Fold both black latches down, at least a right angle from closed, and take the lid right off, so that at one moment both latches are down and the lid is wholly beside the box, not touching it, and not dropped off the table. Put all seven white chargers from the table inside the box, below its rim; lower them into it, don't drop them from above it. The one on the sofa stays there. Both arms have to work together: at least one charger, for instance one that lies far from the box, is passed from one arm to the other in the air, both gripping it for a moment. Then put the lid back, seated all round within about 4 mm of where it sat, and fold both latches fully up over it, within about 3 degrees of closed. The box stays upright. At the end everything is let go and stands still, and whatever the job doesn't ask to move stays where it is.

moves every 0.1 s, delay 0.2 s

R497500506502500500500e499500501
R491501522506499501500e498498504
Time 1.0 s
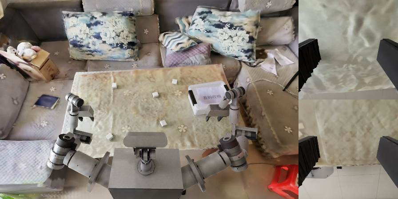C557 R607774388499600499600501500072e633755357 L385784395502600501600498498072e376768357

R481501541511497501500e496496508
R474499555516495501500e495494511
R469496564519494502500e494494513
R466492567520494502500e493493514
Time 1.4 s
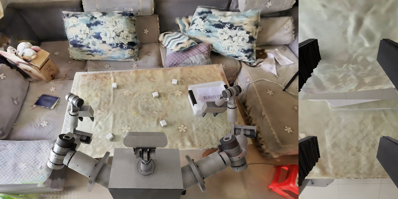C557 R601775401497599512600502504072e631754359 L385784395502600501600498498072e376768357

R467488564520494501500e493492514
R471486555518495500500e494492512
R478488541514496500500e496493509
R488492525508497500500e498496506
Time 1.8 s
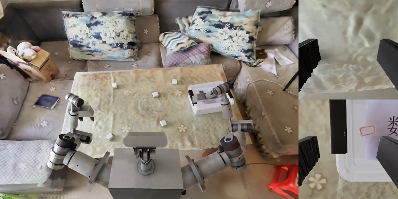C557 R586771429492591540599502515072e629752364 L385784395502600501600498498072e376768357

R497497509e499498503
R501499502
R503500501
R503500500
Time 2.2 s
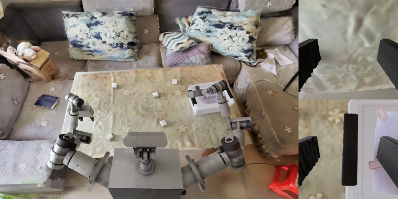C557 R581768438490587549598501519072e628750366 L385784395502600501600498498072e376768357

R503500500
R503500501
R502499500
R501500500
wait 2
R500504499500501500460
R500509499500501500460
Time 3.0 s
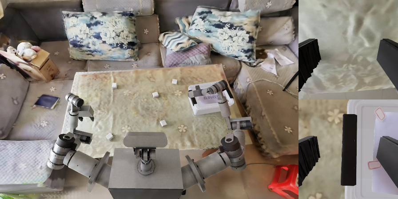C557 R581768438490587549598500519072e628750366 L385784395502600501600498498072e376768357

R501512499500501500483
R501512499500501500494
R501512499
R501512499
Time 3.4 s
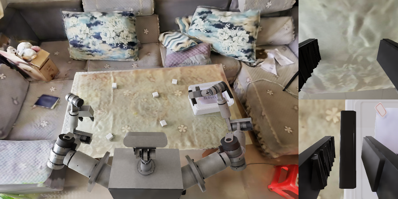C557 R582771438491587549599500517032e628752364 L385784395502600501600498498072e376768357

R500512499e496508494
R500511499e495509494
R497506499
R495502499
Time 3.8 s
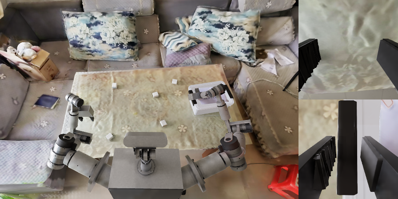C557 R582776438491587549599500517031e628754362 L385784395502600501600498498072e376768357

R494499499
R493498499
R493498499
R494498499
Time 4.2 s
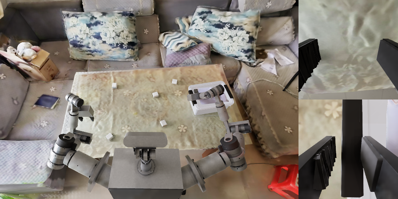C557 R580777437492587549599500517031e626756362 L385784395502600501600498498072e376768357

R494499499
R493500499
R493501499
R493501499e490504501
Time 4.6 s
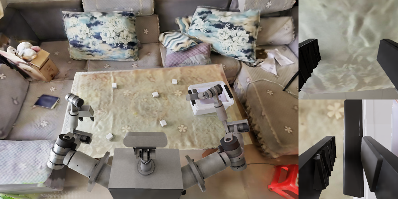C557 R578776437492587549599500516031e624756363 L385784395502600501600498498072e376768357

R494502499e489505500
R493502499
R493502499
R494503499
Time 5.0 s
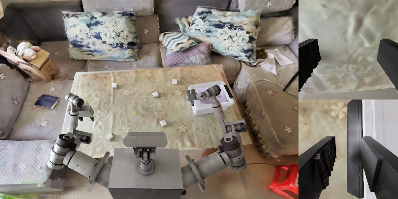C557 R575777436492587549599500516031e621757363 L385784395502600501600498498072e376768357

R494504499
R495504499
R495504499
R495505499
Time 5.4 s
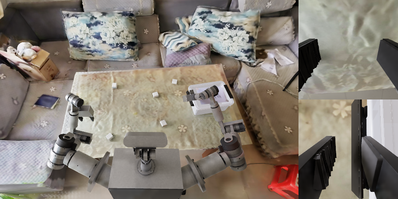C557 R572778436492587549599500516031e619758363 L385784395502600501600498498072e376768357

R495505499
R496505499e491506497
R497506500e492506496
R496507499
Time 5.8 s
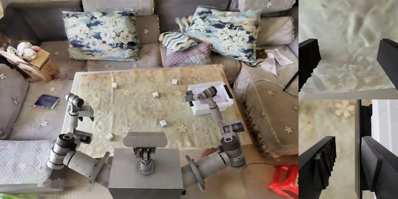C557 R570780436492586550599500517031e618759363 L385784395502600501600498498072e376768357

R500499500
R503491500
R504489500
R503487501
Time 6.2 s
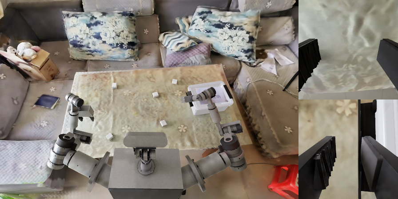C557 R570781435492587549599500517031e616760362 L385784395502600501600498498072e376768357

R504487502
R505488502
R506488501e496497504
R506488501e495497505
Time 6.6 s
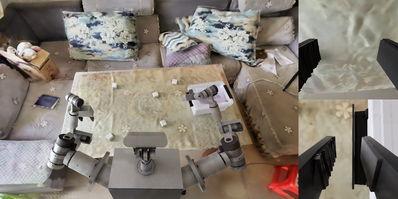C557 R571776436492587549599500517031e616758364 L385784395502600501600498498072e376768357

R504488501
R505488502
R503493502
R501498501
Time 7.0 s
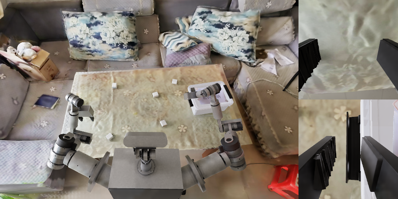C557 R574771436492587549599500517031e616757366 L385784395502600501600498498072e376768357

hold
hold
R505500503500501499500e500499501
R521499511499502499500e505496501
R543498520497503498500e511493502
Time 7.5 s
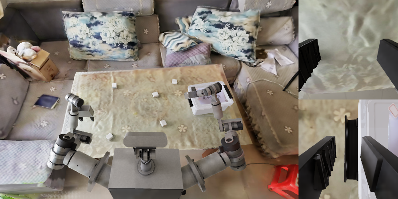C557 R574770436492587549599500516031e616755367 L385784395502600501600498498072e376768357

R563497525496504497500e516490502
R576497525496504497500e520487501
R585498521495503498500e523485501
R589500514494502499500e524483500
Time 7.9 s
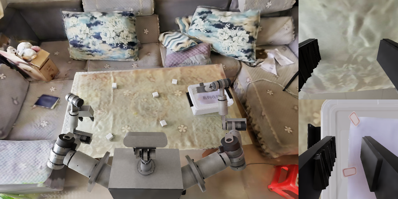C557 R595768445497589546599497513031e621752368 L385784395502600501600498498072e376768357

R587501507494502500500e524482499
R579502500495500501500e523482498
R568503495496498502500e521484498
R554503493496498503500e518485498
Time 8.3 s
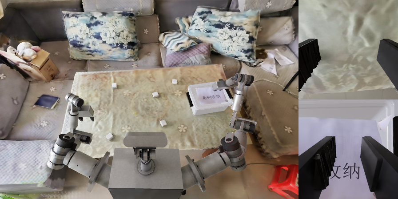C557 R631769450499592538599496512031e631745367 L385784395502600501600498498072e376768357

R538502493497498503500e513488498
R522501495e508494498
R508500498e503498499
hold
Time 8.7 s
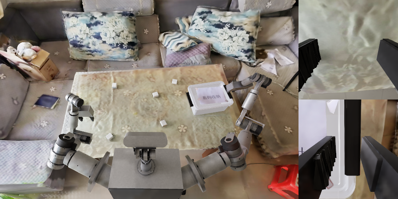C557 R651770447494594534599500516031e637740366 L385784395502600501600498498072e376768357

hold
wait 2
R501505500
R501511501
R501513500
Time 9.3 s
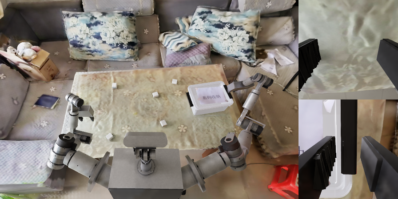C557 R653770446494594534599500516031e638740366 L385784395502600501600498498072e376768357

R500513500
R500513500
R500513500
R503507500
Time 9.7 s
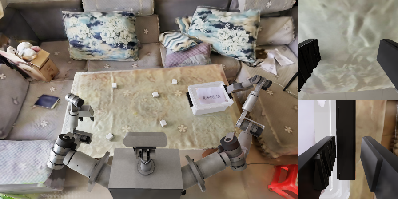C557 R653775447495594534599500515031e638742365 L385784395502600501600498498072e376768357

R506502500
R506499501
R506498501
R506498501
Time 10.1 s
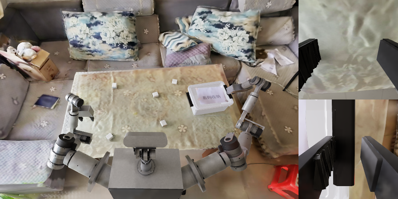C557 R654778447494594533599501516031e638742364 L385784395502600501600498498072e376768357

R507498501
R507499501
R506499501
R506500501
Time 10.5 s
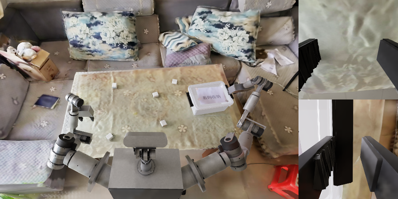C557 R657777447494594533599501516031e639741364 L385784395502600501600498498072e376768357

R507501502e507495498
R507501501e507496497
R507502500
R506503501
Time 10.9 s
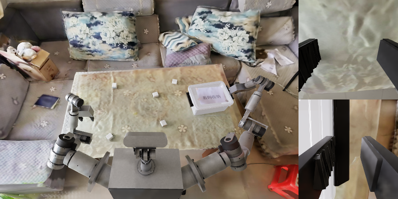C557 R660777448494594534599501516031e641739364 L385784395502600501600498498072e376768357

R506503501
R506503501
R505503501
R505504501
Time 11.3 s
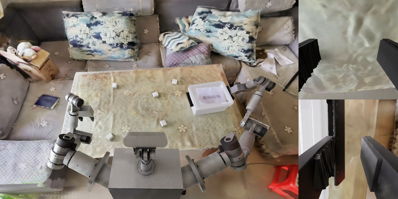C557 R662779448494594533599501516031e642738364 L385784395502600501600498498072e376768357

R505504501
R504505501
R504505500
R504505500
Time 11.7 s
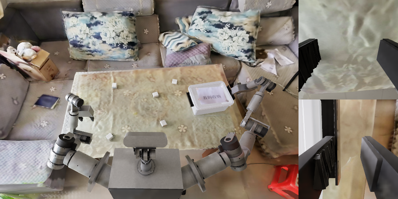C557 R664781448494594533599501516031e643738364 L385784395502600501600498498072e376768357

R503506501
R500499500
R497490499
R497487500
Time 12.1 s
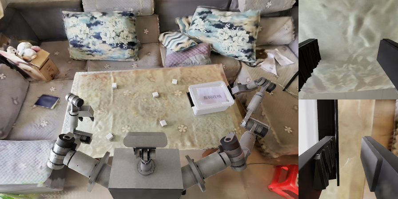C557 R665782449494594534599501516031e643737363 L385784395502600501600498498072e376768357

R497487500
R496487500
R495488499
R494488499500500500540
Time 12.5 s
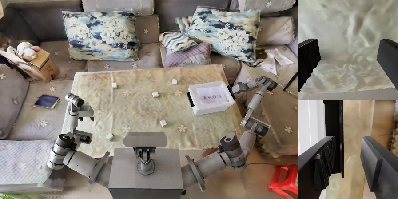C557 R664777448494594533599501516031e643736364 L385784395502600501600498498072e376768357

R495488500500500500540
R495488500500500500517e504496500
R495488499e504496499
R498493499
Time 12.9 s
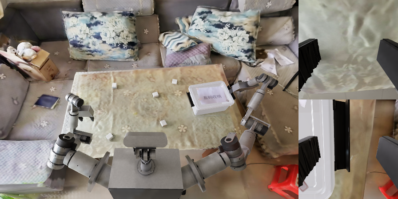C557 R662772448494594533599501516071e642735365 L385784395502600501600498498072e376768357

R499498501
hold
hold
hold
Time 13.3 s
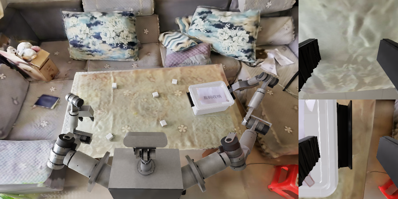C557 R661770448494594533599500516071e644734365 L385784395502600501600498498072e376768357

R502499500501499498500e502502497
R508495501504496494500e507505491
R515490501508491489500e512507484
R516485500510485484500e518508477
R511483499510480480500e522507471
R500482496509474476500e524504467
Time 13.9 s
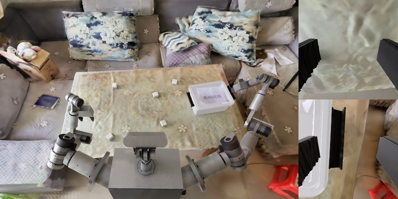C557 R665766449501591541596487525071e647736360 L385784395502600501600498498072e376768357

R485485492508469475500e526502463
R469493486506466475500e526498461
R454503478503463477500e525493461
R442514469499462480500e523489464
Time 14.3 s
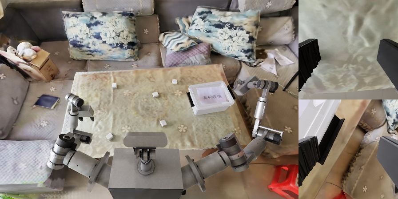C557 R661758447511581557567452556071e657737347 L385784395502600501600498498072e376768357

R438523460496463483500e520486468
R441527455495466487500e516485472
R449527455494472491500e513486477
R462523461495479494500e509488484
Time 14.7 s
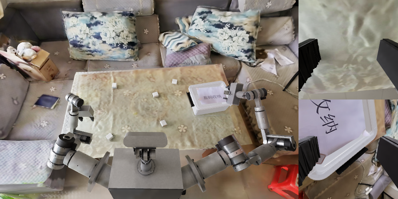C557 R636764434500580560513441579071e665733332 L385784395502600501600498498072e376768357

R478514475497488496500e505493490
R493507489498496498500e502497497
R499501498
hold
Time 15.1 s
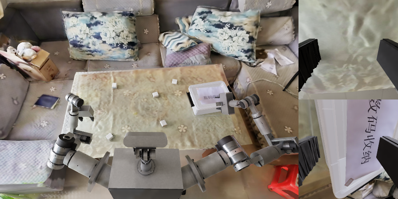C557 R622772421491584554487446583071e669729326 L385784395502600501600498498072e376768357

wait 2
R500509501e499505497
R501528502e496515492
R501533501e495517491
R500518499e497509494
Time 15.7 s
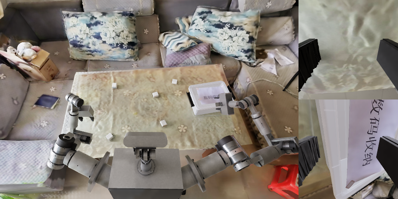C557 R622775421491584554487445583071e669730325 L385784395502600501600498498072e376768357

R500504500
hold
hold
hold
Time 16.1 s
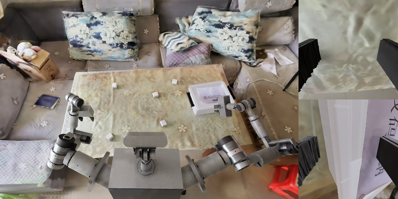C557 R622781421491584553487446583071e667734323 L385784395502600501600498498072e376768357

R500500500500499500495
R499501501500499500495
R500501501500500500493
R500501501500500500493
R500501501500500500493
R500500501500500500493
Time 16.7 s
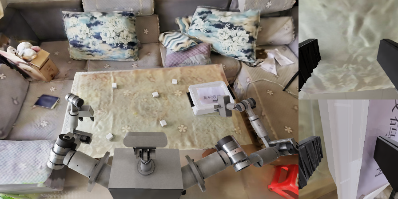C557 R622782422491584553486446583063e667734324 L385784395502600501600498498072e376768357

R500500500500500500493
R499500500500500500493
R500500500500500500493
R500500500500500500493
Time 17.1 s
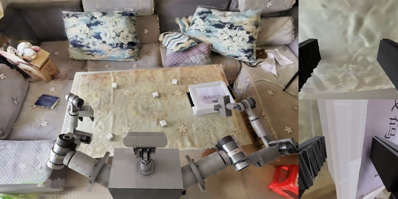C557 R622782422491584553486446583053e667734324 L385784395502600501600498498072e376768357

R500500500500500500493
R500500500500500500493
R500500500500500500493
R500500500500500500493
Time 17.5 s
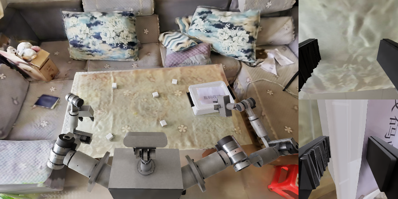C557 R622782422491584553486446583043e667734324 L385784395502600501600498498072e376768357

R500500500500500500493
R500500500500500500493
R500500500500500500493
R500500500500500500493
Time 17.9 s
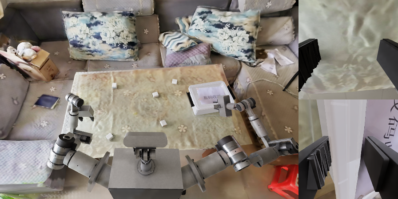C557 R622782422491584554486446583037e667734324 L385784395502600501600498498072e376768357

R500500500500500500506
R500500500500500500519
R500500500500500500519
R499495504500500500506
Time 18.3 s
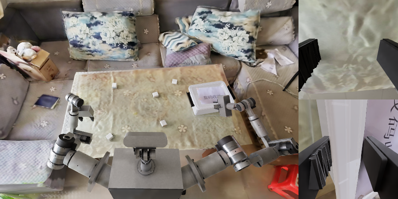C557 R622782422491584554486446583042e667734324 L385784395502600501600498498072e376768357

R498491508
R498493507
R499493503
R500491501
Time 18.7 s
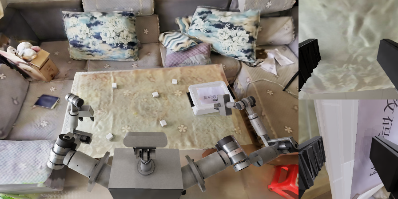C557 R622780424491584553486446583054e667734326 L385784395502600501600498498072e376768357

R500490501
R500490501
R500491502
R499493504
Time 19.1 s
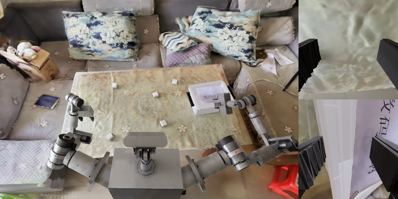C557 R622777424491585553486447583054e667733328 L385784395502600501600498498072e376768357

R498495508
R498497510
R498498512
R497500512
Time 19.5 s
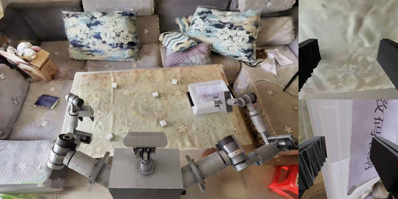C557 R621774426491584553486446583054e667732330 L385784395502600501600498498072e376768357

R498500508
R498500506
R498502507
R498501508
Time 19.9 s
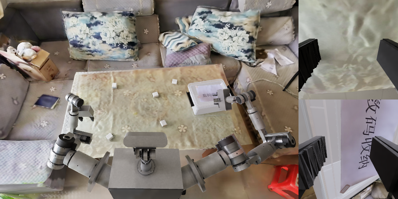C557 R621774430491584553486446583054e665734334 L385784395502600501600498498072e376768357

R498500508
R498500508
R499500506
R499500505
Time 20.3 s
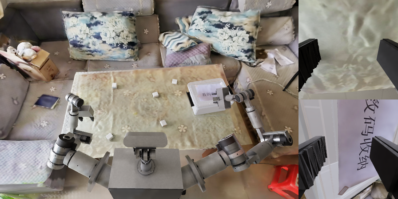C557 R620774433491584553486446583054e663735337 L385784395502600501600498498072e376768357

R499500505
R499500505
R499500505
R499500504
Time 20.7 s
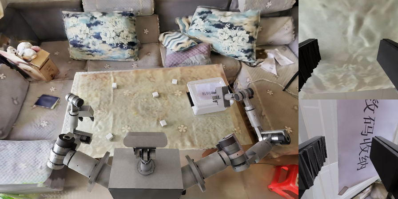C557 R620774436491584554486446583054e662736339 L385784395502600501600498498072e376768357

R499500503
R499500503
R499497502
R500495500
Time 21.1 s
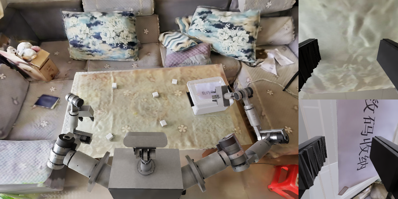C557 R620774437491584554486446583054e661737340 L385784395502600501600498498072e376768357

R501494497
R501495494
R501497496
hold
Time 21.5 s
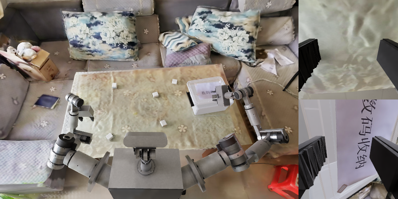C557 R620773437491584554486446583054e661736341 L385784395502600501600498498072e376768357

hold
hold
R501502495
R502505490
R502508490501499500500
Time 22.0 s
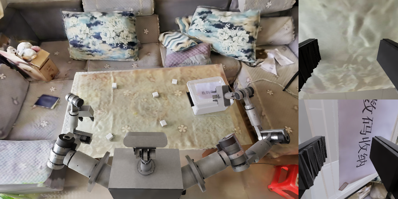C557 R620772436491584553486446583054e662736340 L385784395502600501600498498072e376768357

R501510493
R501513496
R500514500501500501500
R499512504
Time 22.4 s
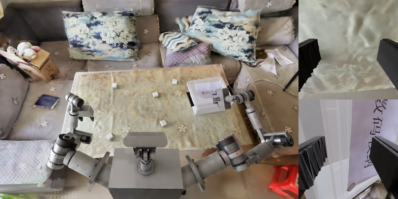C557 R620775433491583554486445582054e664736335 L385784395502600501600498498072e376768357

R500512506
R499508506501500500500
R498505505
R499504504
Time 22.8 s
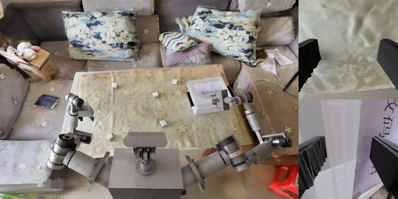C557 R620780434490583555486444582054e663738334 L385784395502600501600498498072e376768357

R499503504
R499502503501500500490
R499502501501500500490
R500501500500500500489
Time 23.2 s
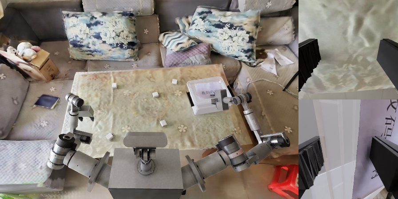C557 R620782436490582556486443581051e662739334 L385784395502600501600498498072e376768357

R500499500500500500491
R500498500500500500493
R500499500500500500495
R500498499501500500491
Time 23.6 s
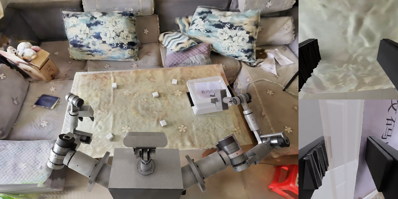C557 R620782436490582557486442580041e662740334 L385784395502600501600498498072e376768357

R501498498501500500492
R501496498501500500490
R501493498502500501491
R501491497503501501488
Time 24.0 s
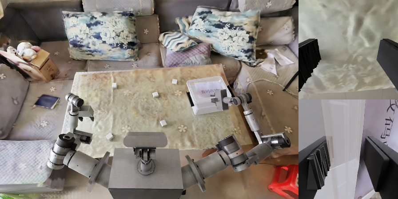C557 R620781436490581558486441579037e662739333 L385784395502600501600498498072e376768357

R501490497503501500490
R501490497503500500489
R501490497503500501491
R501490497503500501490
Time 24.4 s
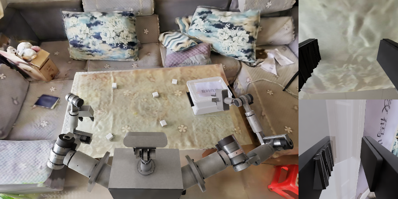C557 R620776435489578562487437577029e664738331 L385784395502600501600498498072e376768357

R501490498503500500492
R501489498503500500491
R501489498503500501492
R501489498503500501492
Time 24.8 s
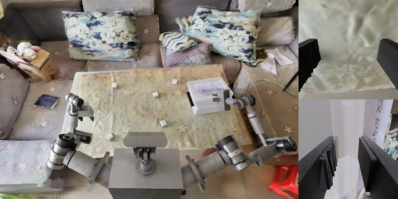C557 R620772434489575565487434574024e666736328 L385784395502600501600498498072e376768357

R501489498502500500493
R500489498502500500492
R500487499503500501493
R501487498503500501493
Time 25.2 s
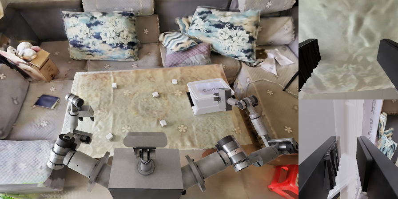C557 R620767434488572568488431571019e667734325 L385784395502600501600498498072e376768357

R501487498503500500494
R500487498503500500493
R500486499503500501504
R501486499503500501500
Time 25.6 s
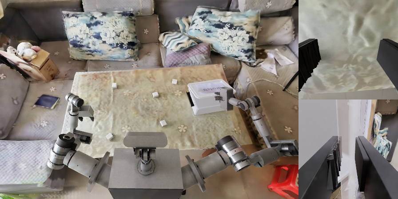C557 R620762433487569571488428568015e668732323 L385784395502600501600498498072e376768357

R501486499503500500500
R500492499
R499493503502500501504
R499490506503500501500
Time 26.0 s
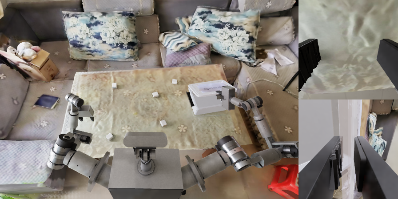C557 R621756433487566574489425565013e668731322 L385784395502600501600498498072e376768357

R499489507504500501500
R498490508503500501500
R499489504501500500490e502493504
R500487501
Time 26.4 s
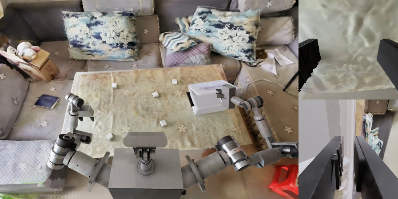C557 R620753435486563577489422562011e668731322 L385784395502600501600498498072e376768357

R500487500501500500491
R500486500501500500491
R500487499500500500491
R500487499
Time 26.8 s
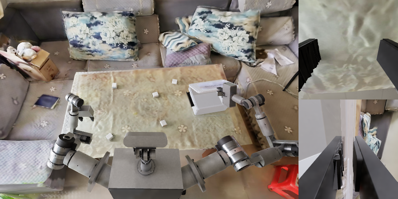C557 R620748435487562577490422561009e669729324 L385784395502600501600498498072e376768357

R500486500
R500486500
R500486500
R500486500
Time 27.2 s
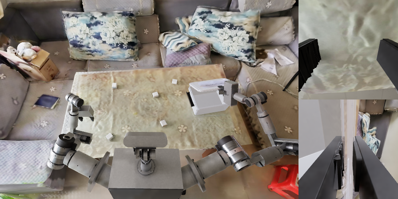C557 R620743435487562577490422561009e670726325 L385784395502600501600498498072e376768357

R500491500
R500497500
hold
hold
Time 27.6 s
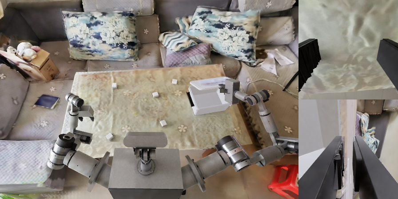C557 R620739435487562577490422561009e670723327 L385784395502600501600498498072e376768357

hold
R502499499499501500492e501498500
R508496494497502500492e502493499
R515491487494503500492e504487497
R520486480491505500492e505481496
R521481474490505500492e505476497
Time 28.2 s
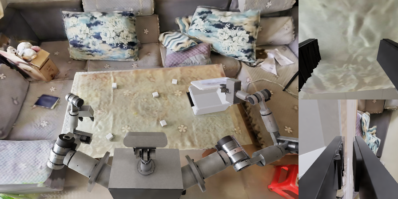C557 R623737433488565575491424564009e671721326 L385784395502600501600498498072e376768357

R519476469489504500492e505472497
R515474463487503500492e503468499
R509471459486502499492e502466502
R504469457486500499492e500465505
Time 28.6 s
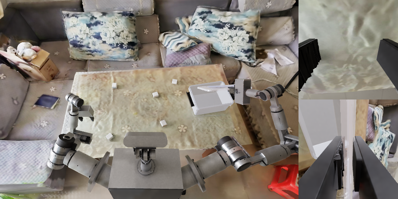C557 R631729420492576564496435576009e672710326 L385784395502600501600498498072e376768357

R499469456487498498492e498467506
R496471457487496497492e496469509
R494474460488495497492e495471510
R494477464489495497492e494476510
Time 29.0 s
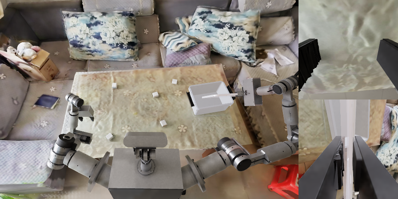C557 R632716401493588547494453588009e672697327 L385784395502600501600498498072e376768357

R496482470491495497492e494481510
R496486478494496497492e495486507
R498491488497497498492e497492504
R499497496e499497502
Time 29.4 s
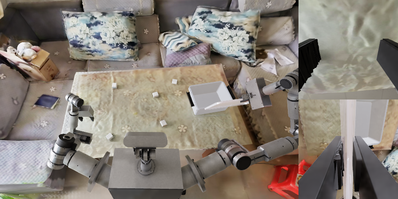C557 R630707386494594532486467593009e670687331 L385784395502600501600498498072e376768357

hold
hold
hold
hold
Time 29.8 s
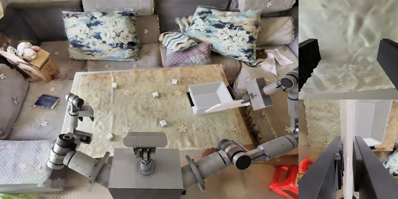C557 R629706384495595530484469594009e670685332 L385784395502600501600498498072e376768357

R497504505498500500492e499497502
R489514518494498500492e495490508
R482531532489497500492e490483516
R481551542485498499492e486481523
R486569544483500498492e482482530
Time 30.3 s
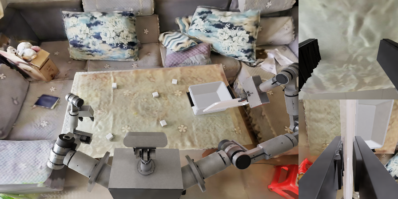C557 R626710390493597525482474595009e668683335 L385784395502600501600498498072e376768357

R495583539484502496492e480488534
R505585530486502495492e480495532
R512573518489502494492e484500527
R511547508494502495492e490502517
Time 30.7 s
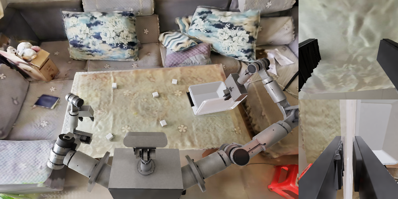C557 R621739409496600505482495598009e662677346 L385784395502600501600498498072e376768357

R505519501497500498492e496501506
R501504500
hold
hold
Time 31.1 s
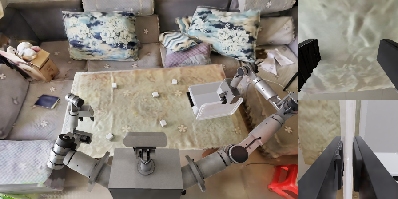C557 R625755412501600496483504599009e658677353 L385784395502600501600498498072e376768357

hold
R500502503499500500508
R499504507497500500500
R499505508496500500500
R499504508496500500500
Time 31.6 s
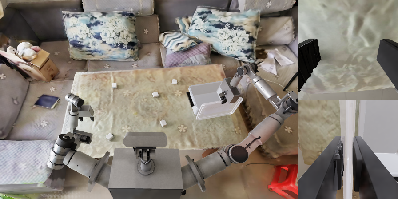C557 R625755413501600495483505598010e657677354 L385784395502600501600498498072e376768357

R499504508496500500500
R499505508496500501500
R499505505498500500514
R500505501
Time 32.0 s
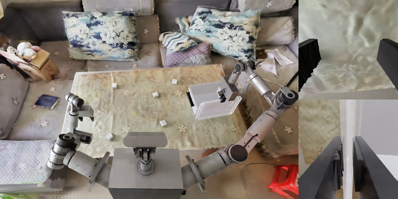C557 R624757417500599490483510598010e653677360 L385784395502600501600498498072e376768357

R500504500500500500491
R500503500500501500486
R501501500500501500505
R501500500500500500509
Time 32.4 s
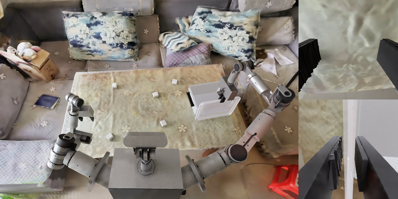C557 R624759417500599489483511598013e651678361 L385784395502600501600498498072e376768357

hold
hold
hold
hold
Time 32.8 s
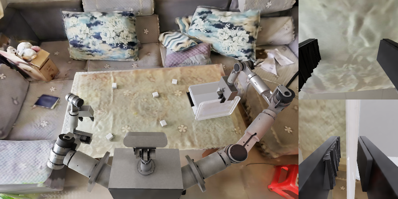C557 R624759418500599489483511598020e651678362 L385784395502600501600498498072e376768357

R500499500500500500516
R500498500500500500516
R499495504500500500524
R498493508500500500520
R498490505
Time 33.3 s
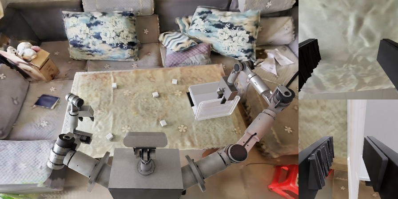C557 R624758418500599488484512598044e651678362 L385784395502600501600498498072e376768357

R499487501
R500485501
R500485501
R500485500
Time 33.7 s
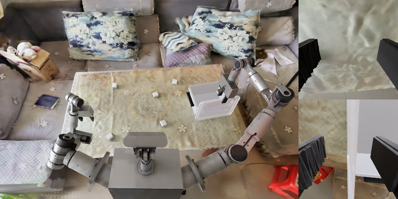C557 R624754419500599488484512598056e650677363 L385784395502600501600498498072e376768357

R500485500
R500492501
R499498501
hold
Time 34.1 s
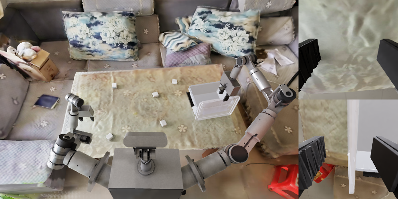C557 R624748419500599488484512598056e649676362 L385784395502600501600498498072e376768357

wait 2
R500500502e499500501
R498502508502503498500e496501504
R495504517505506495500e493503508
R492505525507508494500e489505513
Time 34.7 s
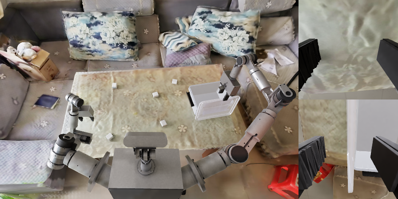C557 R624748420500599489485511598056e649676363 L385784395502600501600498498072e376768357

R488507532509510493500e485507516
R484508538511512493500e482509518
R479509542513513494500e480511519
R475510544515514496500e479513519
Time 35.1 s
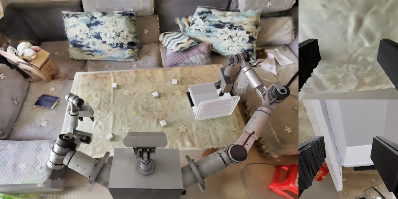C557 R620750432509600500499500600056e644678369 L385784395502600501600498498072e376768357

R472510544516514498500e478516519
R468510544516515499500e477519519
R465510543516515501500e475521518
R464510539516514504500e477521516
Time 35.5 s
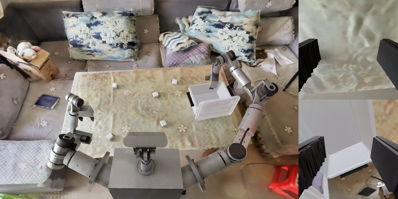C557 R610754452518596520521476595056e635684377 L385784395502600501600498498072e376768357

R464510535516514506500e479522513
R466509531514513507500e480522511
R468508526512511507500e481521509
R473507522510510507500e484518507
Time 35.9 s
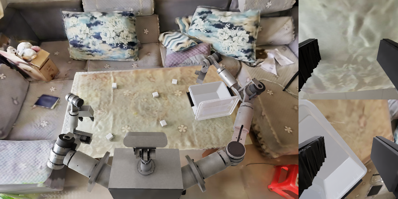C557 R595757469519590539543457579056e625692383 L385784395502600501600498498072e376768357

R478506517508508506500e487515505
R484505511506506505500e491512503
R490503506503503503500e495507502
R496502502e498503501
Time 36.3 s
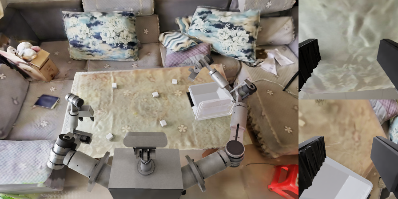C557 R585759478517585550558451565056e619699387 L385784395502600501600498498072e376768357

hold
hold
hold
hold
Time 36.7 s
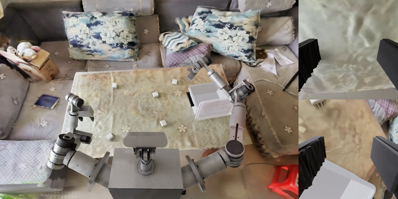C557 R584760479516585551560451563056e618701387 L385784395502600501600498498072e376768357

R499501501501501501500e500502500
R494503505503503503500e497506501
R487507509505505505500e492511502
R481511513507508507500e488517503
R477514515508510509500e485522503
R474518515509512512500e484527501
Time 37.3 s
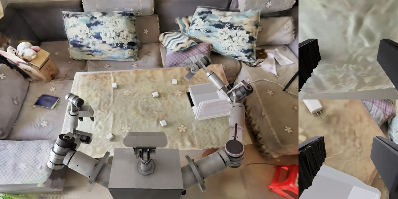C557 R580762482515582555566450556056e616704387 L385784395502600501600498498072e376768357

R472521515510513515500e483531500
R471523515511514517500e482534498
R473524513510515518500e480535496
R475527510509516519500e480536493
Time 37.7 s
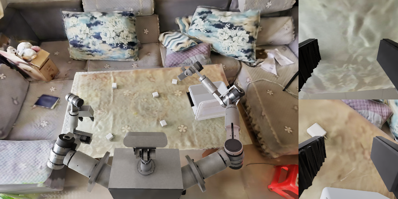C557 R569768490511575565584458535056e609716388 L385784395502600501600498498072e376768357

R478528508509517520500e480537491
R483529506508516519500e482536488
R488530503507515519500e483534487
R492529500506515518500e485532486
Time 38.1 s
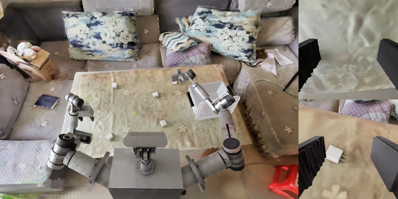C557 R559778495507567574598481507056e601730385 L385784395502600501600498498072e376768357

R495528499504514516500e486528486
R497525498503511514500e488523487
R500521497503509511500e492519488
R501516497502507508500e494514491
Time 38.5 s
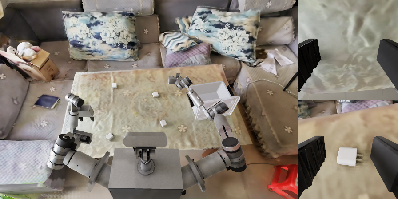C557 R556790496507562578599507486056e594742380 L385784395502600501600498498072e376768357

R501509498501504505500e496508495
R501503499e499503498
hold
hold
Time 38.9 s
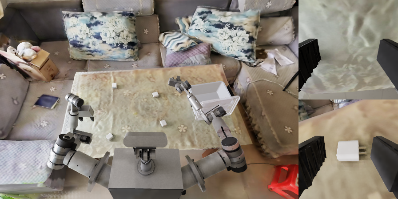C557 R556795495507561579596517478056e592748377 L385784395502600501600498498072e376768357

hold
hold
R500500500500501500516
R500500500500501500516
hold
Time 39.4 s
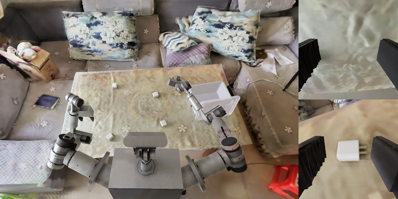C557 R556795495507561579596517478062e592748377 L385784395502600501600498498072e376768357

hold
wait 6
R501501502e499499500
R503502508501501500500e495497502
R506503514502502500500e490493504
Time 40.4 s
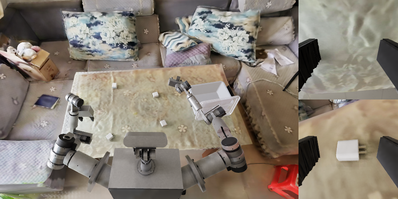C557 R556796495508561579596517477072e592748377 L385784395502600501600498498072e376768357

R508505517502503500500e486490506
R508508517501503500500e482487507
R505511515e479484507
R502513511e479483507
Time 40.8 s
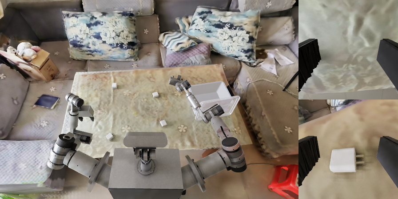C557 R560798500511559580595518474072e587745378 L385784395502600501600498498072e376768357

R499515506e479482506
R496515501499500500500e479482505
R493514498498499500500e481484504
R493511497e485488502
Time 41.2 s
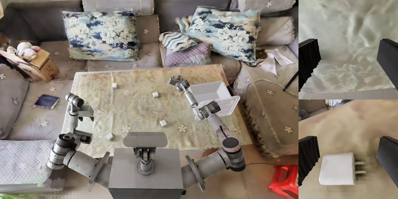C557 R560804504511559580595518473072e580738381 L385784395502600501600498498072e376768357

R495507497499499500500e491493501
R498502499e497497501
hold
hold
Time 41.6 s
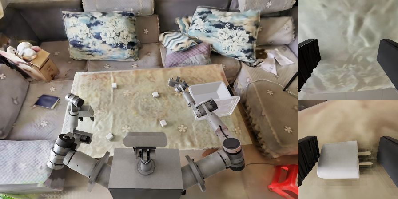C557 R558808503510560579595517474072e575734382 L385784395502600501600498498072e376768357

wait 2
R499499500
R497499500
R498500500500500500479
R499500500500500500479
R500500500500500500493
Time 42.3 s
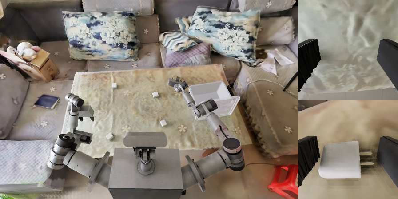C557 R558808504510560579595517475066e574733382 L385784395502600501600498498072e376768357

R500499500500500500493
R500495500500500500493
R500490500
R500488500
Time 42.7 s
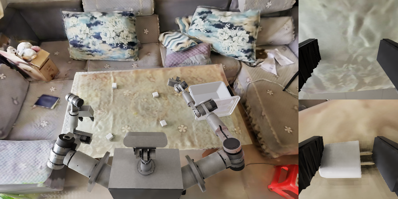C557 R557807503510561579595517475059e575734382 L385784395502600501600498498072e376768357

R501489500
R500488500
R500487500
R500487500
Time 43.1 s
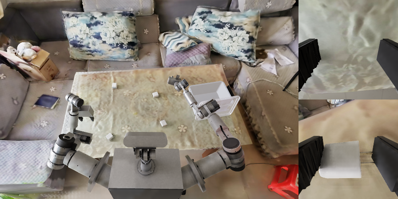C557 R557801504510560579595518475059e580737382 L385784395502600501600498498072e376768357

R500487500
R500493500
hold
hold
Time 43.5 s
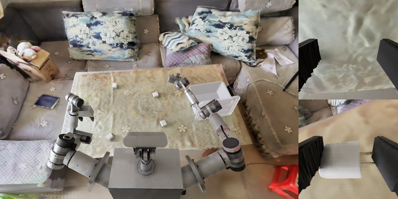C557 R557796504510560579595518475059e583738382 L385784395502600501600498498072e376768357

hold
R500500500499501501490e498497501
R502498501498503502490e496490504
R505495503497505503490e493483507
R508489505496508505490e490474509
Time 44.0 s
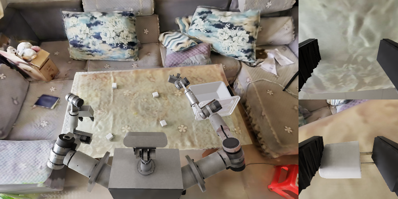C557 R558797503511561578595518473059e583736382 L385784395502600501600498498072e376768357

R512486504495510506490e489467511
R516480504496512507490e489461511
R520475502496515508490e488456509
R525470500496516508490e487454507
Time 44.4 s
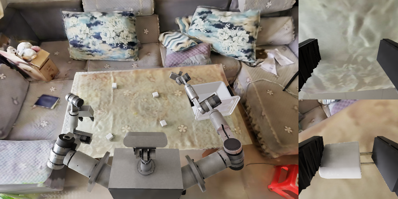C557 R562793505515567573589523460059e579726386 L385784395502600501600498498072e376768357

R527467497497517509490e489454504
R529467495498518509490e489454501
R528467492499517509490e491456499
R523470490499515510490e493461497
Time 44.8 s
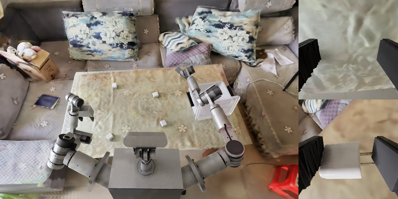C557 R574782503523573564573530439059e575707388 L385784395502600501600498498072e376768357

R522472491500514508490e495469496
R516479492500511506490e496477496
R509487495500506503490e498486497
R503494498e499494499
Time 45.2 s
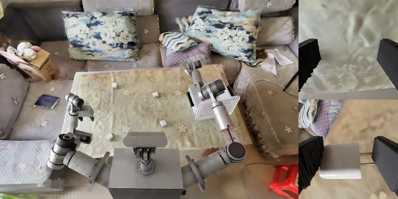C557 R584771499527577558554538425059e572693388 L385784395502600501600498498072e376768357

hold
hold
hold
hold
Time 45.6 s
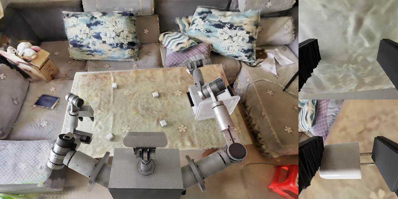C557 R586769498528577557550538423059e572690387 L385784395502600501600498498072e376768357

R503500498500502501490e501498500
R513499494500508505490e502494500
R523498487500516509490e503489499
R535495480500524512490e504484498
R542493474501530516490e505479497
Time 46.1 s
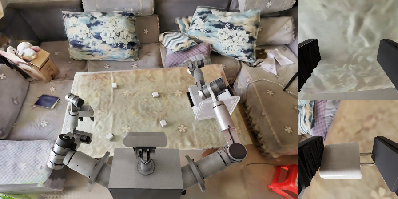C557 R589769496529579554541541419059e572687387 L385784395502600501600498498072e376768357

R547491469502536518490e506475495
R548490464503540520490e508473494
R547489460504542520490e508472493
R543488458505543520490e508472491
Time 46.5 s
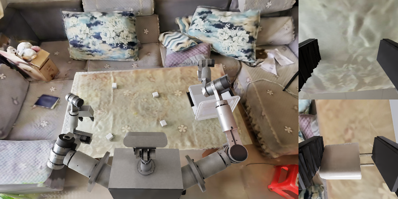C557 R607767484532585541488547413059e574679385 L385784395502600501600498498072e376768357

R537488458506542520490e508473491
R531489460506540519490e508475490
R525490464505536517490e509479491
R519492470504530514490e508483493
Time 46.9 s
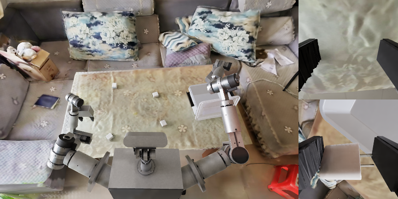C557 R624763465527592529426539445059e578668382 L385784395502600501600498498072e376768357

R512494478503523510490e506487494
R507496487502513506490e503493496
R502498496501504503490e501497499
hold
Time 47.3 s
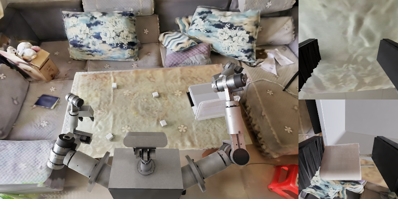C557 R631760454521595525405526481059e580662379 L385784395502600501600498498072e376768357

hold
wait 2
R500510503e500507504
R500537511499499499490e503526514
R501569515e508547524
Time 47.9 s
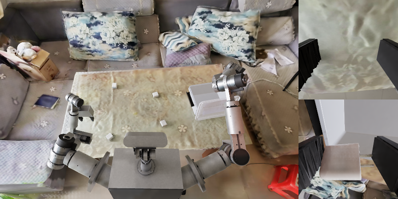C557 R631760454520595525404524484059e581663380 L385784395502600501600498498072e376768357

R504590513e512562526
R508594506e516566522
R512581498499501501490e516558514
R511553495e511538507
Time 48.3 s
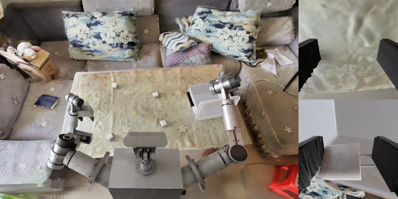C557 R632788460520595525405525482059e584680387 L385784395502600501600498498072e376768357

R506522496e505515502
R501504499
hold
hold
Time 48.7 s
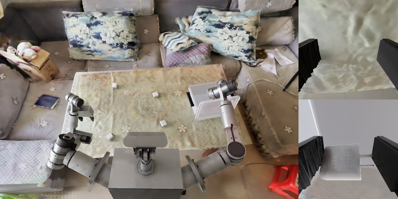C557 R635807459520595524404524483059e589695391 L385784395502600501600498498072e376768357

hold
R500500500501501500514
R500500500501501500511
hold
hold
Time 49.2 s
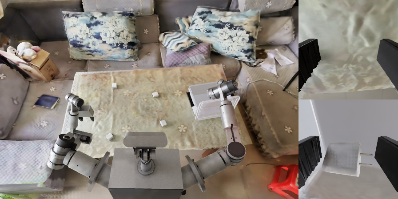C557 R636807459520595525404524484069e589695391 L385784395502600501600498498072e376768357

hold
hold
hold
R498493501e498495499
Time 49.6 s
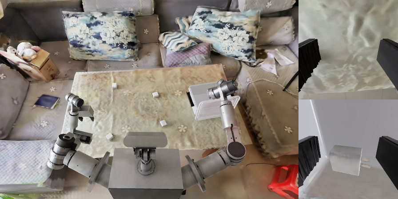C557 R636807459520595525404524484070e588694390 L385784395502600501600498498072e376768357

R494473502499499500500e494481497
R490448504499498500500e490464493
R490428503501498499500e487450488
R492417498e487442482
R495414492e490443477
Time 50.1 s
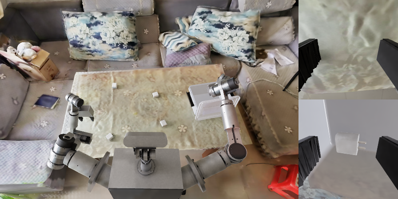C557 R633792459520595524405524482070e586684388 L385784395502600501600498498072e376768357

R499421488501501500500e493449475
R501437487501502500500e496459477
R501461490e498475485
R500484496e499490493
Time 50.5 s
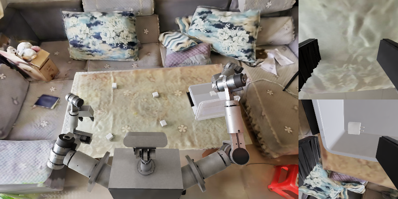C557 R631759455520595524405525483070e582663380 L385784395502600501600498498072e376768357

R500497500
hold
hold
hold
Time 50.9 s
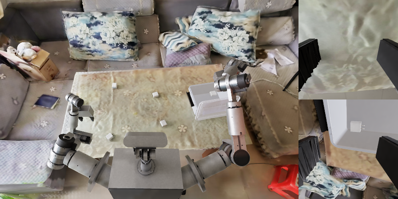C557 R631752453520595525404525484070e580657376 L385784395502600501600498498072e376768357

R485504501500499502500e494500498
R445514501500497504500e476501495
R397528494498494506500e454503488
R359542477495491508500e438507479
R342554451492490509500e430511470
R407534463495494505500e458507480
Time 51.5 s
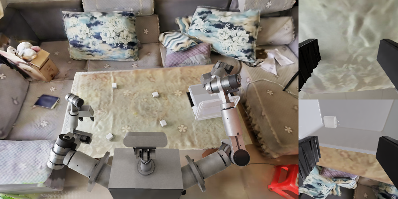C557 R601761452512596524404518478070e569658373 L385784395502600501600498498072e376768357

R415538446493494503500e460509475
R391555412489493503500e447515463
R428537436492494502500e465511474
R450531438492495501500e473510476
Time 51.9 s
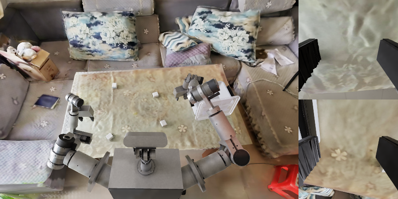C557 R552779431502599515406506467070e547662363 L385784395502600501600498498072e376768357

R448536424491495500500e470512471
R462529437493496499500e478510476
R487511476497499499500e492504491
R498502496
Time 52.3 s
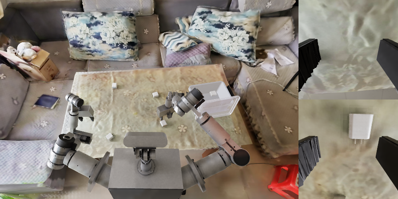C557 R527795402499600502408500460070e533667352 L385784395502600501600498498072e376768357

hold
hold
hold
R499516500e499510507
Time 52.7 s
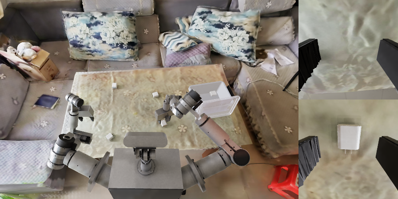C557 R525796398500600501408500460070e532669350 L385784395502600501600498498072e376768357

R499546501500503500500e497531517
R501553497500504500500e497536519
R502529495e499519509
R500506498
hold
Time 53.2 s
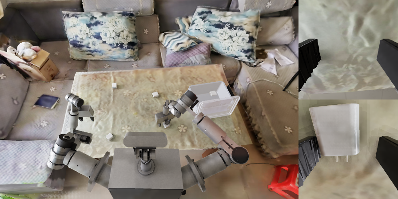C557 R526811398500600501407501463070e531678355 L385784395502600501600498498072e376768357

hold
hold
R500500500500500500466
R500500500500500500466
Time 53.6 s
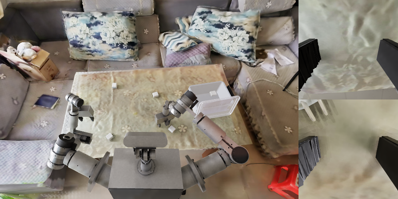C557 R526812398500600501407501463070e531679356 L385784395502600501600498498072e376768357

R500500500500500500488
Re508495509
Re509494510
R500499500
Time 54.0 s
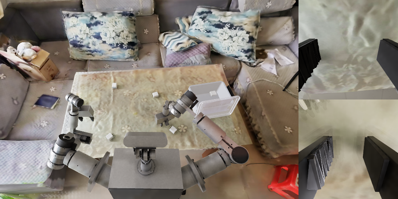C557 R526812398501600501407501463037e531678356 L385784395502600501600498498072e376768357

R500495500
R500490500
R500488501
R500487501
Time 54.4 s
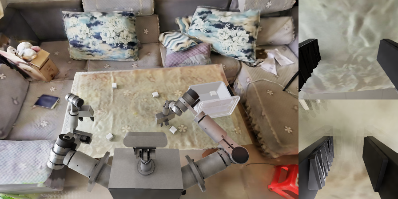C557 R525811398500600501407500463036e533676357 L385784395502600501600498498072e376768357

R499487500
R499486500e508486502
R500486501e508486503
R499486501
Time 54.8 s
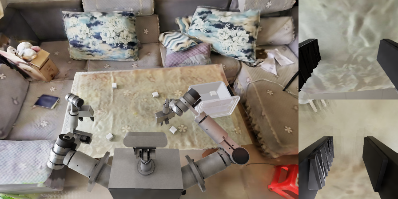C557 R525805398500600501407501463036e533673355 L385784395502600501600498498072e376768357

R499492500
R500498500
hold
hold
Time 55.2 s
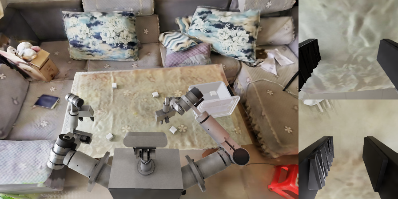C557 R525801398500600501407500463036e534669354 L385784395502600501600498498072e376768357

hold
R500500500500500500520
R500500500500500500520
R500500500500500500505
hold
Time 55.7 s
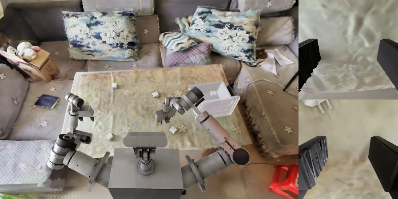C557 R525801398500600501407501463053e535669355 L385784395502600501600498498072e376768357

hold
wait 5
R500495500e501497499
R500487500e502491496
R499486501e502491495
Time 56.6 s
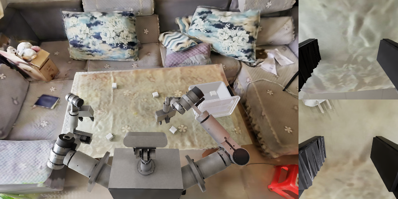C557 R526801398500600501407501463056e535668355 L385784395502600501600498498072e376768357

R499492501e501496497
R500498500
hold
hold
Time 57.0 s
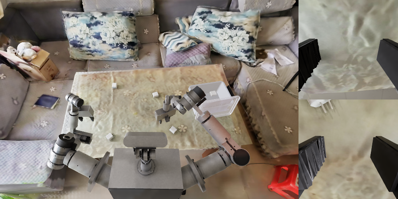C557 R525797398500600501407500463056e535666354 L385784395502600501600498498072e376768357

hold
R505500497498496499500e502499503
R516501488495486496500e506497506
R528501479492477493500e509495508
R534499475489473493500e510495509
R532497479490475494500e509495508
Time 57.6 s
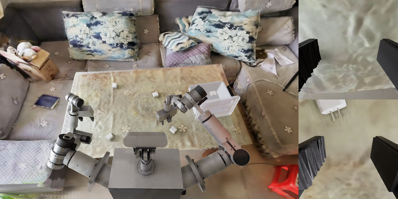C557 R530797395505600496414502450056e537665355 L385784395502600501600498498072e376768357

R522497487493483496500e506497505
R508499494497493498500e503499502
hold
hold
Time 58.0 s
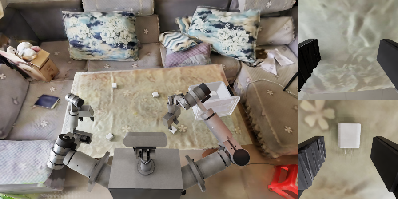C557 R541796387515598487433500426056e540663358 L385784395502600501600498498072e376768357

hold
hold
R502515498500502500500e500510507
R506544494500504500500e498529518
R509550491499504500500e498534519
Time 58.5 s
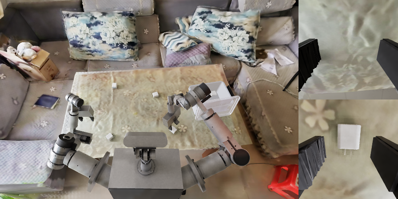C557 R541797387515598487433501426056e540664358 L385784395502600501600498498072e376768357

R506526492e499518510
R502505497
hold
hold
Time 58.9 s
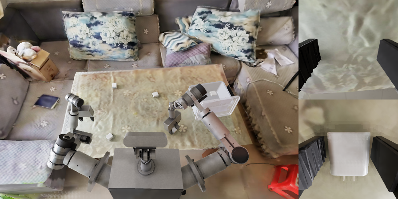C557 R544811384515598485430500429056e540673364 L385784395502600501600498498072e376768357

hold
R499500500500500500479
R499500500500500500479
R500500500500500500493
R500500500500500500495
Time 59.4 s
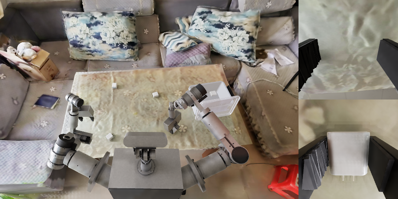C557 R544811384515598485430500429042e540673364 L385784395502600501600498498072e376768357

R500495500500500500495e507494504
R500490500500500500495e508490503
R500488501500500500505
R500487501
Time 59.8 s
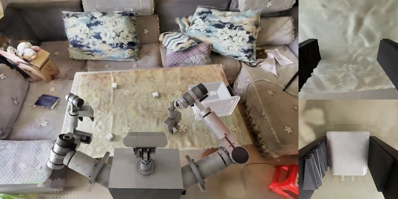C557 R543810384515598485430500429041e541672364 L385784395502600501600498498072e376768357

R499487501
R499487501
R500487500e506488498
R500486500e507487499
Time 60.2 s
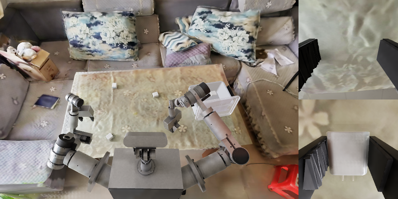C557 R543805384515598485430500429041e542667363 L385784395502600501600498498072e376768357

R499492501
R500498501
hold
hold
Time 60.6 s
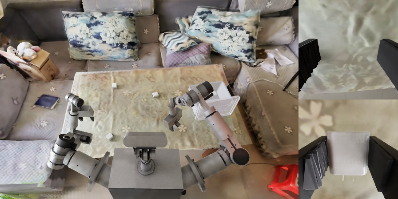C557 R543800384515598486430500429041e544664362 L385784395502600501600498498072e376768357

R503497504500502500500e501498500
R511489513501505499500e504496500
R522478525501509498500e507492501
R529465536501513498500e511490501
R534455542501516499500e514487501
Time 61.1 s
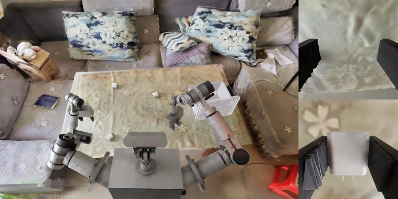C557 R547797387515598485426501433041e545662362 L385784395502600501600498498072e376768357

R535446542501517501500e516485501
R534440540502518503500e518484500
R531436536503517505500e519484499
R527436531503515506500e519484499
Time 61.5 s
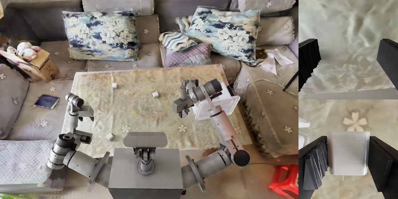C557 R561777403511598482412501452041e551657363 L385784395502600501600498498072e376768357

R523440524502512507500e518486499
R519447517502509507500e516489499
R514459512502507505500e512491499
R508476507502504503500e507495499
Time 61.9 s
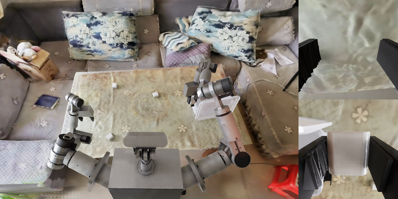C557 R572751414498599483405493471041e558651362 L385784395502600501600498498072e376768357

R503491503e503498500
hold
hold
hold
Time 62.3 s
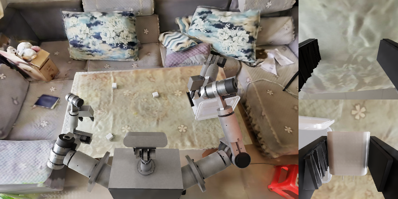C557 R575743417494599485404490475041e561649362 L385784395502600501600498498072e376768357

hold
R501502502500501501500e501502503
R503506508501502503500e503507508
R507511516502503505500e506513515
R512516523503505507500e509519521
R518520528504506508500e511524525
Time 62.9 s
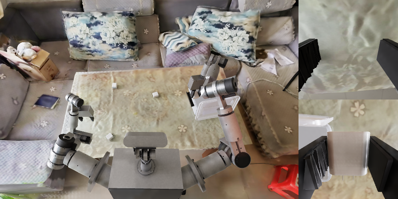C557 R575744419490599487404487477041e562651364 L385784395502600501600498498072e376768357

R524521532506506508500e513528527
R530521535508506507500e515530526
R534520535509505505500e516531524
R536517532510504503500e516531521
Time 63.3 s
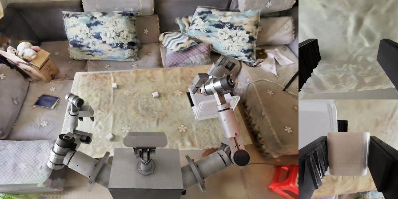C557 R583751432477597497404477483041e567661374 L385784395502600501600498498072e376768357

R536514528510503502500e515529518
R533511523508502501500e515525515
R527508517506502500500e512519511
R517505510504501500500e507512506
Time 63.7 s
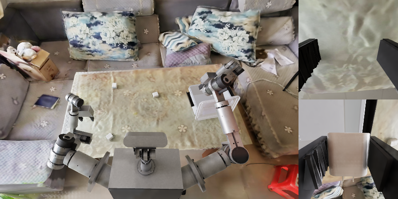C557 R597757445473595513405475484041e573672382 L385784395502600501600498498072e376768357

R506502503e503505502
hold
hold
hold
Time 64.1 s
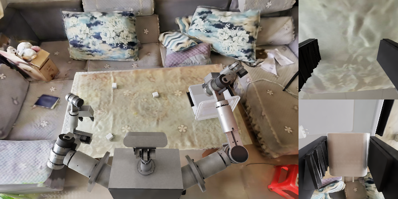C557 R603759449473595517404476484041e576678385 L385784395502600501600498498072e376768357

hold
R499514504e500509503
R494549511500499499500e501530508
R489587513499498498500e503553512
R487606508e506565510
R490600500499501501500e508562506
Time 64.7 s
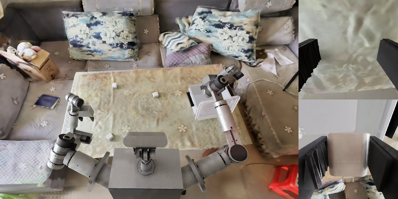C557 R602773453474595518404477482041e577685386 L385784395502600501600498498072e376768357

R495568495499502502500e507543502
R498528495e503518500
R500505499
hold
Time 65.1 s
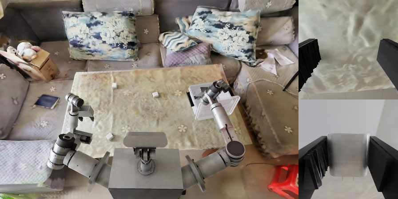C557 R598806453473595517404476483041e579706389 L385784395502600501600498498072e376768357

hold
hold
R500500500500500500515
R500500500500500500515
R500500500500500500505
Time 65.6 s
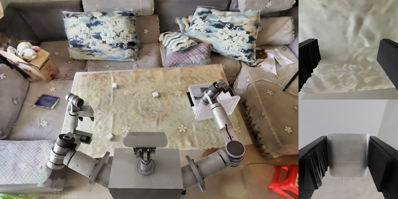C557 R598807453473595517404476483046e579707389 L385784395502600501600498498072e376768357

hold
hold
hold
R500488501e498492500
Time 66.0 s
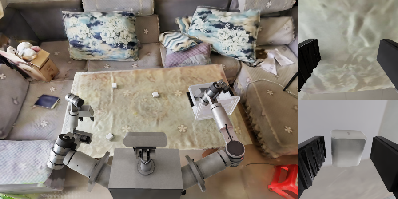C557 R598807453473595517404476483056e579706389 L385784395502600501600498498072e376768357

R502456503500499499500e496473500
R506421504500498499500e495451498
R509398500e496437493
R512394492e497434488
R510408488501502500500e498443485
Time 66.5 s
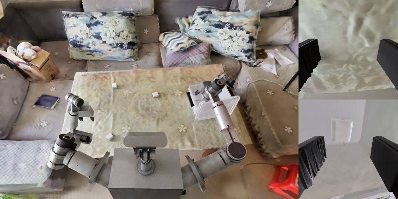C557 R600784453473595515405476482056e577693388 L385784395502600501600498498072e376768357

R507441490501503501500e499463488
R503477496e500485495
R500495499
hold
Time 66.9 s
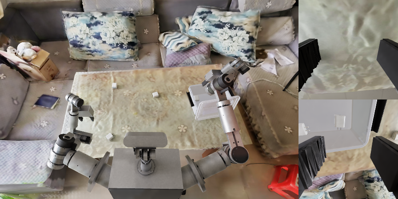C557 R603753449473595517404476484056e577674383 L385784395502600501600498498072e376768357

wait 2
R500501500500499500500e499500500
R499501501501498500500e499500500
R498501502502497499500e498501500
R497502502502495499500e498501500
R495502503502493499500e499502500
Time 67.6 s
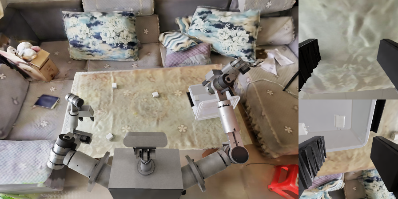C557 R603752449473595517405476482056e577673383 L385784395502600501600498498072e376768357

R494503503503492499500e498502500
R493504504503490499500e497503500
R492504504504489499500e498503501
R492505505505488498500e496503500
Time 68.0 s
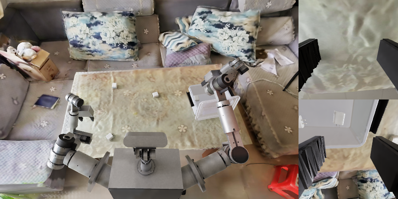C557 R601753450473595518407479471056e576674383 L385784395502600501600498498072e376768357

R490505505505487498500e496504500
R489506506505485498500e497504501
R489507506505484498500e497504501
R488507506506483498500e496505500
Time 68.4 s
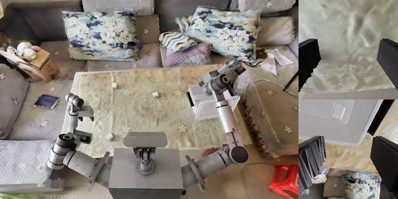C557 R598755453472594520414484452056e574675383 L385784395502600501600498498072e376768357

R487507506507482497500e494505500
R485507507507482497500e493505500
R484508507507481497500e494505500
R484509506508480497500e494505500
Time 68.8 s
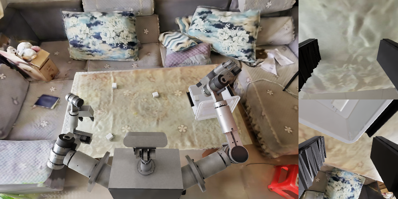C557 R592758455471593521429494430056e573677383 L385784395502600501600498498072e376768357

R483509506509479497500e494506500
R482509506509478497500e494507500
R482509506509478497500e495507500
R482510506509478497500e495507500
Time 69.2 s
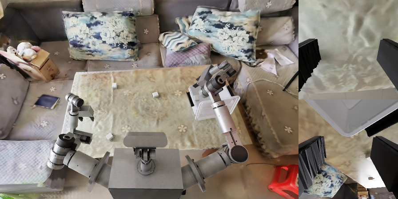C557 R585761459469592524454507411056e570679383 L385784395502600501600498498072e376768357

R480510506509478496500e494507500
R480510506510477496500e493507499
R479510505510476496500e494507499
R480511505510477496500e494507499
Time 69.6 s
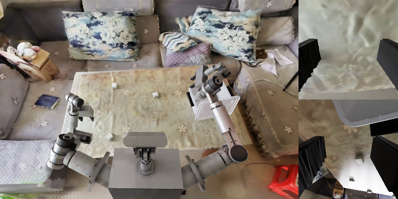C557 R577765462466590525487522403056e567682383 L385784395502600501600498498072e376768357

R479511504511477496500e493507499
R479511504511477496500e492507498
R478511504511476496500e493508499
R478511503512476496500e493508498
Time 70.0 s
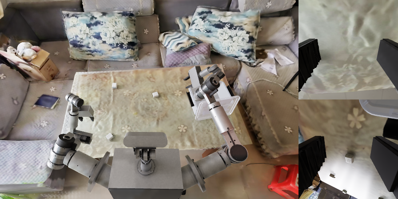C557 R569769464463589527523537410056e564685383 L385784395502600501600498498072e376768357

R478511502512477496500e492507498
R478511502512478495500e492507498
R478511502512478495500e493507498
R478511501512477496500e494508498
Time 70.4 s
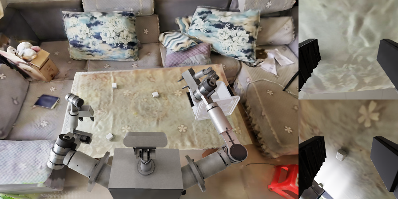C557 R560774466459586529555549432056e562688382 L385784395502600501600498498072e376768357

R478511501512478496500e494508498
R479511500512479495500e493507498
R479510499512479495500e493507497
R479510499512479496500e494508498
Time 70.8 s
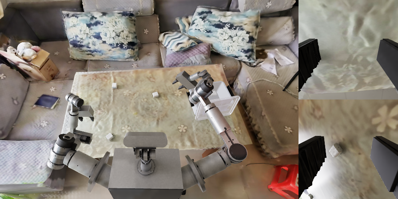C557 R551778467456584531577553465056e559691382 L385784395502600501600498498072e376768357

R479510499512480496500e495508498
R480510499512481496500e494507498
R480510498512481496500e495507498
R482510498512482496500e495507498
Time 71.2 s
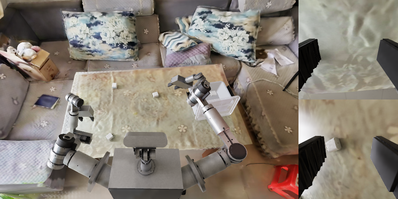C557 R542782467452582532586550501056e556694381 L385784395502600501600498498072e376768357

R482509498511483496500e495507497
R482509497511483496500e495506497
R483509497511484496500e495506497
R484509497511485496500e495506497
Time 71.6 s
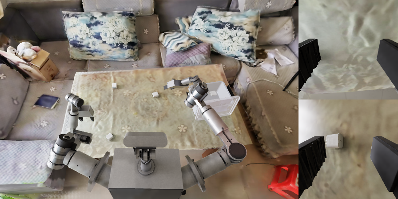C557 R534786466449580533585541533056e554697380 L385784395502600501600498498072e376768357

R485508497510485496500e495505497
R486508497510486496500e496505498
R487507497510487497500e496505497
R486506497509488497500e496505497
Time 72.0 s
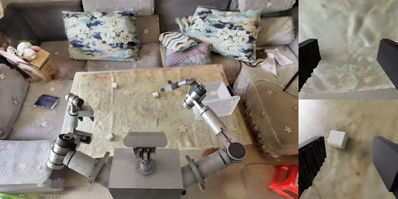C557 R527790465447578533577528558056e552699379 L385784395502600501600498498072e376768357

R488507497508489497500e496504498
R489506497507490497500e497504498
R491506497507491497500e497504498
R491505497507492498500e497503498
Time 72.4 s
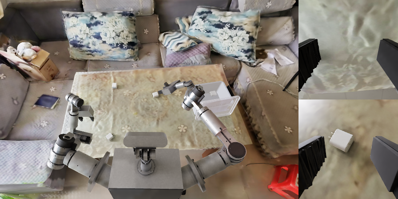C557 R522792464445576534566515573056e550701378 L385784395502600501600498498072e376768357

R491504498506493498500e498503498
R492504498505493498500e498503499
R494503498504494499500e499503499
R496503498504496499500e499502499
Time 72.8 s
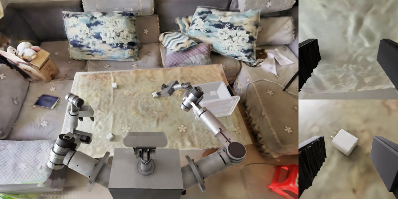C557 R519794463444575534557505582056e549702377 L385784395502600501600498498072e376768357

R496503499503496499500e498501499
R496502499502497499500e500502500
Re499500499
Re499500500
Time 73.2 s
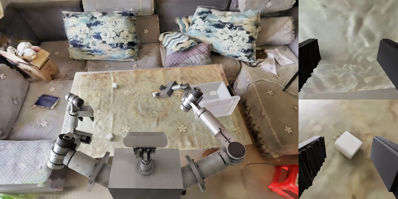C557 R516795463443574534552500586056e549703376 L385784395502600501600498498072e376768357

hold
hold
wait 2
R500500500500500500516
R500500500500500500516
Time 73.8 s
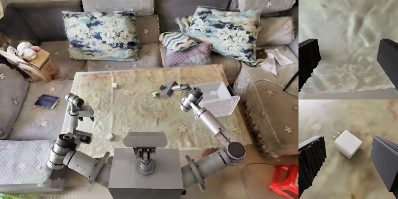C557 R517796463443574535551500586056e549703376 L385784395502600501600498498072e376768357

hold
hold
hold
hold
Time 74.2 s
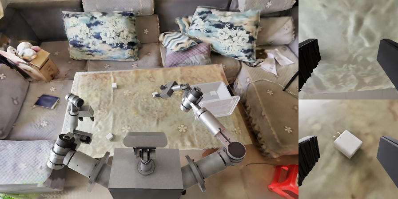C557 R516796463443574535551500586072e549704377 L385784395502600501600498498072e376768357

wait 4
R498504502e502504501
R493515506e507515504
R489526509e512526505
R486532508e514532505
R486530505500501500500e514530503
R491520501e509519501
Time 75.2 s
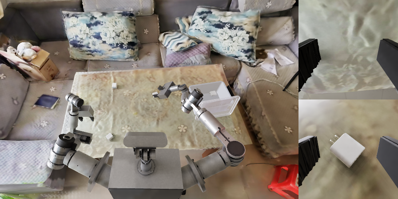C557 R512802466442574535551499586072e552710378 L385784395502600501600498498072e376768357

R497508499e504508500
R500502500
hold
hold
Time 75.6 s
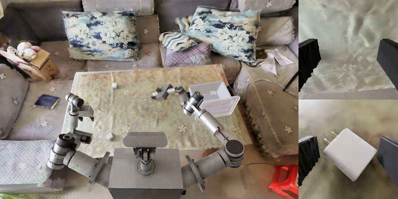C557 R509809466443574535552499585072e555718378 L385784395502600501600498498072e376768357

hold
R502501501
R503501501
R502501501500500500495
R500500501500500500495
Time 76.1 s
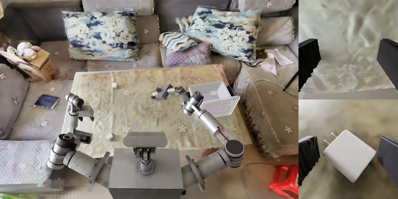C557 R509809467443574535552499585072e555718379 L385784395502600501600498498072e376768357

R500500500500500500494
R500500500500500500494
R500500500500500500494
R500500500500500500494
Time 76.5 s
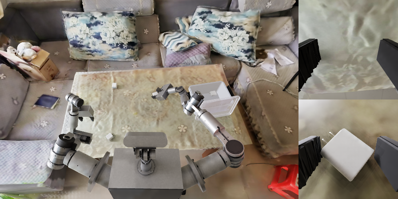C557 R509809467443574535552499585065e556718379 L385784395502600501600498498072e376768357

R500500500500500500494
hold
hold
hold
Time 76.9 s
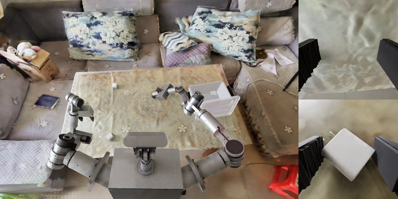C557 R509809467443574535552499585059e556718379 L385784395502600501600498498072e376768357

R500495500500500500507
R500490500
R500488500
R499487500
R500486500
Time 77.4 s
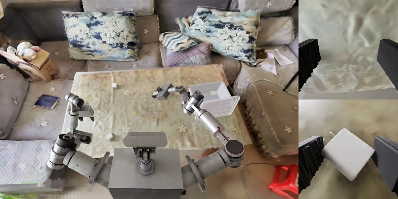C557 R510808467443574535552500585059e555716379 L385784395502600501600498498072e376768357

R500486501
R499486501
R499486500
R500492500
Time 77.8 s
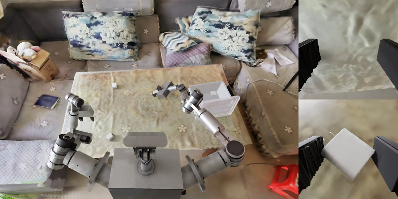C557 R510802467443574535552499585059e552712378 L385784395502600501600498498072e376768357

R500497501
hold
hold
hold
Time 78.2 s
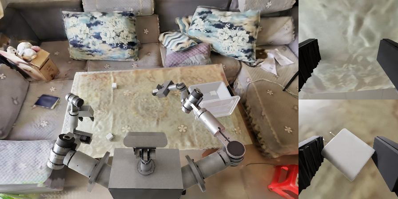C557 R510799467443574535552499585059e551708378 L385784395502600501600498498072e376768357

hold
R511493503499501497500e501493501
R540475509498503491500e502477503
R574451516497507486500e503459503
R594433516496512484500e506450502
R592431510496514486500e507453499
R562450504497511491500e505468498
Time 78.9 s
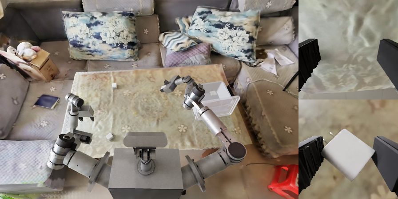C557 R532786470457584535558496581059e552699378 L385784395502600501600498498072e376768357

R525479501499505497500e502487499
R503495501
hold
hold
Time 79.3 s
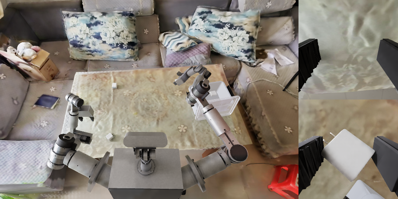C557 R553769471471589536567492574059e554687378 L385784395502600501600498498072e376768357

hold
R525500499499506497500e502498501
R588496494495519490500e510495505
R651486480492534483500e520492509
R601488485495523489500e514494506
R601481472496526490500e515494506
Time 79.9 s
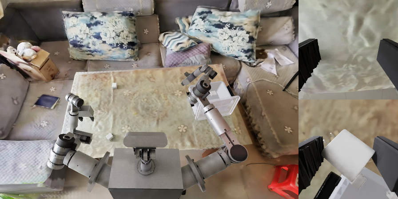C557 R579769468487593535580489559059e557686379 L385784395502600501600498498072e376768357

R627472453495536488500e519492507
R601473458496529490500e517493506
R536488482498511496500e507497502
R506497497
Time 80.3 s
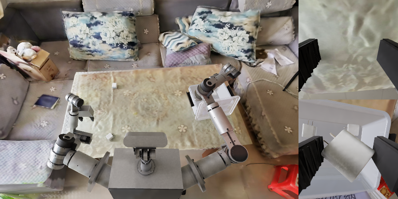C557 R627760452517595526595477521059e564683382 L385784395502600501600498498072e376768357

hold
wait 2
R501514504e502508503
R503549511500498499500e507529509
R505587513e513551513
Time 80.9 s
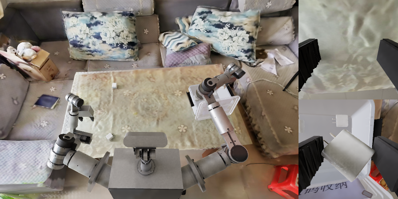C557 R632759450520595525596475516059e566684383 L385784395502600501600498498072e376768357

R508606506e518562512
R510600497499501501500e519559507
R509568493e515541503
R505528494e507517501
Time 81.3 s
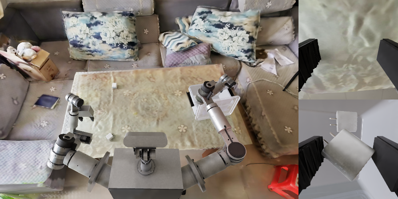C557 R634793455520595526595475518059e570701386 L385784395502600501600498498072e376768357

R501505498
hold
hold
hold
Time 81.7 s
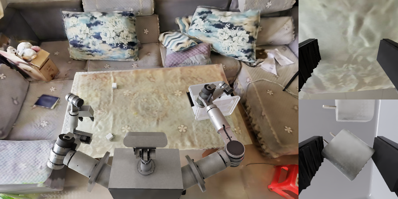C557 R635806453520595524595475517059e573710387 L385784395502600501600498498072e376768357

R501500500500501500514
R500500500500501500512
hold
hold
hold
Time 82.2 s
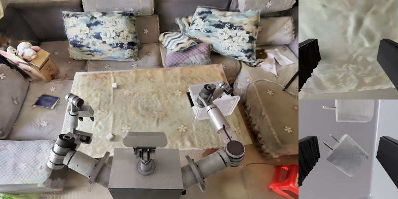C557 R635805453520595525596476516071e573710387 L385784395502600501600498498072e376768357

hold
L503500501500502500500e500499501
L513499504500506500500e501497504
L524499507500511501500e502494508
L535500507499516502500e503492511
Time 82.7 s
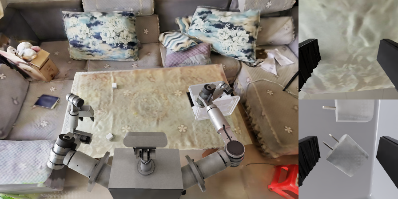C557 R635805453520595524596476516071e573710387 L386784395502600501600498495072e376767358

L543501503497520502500e505490514
L548504497495522503500e506488516
L548507490494522504500e506487517
L545511483492522505500e507486516
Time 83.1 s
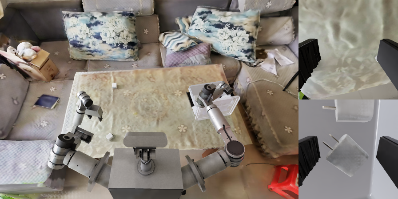C557 R635805453520595524596476516071e573710387 L402785396500600497595499470072e378764363

L539513476490520506500e508486516
L531515470489518507500e508486515
L522515468490515508500e508487513
L514514470490512509500e507488511
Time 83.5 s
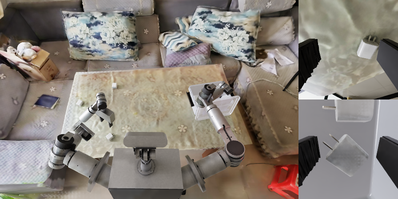C557 R635805453520595524596476516071e573710387 L420789388490598486582500442072e381758369

L508512474491509508500e506490510
L503509480493506506500e504493506
L500505488496503503500e502496503
L500501496e500498501
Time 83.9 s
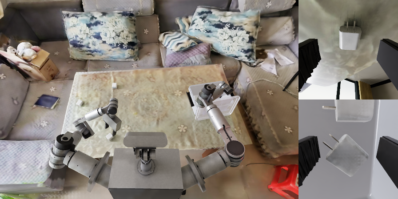C557 R635805453520595524596476516071e573710387 L426795375476594475571499430072e384754374

hold
hold
hold
hold
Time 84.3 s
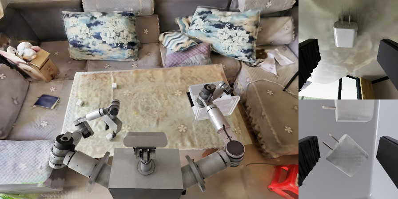C557 R635805453520595524596476516071e573710387 L426796373474593473570499429072e384753374

L497516498500501500500e495505495
L489545495500504500500e484513484
L485551494500506501500e481514481
L490526495500503502500e491507490
L497505498
hold
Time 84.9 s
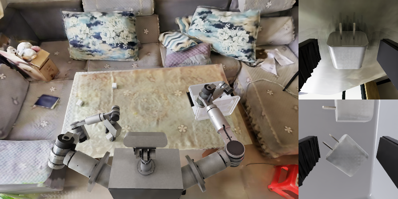C557 R635805453520595524596476516071e573710387 L423810372472593475566499425072e379757369

hold
hold
L500500500500500500463
L500500500500500500463
L500500500500500500487
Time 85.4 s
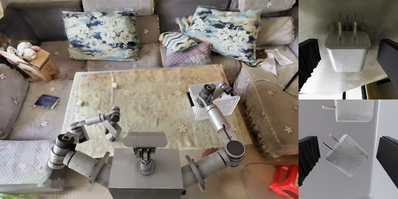C557 R635805453520595524596476516071e573710387 L422811371472593475566500425060e379757369

L500500500500500500494
L500499500500500500494
L500499500500500500494
L500495500500500500504
L500491500
L500488501
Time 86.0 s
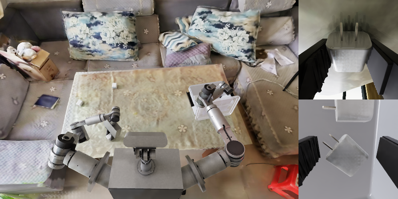C557 R635805453520595524596476516071e573710387 L422810372472593475566500425041e379757369

L500487501
L500487500
L500487500
L501487500
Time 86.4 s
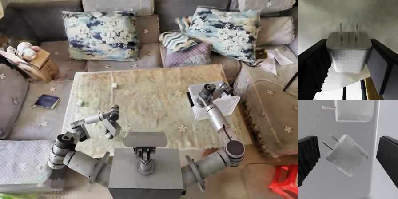C557 R635805453520595524596476516071e573710387 L422806372472593475566500425041e380756370

L501487500
L500492500
L500498501
hold
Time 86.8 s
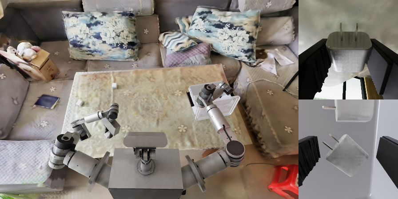C557 R635805453520595524596476516071e573710387 L422801372472593475566500425041e380755372

hold
L505499501501498498500e501501500
L520498506503493494500e506503499
L538496513505485489500e512505499
L555492519507478484500e517507497
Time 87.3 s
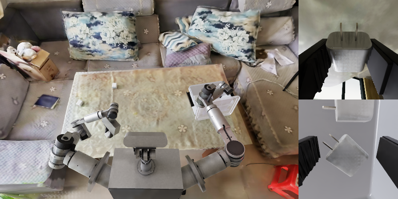C557 R635805453520595524596476516071e573710387 L424800372475594475568499427041e381755372

L567485526507472480500e522509496
L575477532505466476500e527511494
L578468537501461473500e530512491
L575461542497459472500e533511490
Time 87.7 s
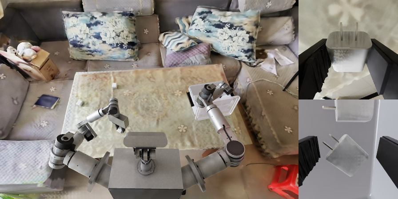C557 R635805453520595524596476516071e573710387 L449795382508598481588485456041e389758370

L568456547493458471500e535511488
L558455549489457471500e535510485
L546459549485459472500e535509484
L535465548482462474500e535507483
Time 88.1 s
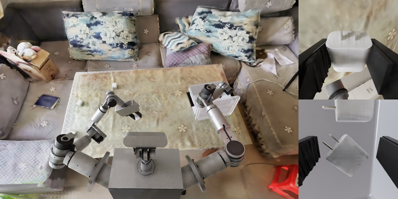C557 R635805453520595524596476516071e573710387 L480779400555584496583447517041e403763365

L525473544480465476500e533506482
L517482538480470478500e529505482
L510491532482475482500e525503483
L506497525484480486500e521502486
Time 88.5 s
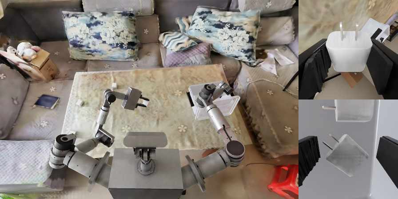C557 R635805453520595524596476516071e573710387 L494765421579560515535436569041e416766358

L504500517488485490500e515501489
L503501509493492494500e509501493
L502501503497497498500e504500497
hold
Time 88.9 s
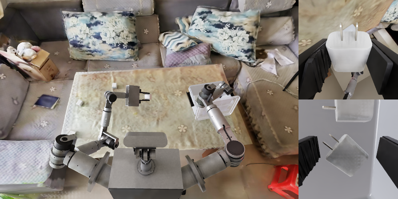C557 R635805453520595524596476516071e573710387 L496764430583549526503449586041e424767353

hold
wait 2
R498488502e499493500
R494458506500498500500e493474500
R492423506e488453497
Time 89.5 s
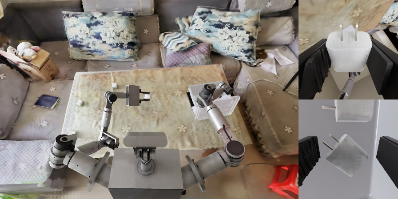C557 R635805453520595524596476516071e572708387 L496764431583549527501451587041e425767352

R491400502501499499500e485440492
R493396494e486438487
R496410488501501501500e491446486
R498441489501502501500e495465489
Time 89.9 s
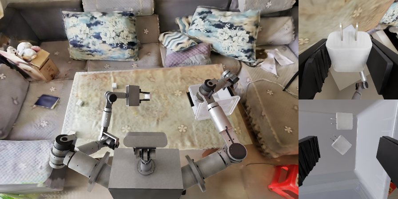C557 R633772453520595524595475518071e568691385 L496764431583549527501451587041e425767352

R499476496e497486495
R499496499
hold
hold
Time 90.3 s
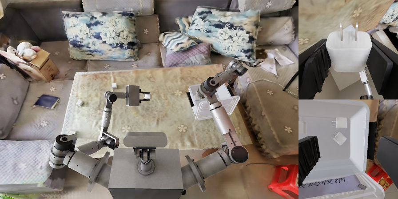C557 R632752450520595525596475516071e566678381 L496764431583549527501451587041e425767352

hold
R490503501501499503500e498500499
R462513503502497510500e492499496
R425522503502494519500e484499492
R393526499503491527500e477499488
R373522493504491532500e471499484
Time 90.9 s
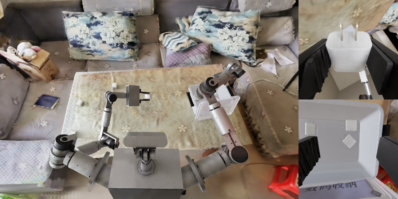C557 R620756450509596527597486519071e563678380 L496764431583549527501451587041e425767352

R361514484504491535500e468498480
R359504474503491536500e468498478
R368495465502492535500e469498476
R385488461502495532500e471498475
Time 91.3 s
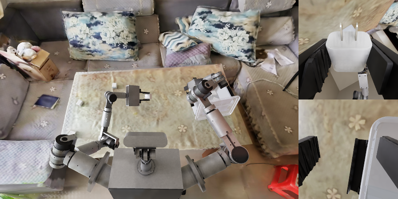C557 R565764447460586531590530532071e551677373 L496764431583549527501451587041e425767352

R405484461501497528500e474498476
R427484464501498523500e479499479
R450488471500499516500e485499484
R472494482499500509500e491499490
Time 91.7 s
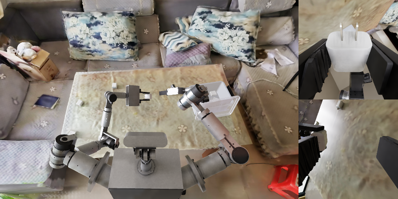C557 R520758433424558530565565540071e540677364 L496764431583549527501451587041e425767352

R490497493500500503500e497499496
R499500499
R500500500
hold
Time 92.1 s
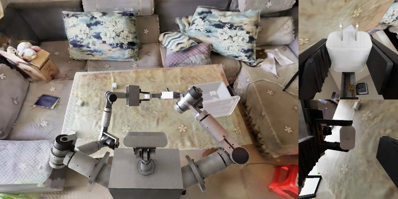C557 R509756427418549530557572540071e536677361 L496764431583549527501451587041e425767352

hold
R487508505e498506500
R463522511499499501500e494518501
R457525510e493521501
R477513503e497511500
R495503500
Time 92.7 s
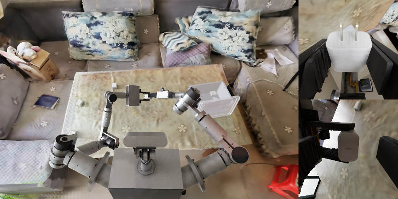C557 R500761430417548529556572541071e535680360 L496764431583549527501451587041e425767352

hold
hold
hold
R500500500500500500460
R500500500500500500460
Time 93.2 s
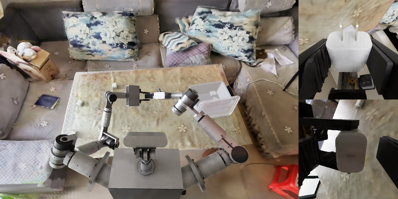C557 R496763430417548528556572541071e534682360 L496764431583549527501451587041e425767352

R500499500500500500475e510488508
R500499500500500500486e514484510
R500497501500500501494
R500499500499500501495
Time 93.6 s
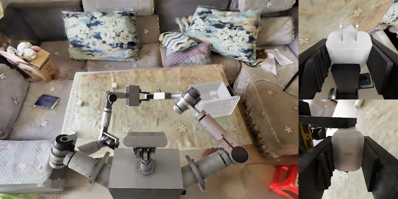C557 R496763430417549528556572541027e536680362 L496764431583549527501451587041e425767352

R499500499499500500495
R499499499500500500505e516483510
Re515485510
R500497501
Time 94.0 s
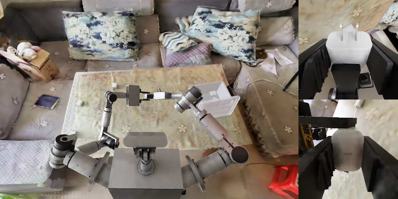C557 R496763430417548528556573540027e537678363 L496764431583549527500451587041e425767353

hold
hold
L499499500500500500517
L499500499500501500517
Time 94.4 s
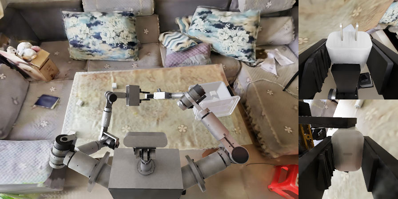C557 R496763430417548528556573540027e540676364 L497764431583548527500451587042e425767353

R500499499 L500499499500500500506e484503505
R501499499e511489506 L499498500e479504506
R504495499e514485507 L494498499
R506490499 L492493498
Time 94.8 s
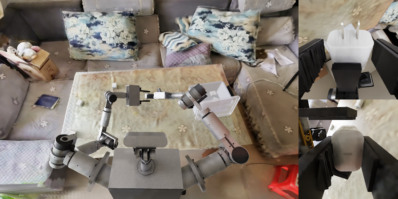C557 R496763430417548528556573540027e541674365 L497763431583548527500451587058e422767354

R507490498 L493490497e481501508
R508490498 L492490498e476501510
R505493499e507491501 L493497499
R501497500e506494502 L498499500
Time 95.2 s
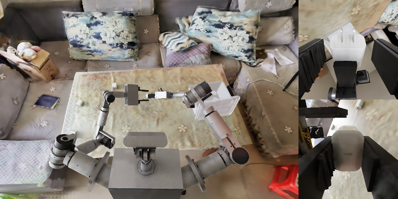C557 R499760429417548528556573540027e544670366 L494760430583548527500451587058e416767356

hold
hold
hold
R505501503500500498500e503499501
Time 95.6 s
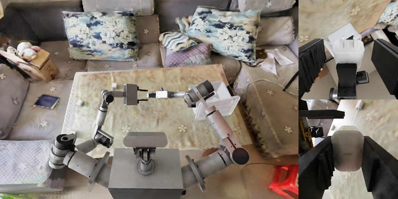C557 R500758429417548528556573540027e546667366 L493759430583548527500451587058e413768357

R521504512501501494500e509496505
R543507524502502488500e517492509
R566509534502504483500e526488512
R587508539502506479500e533486513
R606508539502507476500e537485513
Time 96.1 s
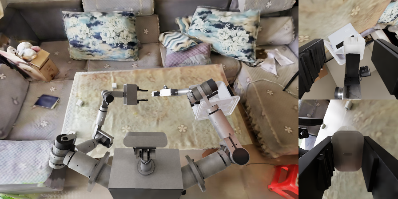C557 R513761436425558530566564540027e552665369 L493759430583548527500451587058e413768357

R621505536501508474500e541485512
R630502529501510474500e543485510
R632499520501510475500e542487507
R624497510499510477500e539489505
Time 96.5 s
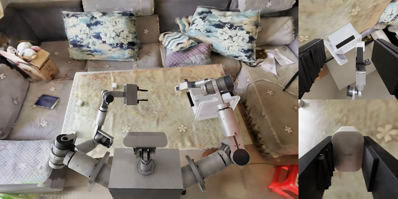C557 R560765450455581538588535532027e567659373 L493759430583548527500451587058e413768357

R607495502499509480500e534491502
R581494498499506485500e526493501
R547496497499504492500e516497500
R517499499e506499500
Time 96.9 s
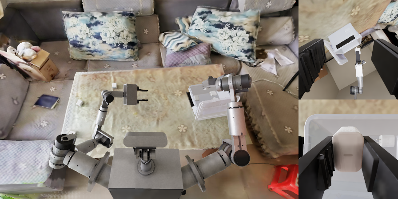C557 R609764452488591540598504519027e582655375 L493759430583548527500451587058e413768357

R503500500
hold
hold
hold
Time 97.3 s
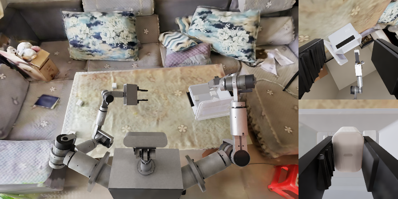C557 R617763452494591540599500516027e585655376 L493759430583548527500451587058e413768357

R498508502500499500500e501505504
R494530509500498500500e503519514
R493556514500498500500e505537524
R495573512e508549528
R500577506e511552525
R505567501499502500500e511547519
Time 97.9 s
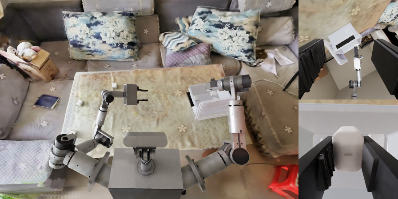C557 R615778457493591541598500519027e587664381 L493759430583548527500451587058e413768357

R506544497499503500500e508531511
R503518498e503512504
R501503500
hold
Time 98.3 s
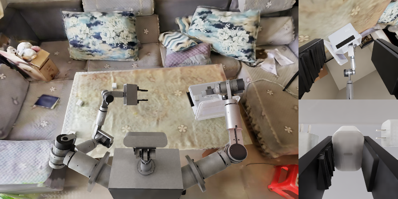C557 R616801457494592540599499517027e590680389 L493759430583548527500451587058e413768357

hold
hold
R500500500500500500530
R500499500500500500530
R500499500500500500509
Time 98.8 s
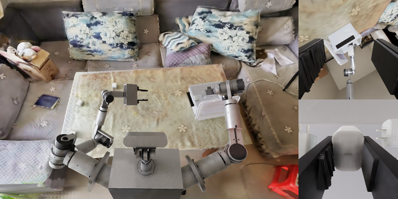C557 R616802458494592540599499517037e591681389 L493759430583548527500451587058e413768357

hold
hold
hold
hold
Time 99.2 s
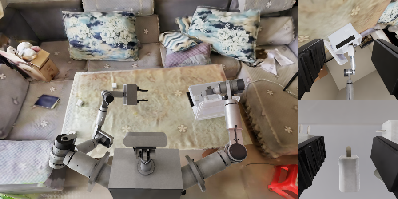C557 R616801458494591540599500517057e591681389 L493759430583548527500451587058e413767357

L499501502502501501500e497500501
L497505508508503506500e492498506
L493511516514505512500e484494513
L488517523519506518500e477491518
L481524530524508524500e471487521
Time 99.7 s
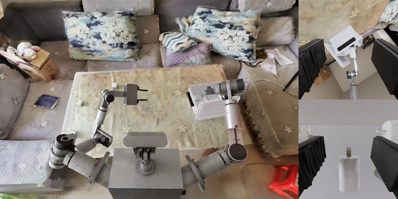C557 R616801458494591540599500517057e591681389 L492761432581551528506444583058e411766359

L473531537526510529500e467483523
L462536543527512533500e464479524
L449538547527513537500e461477522
L437539549525513539500e461475520
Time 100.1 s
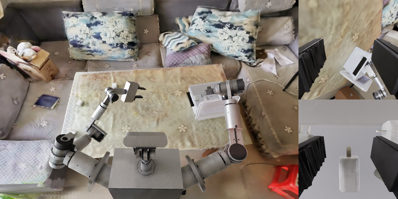C557 R616801458494591540599500517057e591681389 L484772446564566540541427555058e399761368

L426537549522513539500e462474516
L418533546518512539500e464474513
L414528542514511538500e467475510
L417521536511510534500e471477507
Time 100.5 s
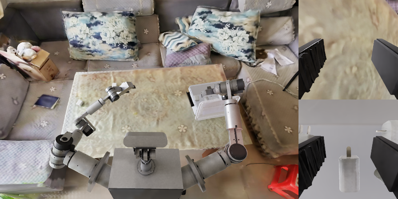C557 R616801458494591540599500517057e591681389 L457788467533576556585450517058e383751376

L427513529508508528500e476481504
L443508520505505521500e483486502
L466504511503503512500e490492501
L487502504501501505500e496497500
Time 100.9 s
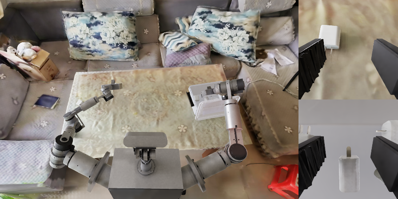C557 R616801458494591540599500517057e591681389 L425796481507575565600492499058e372742379

L497500501
hold
hold
hold
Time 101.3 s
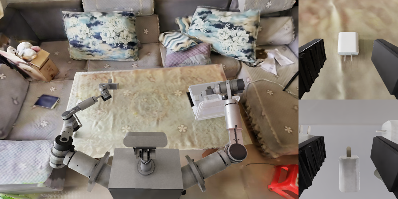C557 R616801458494591540599500517056e591681389 L419796483502574567600499498058e370740379

L500505503e503501501
L501515510e510503502
L501526516499501500500e518505503
L501530518e522506503
L500526515e520505503
L499517510501501500500e513503501
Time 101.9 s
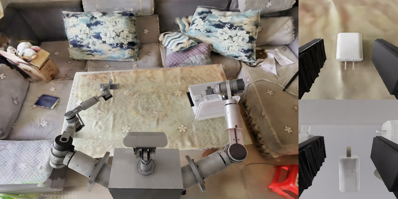C557 R616801458494591540599500517056e591681389 L419804488503575567600499497058e375741380

L499507504e504502500
L499502500
hold
hold
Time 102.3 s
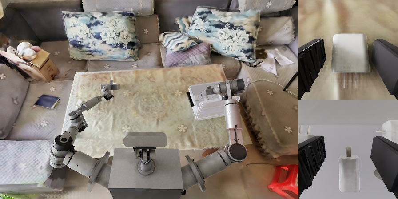C557 R616801458494591540599500517056e591681389 L419809492504574567600499496058e379743381

hold
L500500500500500500477
L500500500500500500477
L500499500500500500492
L500499500500500500494
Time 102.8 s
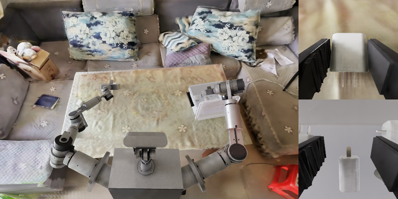C557 R616801458494591540599500517056e591681389 L419809492504574567600499496042e379743381

L500495500500500500494
L500491500500500500494
L500488500500500500504
L500486501
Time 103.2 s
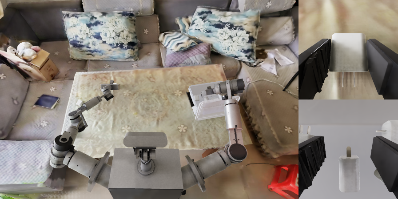C557 R616801458494591540599500517056e591681389 L419809491504574567600499496041e379742381

L500486501
L500486500
L500486500
L500487501
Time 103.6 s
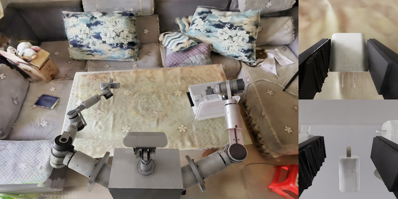C557 R616801458494591540599500517056e591681389 L419804491503574567600499496041e378741381

L500492501
L500497500
hold
hold
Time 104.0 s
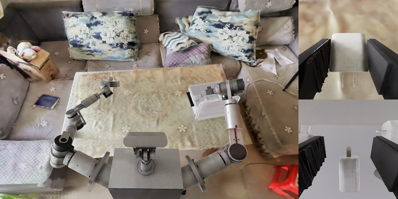C557 R616801458494591540599500517056e591681389 L419800491503574567600499496041e377739382

hold
L505497500501501501500e501499501
L518490500503506502500e501499501
L537480498507513504500e500498501
L554472492511519506500e498498501
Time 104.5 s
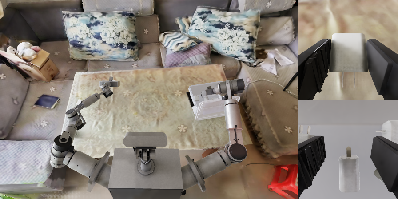C557 R616801458494591540599500517056e591681389 L421798491504574568600500494041e376739382

L568466484513523506500e498497501
L579464472515527506500e498496501
L586464458516530507500e498496501
L587466444515531506500e499496501
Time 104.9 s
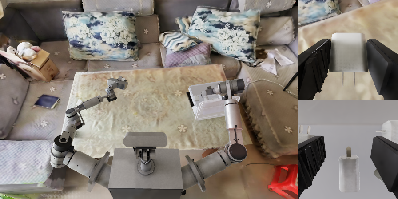C557 R616801458494591540599500517056e591681389 L446785486521562576593511466041e376738382

L585469431515531504500e499496501
L577473422514530503500e499497501
L565477418512528502500e499497501
L552481420510525501500e498497501
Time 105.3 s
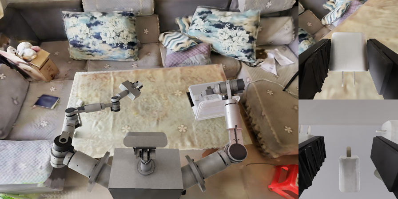C557 R616801458494591540599500517056e591681389 L482771460551547572568529433041e376736383

L539485429508521500500e498497501
L526489446506516499500e499498500
L513494468503509500500e499499500
L504498488501503500500e500500500
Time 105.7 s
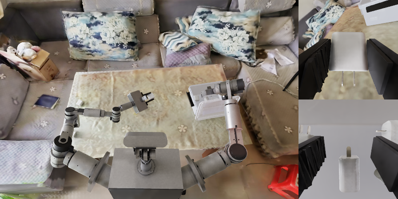C557 R616801458494591540599500517056e591681389 L502763429574538556542540418041e375735383

L501499498
hold
hold
hold
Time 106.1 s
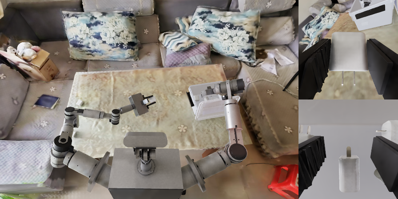C557 R616801458494591540599500517056e590680388 L504762423577536553538542417041e375735383

R499491500e499493498
R496469500500499500500e497476492
R495442500501498500500e495457484
R498425496e494446476
R504423490e496446470
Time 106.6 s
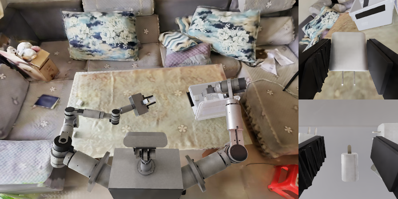C557 R616793457493592539599500517056e590674386 L504762423577536553538542417041e375735383

R507434487501501500500e499454471
R506457490e501470479
R502482496e501488491
R500496499
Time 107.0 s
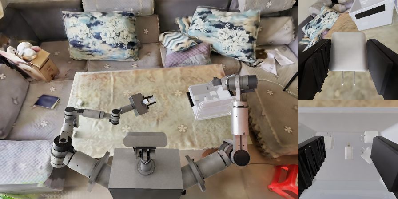C557 R617765453493591540599500517056e588655376 L504762423577536553538542417041e375735383

hold
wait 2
R495501501499500501500e498502502
R481504503499498504500e495506504
R463507505498494509500e492511507
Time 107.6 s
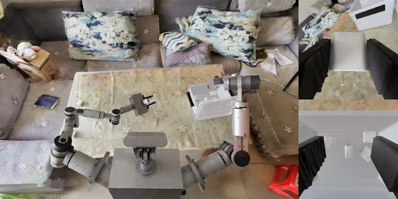C557 R617762452493591540599500517056e588652374 L504762423577536553538542417041e375735383

R445509505497491513500e489517510
R432510503496489515500e485521512
R419510498495486518500e483525513
R411509491494484521500e482530513
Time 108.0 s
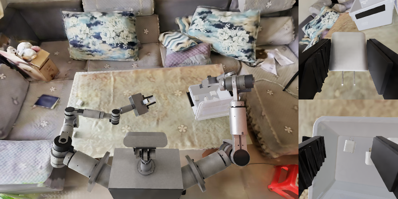C557 R598765454475590536595516527056e585658377 L504762423577536553538542417041e375735383

R407506483493483523500e482532512
R408501475492482524500e482534511
R414496467492482524500e483534509
R423492462492483523500e484533507
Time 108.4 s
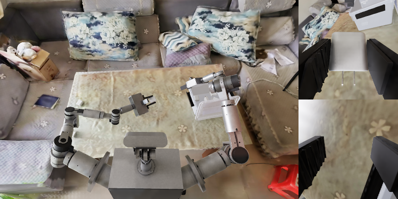C557 R559766450440578518575548545056e577670383 L504762423577536553538542417041e375735383

R434488461492484522500e487532506
R448486463492485520500e490531505
R461487468493487517500e493527503
R474490475495491513500e495520502
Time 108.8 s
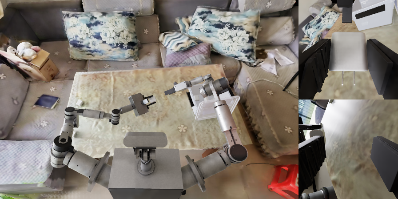C557 R527761435415553492541574553056e571682385 L504762423577536553538542417041e375735383

R486494485497495508500e496511501
R495498495499498503500e499504500
R500500499
hold
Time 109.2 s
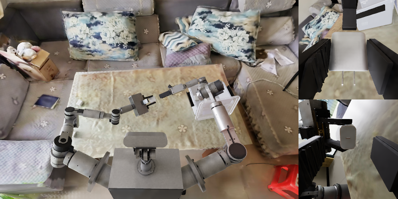C557 R517757426410537479522582552056e569690386 L504762423577536553538542417041e375735383

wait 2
R486506498e493503498
R462516492e480509494
R458517488e478510492
R478509492e489506496
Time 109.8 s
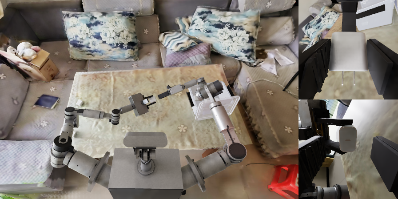C557 R513759426410537479522582552056e567691386 L504762423577536553538542417041e375735383

R495502498
hold
hold
hold
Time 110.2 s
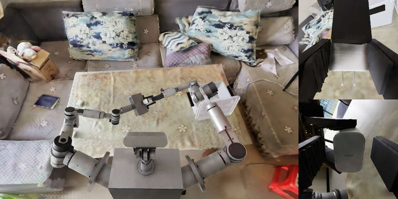C557 R504762423410537478521583552056e562693384 L504762423577536553538542417041e375735383

R500500500499500500465
R500500500499500500465
R500500500500500500488
R500499500500500501494
R500499500500500500495
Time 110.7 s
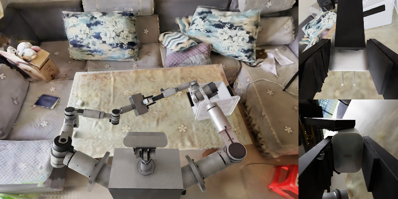C557 R504763423410537478521583552027e562693384 L504762423577536553538542417041e375735383

R500500500500500500495
R500500500500500500505
hold
hold
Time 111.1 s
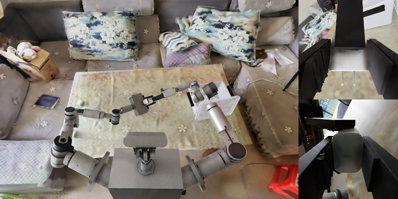C557 R505763423409536478521583552027e562693384 L505762423577536553537542417041e375735383

hold
L500500500500500500517
L500500499500500500517
R501499500 L500499499500500500506
R501498500 L499499499
R504495501 L497495498
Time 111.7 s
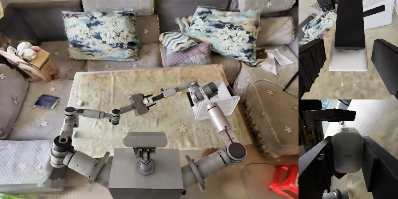C557 R505763423409537478521583551027e562693384 L505762423577536553537542417058e375735383

R506492502 L495492496
R508490502 L493490495
R508490502 L493490495
R505494502 L496494498
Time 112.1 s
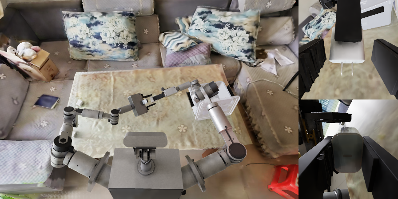C557 R506760424409536478521583552027e563691384 L503760422577537553537541417058e374734384

R501498501 L499498499
hold
hold
R506501502500500498500e502498501
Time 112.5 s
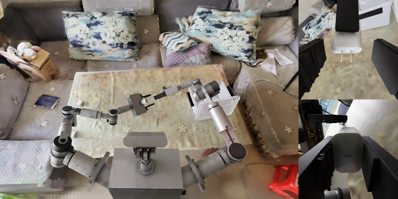C557 R508758424409536479521583552027e564690385 L502758421577537553537542417058e372732384

R521504508499501492500e508493502
R542506516499502483500e515485503
R563507523499504476500e520479503
R583504529499507472500e526474502
R600500531499511469500e530472501
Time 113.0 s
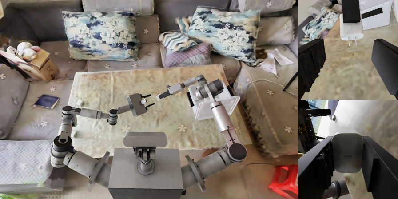C557 R521761428417552479537579549027e569685385 L502758421577537553537542417058e372732384

R612495529500514467500e531470498
R617489523499516468500e531471496
R612484516499517472500e530476495
R599483509500516476500e526480494
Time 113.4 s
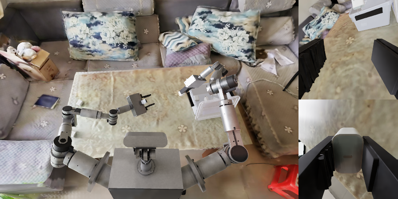C557 R565761439447584489577553536027e580675385 L502758421577537553537542417058e372732384

R578484503500513482500e520484495
R546488501500507490500e513491497
R517495500500503497500e506497499
R503499500
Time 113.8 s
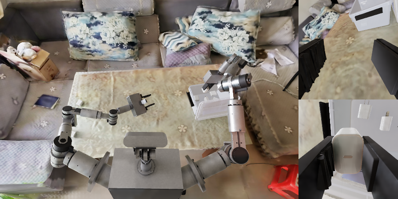C557 R602755441475597495595526518027e590667383 L502758421577537553537542417058e372732384

hold
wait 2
R497514502e498507503
R493548507500498500500e495527511
R489585507e493548518
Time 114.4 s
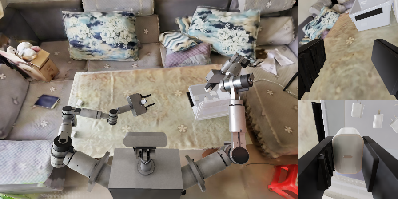C557 R605755442476597496596524516027e591669384 L502758421577537553537542417058e372732384

R490605499e492559517
R493600490499501500500e494557512
R497568488e497539506
R499528493e500517502
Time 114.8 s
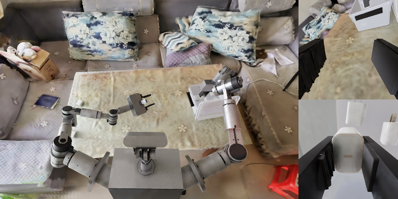C557 R601789444476597497595524518027e589685389 L502758421577537553537542417058e372732384

R500506499
hold
hold
hold
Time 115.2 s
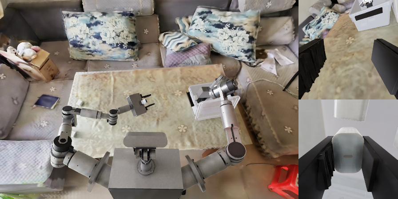C557 R600802442476597496596524517027e589693390 L502758421577537553537542417058e372732384

R500499500500501500530
R500499500500501500530
R500500500500500500509
hold
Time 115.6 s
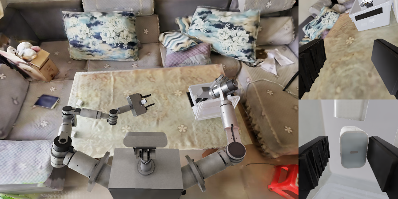C557 R600802442476597496596524517052e589693390 L502758421577537553537542417058e372732384

hold
hold
L495500504498498501500e498495501
L481499514493494501500e491485503
L465497523488489501500e483475504
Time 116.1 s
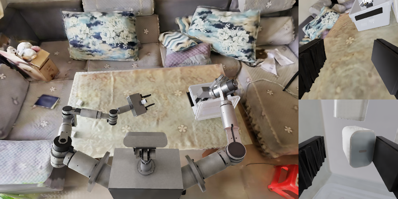C557 R600802442476597496596524517057e589693390 L501758421576537553538541417058e371731384

L454495526486485502500e479469503
L452494521485484502500e479468501
L459495514487487501500e481473499
L473496508492492500500e487482498
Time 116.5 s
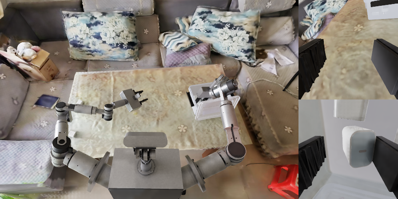C557 R600802442476597496596524517057e589693390 L486758430565550557551527419058e365722385

L489498504497496500500e495493499
L498499501
hold
hold
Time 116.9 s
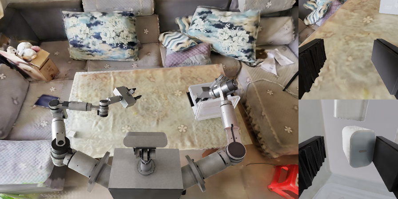C557 R600802442476597496596524517057e589693390 L476756433559556559560520422058e361715385

hold
L496503501499499500500e498499499
L482511505495494500500e492497497
L463522508489487500500e485495493
L445532510483481500500e479492490
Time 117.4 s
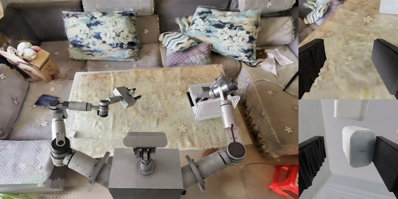C557 R600802442476597496596524517057e589693390 L475757434558557559561518423058e360715384

L429539508480476500500e473488486
L414542504477470500500e470486482
L403544495475465500500e468484478
L396542483475460499500e466482474
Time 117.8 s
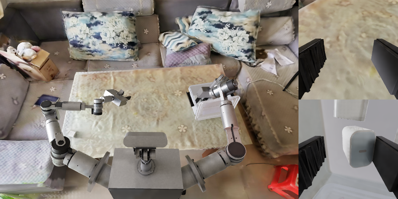C557 R600802442476597496596524517057e589693390 L450771437539572557582500443058e350711379

L392538471475457499500e466480470
L394532459475455499500e468479467
L401525449477453499500e471479465
L411518440479454500500e474479464
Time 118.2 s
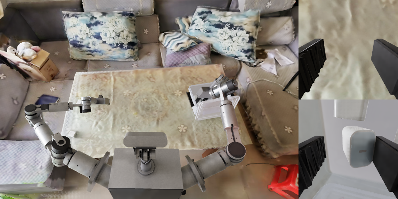C557 R600802442476597496596524517057e589693390 L406789428510591539599487504058e336703368

L423512435480455500500e477480464
L437505435482457500500e481481465
L451500438484461500500e485482467
L464497445487466500500e488485470
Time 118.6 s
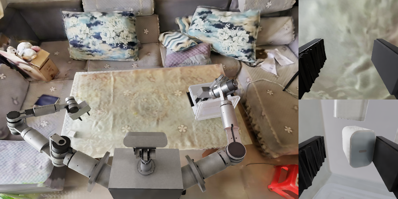C557 R600802442476597496596524517057e589693390 L370796403494599509573499569058e326695354

L474496455490473500500e491488475
L483496467492480500500e494491481
L491497481496488500500e497495490
L497499493499496500500e499498496
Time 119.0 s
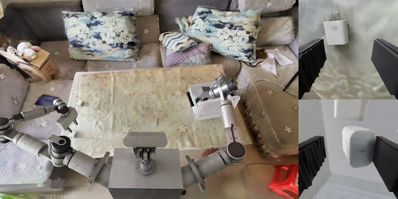C557 R600802442476597496596524517057e589693390 L356795382495599487534514593058e321689342

hold
hold
hold
hold
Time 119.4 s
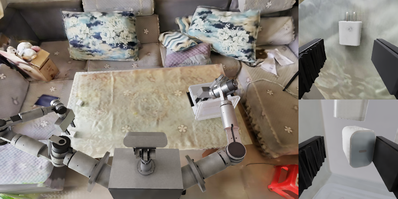C557 R600802442476597496596524517057e589693390 L354795378495599484528517595058e320688340

L499510500e501502505
L497532498e503506512
L495547493499502500500e505510518
L495539490e504509514
L497517493e502504506
L499503497
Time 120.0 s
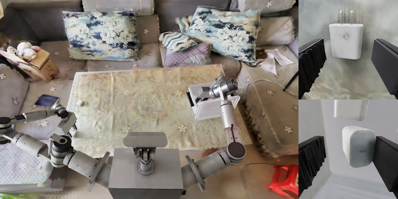C557 R600802442476597496596524517057e589693390 L353808377496599484529516594058e321690344

hold
hold
hold
L500500501500500500477
L499500501500500500477
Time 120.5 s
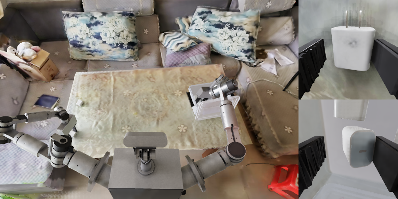C557 R600802442476597496596524517057e589693390 L352811376495598483529517594058e322691346

L500500500500500500492
L500500500500500500493
L500495500500500500493
L500490500
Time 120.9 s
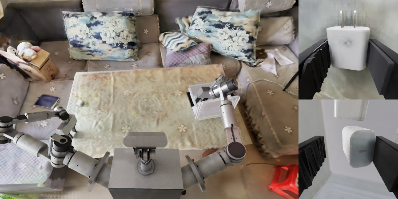C557 R600802442476597496596524517057e589693390 L352811376495598483529517594043e322691345

L500488500
L500487501
L500487501
L500487501
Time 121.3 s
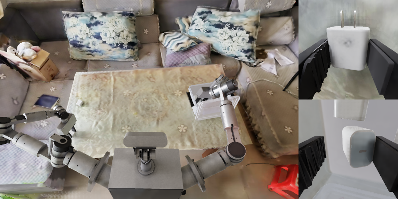C557 R600802442476597496596524517057e589693390 L352807376495598483529518594043e321690344

L500487501
L500487501
L501492501
L501498501
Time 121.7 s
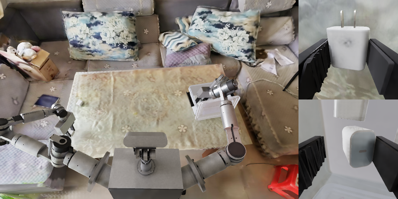C557 R600802442476597496596524517057e589693390 L352801376495598483529518594043e320688341

hold
hold
L503500503501503500490e501501502
L513499513502511499490e503506511
L527498526503521499504e507512523
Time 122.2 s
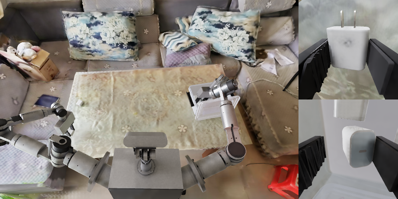C557 R600802442476597496596524517057e589693390 L352800377495599484530517594042e321688342

L541496539505530498500e512518534
L555493547507537498490e518521541
L568488550509541498490e525523546
L580482551511544498490e531523548
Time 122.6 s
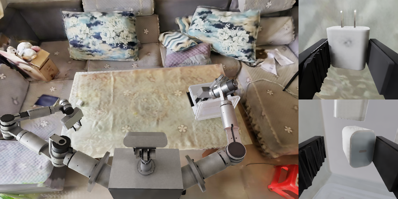C557 R600802442476597496596524517057e589693390 L365799388492599491561511578043e325694351

L588476549513545498490e538522547
L593470542514544498490e543520545
L593465533514541498490e546517541
L590463524514537499490e547515535
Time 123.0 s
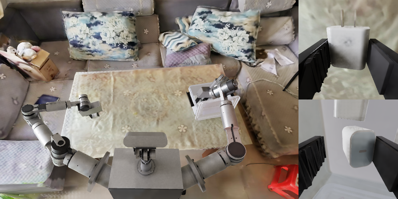C557 R600802442476597496596524517057e589693390 L399790409496599513597501525043e339703370

L580463516514532499490e545512529
L567467509512526499490e538508521
L550474504509518499490e530505515
L530485501505510499490e518503508
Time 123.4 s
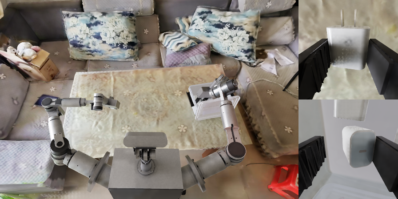C557 R600802442476597496596524517057e589693390 L434775417509594532596500474043e356709384

L511494500502504499490e506501503
L502499500
hold
hold
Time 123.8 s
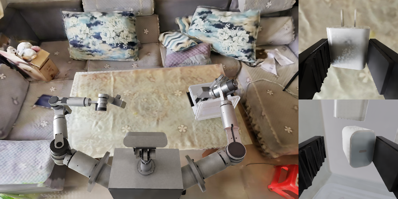C557 R600802442476597496596524517057e589693390 L444770418514592537592501461043e364710387

hold
L507500501501502500490e505502502
L524501501504508500490e516509505
L546502500508515499490e528519508
L565502497512521498490e539527508
L578500490514524497490e546533505
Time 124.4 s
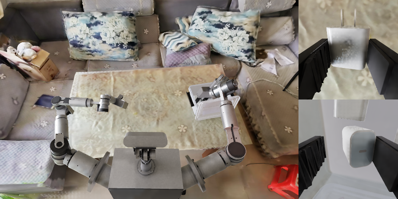C557 R600802442476597496596524517057e589693390 L451770419518590540589503454043e368713388

L583496482514524495490e550535501
L581492475514522494490e548534496
L570489472513519494490e544531492
L554489474510514495490e535524491
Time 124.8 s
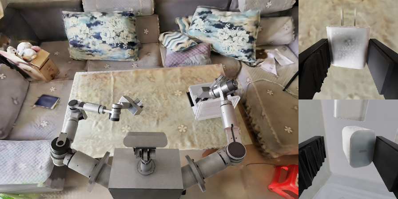C557 R600802442476597496596524517057e589693390 L483768414538579549568511428042e386725389

L533493483505508497490e522514494
L513498493501503499490e508506497
L502500499
hold
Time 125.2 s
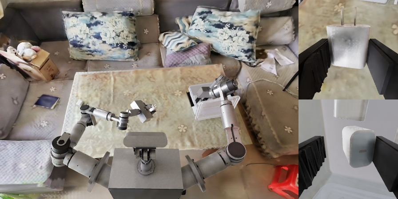C557 R600802442476597496596524517057e589693390 L503765405552570549555517418042e399734386

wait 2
R503481501e501488499 L500500500500500500504
R508442503e503463494 L500500500500500500490
R513413502e505445488 L500500500500500500493
R512427500e505454488 L500500500500500500494
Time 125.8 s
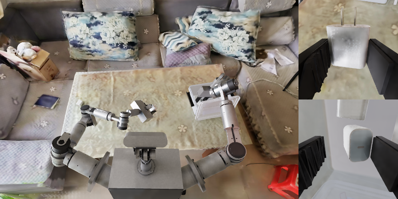C557 R601795442476597496596524516057e589689390 L503765405552570549555516418042e399734386

R505466500e503479494 L500500500500500500493
R501493500
hold
hold
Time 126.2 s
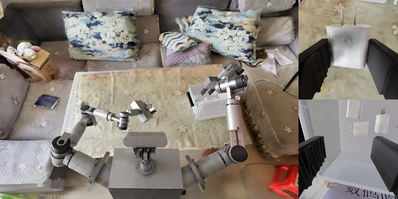C557 R605772442476597497596525517057e589674386 L503765405552570549555516418043e399734386

hold
R469497498499498505500e490497498
R394486487498491518500e465487491
R320469462496484530500e439476479
R380476470497489520500e458483484
R383470450495488519500e458482478
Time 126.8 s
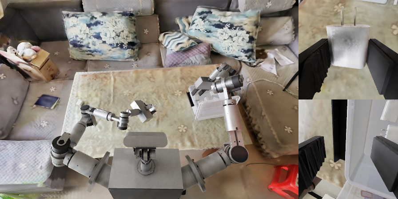C557 R574769437459591492588542523057e581672384 L503765405552570549555516418043e399734386

R359461422491484523500e448478468
R410472447495488515500e467486478
R460487470497494507500e484493487
R480493483498497503500e491497493
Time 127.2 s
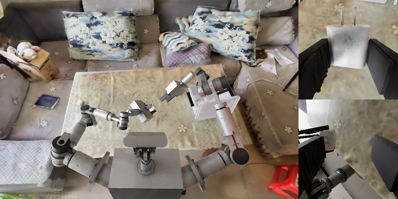C557 R521755415436573475565568534056e562664374 L503765405552570549555516418043e399734386

R492497493
hold
hold
hold
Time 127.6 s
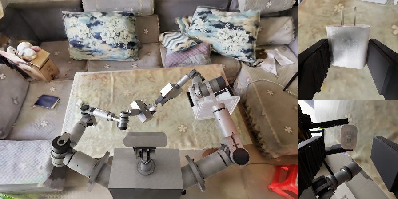C557 R513753409435570470561571535056e558663372 L503765405552570549555516418043e399734386

R490510497e494505499
R472530489500501500500e483515498
R469534485e481517497
R485518490e490509499
R497504497
hold
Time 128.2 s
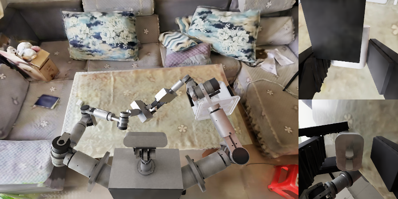C557 R504762406435570471561571535056e553667371 L502765405551570549556516419043e399734386

hold
hold
R500500500499501500465
R500500500499501500465
R500500500500500500488
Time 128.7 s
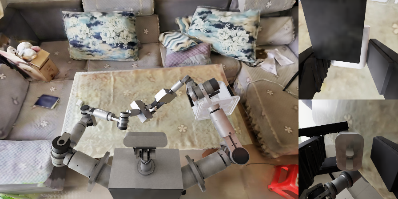C557 R504762406434570471561571534045e553667371 L502765405551570549556517419043e399735386

R500499500500500500494
R500499500500500500495
R500500500500500500495
R500500500500500500505
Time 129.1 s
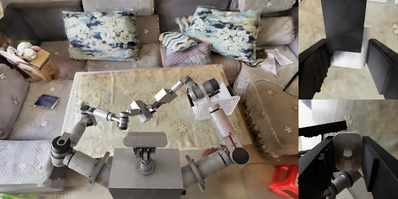C557 R504763406435570472561571534027e553667371 L502765405551570549556517419043e399735386

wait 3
L500500500500500500516
L500500500500500500516
R501499500 L500499499500500500506
R502498500 L499498499
R504495502 L497495497
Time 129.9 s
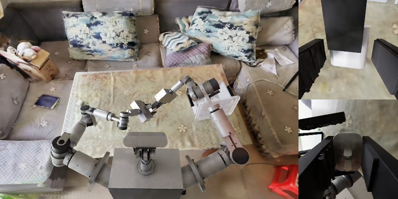C557 R504763406435570471561571534027e553667371 L502765405551570549556517419058e399735386

R506492503 L496492495e500505498
R507490504 L495490494e501506497
R507490504 L495491493
R504494503 L497494496
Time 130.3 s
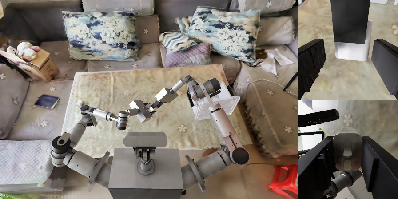C557 R506760406434570471561572534027e553666371 L501762404551570550556517419058e399735386

R501498501 L499498499
hold
hold
hold
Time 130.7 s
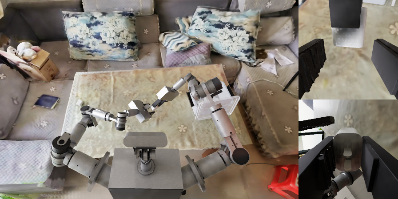C557 R507758407434570471561572534027e556665372 L500760403551570549556517419058e399735386

R519503512502502497500e507500504
R569511541506507489500e525498513
R630518565510513479500e546496522
R677518565510517473500e560496523
R611508533505510484500e538498513
R612505517502510484500e537499510
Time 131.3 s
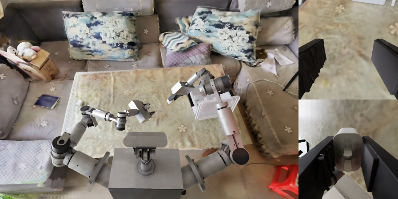C557 R547763425449585487579552531027e567664376 L500760403552570549556517419058e399735386

R642505510501512479500e546500509
R615503501500510483500e538499506
R544501498500504493500e514499501
R508500499
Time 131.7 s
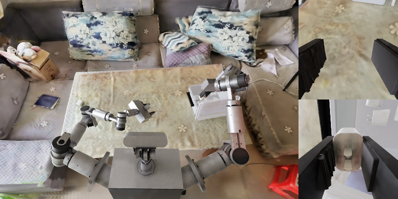C557 R600766432473596495595527518027e585663381 L500760403552570549556517419058e399735386

hold
hold
hold
R498511502e500506503
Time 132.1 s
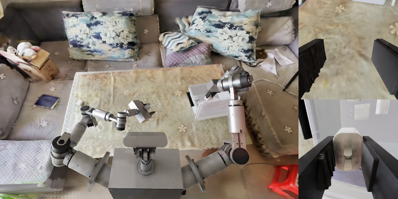C557 R607766431477597496596524516027e588664382 L500760403552570549556517419058e399735386

R493539504500499501500e498523511
R490570501e496541518
R491586495e497550518
R493580489e498548514
R497555488499501500500e499533508
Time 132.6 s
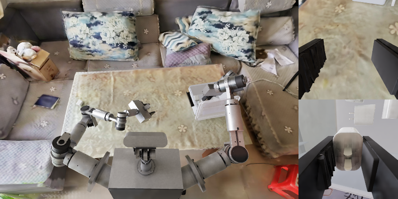C557 R604786433476597497595524517027e587674386 L500760403552570549556517419058e399735386

R500523493e500514503
R500504499
hold
hold
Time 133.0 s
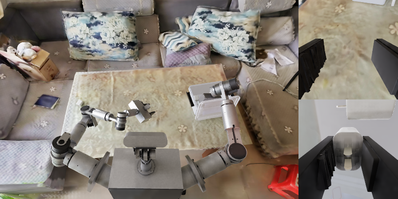C557 R603805430476597496596524516027e587686389 L500760403552570549556517419058e399735386

hold
R500500500500500500530
R500500500500500500530
R500500500500500500509
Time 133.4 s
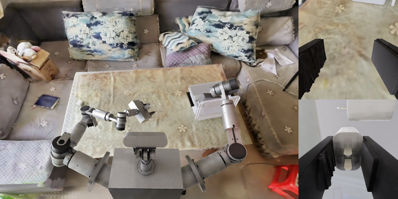C557 R603805430476597496596524516037e587686389 L500760403552570549556517419058e399735386

hold
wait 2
L496503506500499501500e496501500
L481513521498496504500e486503499
L459525540495493508500e473506497
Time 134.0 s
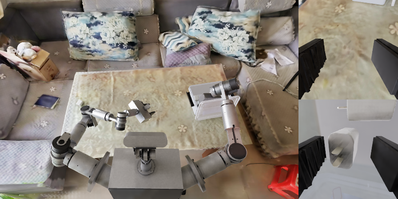C557 R603805430476597496596524516056e587686389 L500760403551570550556517419058e398735386

L436536555492489510500e460508495
L414545561488487512500e451508491
L392550560486485512500e444506487
L375550554484484511500e439504482
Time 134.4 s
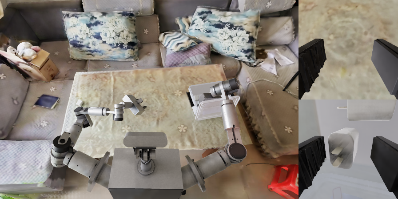C557 R603805430476597496596524516056e587686389 L480772421536580548562517424058e386737384

L362547542483484509500e438499477
L357539528484484506500e438495473
L356529515486485503500e442490470
L363518504488485500500e447486469
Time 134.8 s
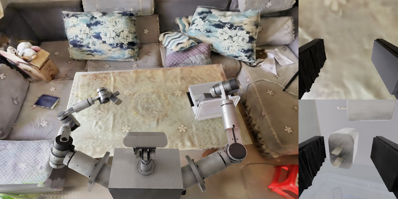C557 R603805430476597496596524516056e587686389 L427792443514593533575511435058e362738377

L375508496491486499500e454482470
L393499492494489498500e462481473
L413494490497491498500e470483477
L437492491499493498500e479486482
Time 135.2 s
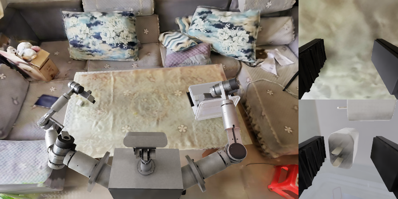C557 R603805430476597496596524516056e587686389 L372798445509598520586502449058e341732365

L464494494500496499500e488491489
L487497498e496497496
L497500499
hold
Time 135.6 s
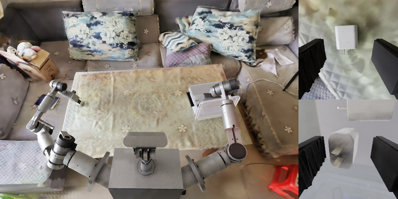C557 R603805430476597496596524516056e587686389 L349796442509598519590500457058e332727358

hold
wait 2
L501516504500499500500e505507503
L502546510500496500500e515520507
L503553507499496500500e517522507
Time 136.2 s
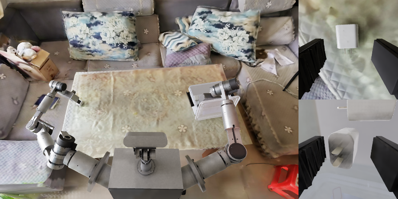C557 R603805430476597496596524516056e587686389 L349797443509598520591500458058e333728358

L503528501e509511503
L500506499
hold
hold
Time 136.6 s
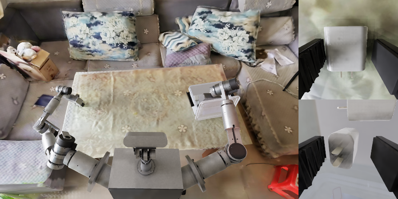C557 R603805430476597496596524516056e587686389 L350812445509598519592499461058e337734360

hold
L500500500500500500477
L500499500500500500477
L500499500500500500492
L500500500500500500494
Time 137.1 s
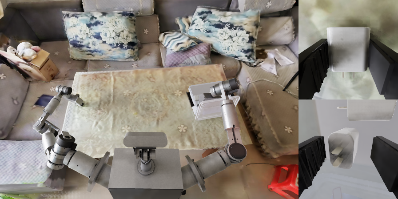C557 R603805430476597496596524516056e587686389 L350812445509598519592499461042e337734360

L500495500500500500494
L500490500500500500494
L500488500500500500504
L500487500
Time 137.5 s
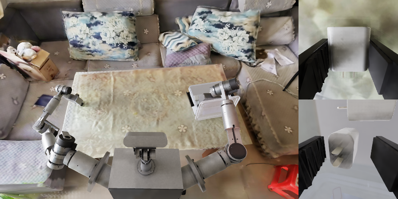C557 R603805430476597496596524516056e587686389 L350810445508598519592500460041e337733360

L500487501
L500486501
L500486501
L500487500
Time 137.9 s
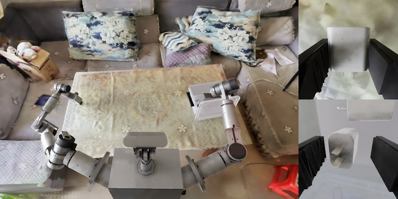C557 R603805430476597496596524516056e587686389 L350805445508598519592500460041e336731360

L500492500
L500497501
hold
hold
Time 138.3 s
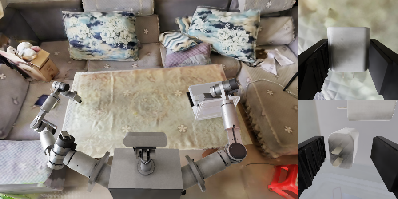C557 R603805430476597496596524516056e587686389 L350801445508598519592500460041e335730361

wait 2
L505500503501500501500e501501501
L520499511503502503500e506502506
L540497522506506505500e514503514
L563493532510509506500e522504521
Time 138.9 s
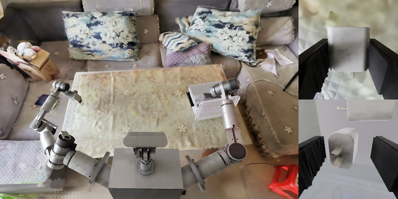C557 R603805430476597496596524516056e587686389 L352800446507598520592501461041e336730362

L586487537514512506500e528504526
L608479536517515505500e535501530
L628470529520518503500e540498532
L644462515522521500500e544494532
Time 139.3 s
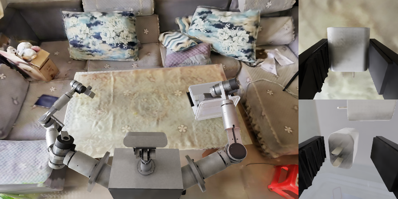C557 R603805430476597496596524516056e587686389 L382796460503593536585516450041e346731370

L654457496522524496500e547490530
L654455474521526494500e548487527
L644458454518526493500e547484524
L628464438515526492500e545482519
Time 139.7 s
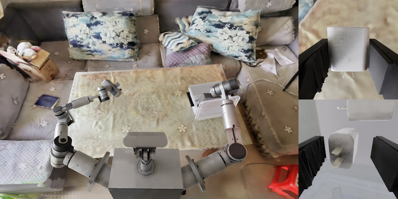C557 R603805430476597496596524516056e587686389 L442780462521577560568533434041e364728382

L605472431511525493500e539482515
L580481434508521495500e532484510
L555488446505515496500e525488507
L530494467502510498500e514492504
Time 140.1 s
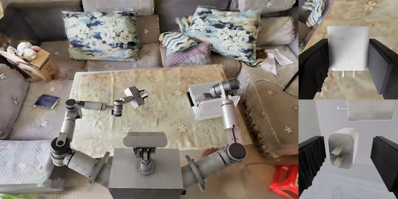C557 R603805430476597496596524516056e587686389 L492767436552561560546540421041e381722390

L510498488501504499500e504497501
L501499498
hold
hold
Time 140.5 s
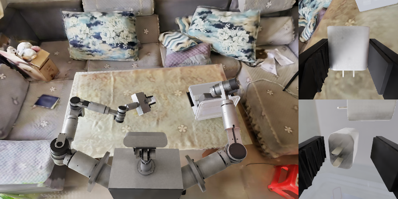C557 R603805430476597496596524516056e587686389 L504764424561557556537541417041e387719391

hold
R502480503e500487497
R506435507e502459489
R512403507e505439481
R512419504e506450481
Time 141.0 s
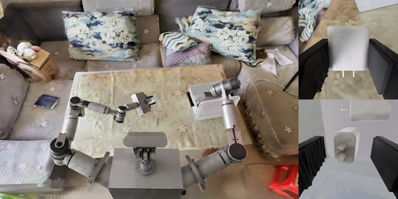C557 R603797430476597495596525516056e587682388 L504764423561557556537541417041e387719391

R506464502e503478490
R501492500
R500500500
hold
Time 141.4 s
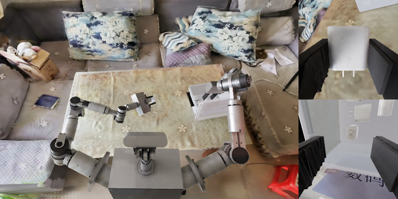C557 R606772432476597496595524517056e588666383 L504764423561557556537541417041e387719391

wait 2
R478500502501497505500e495499499
R421496505505490517500e483498497
R360487502509482530500e469496494
R327473490510479538500e462496491
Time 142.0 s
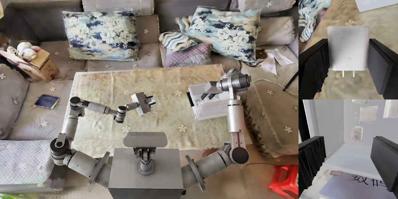C557 R598772432469595497593530521056e586666382 L504764423561557556537541417041e387719391

R397481489505488523500e477498494
R408476482505489522500e479499494
R389464475507488528500e474498491
R414470476505491522500e479498492
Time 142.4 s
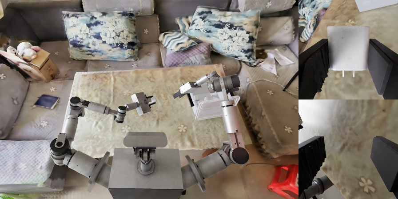C557 R543764430433574496565560546056e575664380 L504764423561557556537541417041e387719391

R468488489502497508500e492499497
R495498498
hold
hold
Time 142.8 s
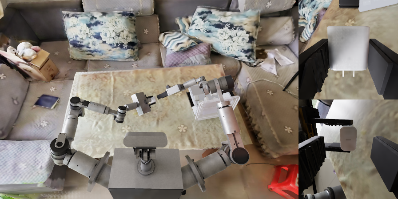C557 R516755424418557493544570556056e568664378 L504764423561557556537541417041e387719391

hold
R489508499e494507501
R467523497499499500500e482519502
R463527494e480522502
R481515495e490511501
R496504498
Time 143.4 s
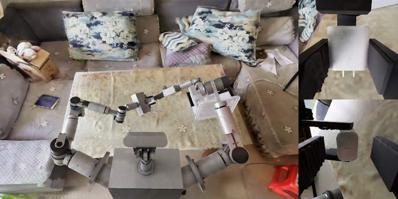C557 R508760424418557492544570556056e564667378 L504764423561557556537541417041e387719391

hold
hold
hold
R500500500500500500465
R500500500500500500465
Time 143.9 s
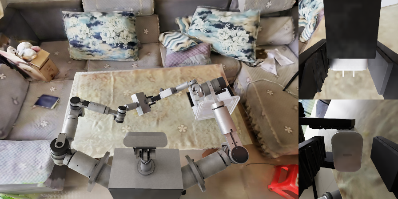C557 R505762423419557492544571555056e562670378 L504764423561557556537541417041e387719391

R500499500500500500488
R500499500500500500494
R500500500500500500494
R500500500500500500494
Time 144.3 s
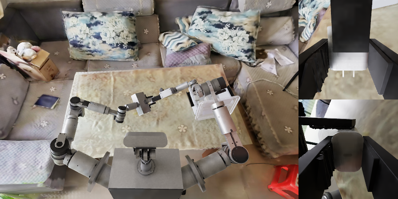C557 R505762423418557492544570556027e562670378 L504764423561557556537541417041e387719391

R500500500500500500504
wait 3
R501499500 L500500501500500500517
L500500500500500500517
L499499500500500500506
R501499500 L499499499
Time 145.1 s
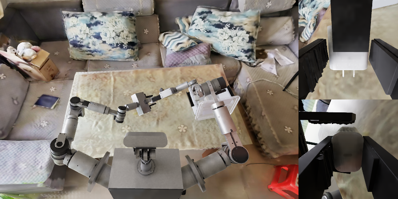C557 R505762423418557492544571556027e562670378 L504764423561557556537541417055e387719391

R504495501 L497495497
R506491501 L496492495
R508490501 L495490495
R509490501 L494490495
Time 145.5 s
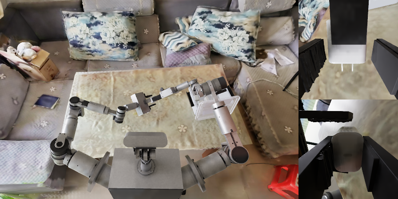C557 R506761423418557492544570556027e563669378 L503763422560557556537542417058e387718391

R505494501 L496494497e497504499
R501498501 L499498499e499506499
hold
hold
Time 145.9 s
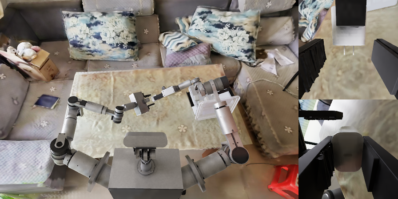C557 R509758423418557492544570556027e564667377 L501760421560557556537542417058e385717391

hold
R507500502499500498500e502500501
R526503510499500494500e508500503
R552506520498501487500e515501506
R577509526496502480500e520502508
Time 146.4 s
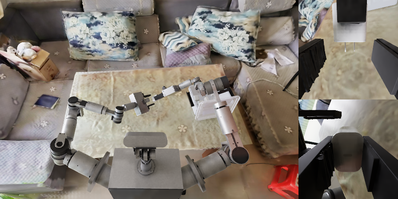C557 R511758424420559491546570555027e565667378 L501760421560557556538542417058e385718391

R600509527495504474500e525503509
R619507524493507469500e529502509
R631501518492510465500e531503509
R636494510492512463500e530503507
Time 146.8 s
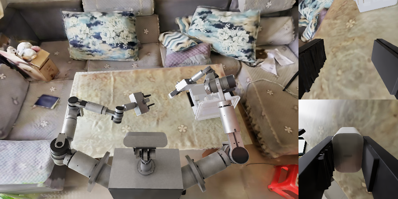C557 R547761433442581489569555547027e574668381 L501760421560557556537542417058e385718391

R629486503492514465500e529503506
R612481497493514469500e526503504
R586481495495512476500e520502502
R551486496498507486500e512500501
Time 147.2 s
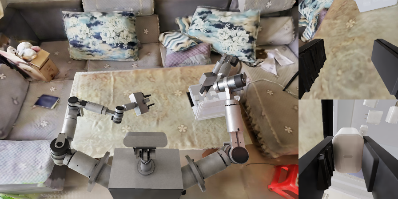C557 R601758435487598483595517526027e586669383 L501760421560557556537542417058e385718391

R519495498499502494500e503499500
R503499499
hold
hold
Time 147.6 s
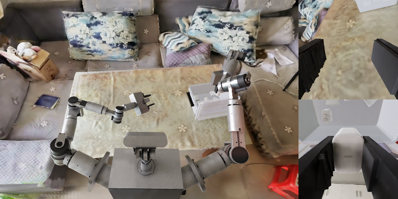C557 R620754434504598479599500517027e591670384 L501760421560557556537542417058e385718391

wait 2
R500514502e500507503
R498548506500499500500e498526510
R498586505e496547515
R500605497e497559515
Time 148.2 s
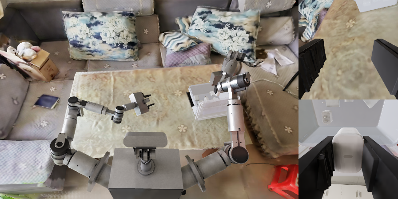C557 R620759435504598480598499517027e591673385 L501760421560557556537542417058e385718391

R503599488499501500500e499556510
R503567487e500538505
R501527493e501517502
R500505498
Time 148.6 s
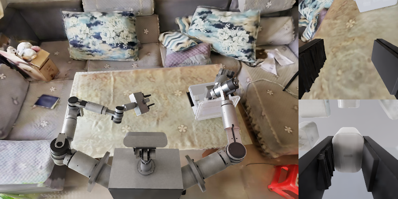C557 R620797434504598480599499517027e590692390 L501760421560557556537542417058e385718391

hold
hold
hold
R500500500500500500530
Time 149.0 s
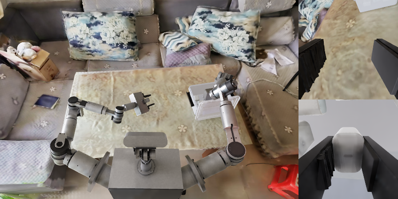C557 R620801432504598479599500517027e590696390 L501760421560557556537542417058e385718391

R500499500500500500530
R500499500500500500509
hold
hold
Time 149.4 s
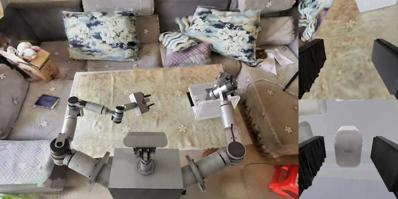C557 R620801433504598480599500517056e590695390 L501760421560557556537542417058e385718391

hold
R500482503e501490499
R499444505e499465495
R498416505e498447490
R500429502e499456490
R500467501e500480495
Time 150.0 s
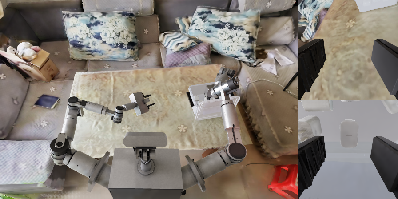C557 R620786433504598479598500517056e589688389 L501760421560557556537542417058e385718391

R500493500
hold
hold
hold
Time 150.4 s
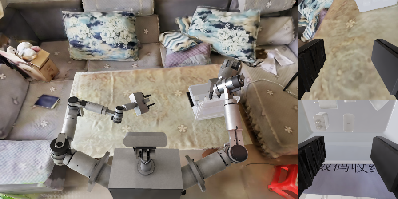C557 R620772434504598480599500517056e589678387 L501760421560557556537542417058e385718391

R500498501500502501500e503500500
R499494502500508502500e508500501
R499488504501515503500e513499500
R499482505500520504500e518498500
R500477504499524505500e524499500
R501473503498526506500e526498499
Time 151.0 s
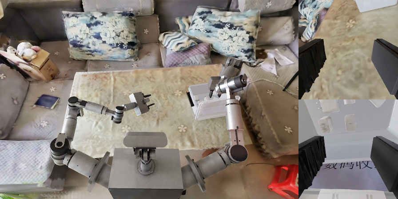C557 R619769435497598480600503501056e593677387 L501760421560557556537542417058e385718391

R501470501497527506500e527498498
R502469498496526506500e527497496
R503470495495523506500e527498496
R503473494494520505500e525500496
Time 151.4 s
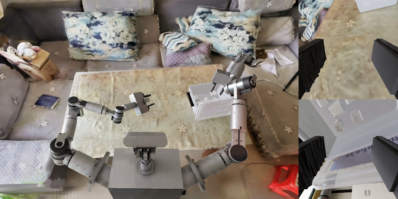C557 R619757435480596480592511462056e603677386 L501760421560557556537542417058e385718391

R503477493494517504500e522500496
R503482494495513503500e516500496
R502489496497507502500e510500498
R501497499e503500499
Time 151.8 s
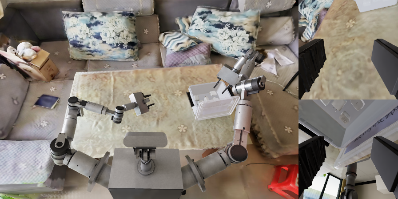C557 R619746432468592480576513436056e612676384 L501760421560557556537542417058e385718391

hold
hold
hold
hold
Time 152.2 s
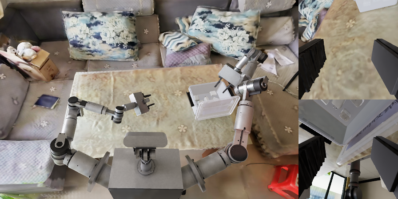C557 R619744432466592480573513433056e615677384 L501760421560557556537542417058e385718391

R500500499499503500500e500500500
R501502496496509502500e505504500
R502504492492516504500e512510500
R504506488488521505500e517514499
R505505487486524505500e519516498
R507504486485525505500e519516497
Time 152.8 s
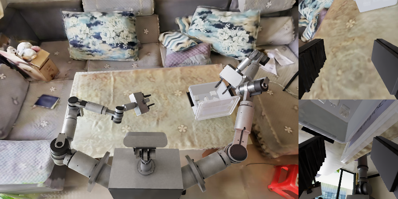C557 R620745430458588478560509420056e618679384 L501760421560557556537542417058e385718391

R508502486485524505500e520515496
R508500487486520505500e519514495
R507499490489515503500e517511495
R506500494493509502500e509506497
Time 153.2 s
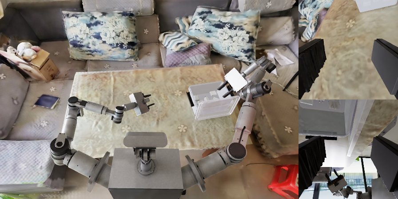C557 R622746424443579478527493404056e625685383 L501760421560557556537542417058e385718391

R503500498497504501500e505503498
Re499501500
hold
hold
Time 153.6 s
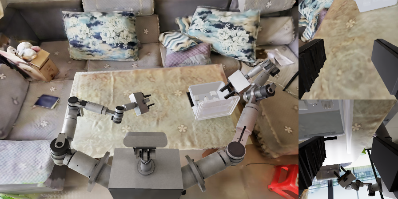C557 R624746422438575478516485402056e630688381 L501760421560557556537542417058e385718391

hold
R499513499e492503504
R500537495e483513510
R500541493e483516510
R500522495e493509504
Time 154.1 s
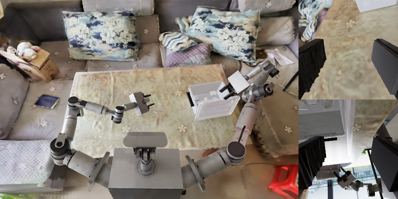C557 R623750421438575478516486402056e629689382 L501760421560557556537542417058e385718391

R500505498
hold
hold
hold
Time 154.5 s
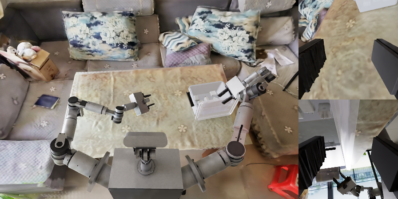C557 R624758420438575478516485402056e625692384 L501760421560557556537542417058e385718391

R500500500499500499460
R500499500499500499460
R500499500500499500482
R500500500500500500493
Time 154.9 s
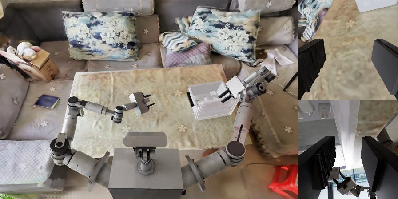C557 R624758420438576478516484403026e625692384 L501760421560557556537542417058e385718391

R500500500500500500493
R499499501500500500494
R500499500500500500488
R500499500500500500489
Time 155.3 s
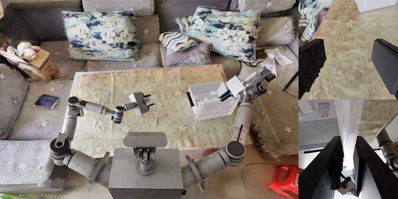C557 R624758420439576477516484403012e625692384 L501760421560557556537542417058e385718391

R500497498501500500491
R501494495503500501491
R500493495503500501491
R500493495503500500492
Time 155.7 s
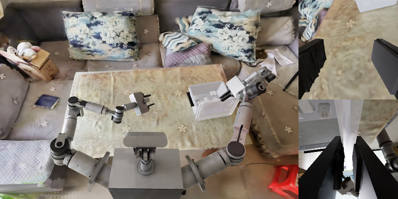C557 R624757419438576479516486402009e623690384 L501760421560557556537542417058e385718391

R501493495503500500492
R500492495503500501492
R500495497
R500498499
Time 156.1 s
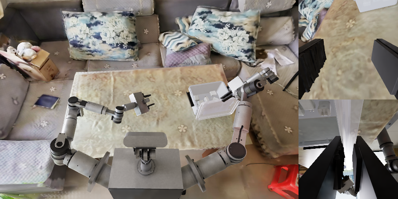C557 R625755417438576482516490402009e619686385 L501760421560557556537542417058e385718391

hold
hold
R500496500e498496500
R504487497503499499492e496487498
R508475492507499499492e492475495
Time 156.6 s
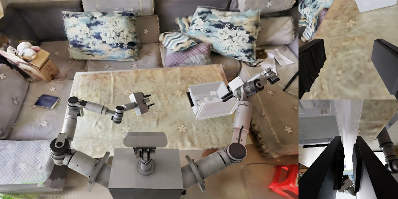C557 R625754416438576482517491402009e618684385 L501760421560557556537542417058e385718391

R510463487510499500492e491464491
R511455481513498500492e491457486
R511449474515499501492e491452480
R508447468516500503492e494449474
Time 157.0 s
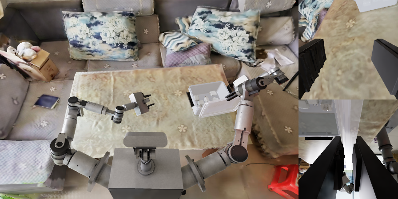C557 R628742411439579490519502402009e615673382 L501760421560557556537542417058e385718391

R504449464517500504492e496450469
R499453463518501505492e498454466
R496460465518502506492e500460465
R494469469516501506492e503468468
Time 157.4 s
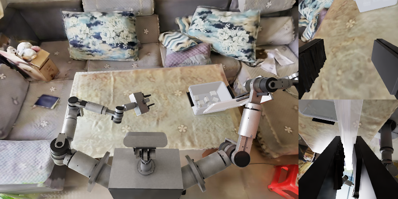C557 R631721396436577508519526405009e613653372 L501760421560557556537542417058e385718391

R493477476512501506492e503477474
R495486486507501504492e502487484
R498495495503500501492e501495493
hold
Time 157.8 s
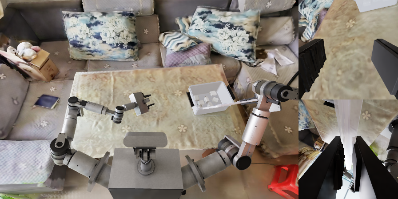C557 R629710384431568523515545412009e613641360 L501760421560557556537542417058e385718391

hold
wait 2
R498501503501499500492e500502502
R495506512503498501492e499507509
R490513523506496502492e498515518
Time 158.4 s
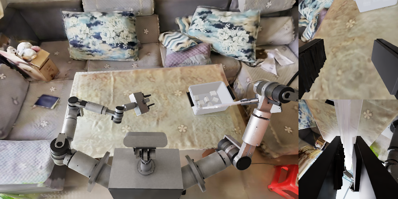C557 R628709384431568524515547413009e613641360 L501760421560557556537542417058e385718391

R485520531508494503492e496523525
R482526537510493504492e496530530
R481532540512494505492e497537532
R481537540513495506492e498543532
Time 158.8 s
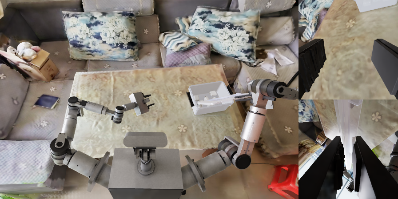C557 R623715395427563527520557420009e612648367 L501760421560557556537542417058e385718391

R484540538515497506492e501548530
R489541535516500506492e503550526
R494540531516503506492e506551522
R501538525515505506492e509550517
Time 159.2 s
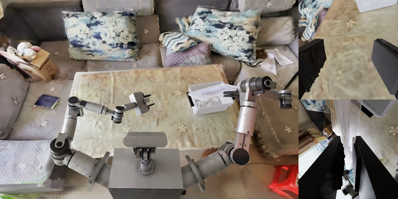C557 R616730413420549535519575437009e612666379 L501760421560557556537542417058e385718391

R507534520514506504492e511547511
R512530515513508502492e510541507
R513524510512508501492e509534504
R512517506509506501492e508525502
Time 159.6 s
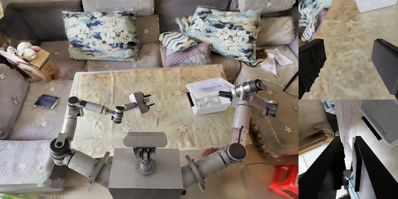C557 R617744423421534550510589455009e615685386 L501760421560557556537542417058e385718391

R508510503504504500492e505514500
R503505501e502505500
hold
hold
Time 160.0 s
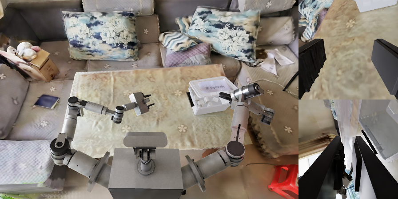C557 R621750426425528560507593464009e618694387 L501760421560557556537542417058e385718391

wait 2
R501504499501499501492
R501509499
R502512499501500500492
R501511499
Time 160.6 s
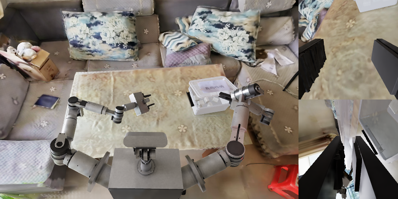C557 R621752426424527559506594465009e619695387 L501760421560557556537542417058e385718391

R501512498501500501492
R501512499502500501492
R502512499
R502511499501499500492
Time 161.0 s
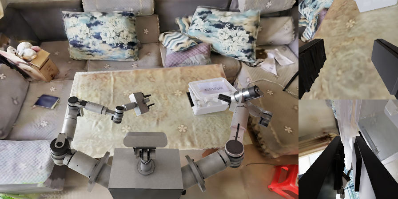C557 R622756425424525560506594467009e620700387 L501760421560557556537542417058e385718391

R501511498502499500492
R501511498
R501511498502500501492
R501511497
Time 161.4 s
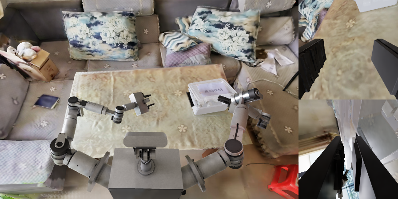C557 R622761425423524560506595469009e622705386 L501760421560557556537542417058e385718391

R501510496503500501492
R501509496504500501492
R501509496504500501492
R501508496504500501492
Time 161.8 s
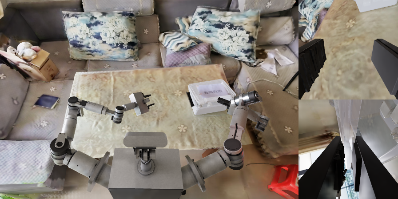C557 R622765424423520560505596473009e624710385 L501760421560557556537542417058e385718391

R501508495504501501492
R501509495504501500492
R501509496504500500492
R501508496504500501492
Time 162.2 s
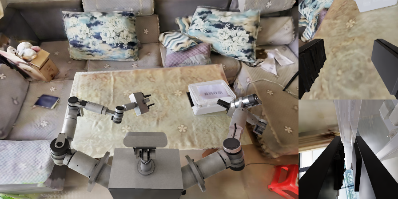C557 R623768422423516562504598480009e625715384 L501760421560557556537542417058e385718391

R498508495504500501492
R496507495503500501492
R496506496503500501492
R497506496503500501492
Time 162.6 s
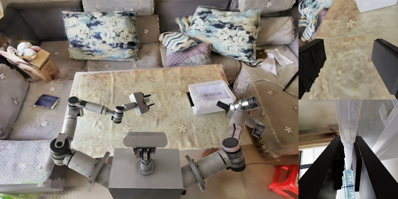C557 R622771420423511563503599486009e626721382 L501760421560557556537542417058e385718391

R499503497502500500514
R500500499500500500508
R500498500499500500507
R500496500500500500505
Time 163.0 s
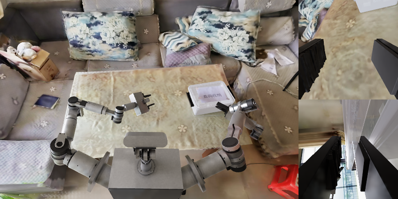C557 R622773419423509564502599489018e626724382 L501760421560557556537542417058e385718391

R501498496
R502500492
R501500491
R501501491
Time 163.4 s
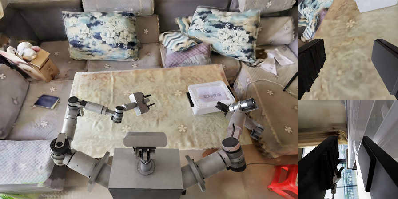C557 R621772418423508563502599490024e626723382 L501760421560557556537542417058e385718391

R502501494
R502501494
R501500494
R501500494
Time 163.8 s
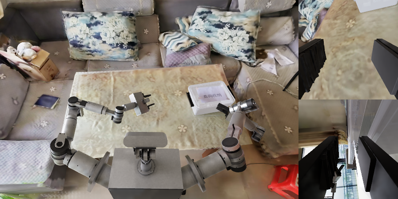C557 R622772415423508563502599490024e626725381 L501760421560557556537542417058e385718391

R501500496
R501497494e505494500
R501493492e505492501
R502489493
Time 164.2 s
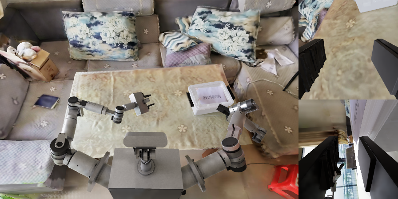C557 R622772412423509563502599489024e626725381 L501760421560557556537542417058e385718391

R502489493
R501494496
hold
hold
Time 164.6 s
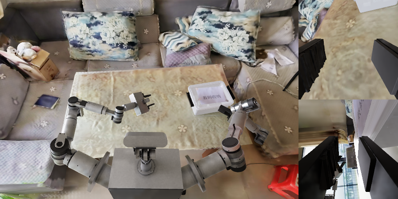C557 R623768409423508563502599489024e627723381 L501760421560557556537542417058e385718391

hold
R499500503500500498500e499496501
R498499511502499494500e497485505
R497496521504498488500e495472508
R498493528505498483500e492460510
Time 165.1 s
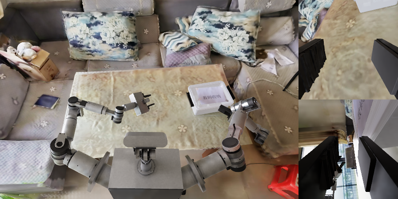C557 R623768410423510563505599490024e627720382 L501760421560557556537542417058e385718391

R500489530506499481500e492453509
R504486529507499480500e494449505
R508485525508499480500e496450501
R510484520507500482500e498456497
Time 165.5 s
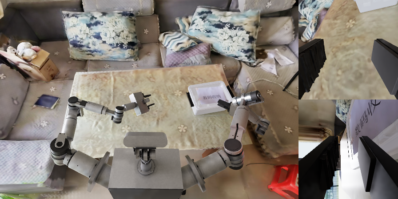C557 R623766421427526563531595496024e624705385 L501760421560557556537542417058e385718391

R510487514505500487500e498465496
R506491509503500492500e500479497
R503496503501500497500e499491499
R500498501
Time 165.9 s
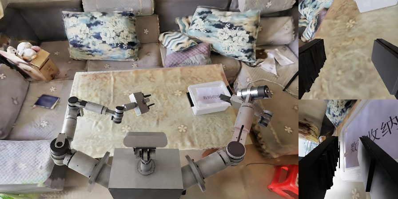C557 R627761428434538565553585504024e624689384 L501760421560557556537542417058e385718391

hold
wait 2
R501501501500500499500e500498500
R504504504501500495500e500495499
R509506508503500490500e501490498
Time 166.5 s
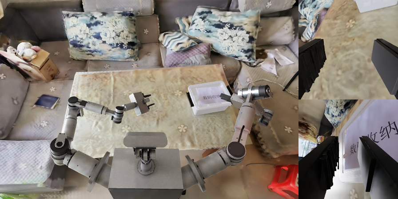C557 R628761429435539565554584504024e624686384 L501760421560557556537542417058e385718391

R513508512504500486500e502486496
R517509515505499483500e503483494
R521508516505499480500e504480493
R526508517505499478500e504478491
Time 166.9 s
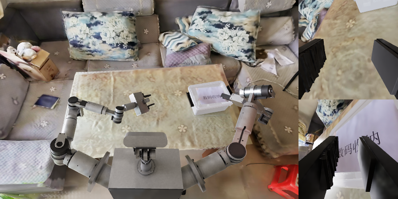C557 R633765432442547567568573507024e624682383 L501760421560557556537542417058e385718391

R529506517505498477500e505478490
R531504516504498476500e506478489
R532501514503498477500e505479488
R532499512502498478500e506481488
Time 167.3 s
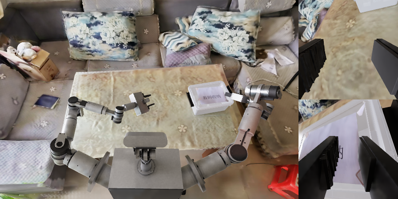C557 R645769438460561568589544513024e626674379 L501760421560557556537542417058e385718391

R532498510502498480500e506483489
R528496508501498483500e506486489
R524496505500499485500e505488491
R517496504500499489500e503491493
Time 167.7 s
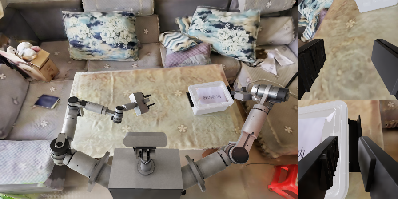C557 R660770442479570568598514516024e628666375 L501760421560557556537542417058e385718391

R509497503501500494500e502495496
R503498501e501498498
hold
hold
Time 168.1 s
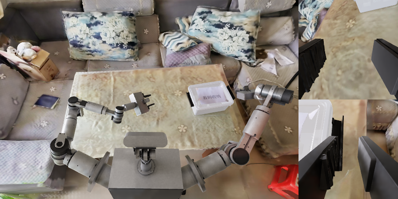C557 R666768444488572568599500517024e630663372 L501760421560557556537542417058e385718391

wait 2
R503504501499500500506
R506508502499500500506
R508509501
R508509501
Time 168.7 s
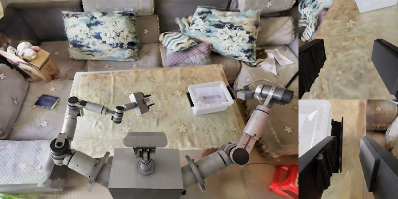C557 R667769444489572568599500517029e630663372 L501760421560557556537542417058e385718391

R508509501
R508509501
R505510501
R503511500
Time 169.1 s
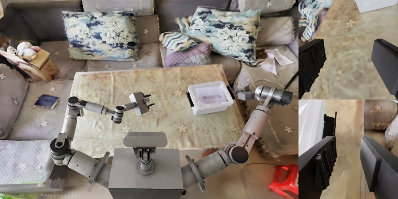C557 R670772445489572568599500517030e632668373 L501760421560557556537542417058e385718391

R502512500
R501512500
R500512499
R500512499
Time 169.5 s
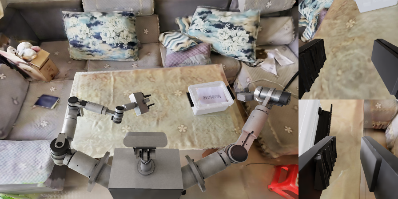C557 R671777445489572568599500517030e634672375 L501760421560557556537542417058e385718391

R501512499
R501512499
R498507499
R495503498
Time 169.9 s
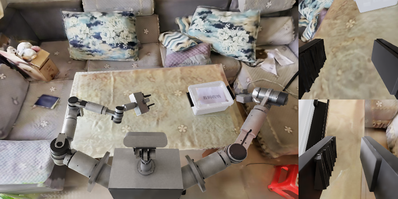C557 R671782445489572568599500517030e634675376 L501760421560557556537542417058e385718391

R493500499
R493498499
R495495499
R496494500
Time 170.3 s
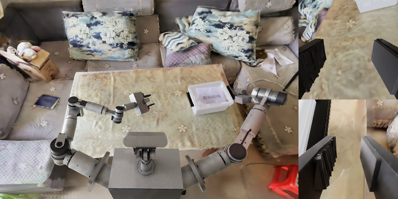C557 R669783444489572568599500517030e633675377 L501760421560557556537542417058e385718391

R496494500
R497494500
R497493500
R496493500
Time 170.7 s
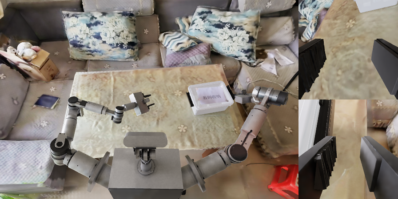C557 R668781444489573568599499516030e632673376 L501760421560557556537542417058e385718391

R495494500
R495494500
R495494500
R494495500
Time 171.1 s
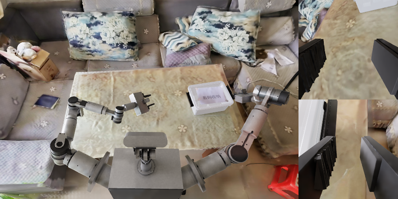C557 R667779444489573568599499516030e632670375 L501760421560557556537542417058e385718391

R494495500
R494495499
R494496499
R493497499
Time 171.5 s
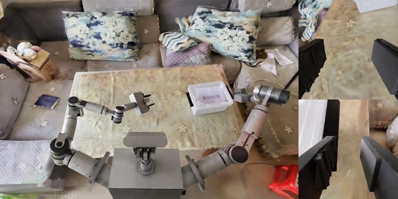C557 R664777443489573568599499516030e630667374 L501760421560557556537542417058e385718391

R493498499
R493499499
R493500499
R493500499
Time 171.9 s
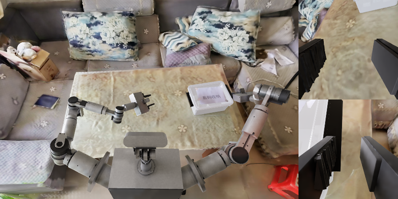C557 R662775443489572568599500516030e629665374 L501760421560557556537542417058e385718391

R493501499
R493502499
R494503499
R494503499
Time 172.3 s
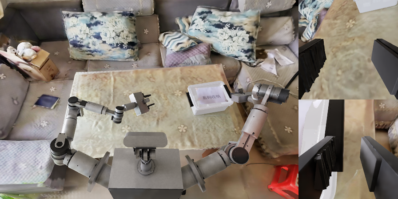C557 R659776443489572568599500516030e628664374 L501760421560557556537542417058e385718391

R496496499
R498490499
R499488500
R499486501
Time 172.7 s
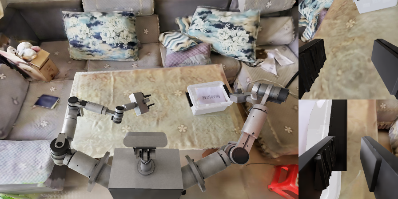C557 R657775442489572568599500517030e626663374 L501760421560557556537542417058e385718391

R500486501
R500487500
R500492500
R500497501
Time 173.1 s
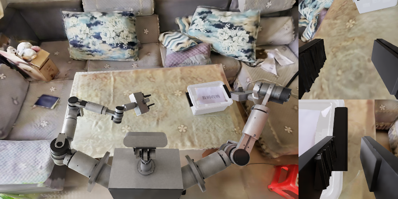C557 R657770442489572568599500517030e625660372 L501760421560557556537542417058e385718391

hold
hold
R497500501500499501500e500500500
R491498504e494500502
R483497507498498501500e485498505
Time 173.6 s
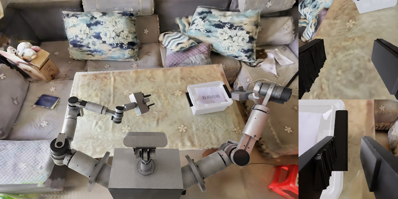C557 R656768442488572568599500517030e624658372 L501760421560557556537542417058e385718391

R472495510496497502500e477497507
R464494513495497502500e470496508
R456494514494496502500e464496508
R450494512493496502500e459497507
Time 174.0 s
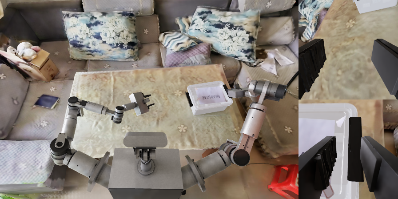C557 R647767446484574565598504519030e617657374 L501760421560557556537542417058e385718391

R446495510492496501500e454498506
R442497508491497501500e450499504
R440499504490497500500e448501501
R440500500490497498500e446503497
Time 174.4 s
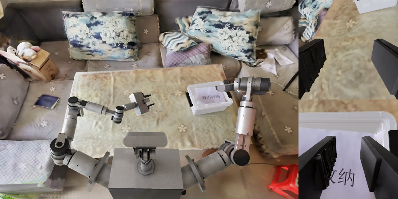C557 R626765451479581555597510522030e600656377 L501760421560557556537542417058e385718391

R441502497490498497500e446504494
R442504493490499496500e447506491
R445505490491499495500e449508487
R450505488492500494500e452509485
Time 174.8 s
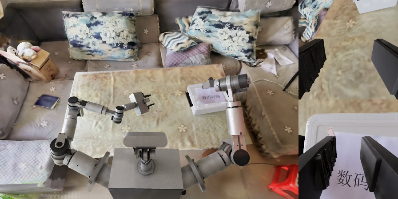C557 R601765451479588542597512522030e578657376 L501760421560557556537542417058e385718391

R455506487493501494500e456510483
R460506486494501494500e461510483
R466506486495501494500e466510483
R472506487496500494500e471509484
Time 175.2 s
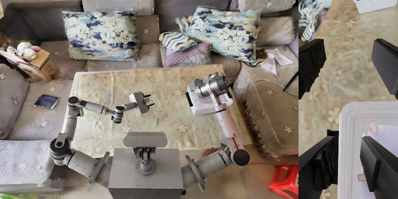C557 R580767447487594532598507519030e558661370 L501760421560557556537542417058e385718391

R478505489497500495500e477508486
R484503492498501496500e484506489
R491502496e491503493
R496501498e497501498
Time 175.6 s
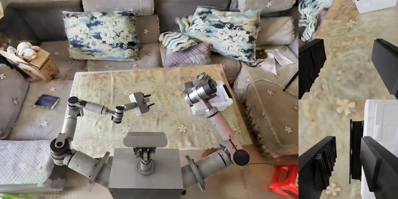C557 R569769442494596526599501517030e547664364 L501760421560557556537542417058e385718391

hold
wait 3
R497504500
R494508499
R493510498
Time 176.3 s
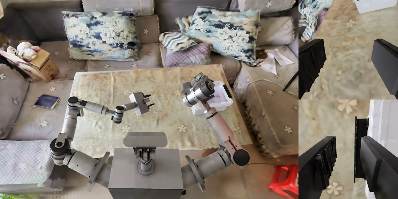C557 R568770441496597526599500517030e545665363 L501760421560557556537542417058e385718391

R493510498
R494510498e503497502
R494510497e505495502
R495510498
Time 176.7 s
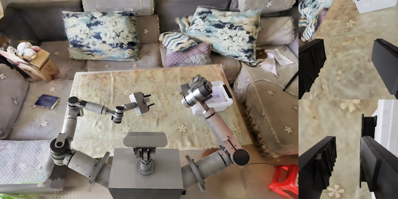C557 R565774440496597526599500517030e544667363 L501760421560557556537542417058e385718391

R498512499
R500513500
R500512500
R500512500e506500506
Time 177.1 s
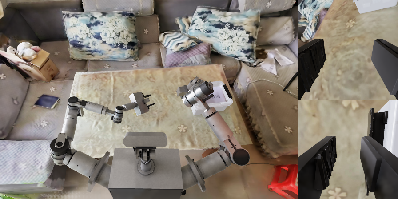C557 R564778440496597526599500517030e545667364 L501760421560557556537542417058e385718391

R500513500e508499507
R502508500
R506503500
R506498501
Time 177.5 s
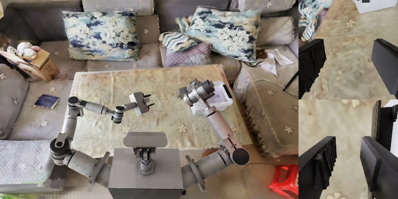C557 R564783440496597526599500517030e547668367 L501760421560557556537542417058e385718391

R504496501
R503494501
R503493500
R503494500
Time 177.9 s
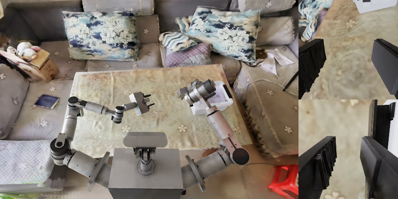C557 R565783440495597525599500517030e548668367 L501760421560557556537542417058e385718391

R504494501
R504495501e507492501
R505495501e507492501
R505495501
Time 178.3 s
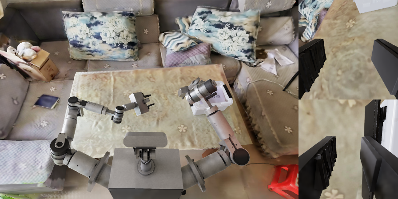C557 R567781440495597525599500517030e549666367 L501760421560557556537542417058e385718391

R506495502
R506496502
R506497501
R506498501
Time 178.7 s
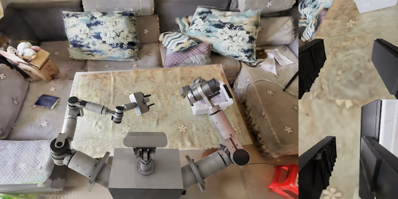C557 R569778441495597525599501517030e551664367 L501760421560557556537542417058e385718391

R507498501
R507498501
R507499502
R507500502
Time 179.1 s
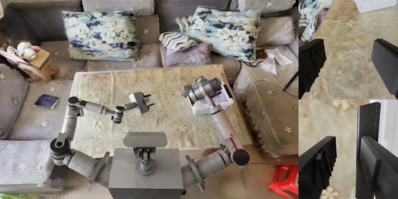C557 R571777441495597526599500517030e553663368 L501760421560557556537542417058e385718391

R507501501
R507502501
R507502501
R506503501
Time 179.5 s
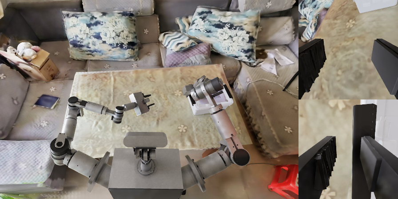C557 R574777442495597526598500517030e554663369 L501760421560557556537542417058e385718391

R506503501
R504497500
R502491499
R501488500500500500540
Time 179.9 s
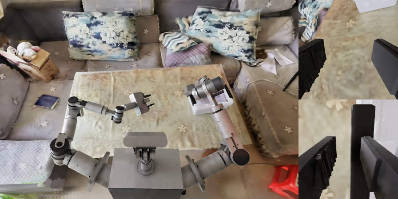C557 R576777443495596526599501517030e556663370 L501760421560557556537542417058e385718391

R500486501500500500540
R500486500500500500517
R500487500
R500493501
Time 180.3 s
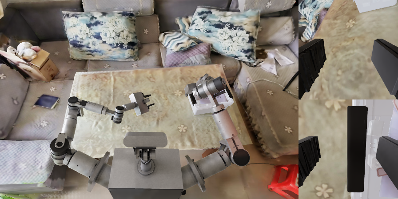C557 R577773442495597525599500517070e556661369 L501760421560557556537542417058e385718391

R500498501
hold
hold
R501478494e496488488
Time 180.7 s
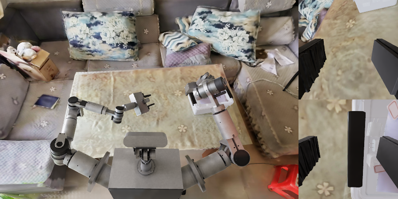C557 R577771442495597525599500517071e556658366 L501760421560557556537542417058e385718391

R503436481e492469466
R504426478e492465460
R502460490e496482477
R500491498
hold
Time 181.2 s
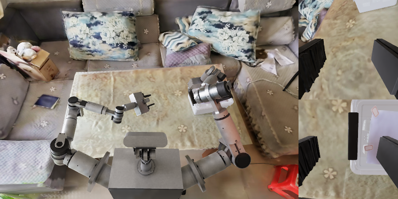C557 R578750436495597526599500517071e554650357 L501760421560557556537542417058e385718391

hold
hold
hold
hold
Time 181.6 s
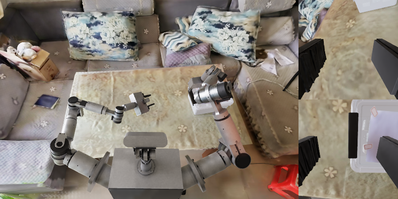C557 R578749435495597526599500517071e553649356 L501760421560557556537542417058e385718391

hold
hold
hold
hold
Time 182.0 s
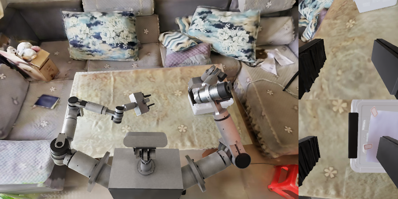C557 R578749435495597526599500517071e553649356 L501760421560557556537542417058e385718391

hold
hold
hold
hold
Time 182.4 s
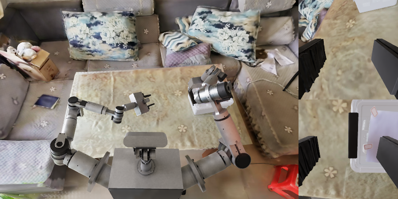C557 R578749435495597526599500517071e553649356 L501760421560557556537542417058e385718391

done
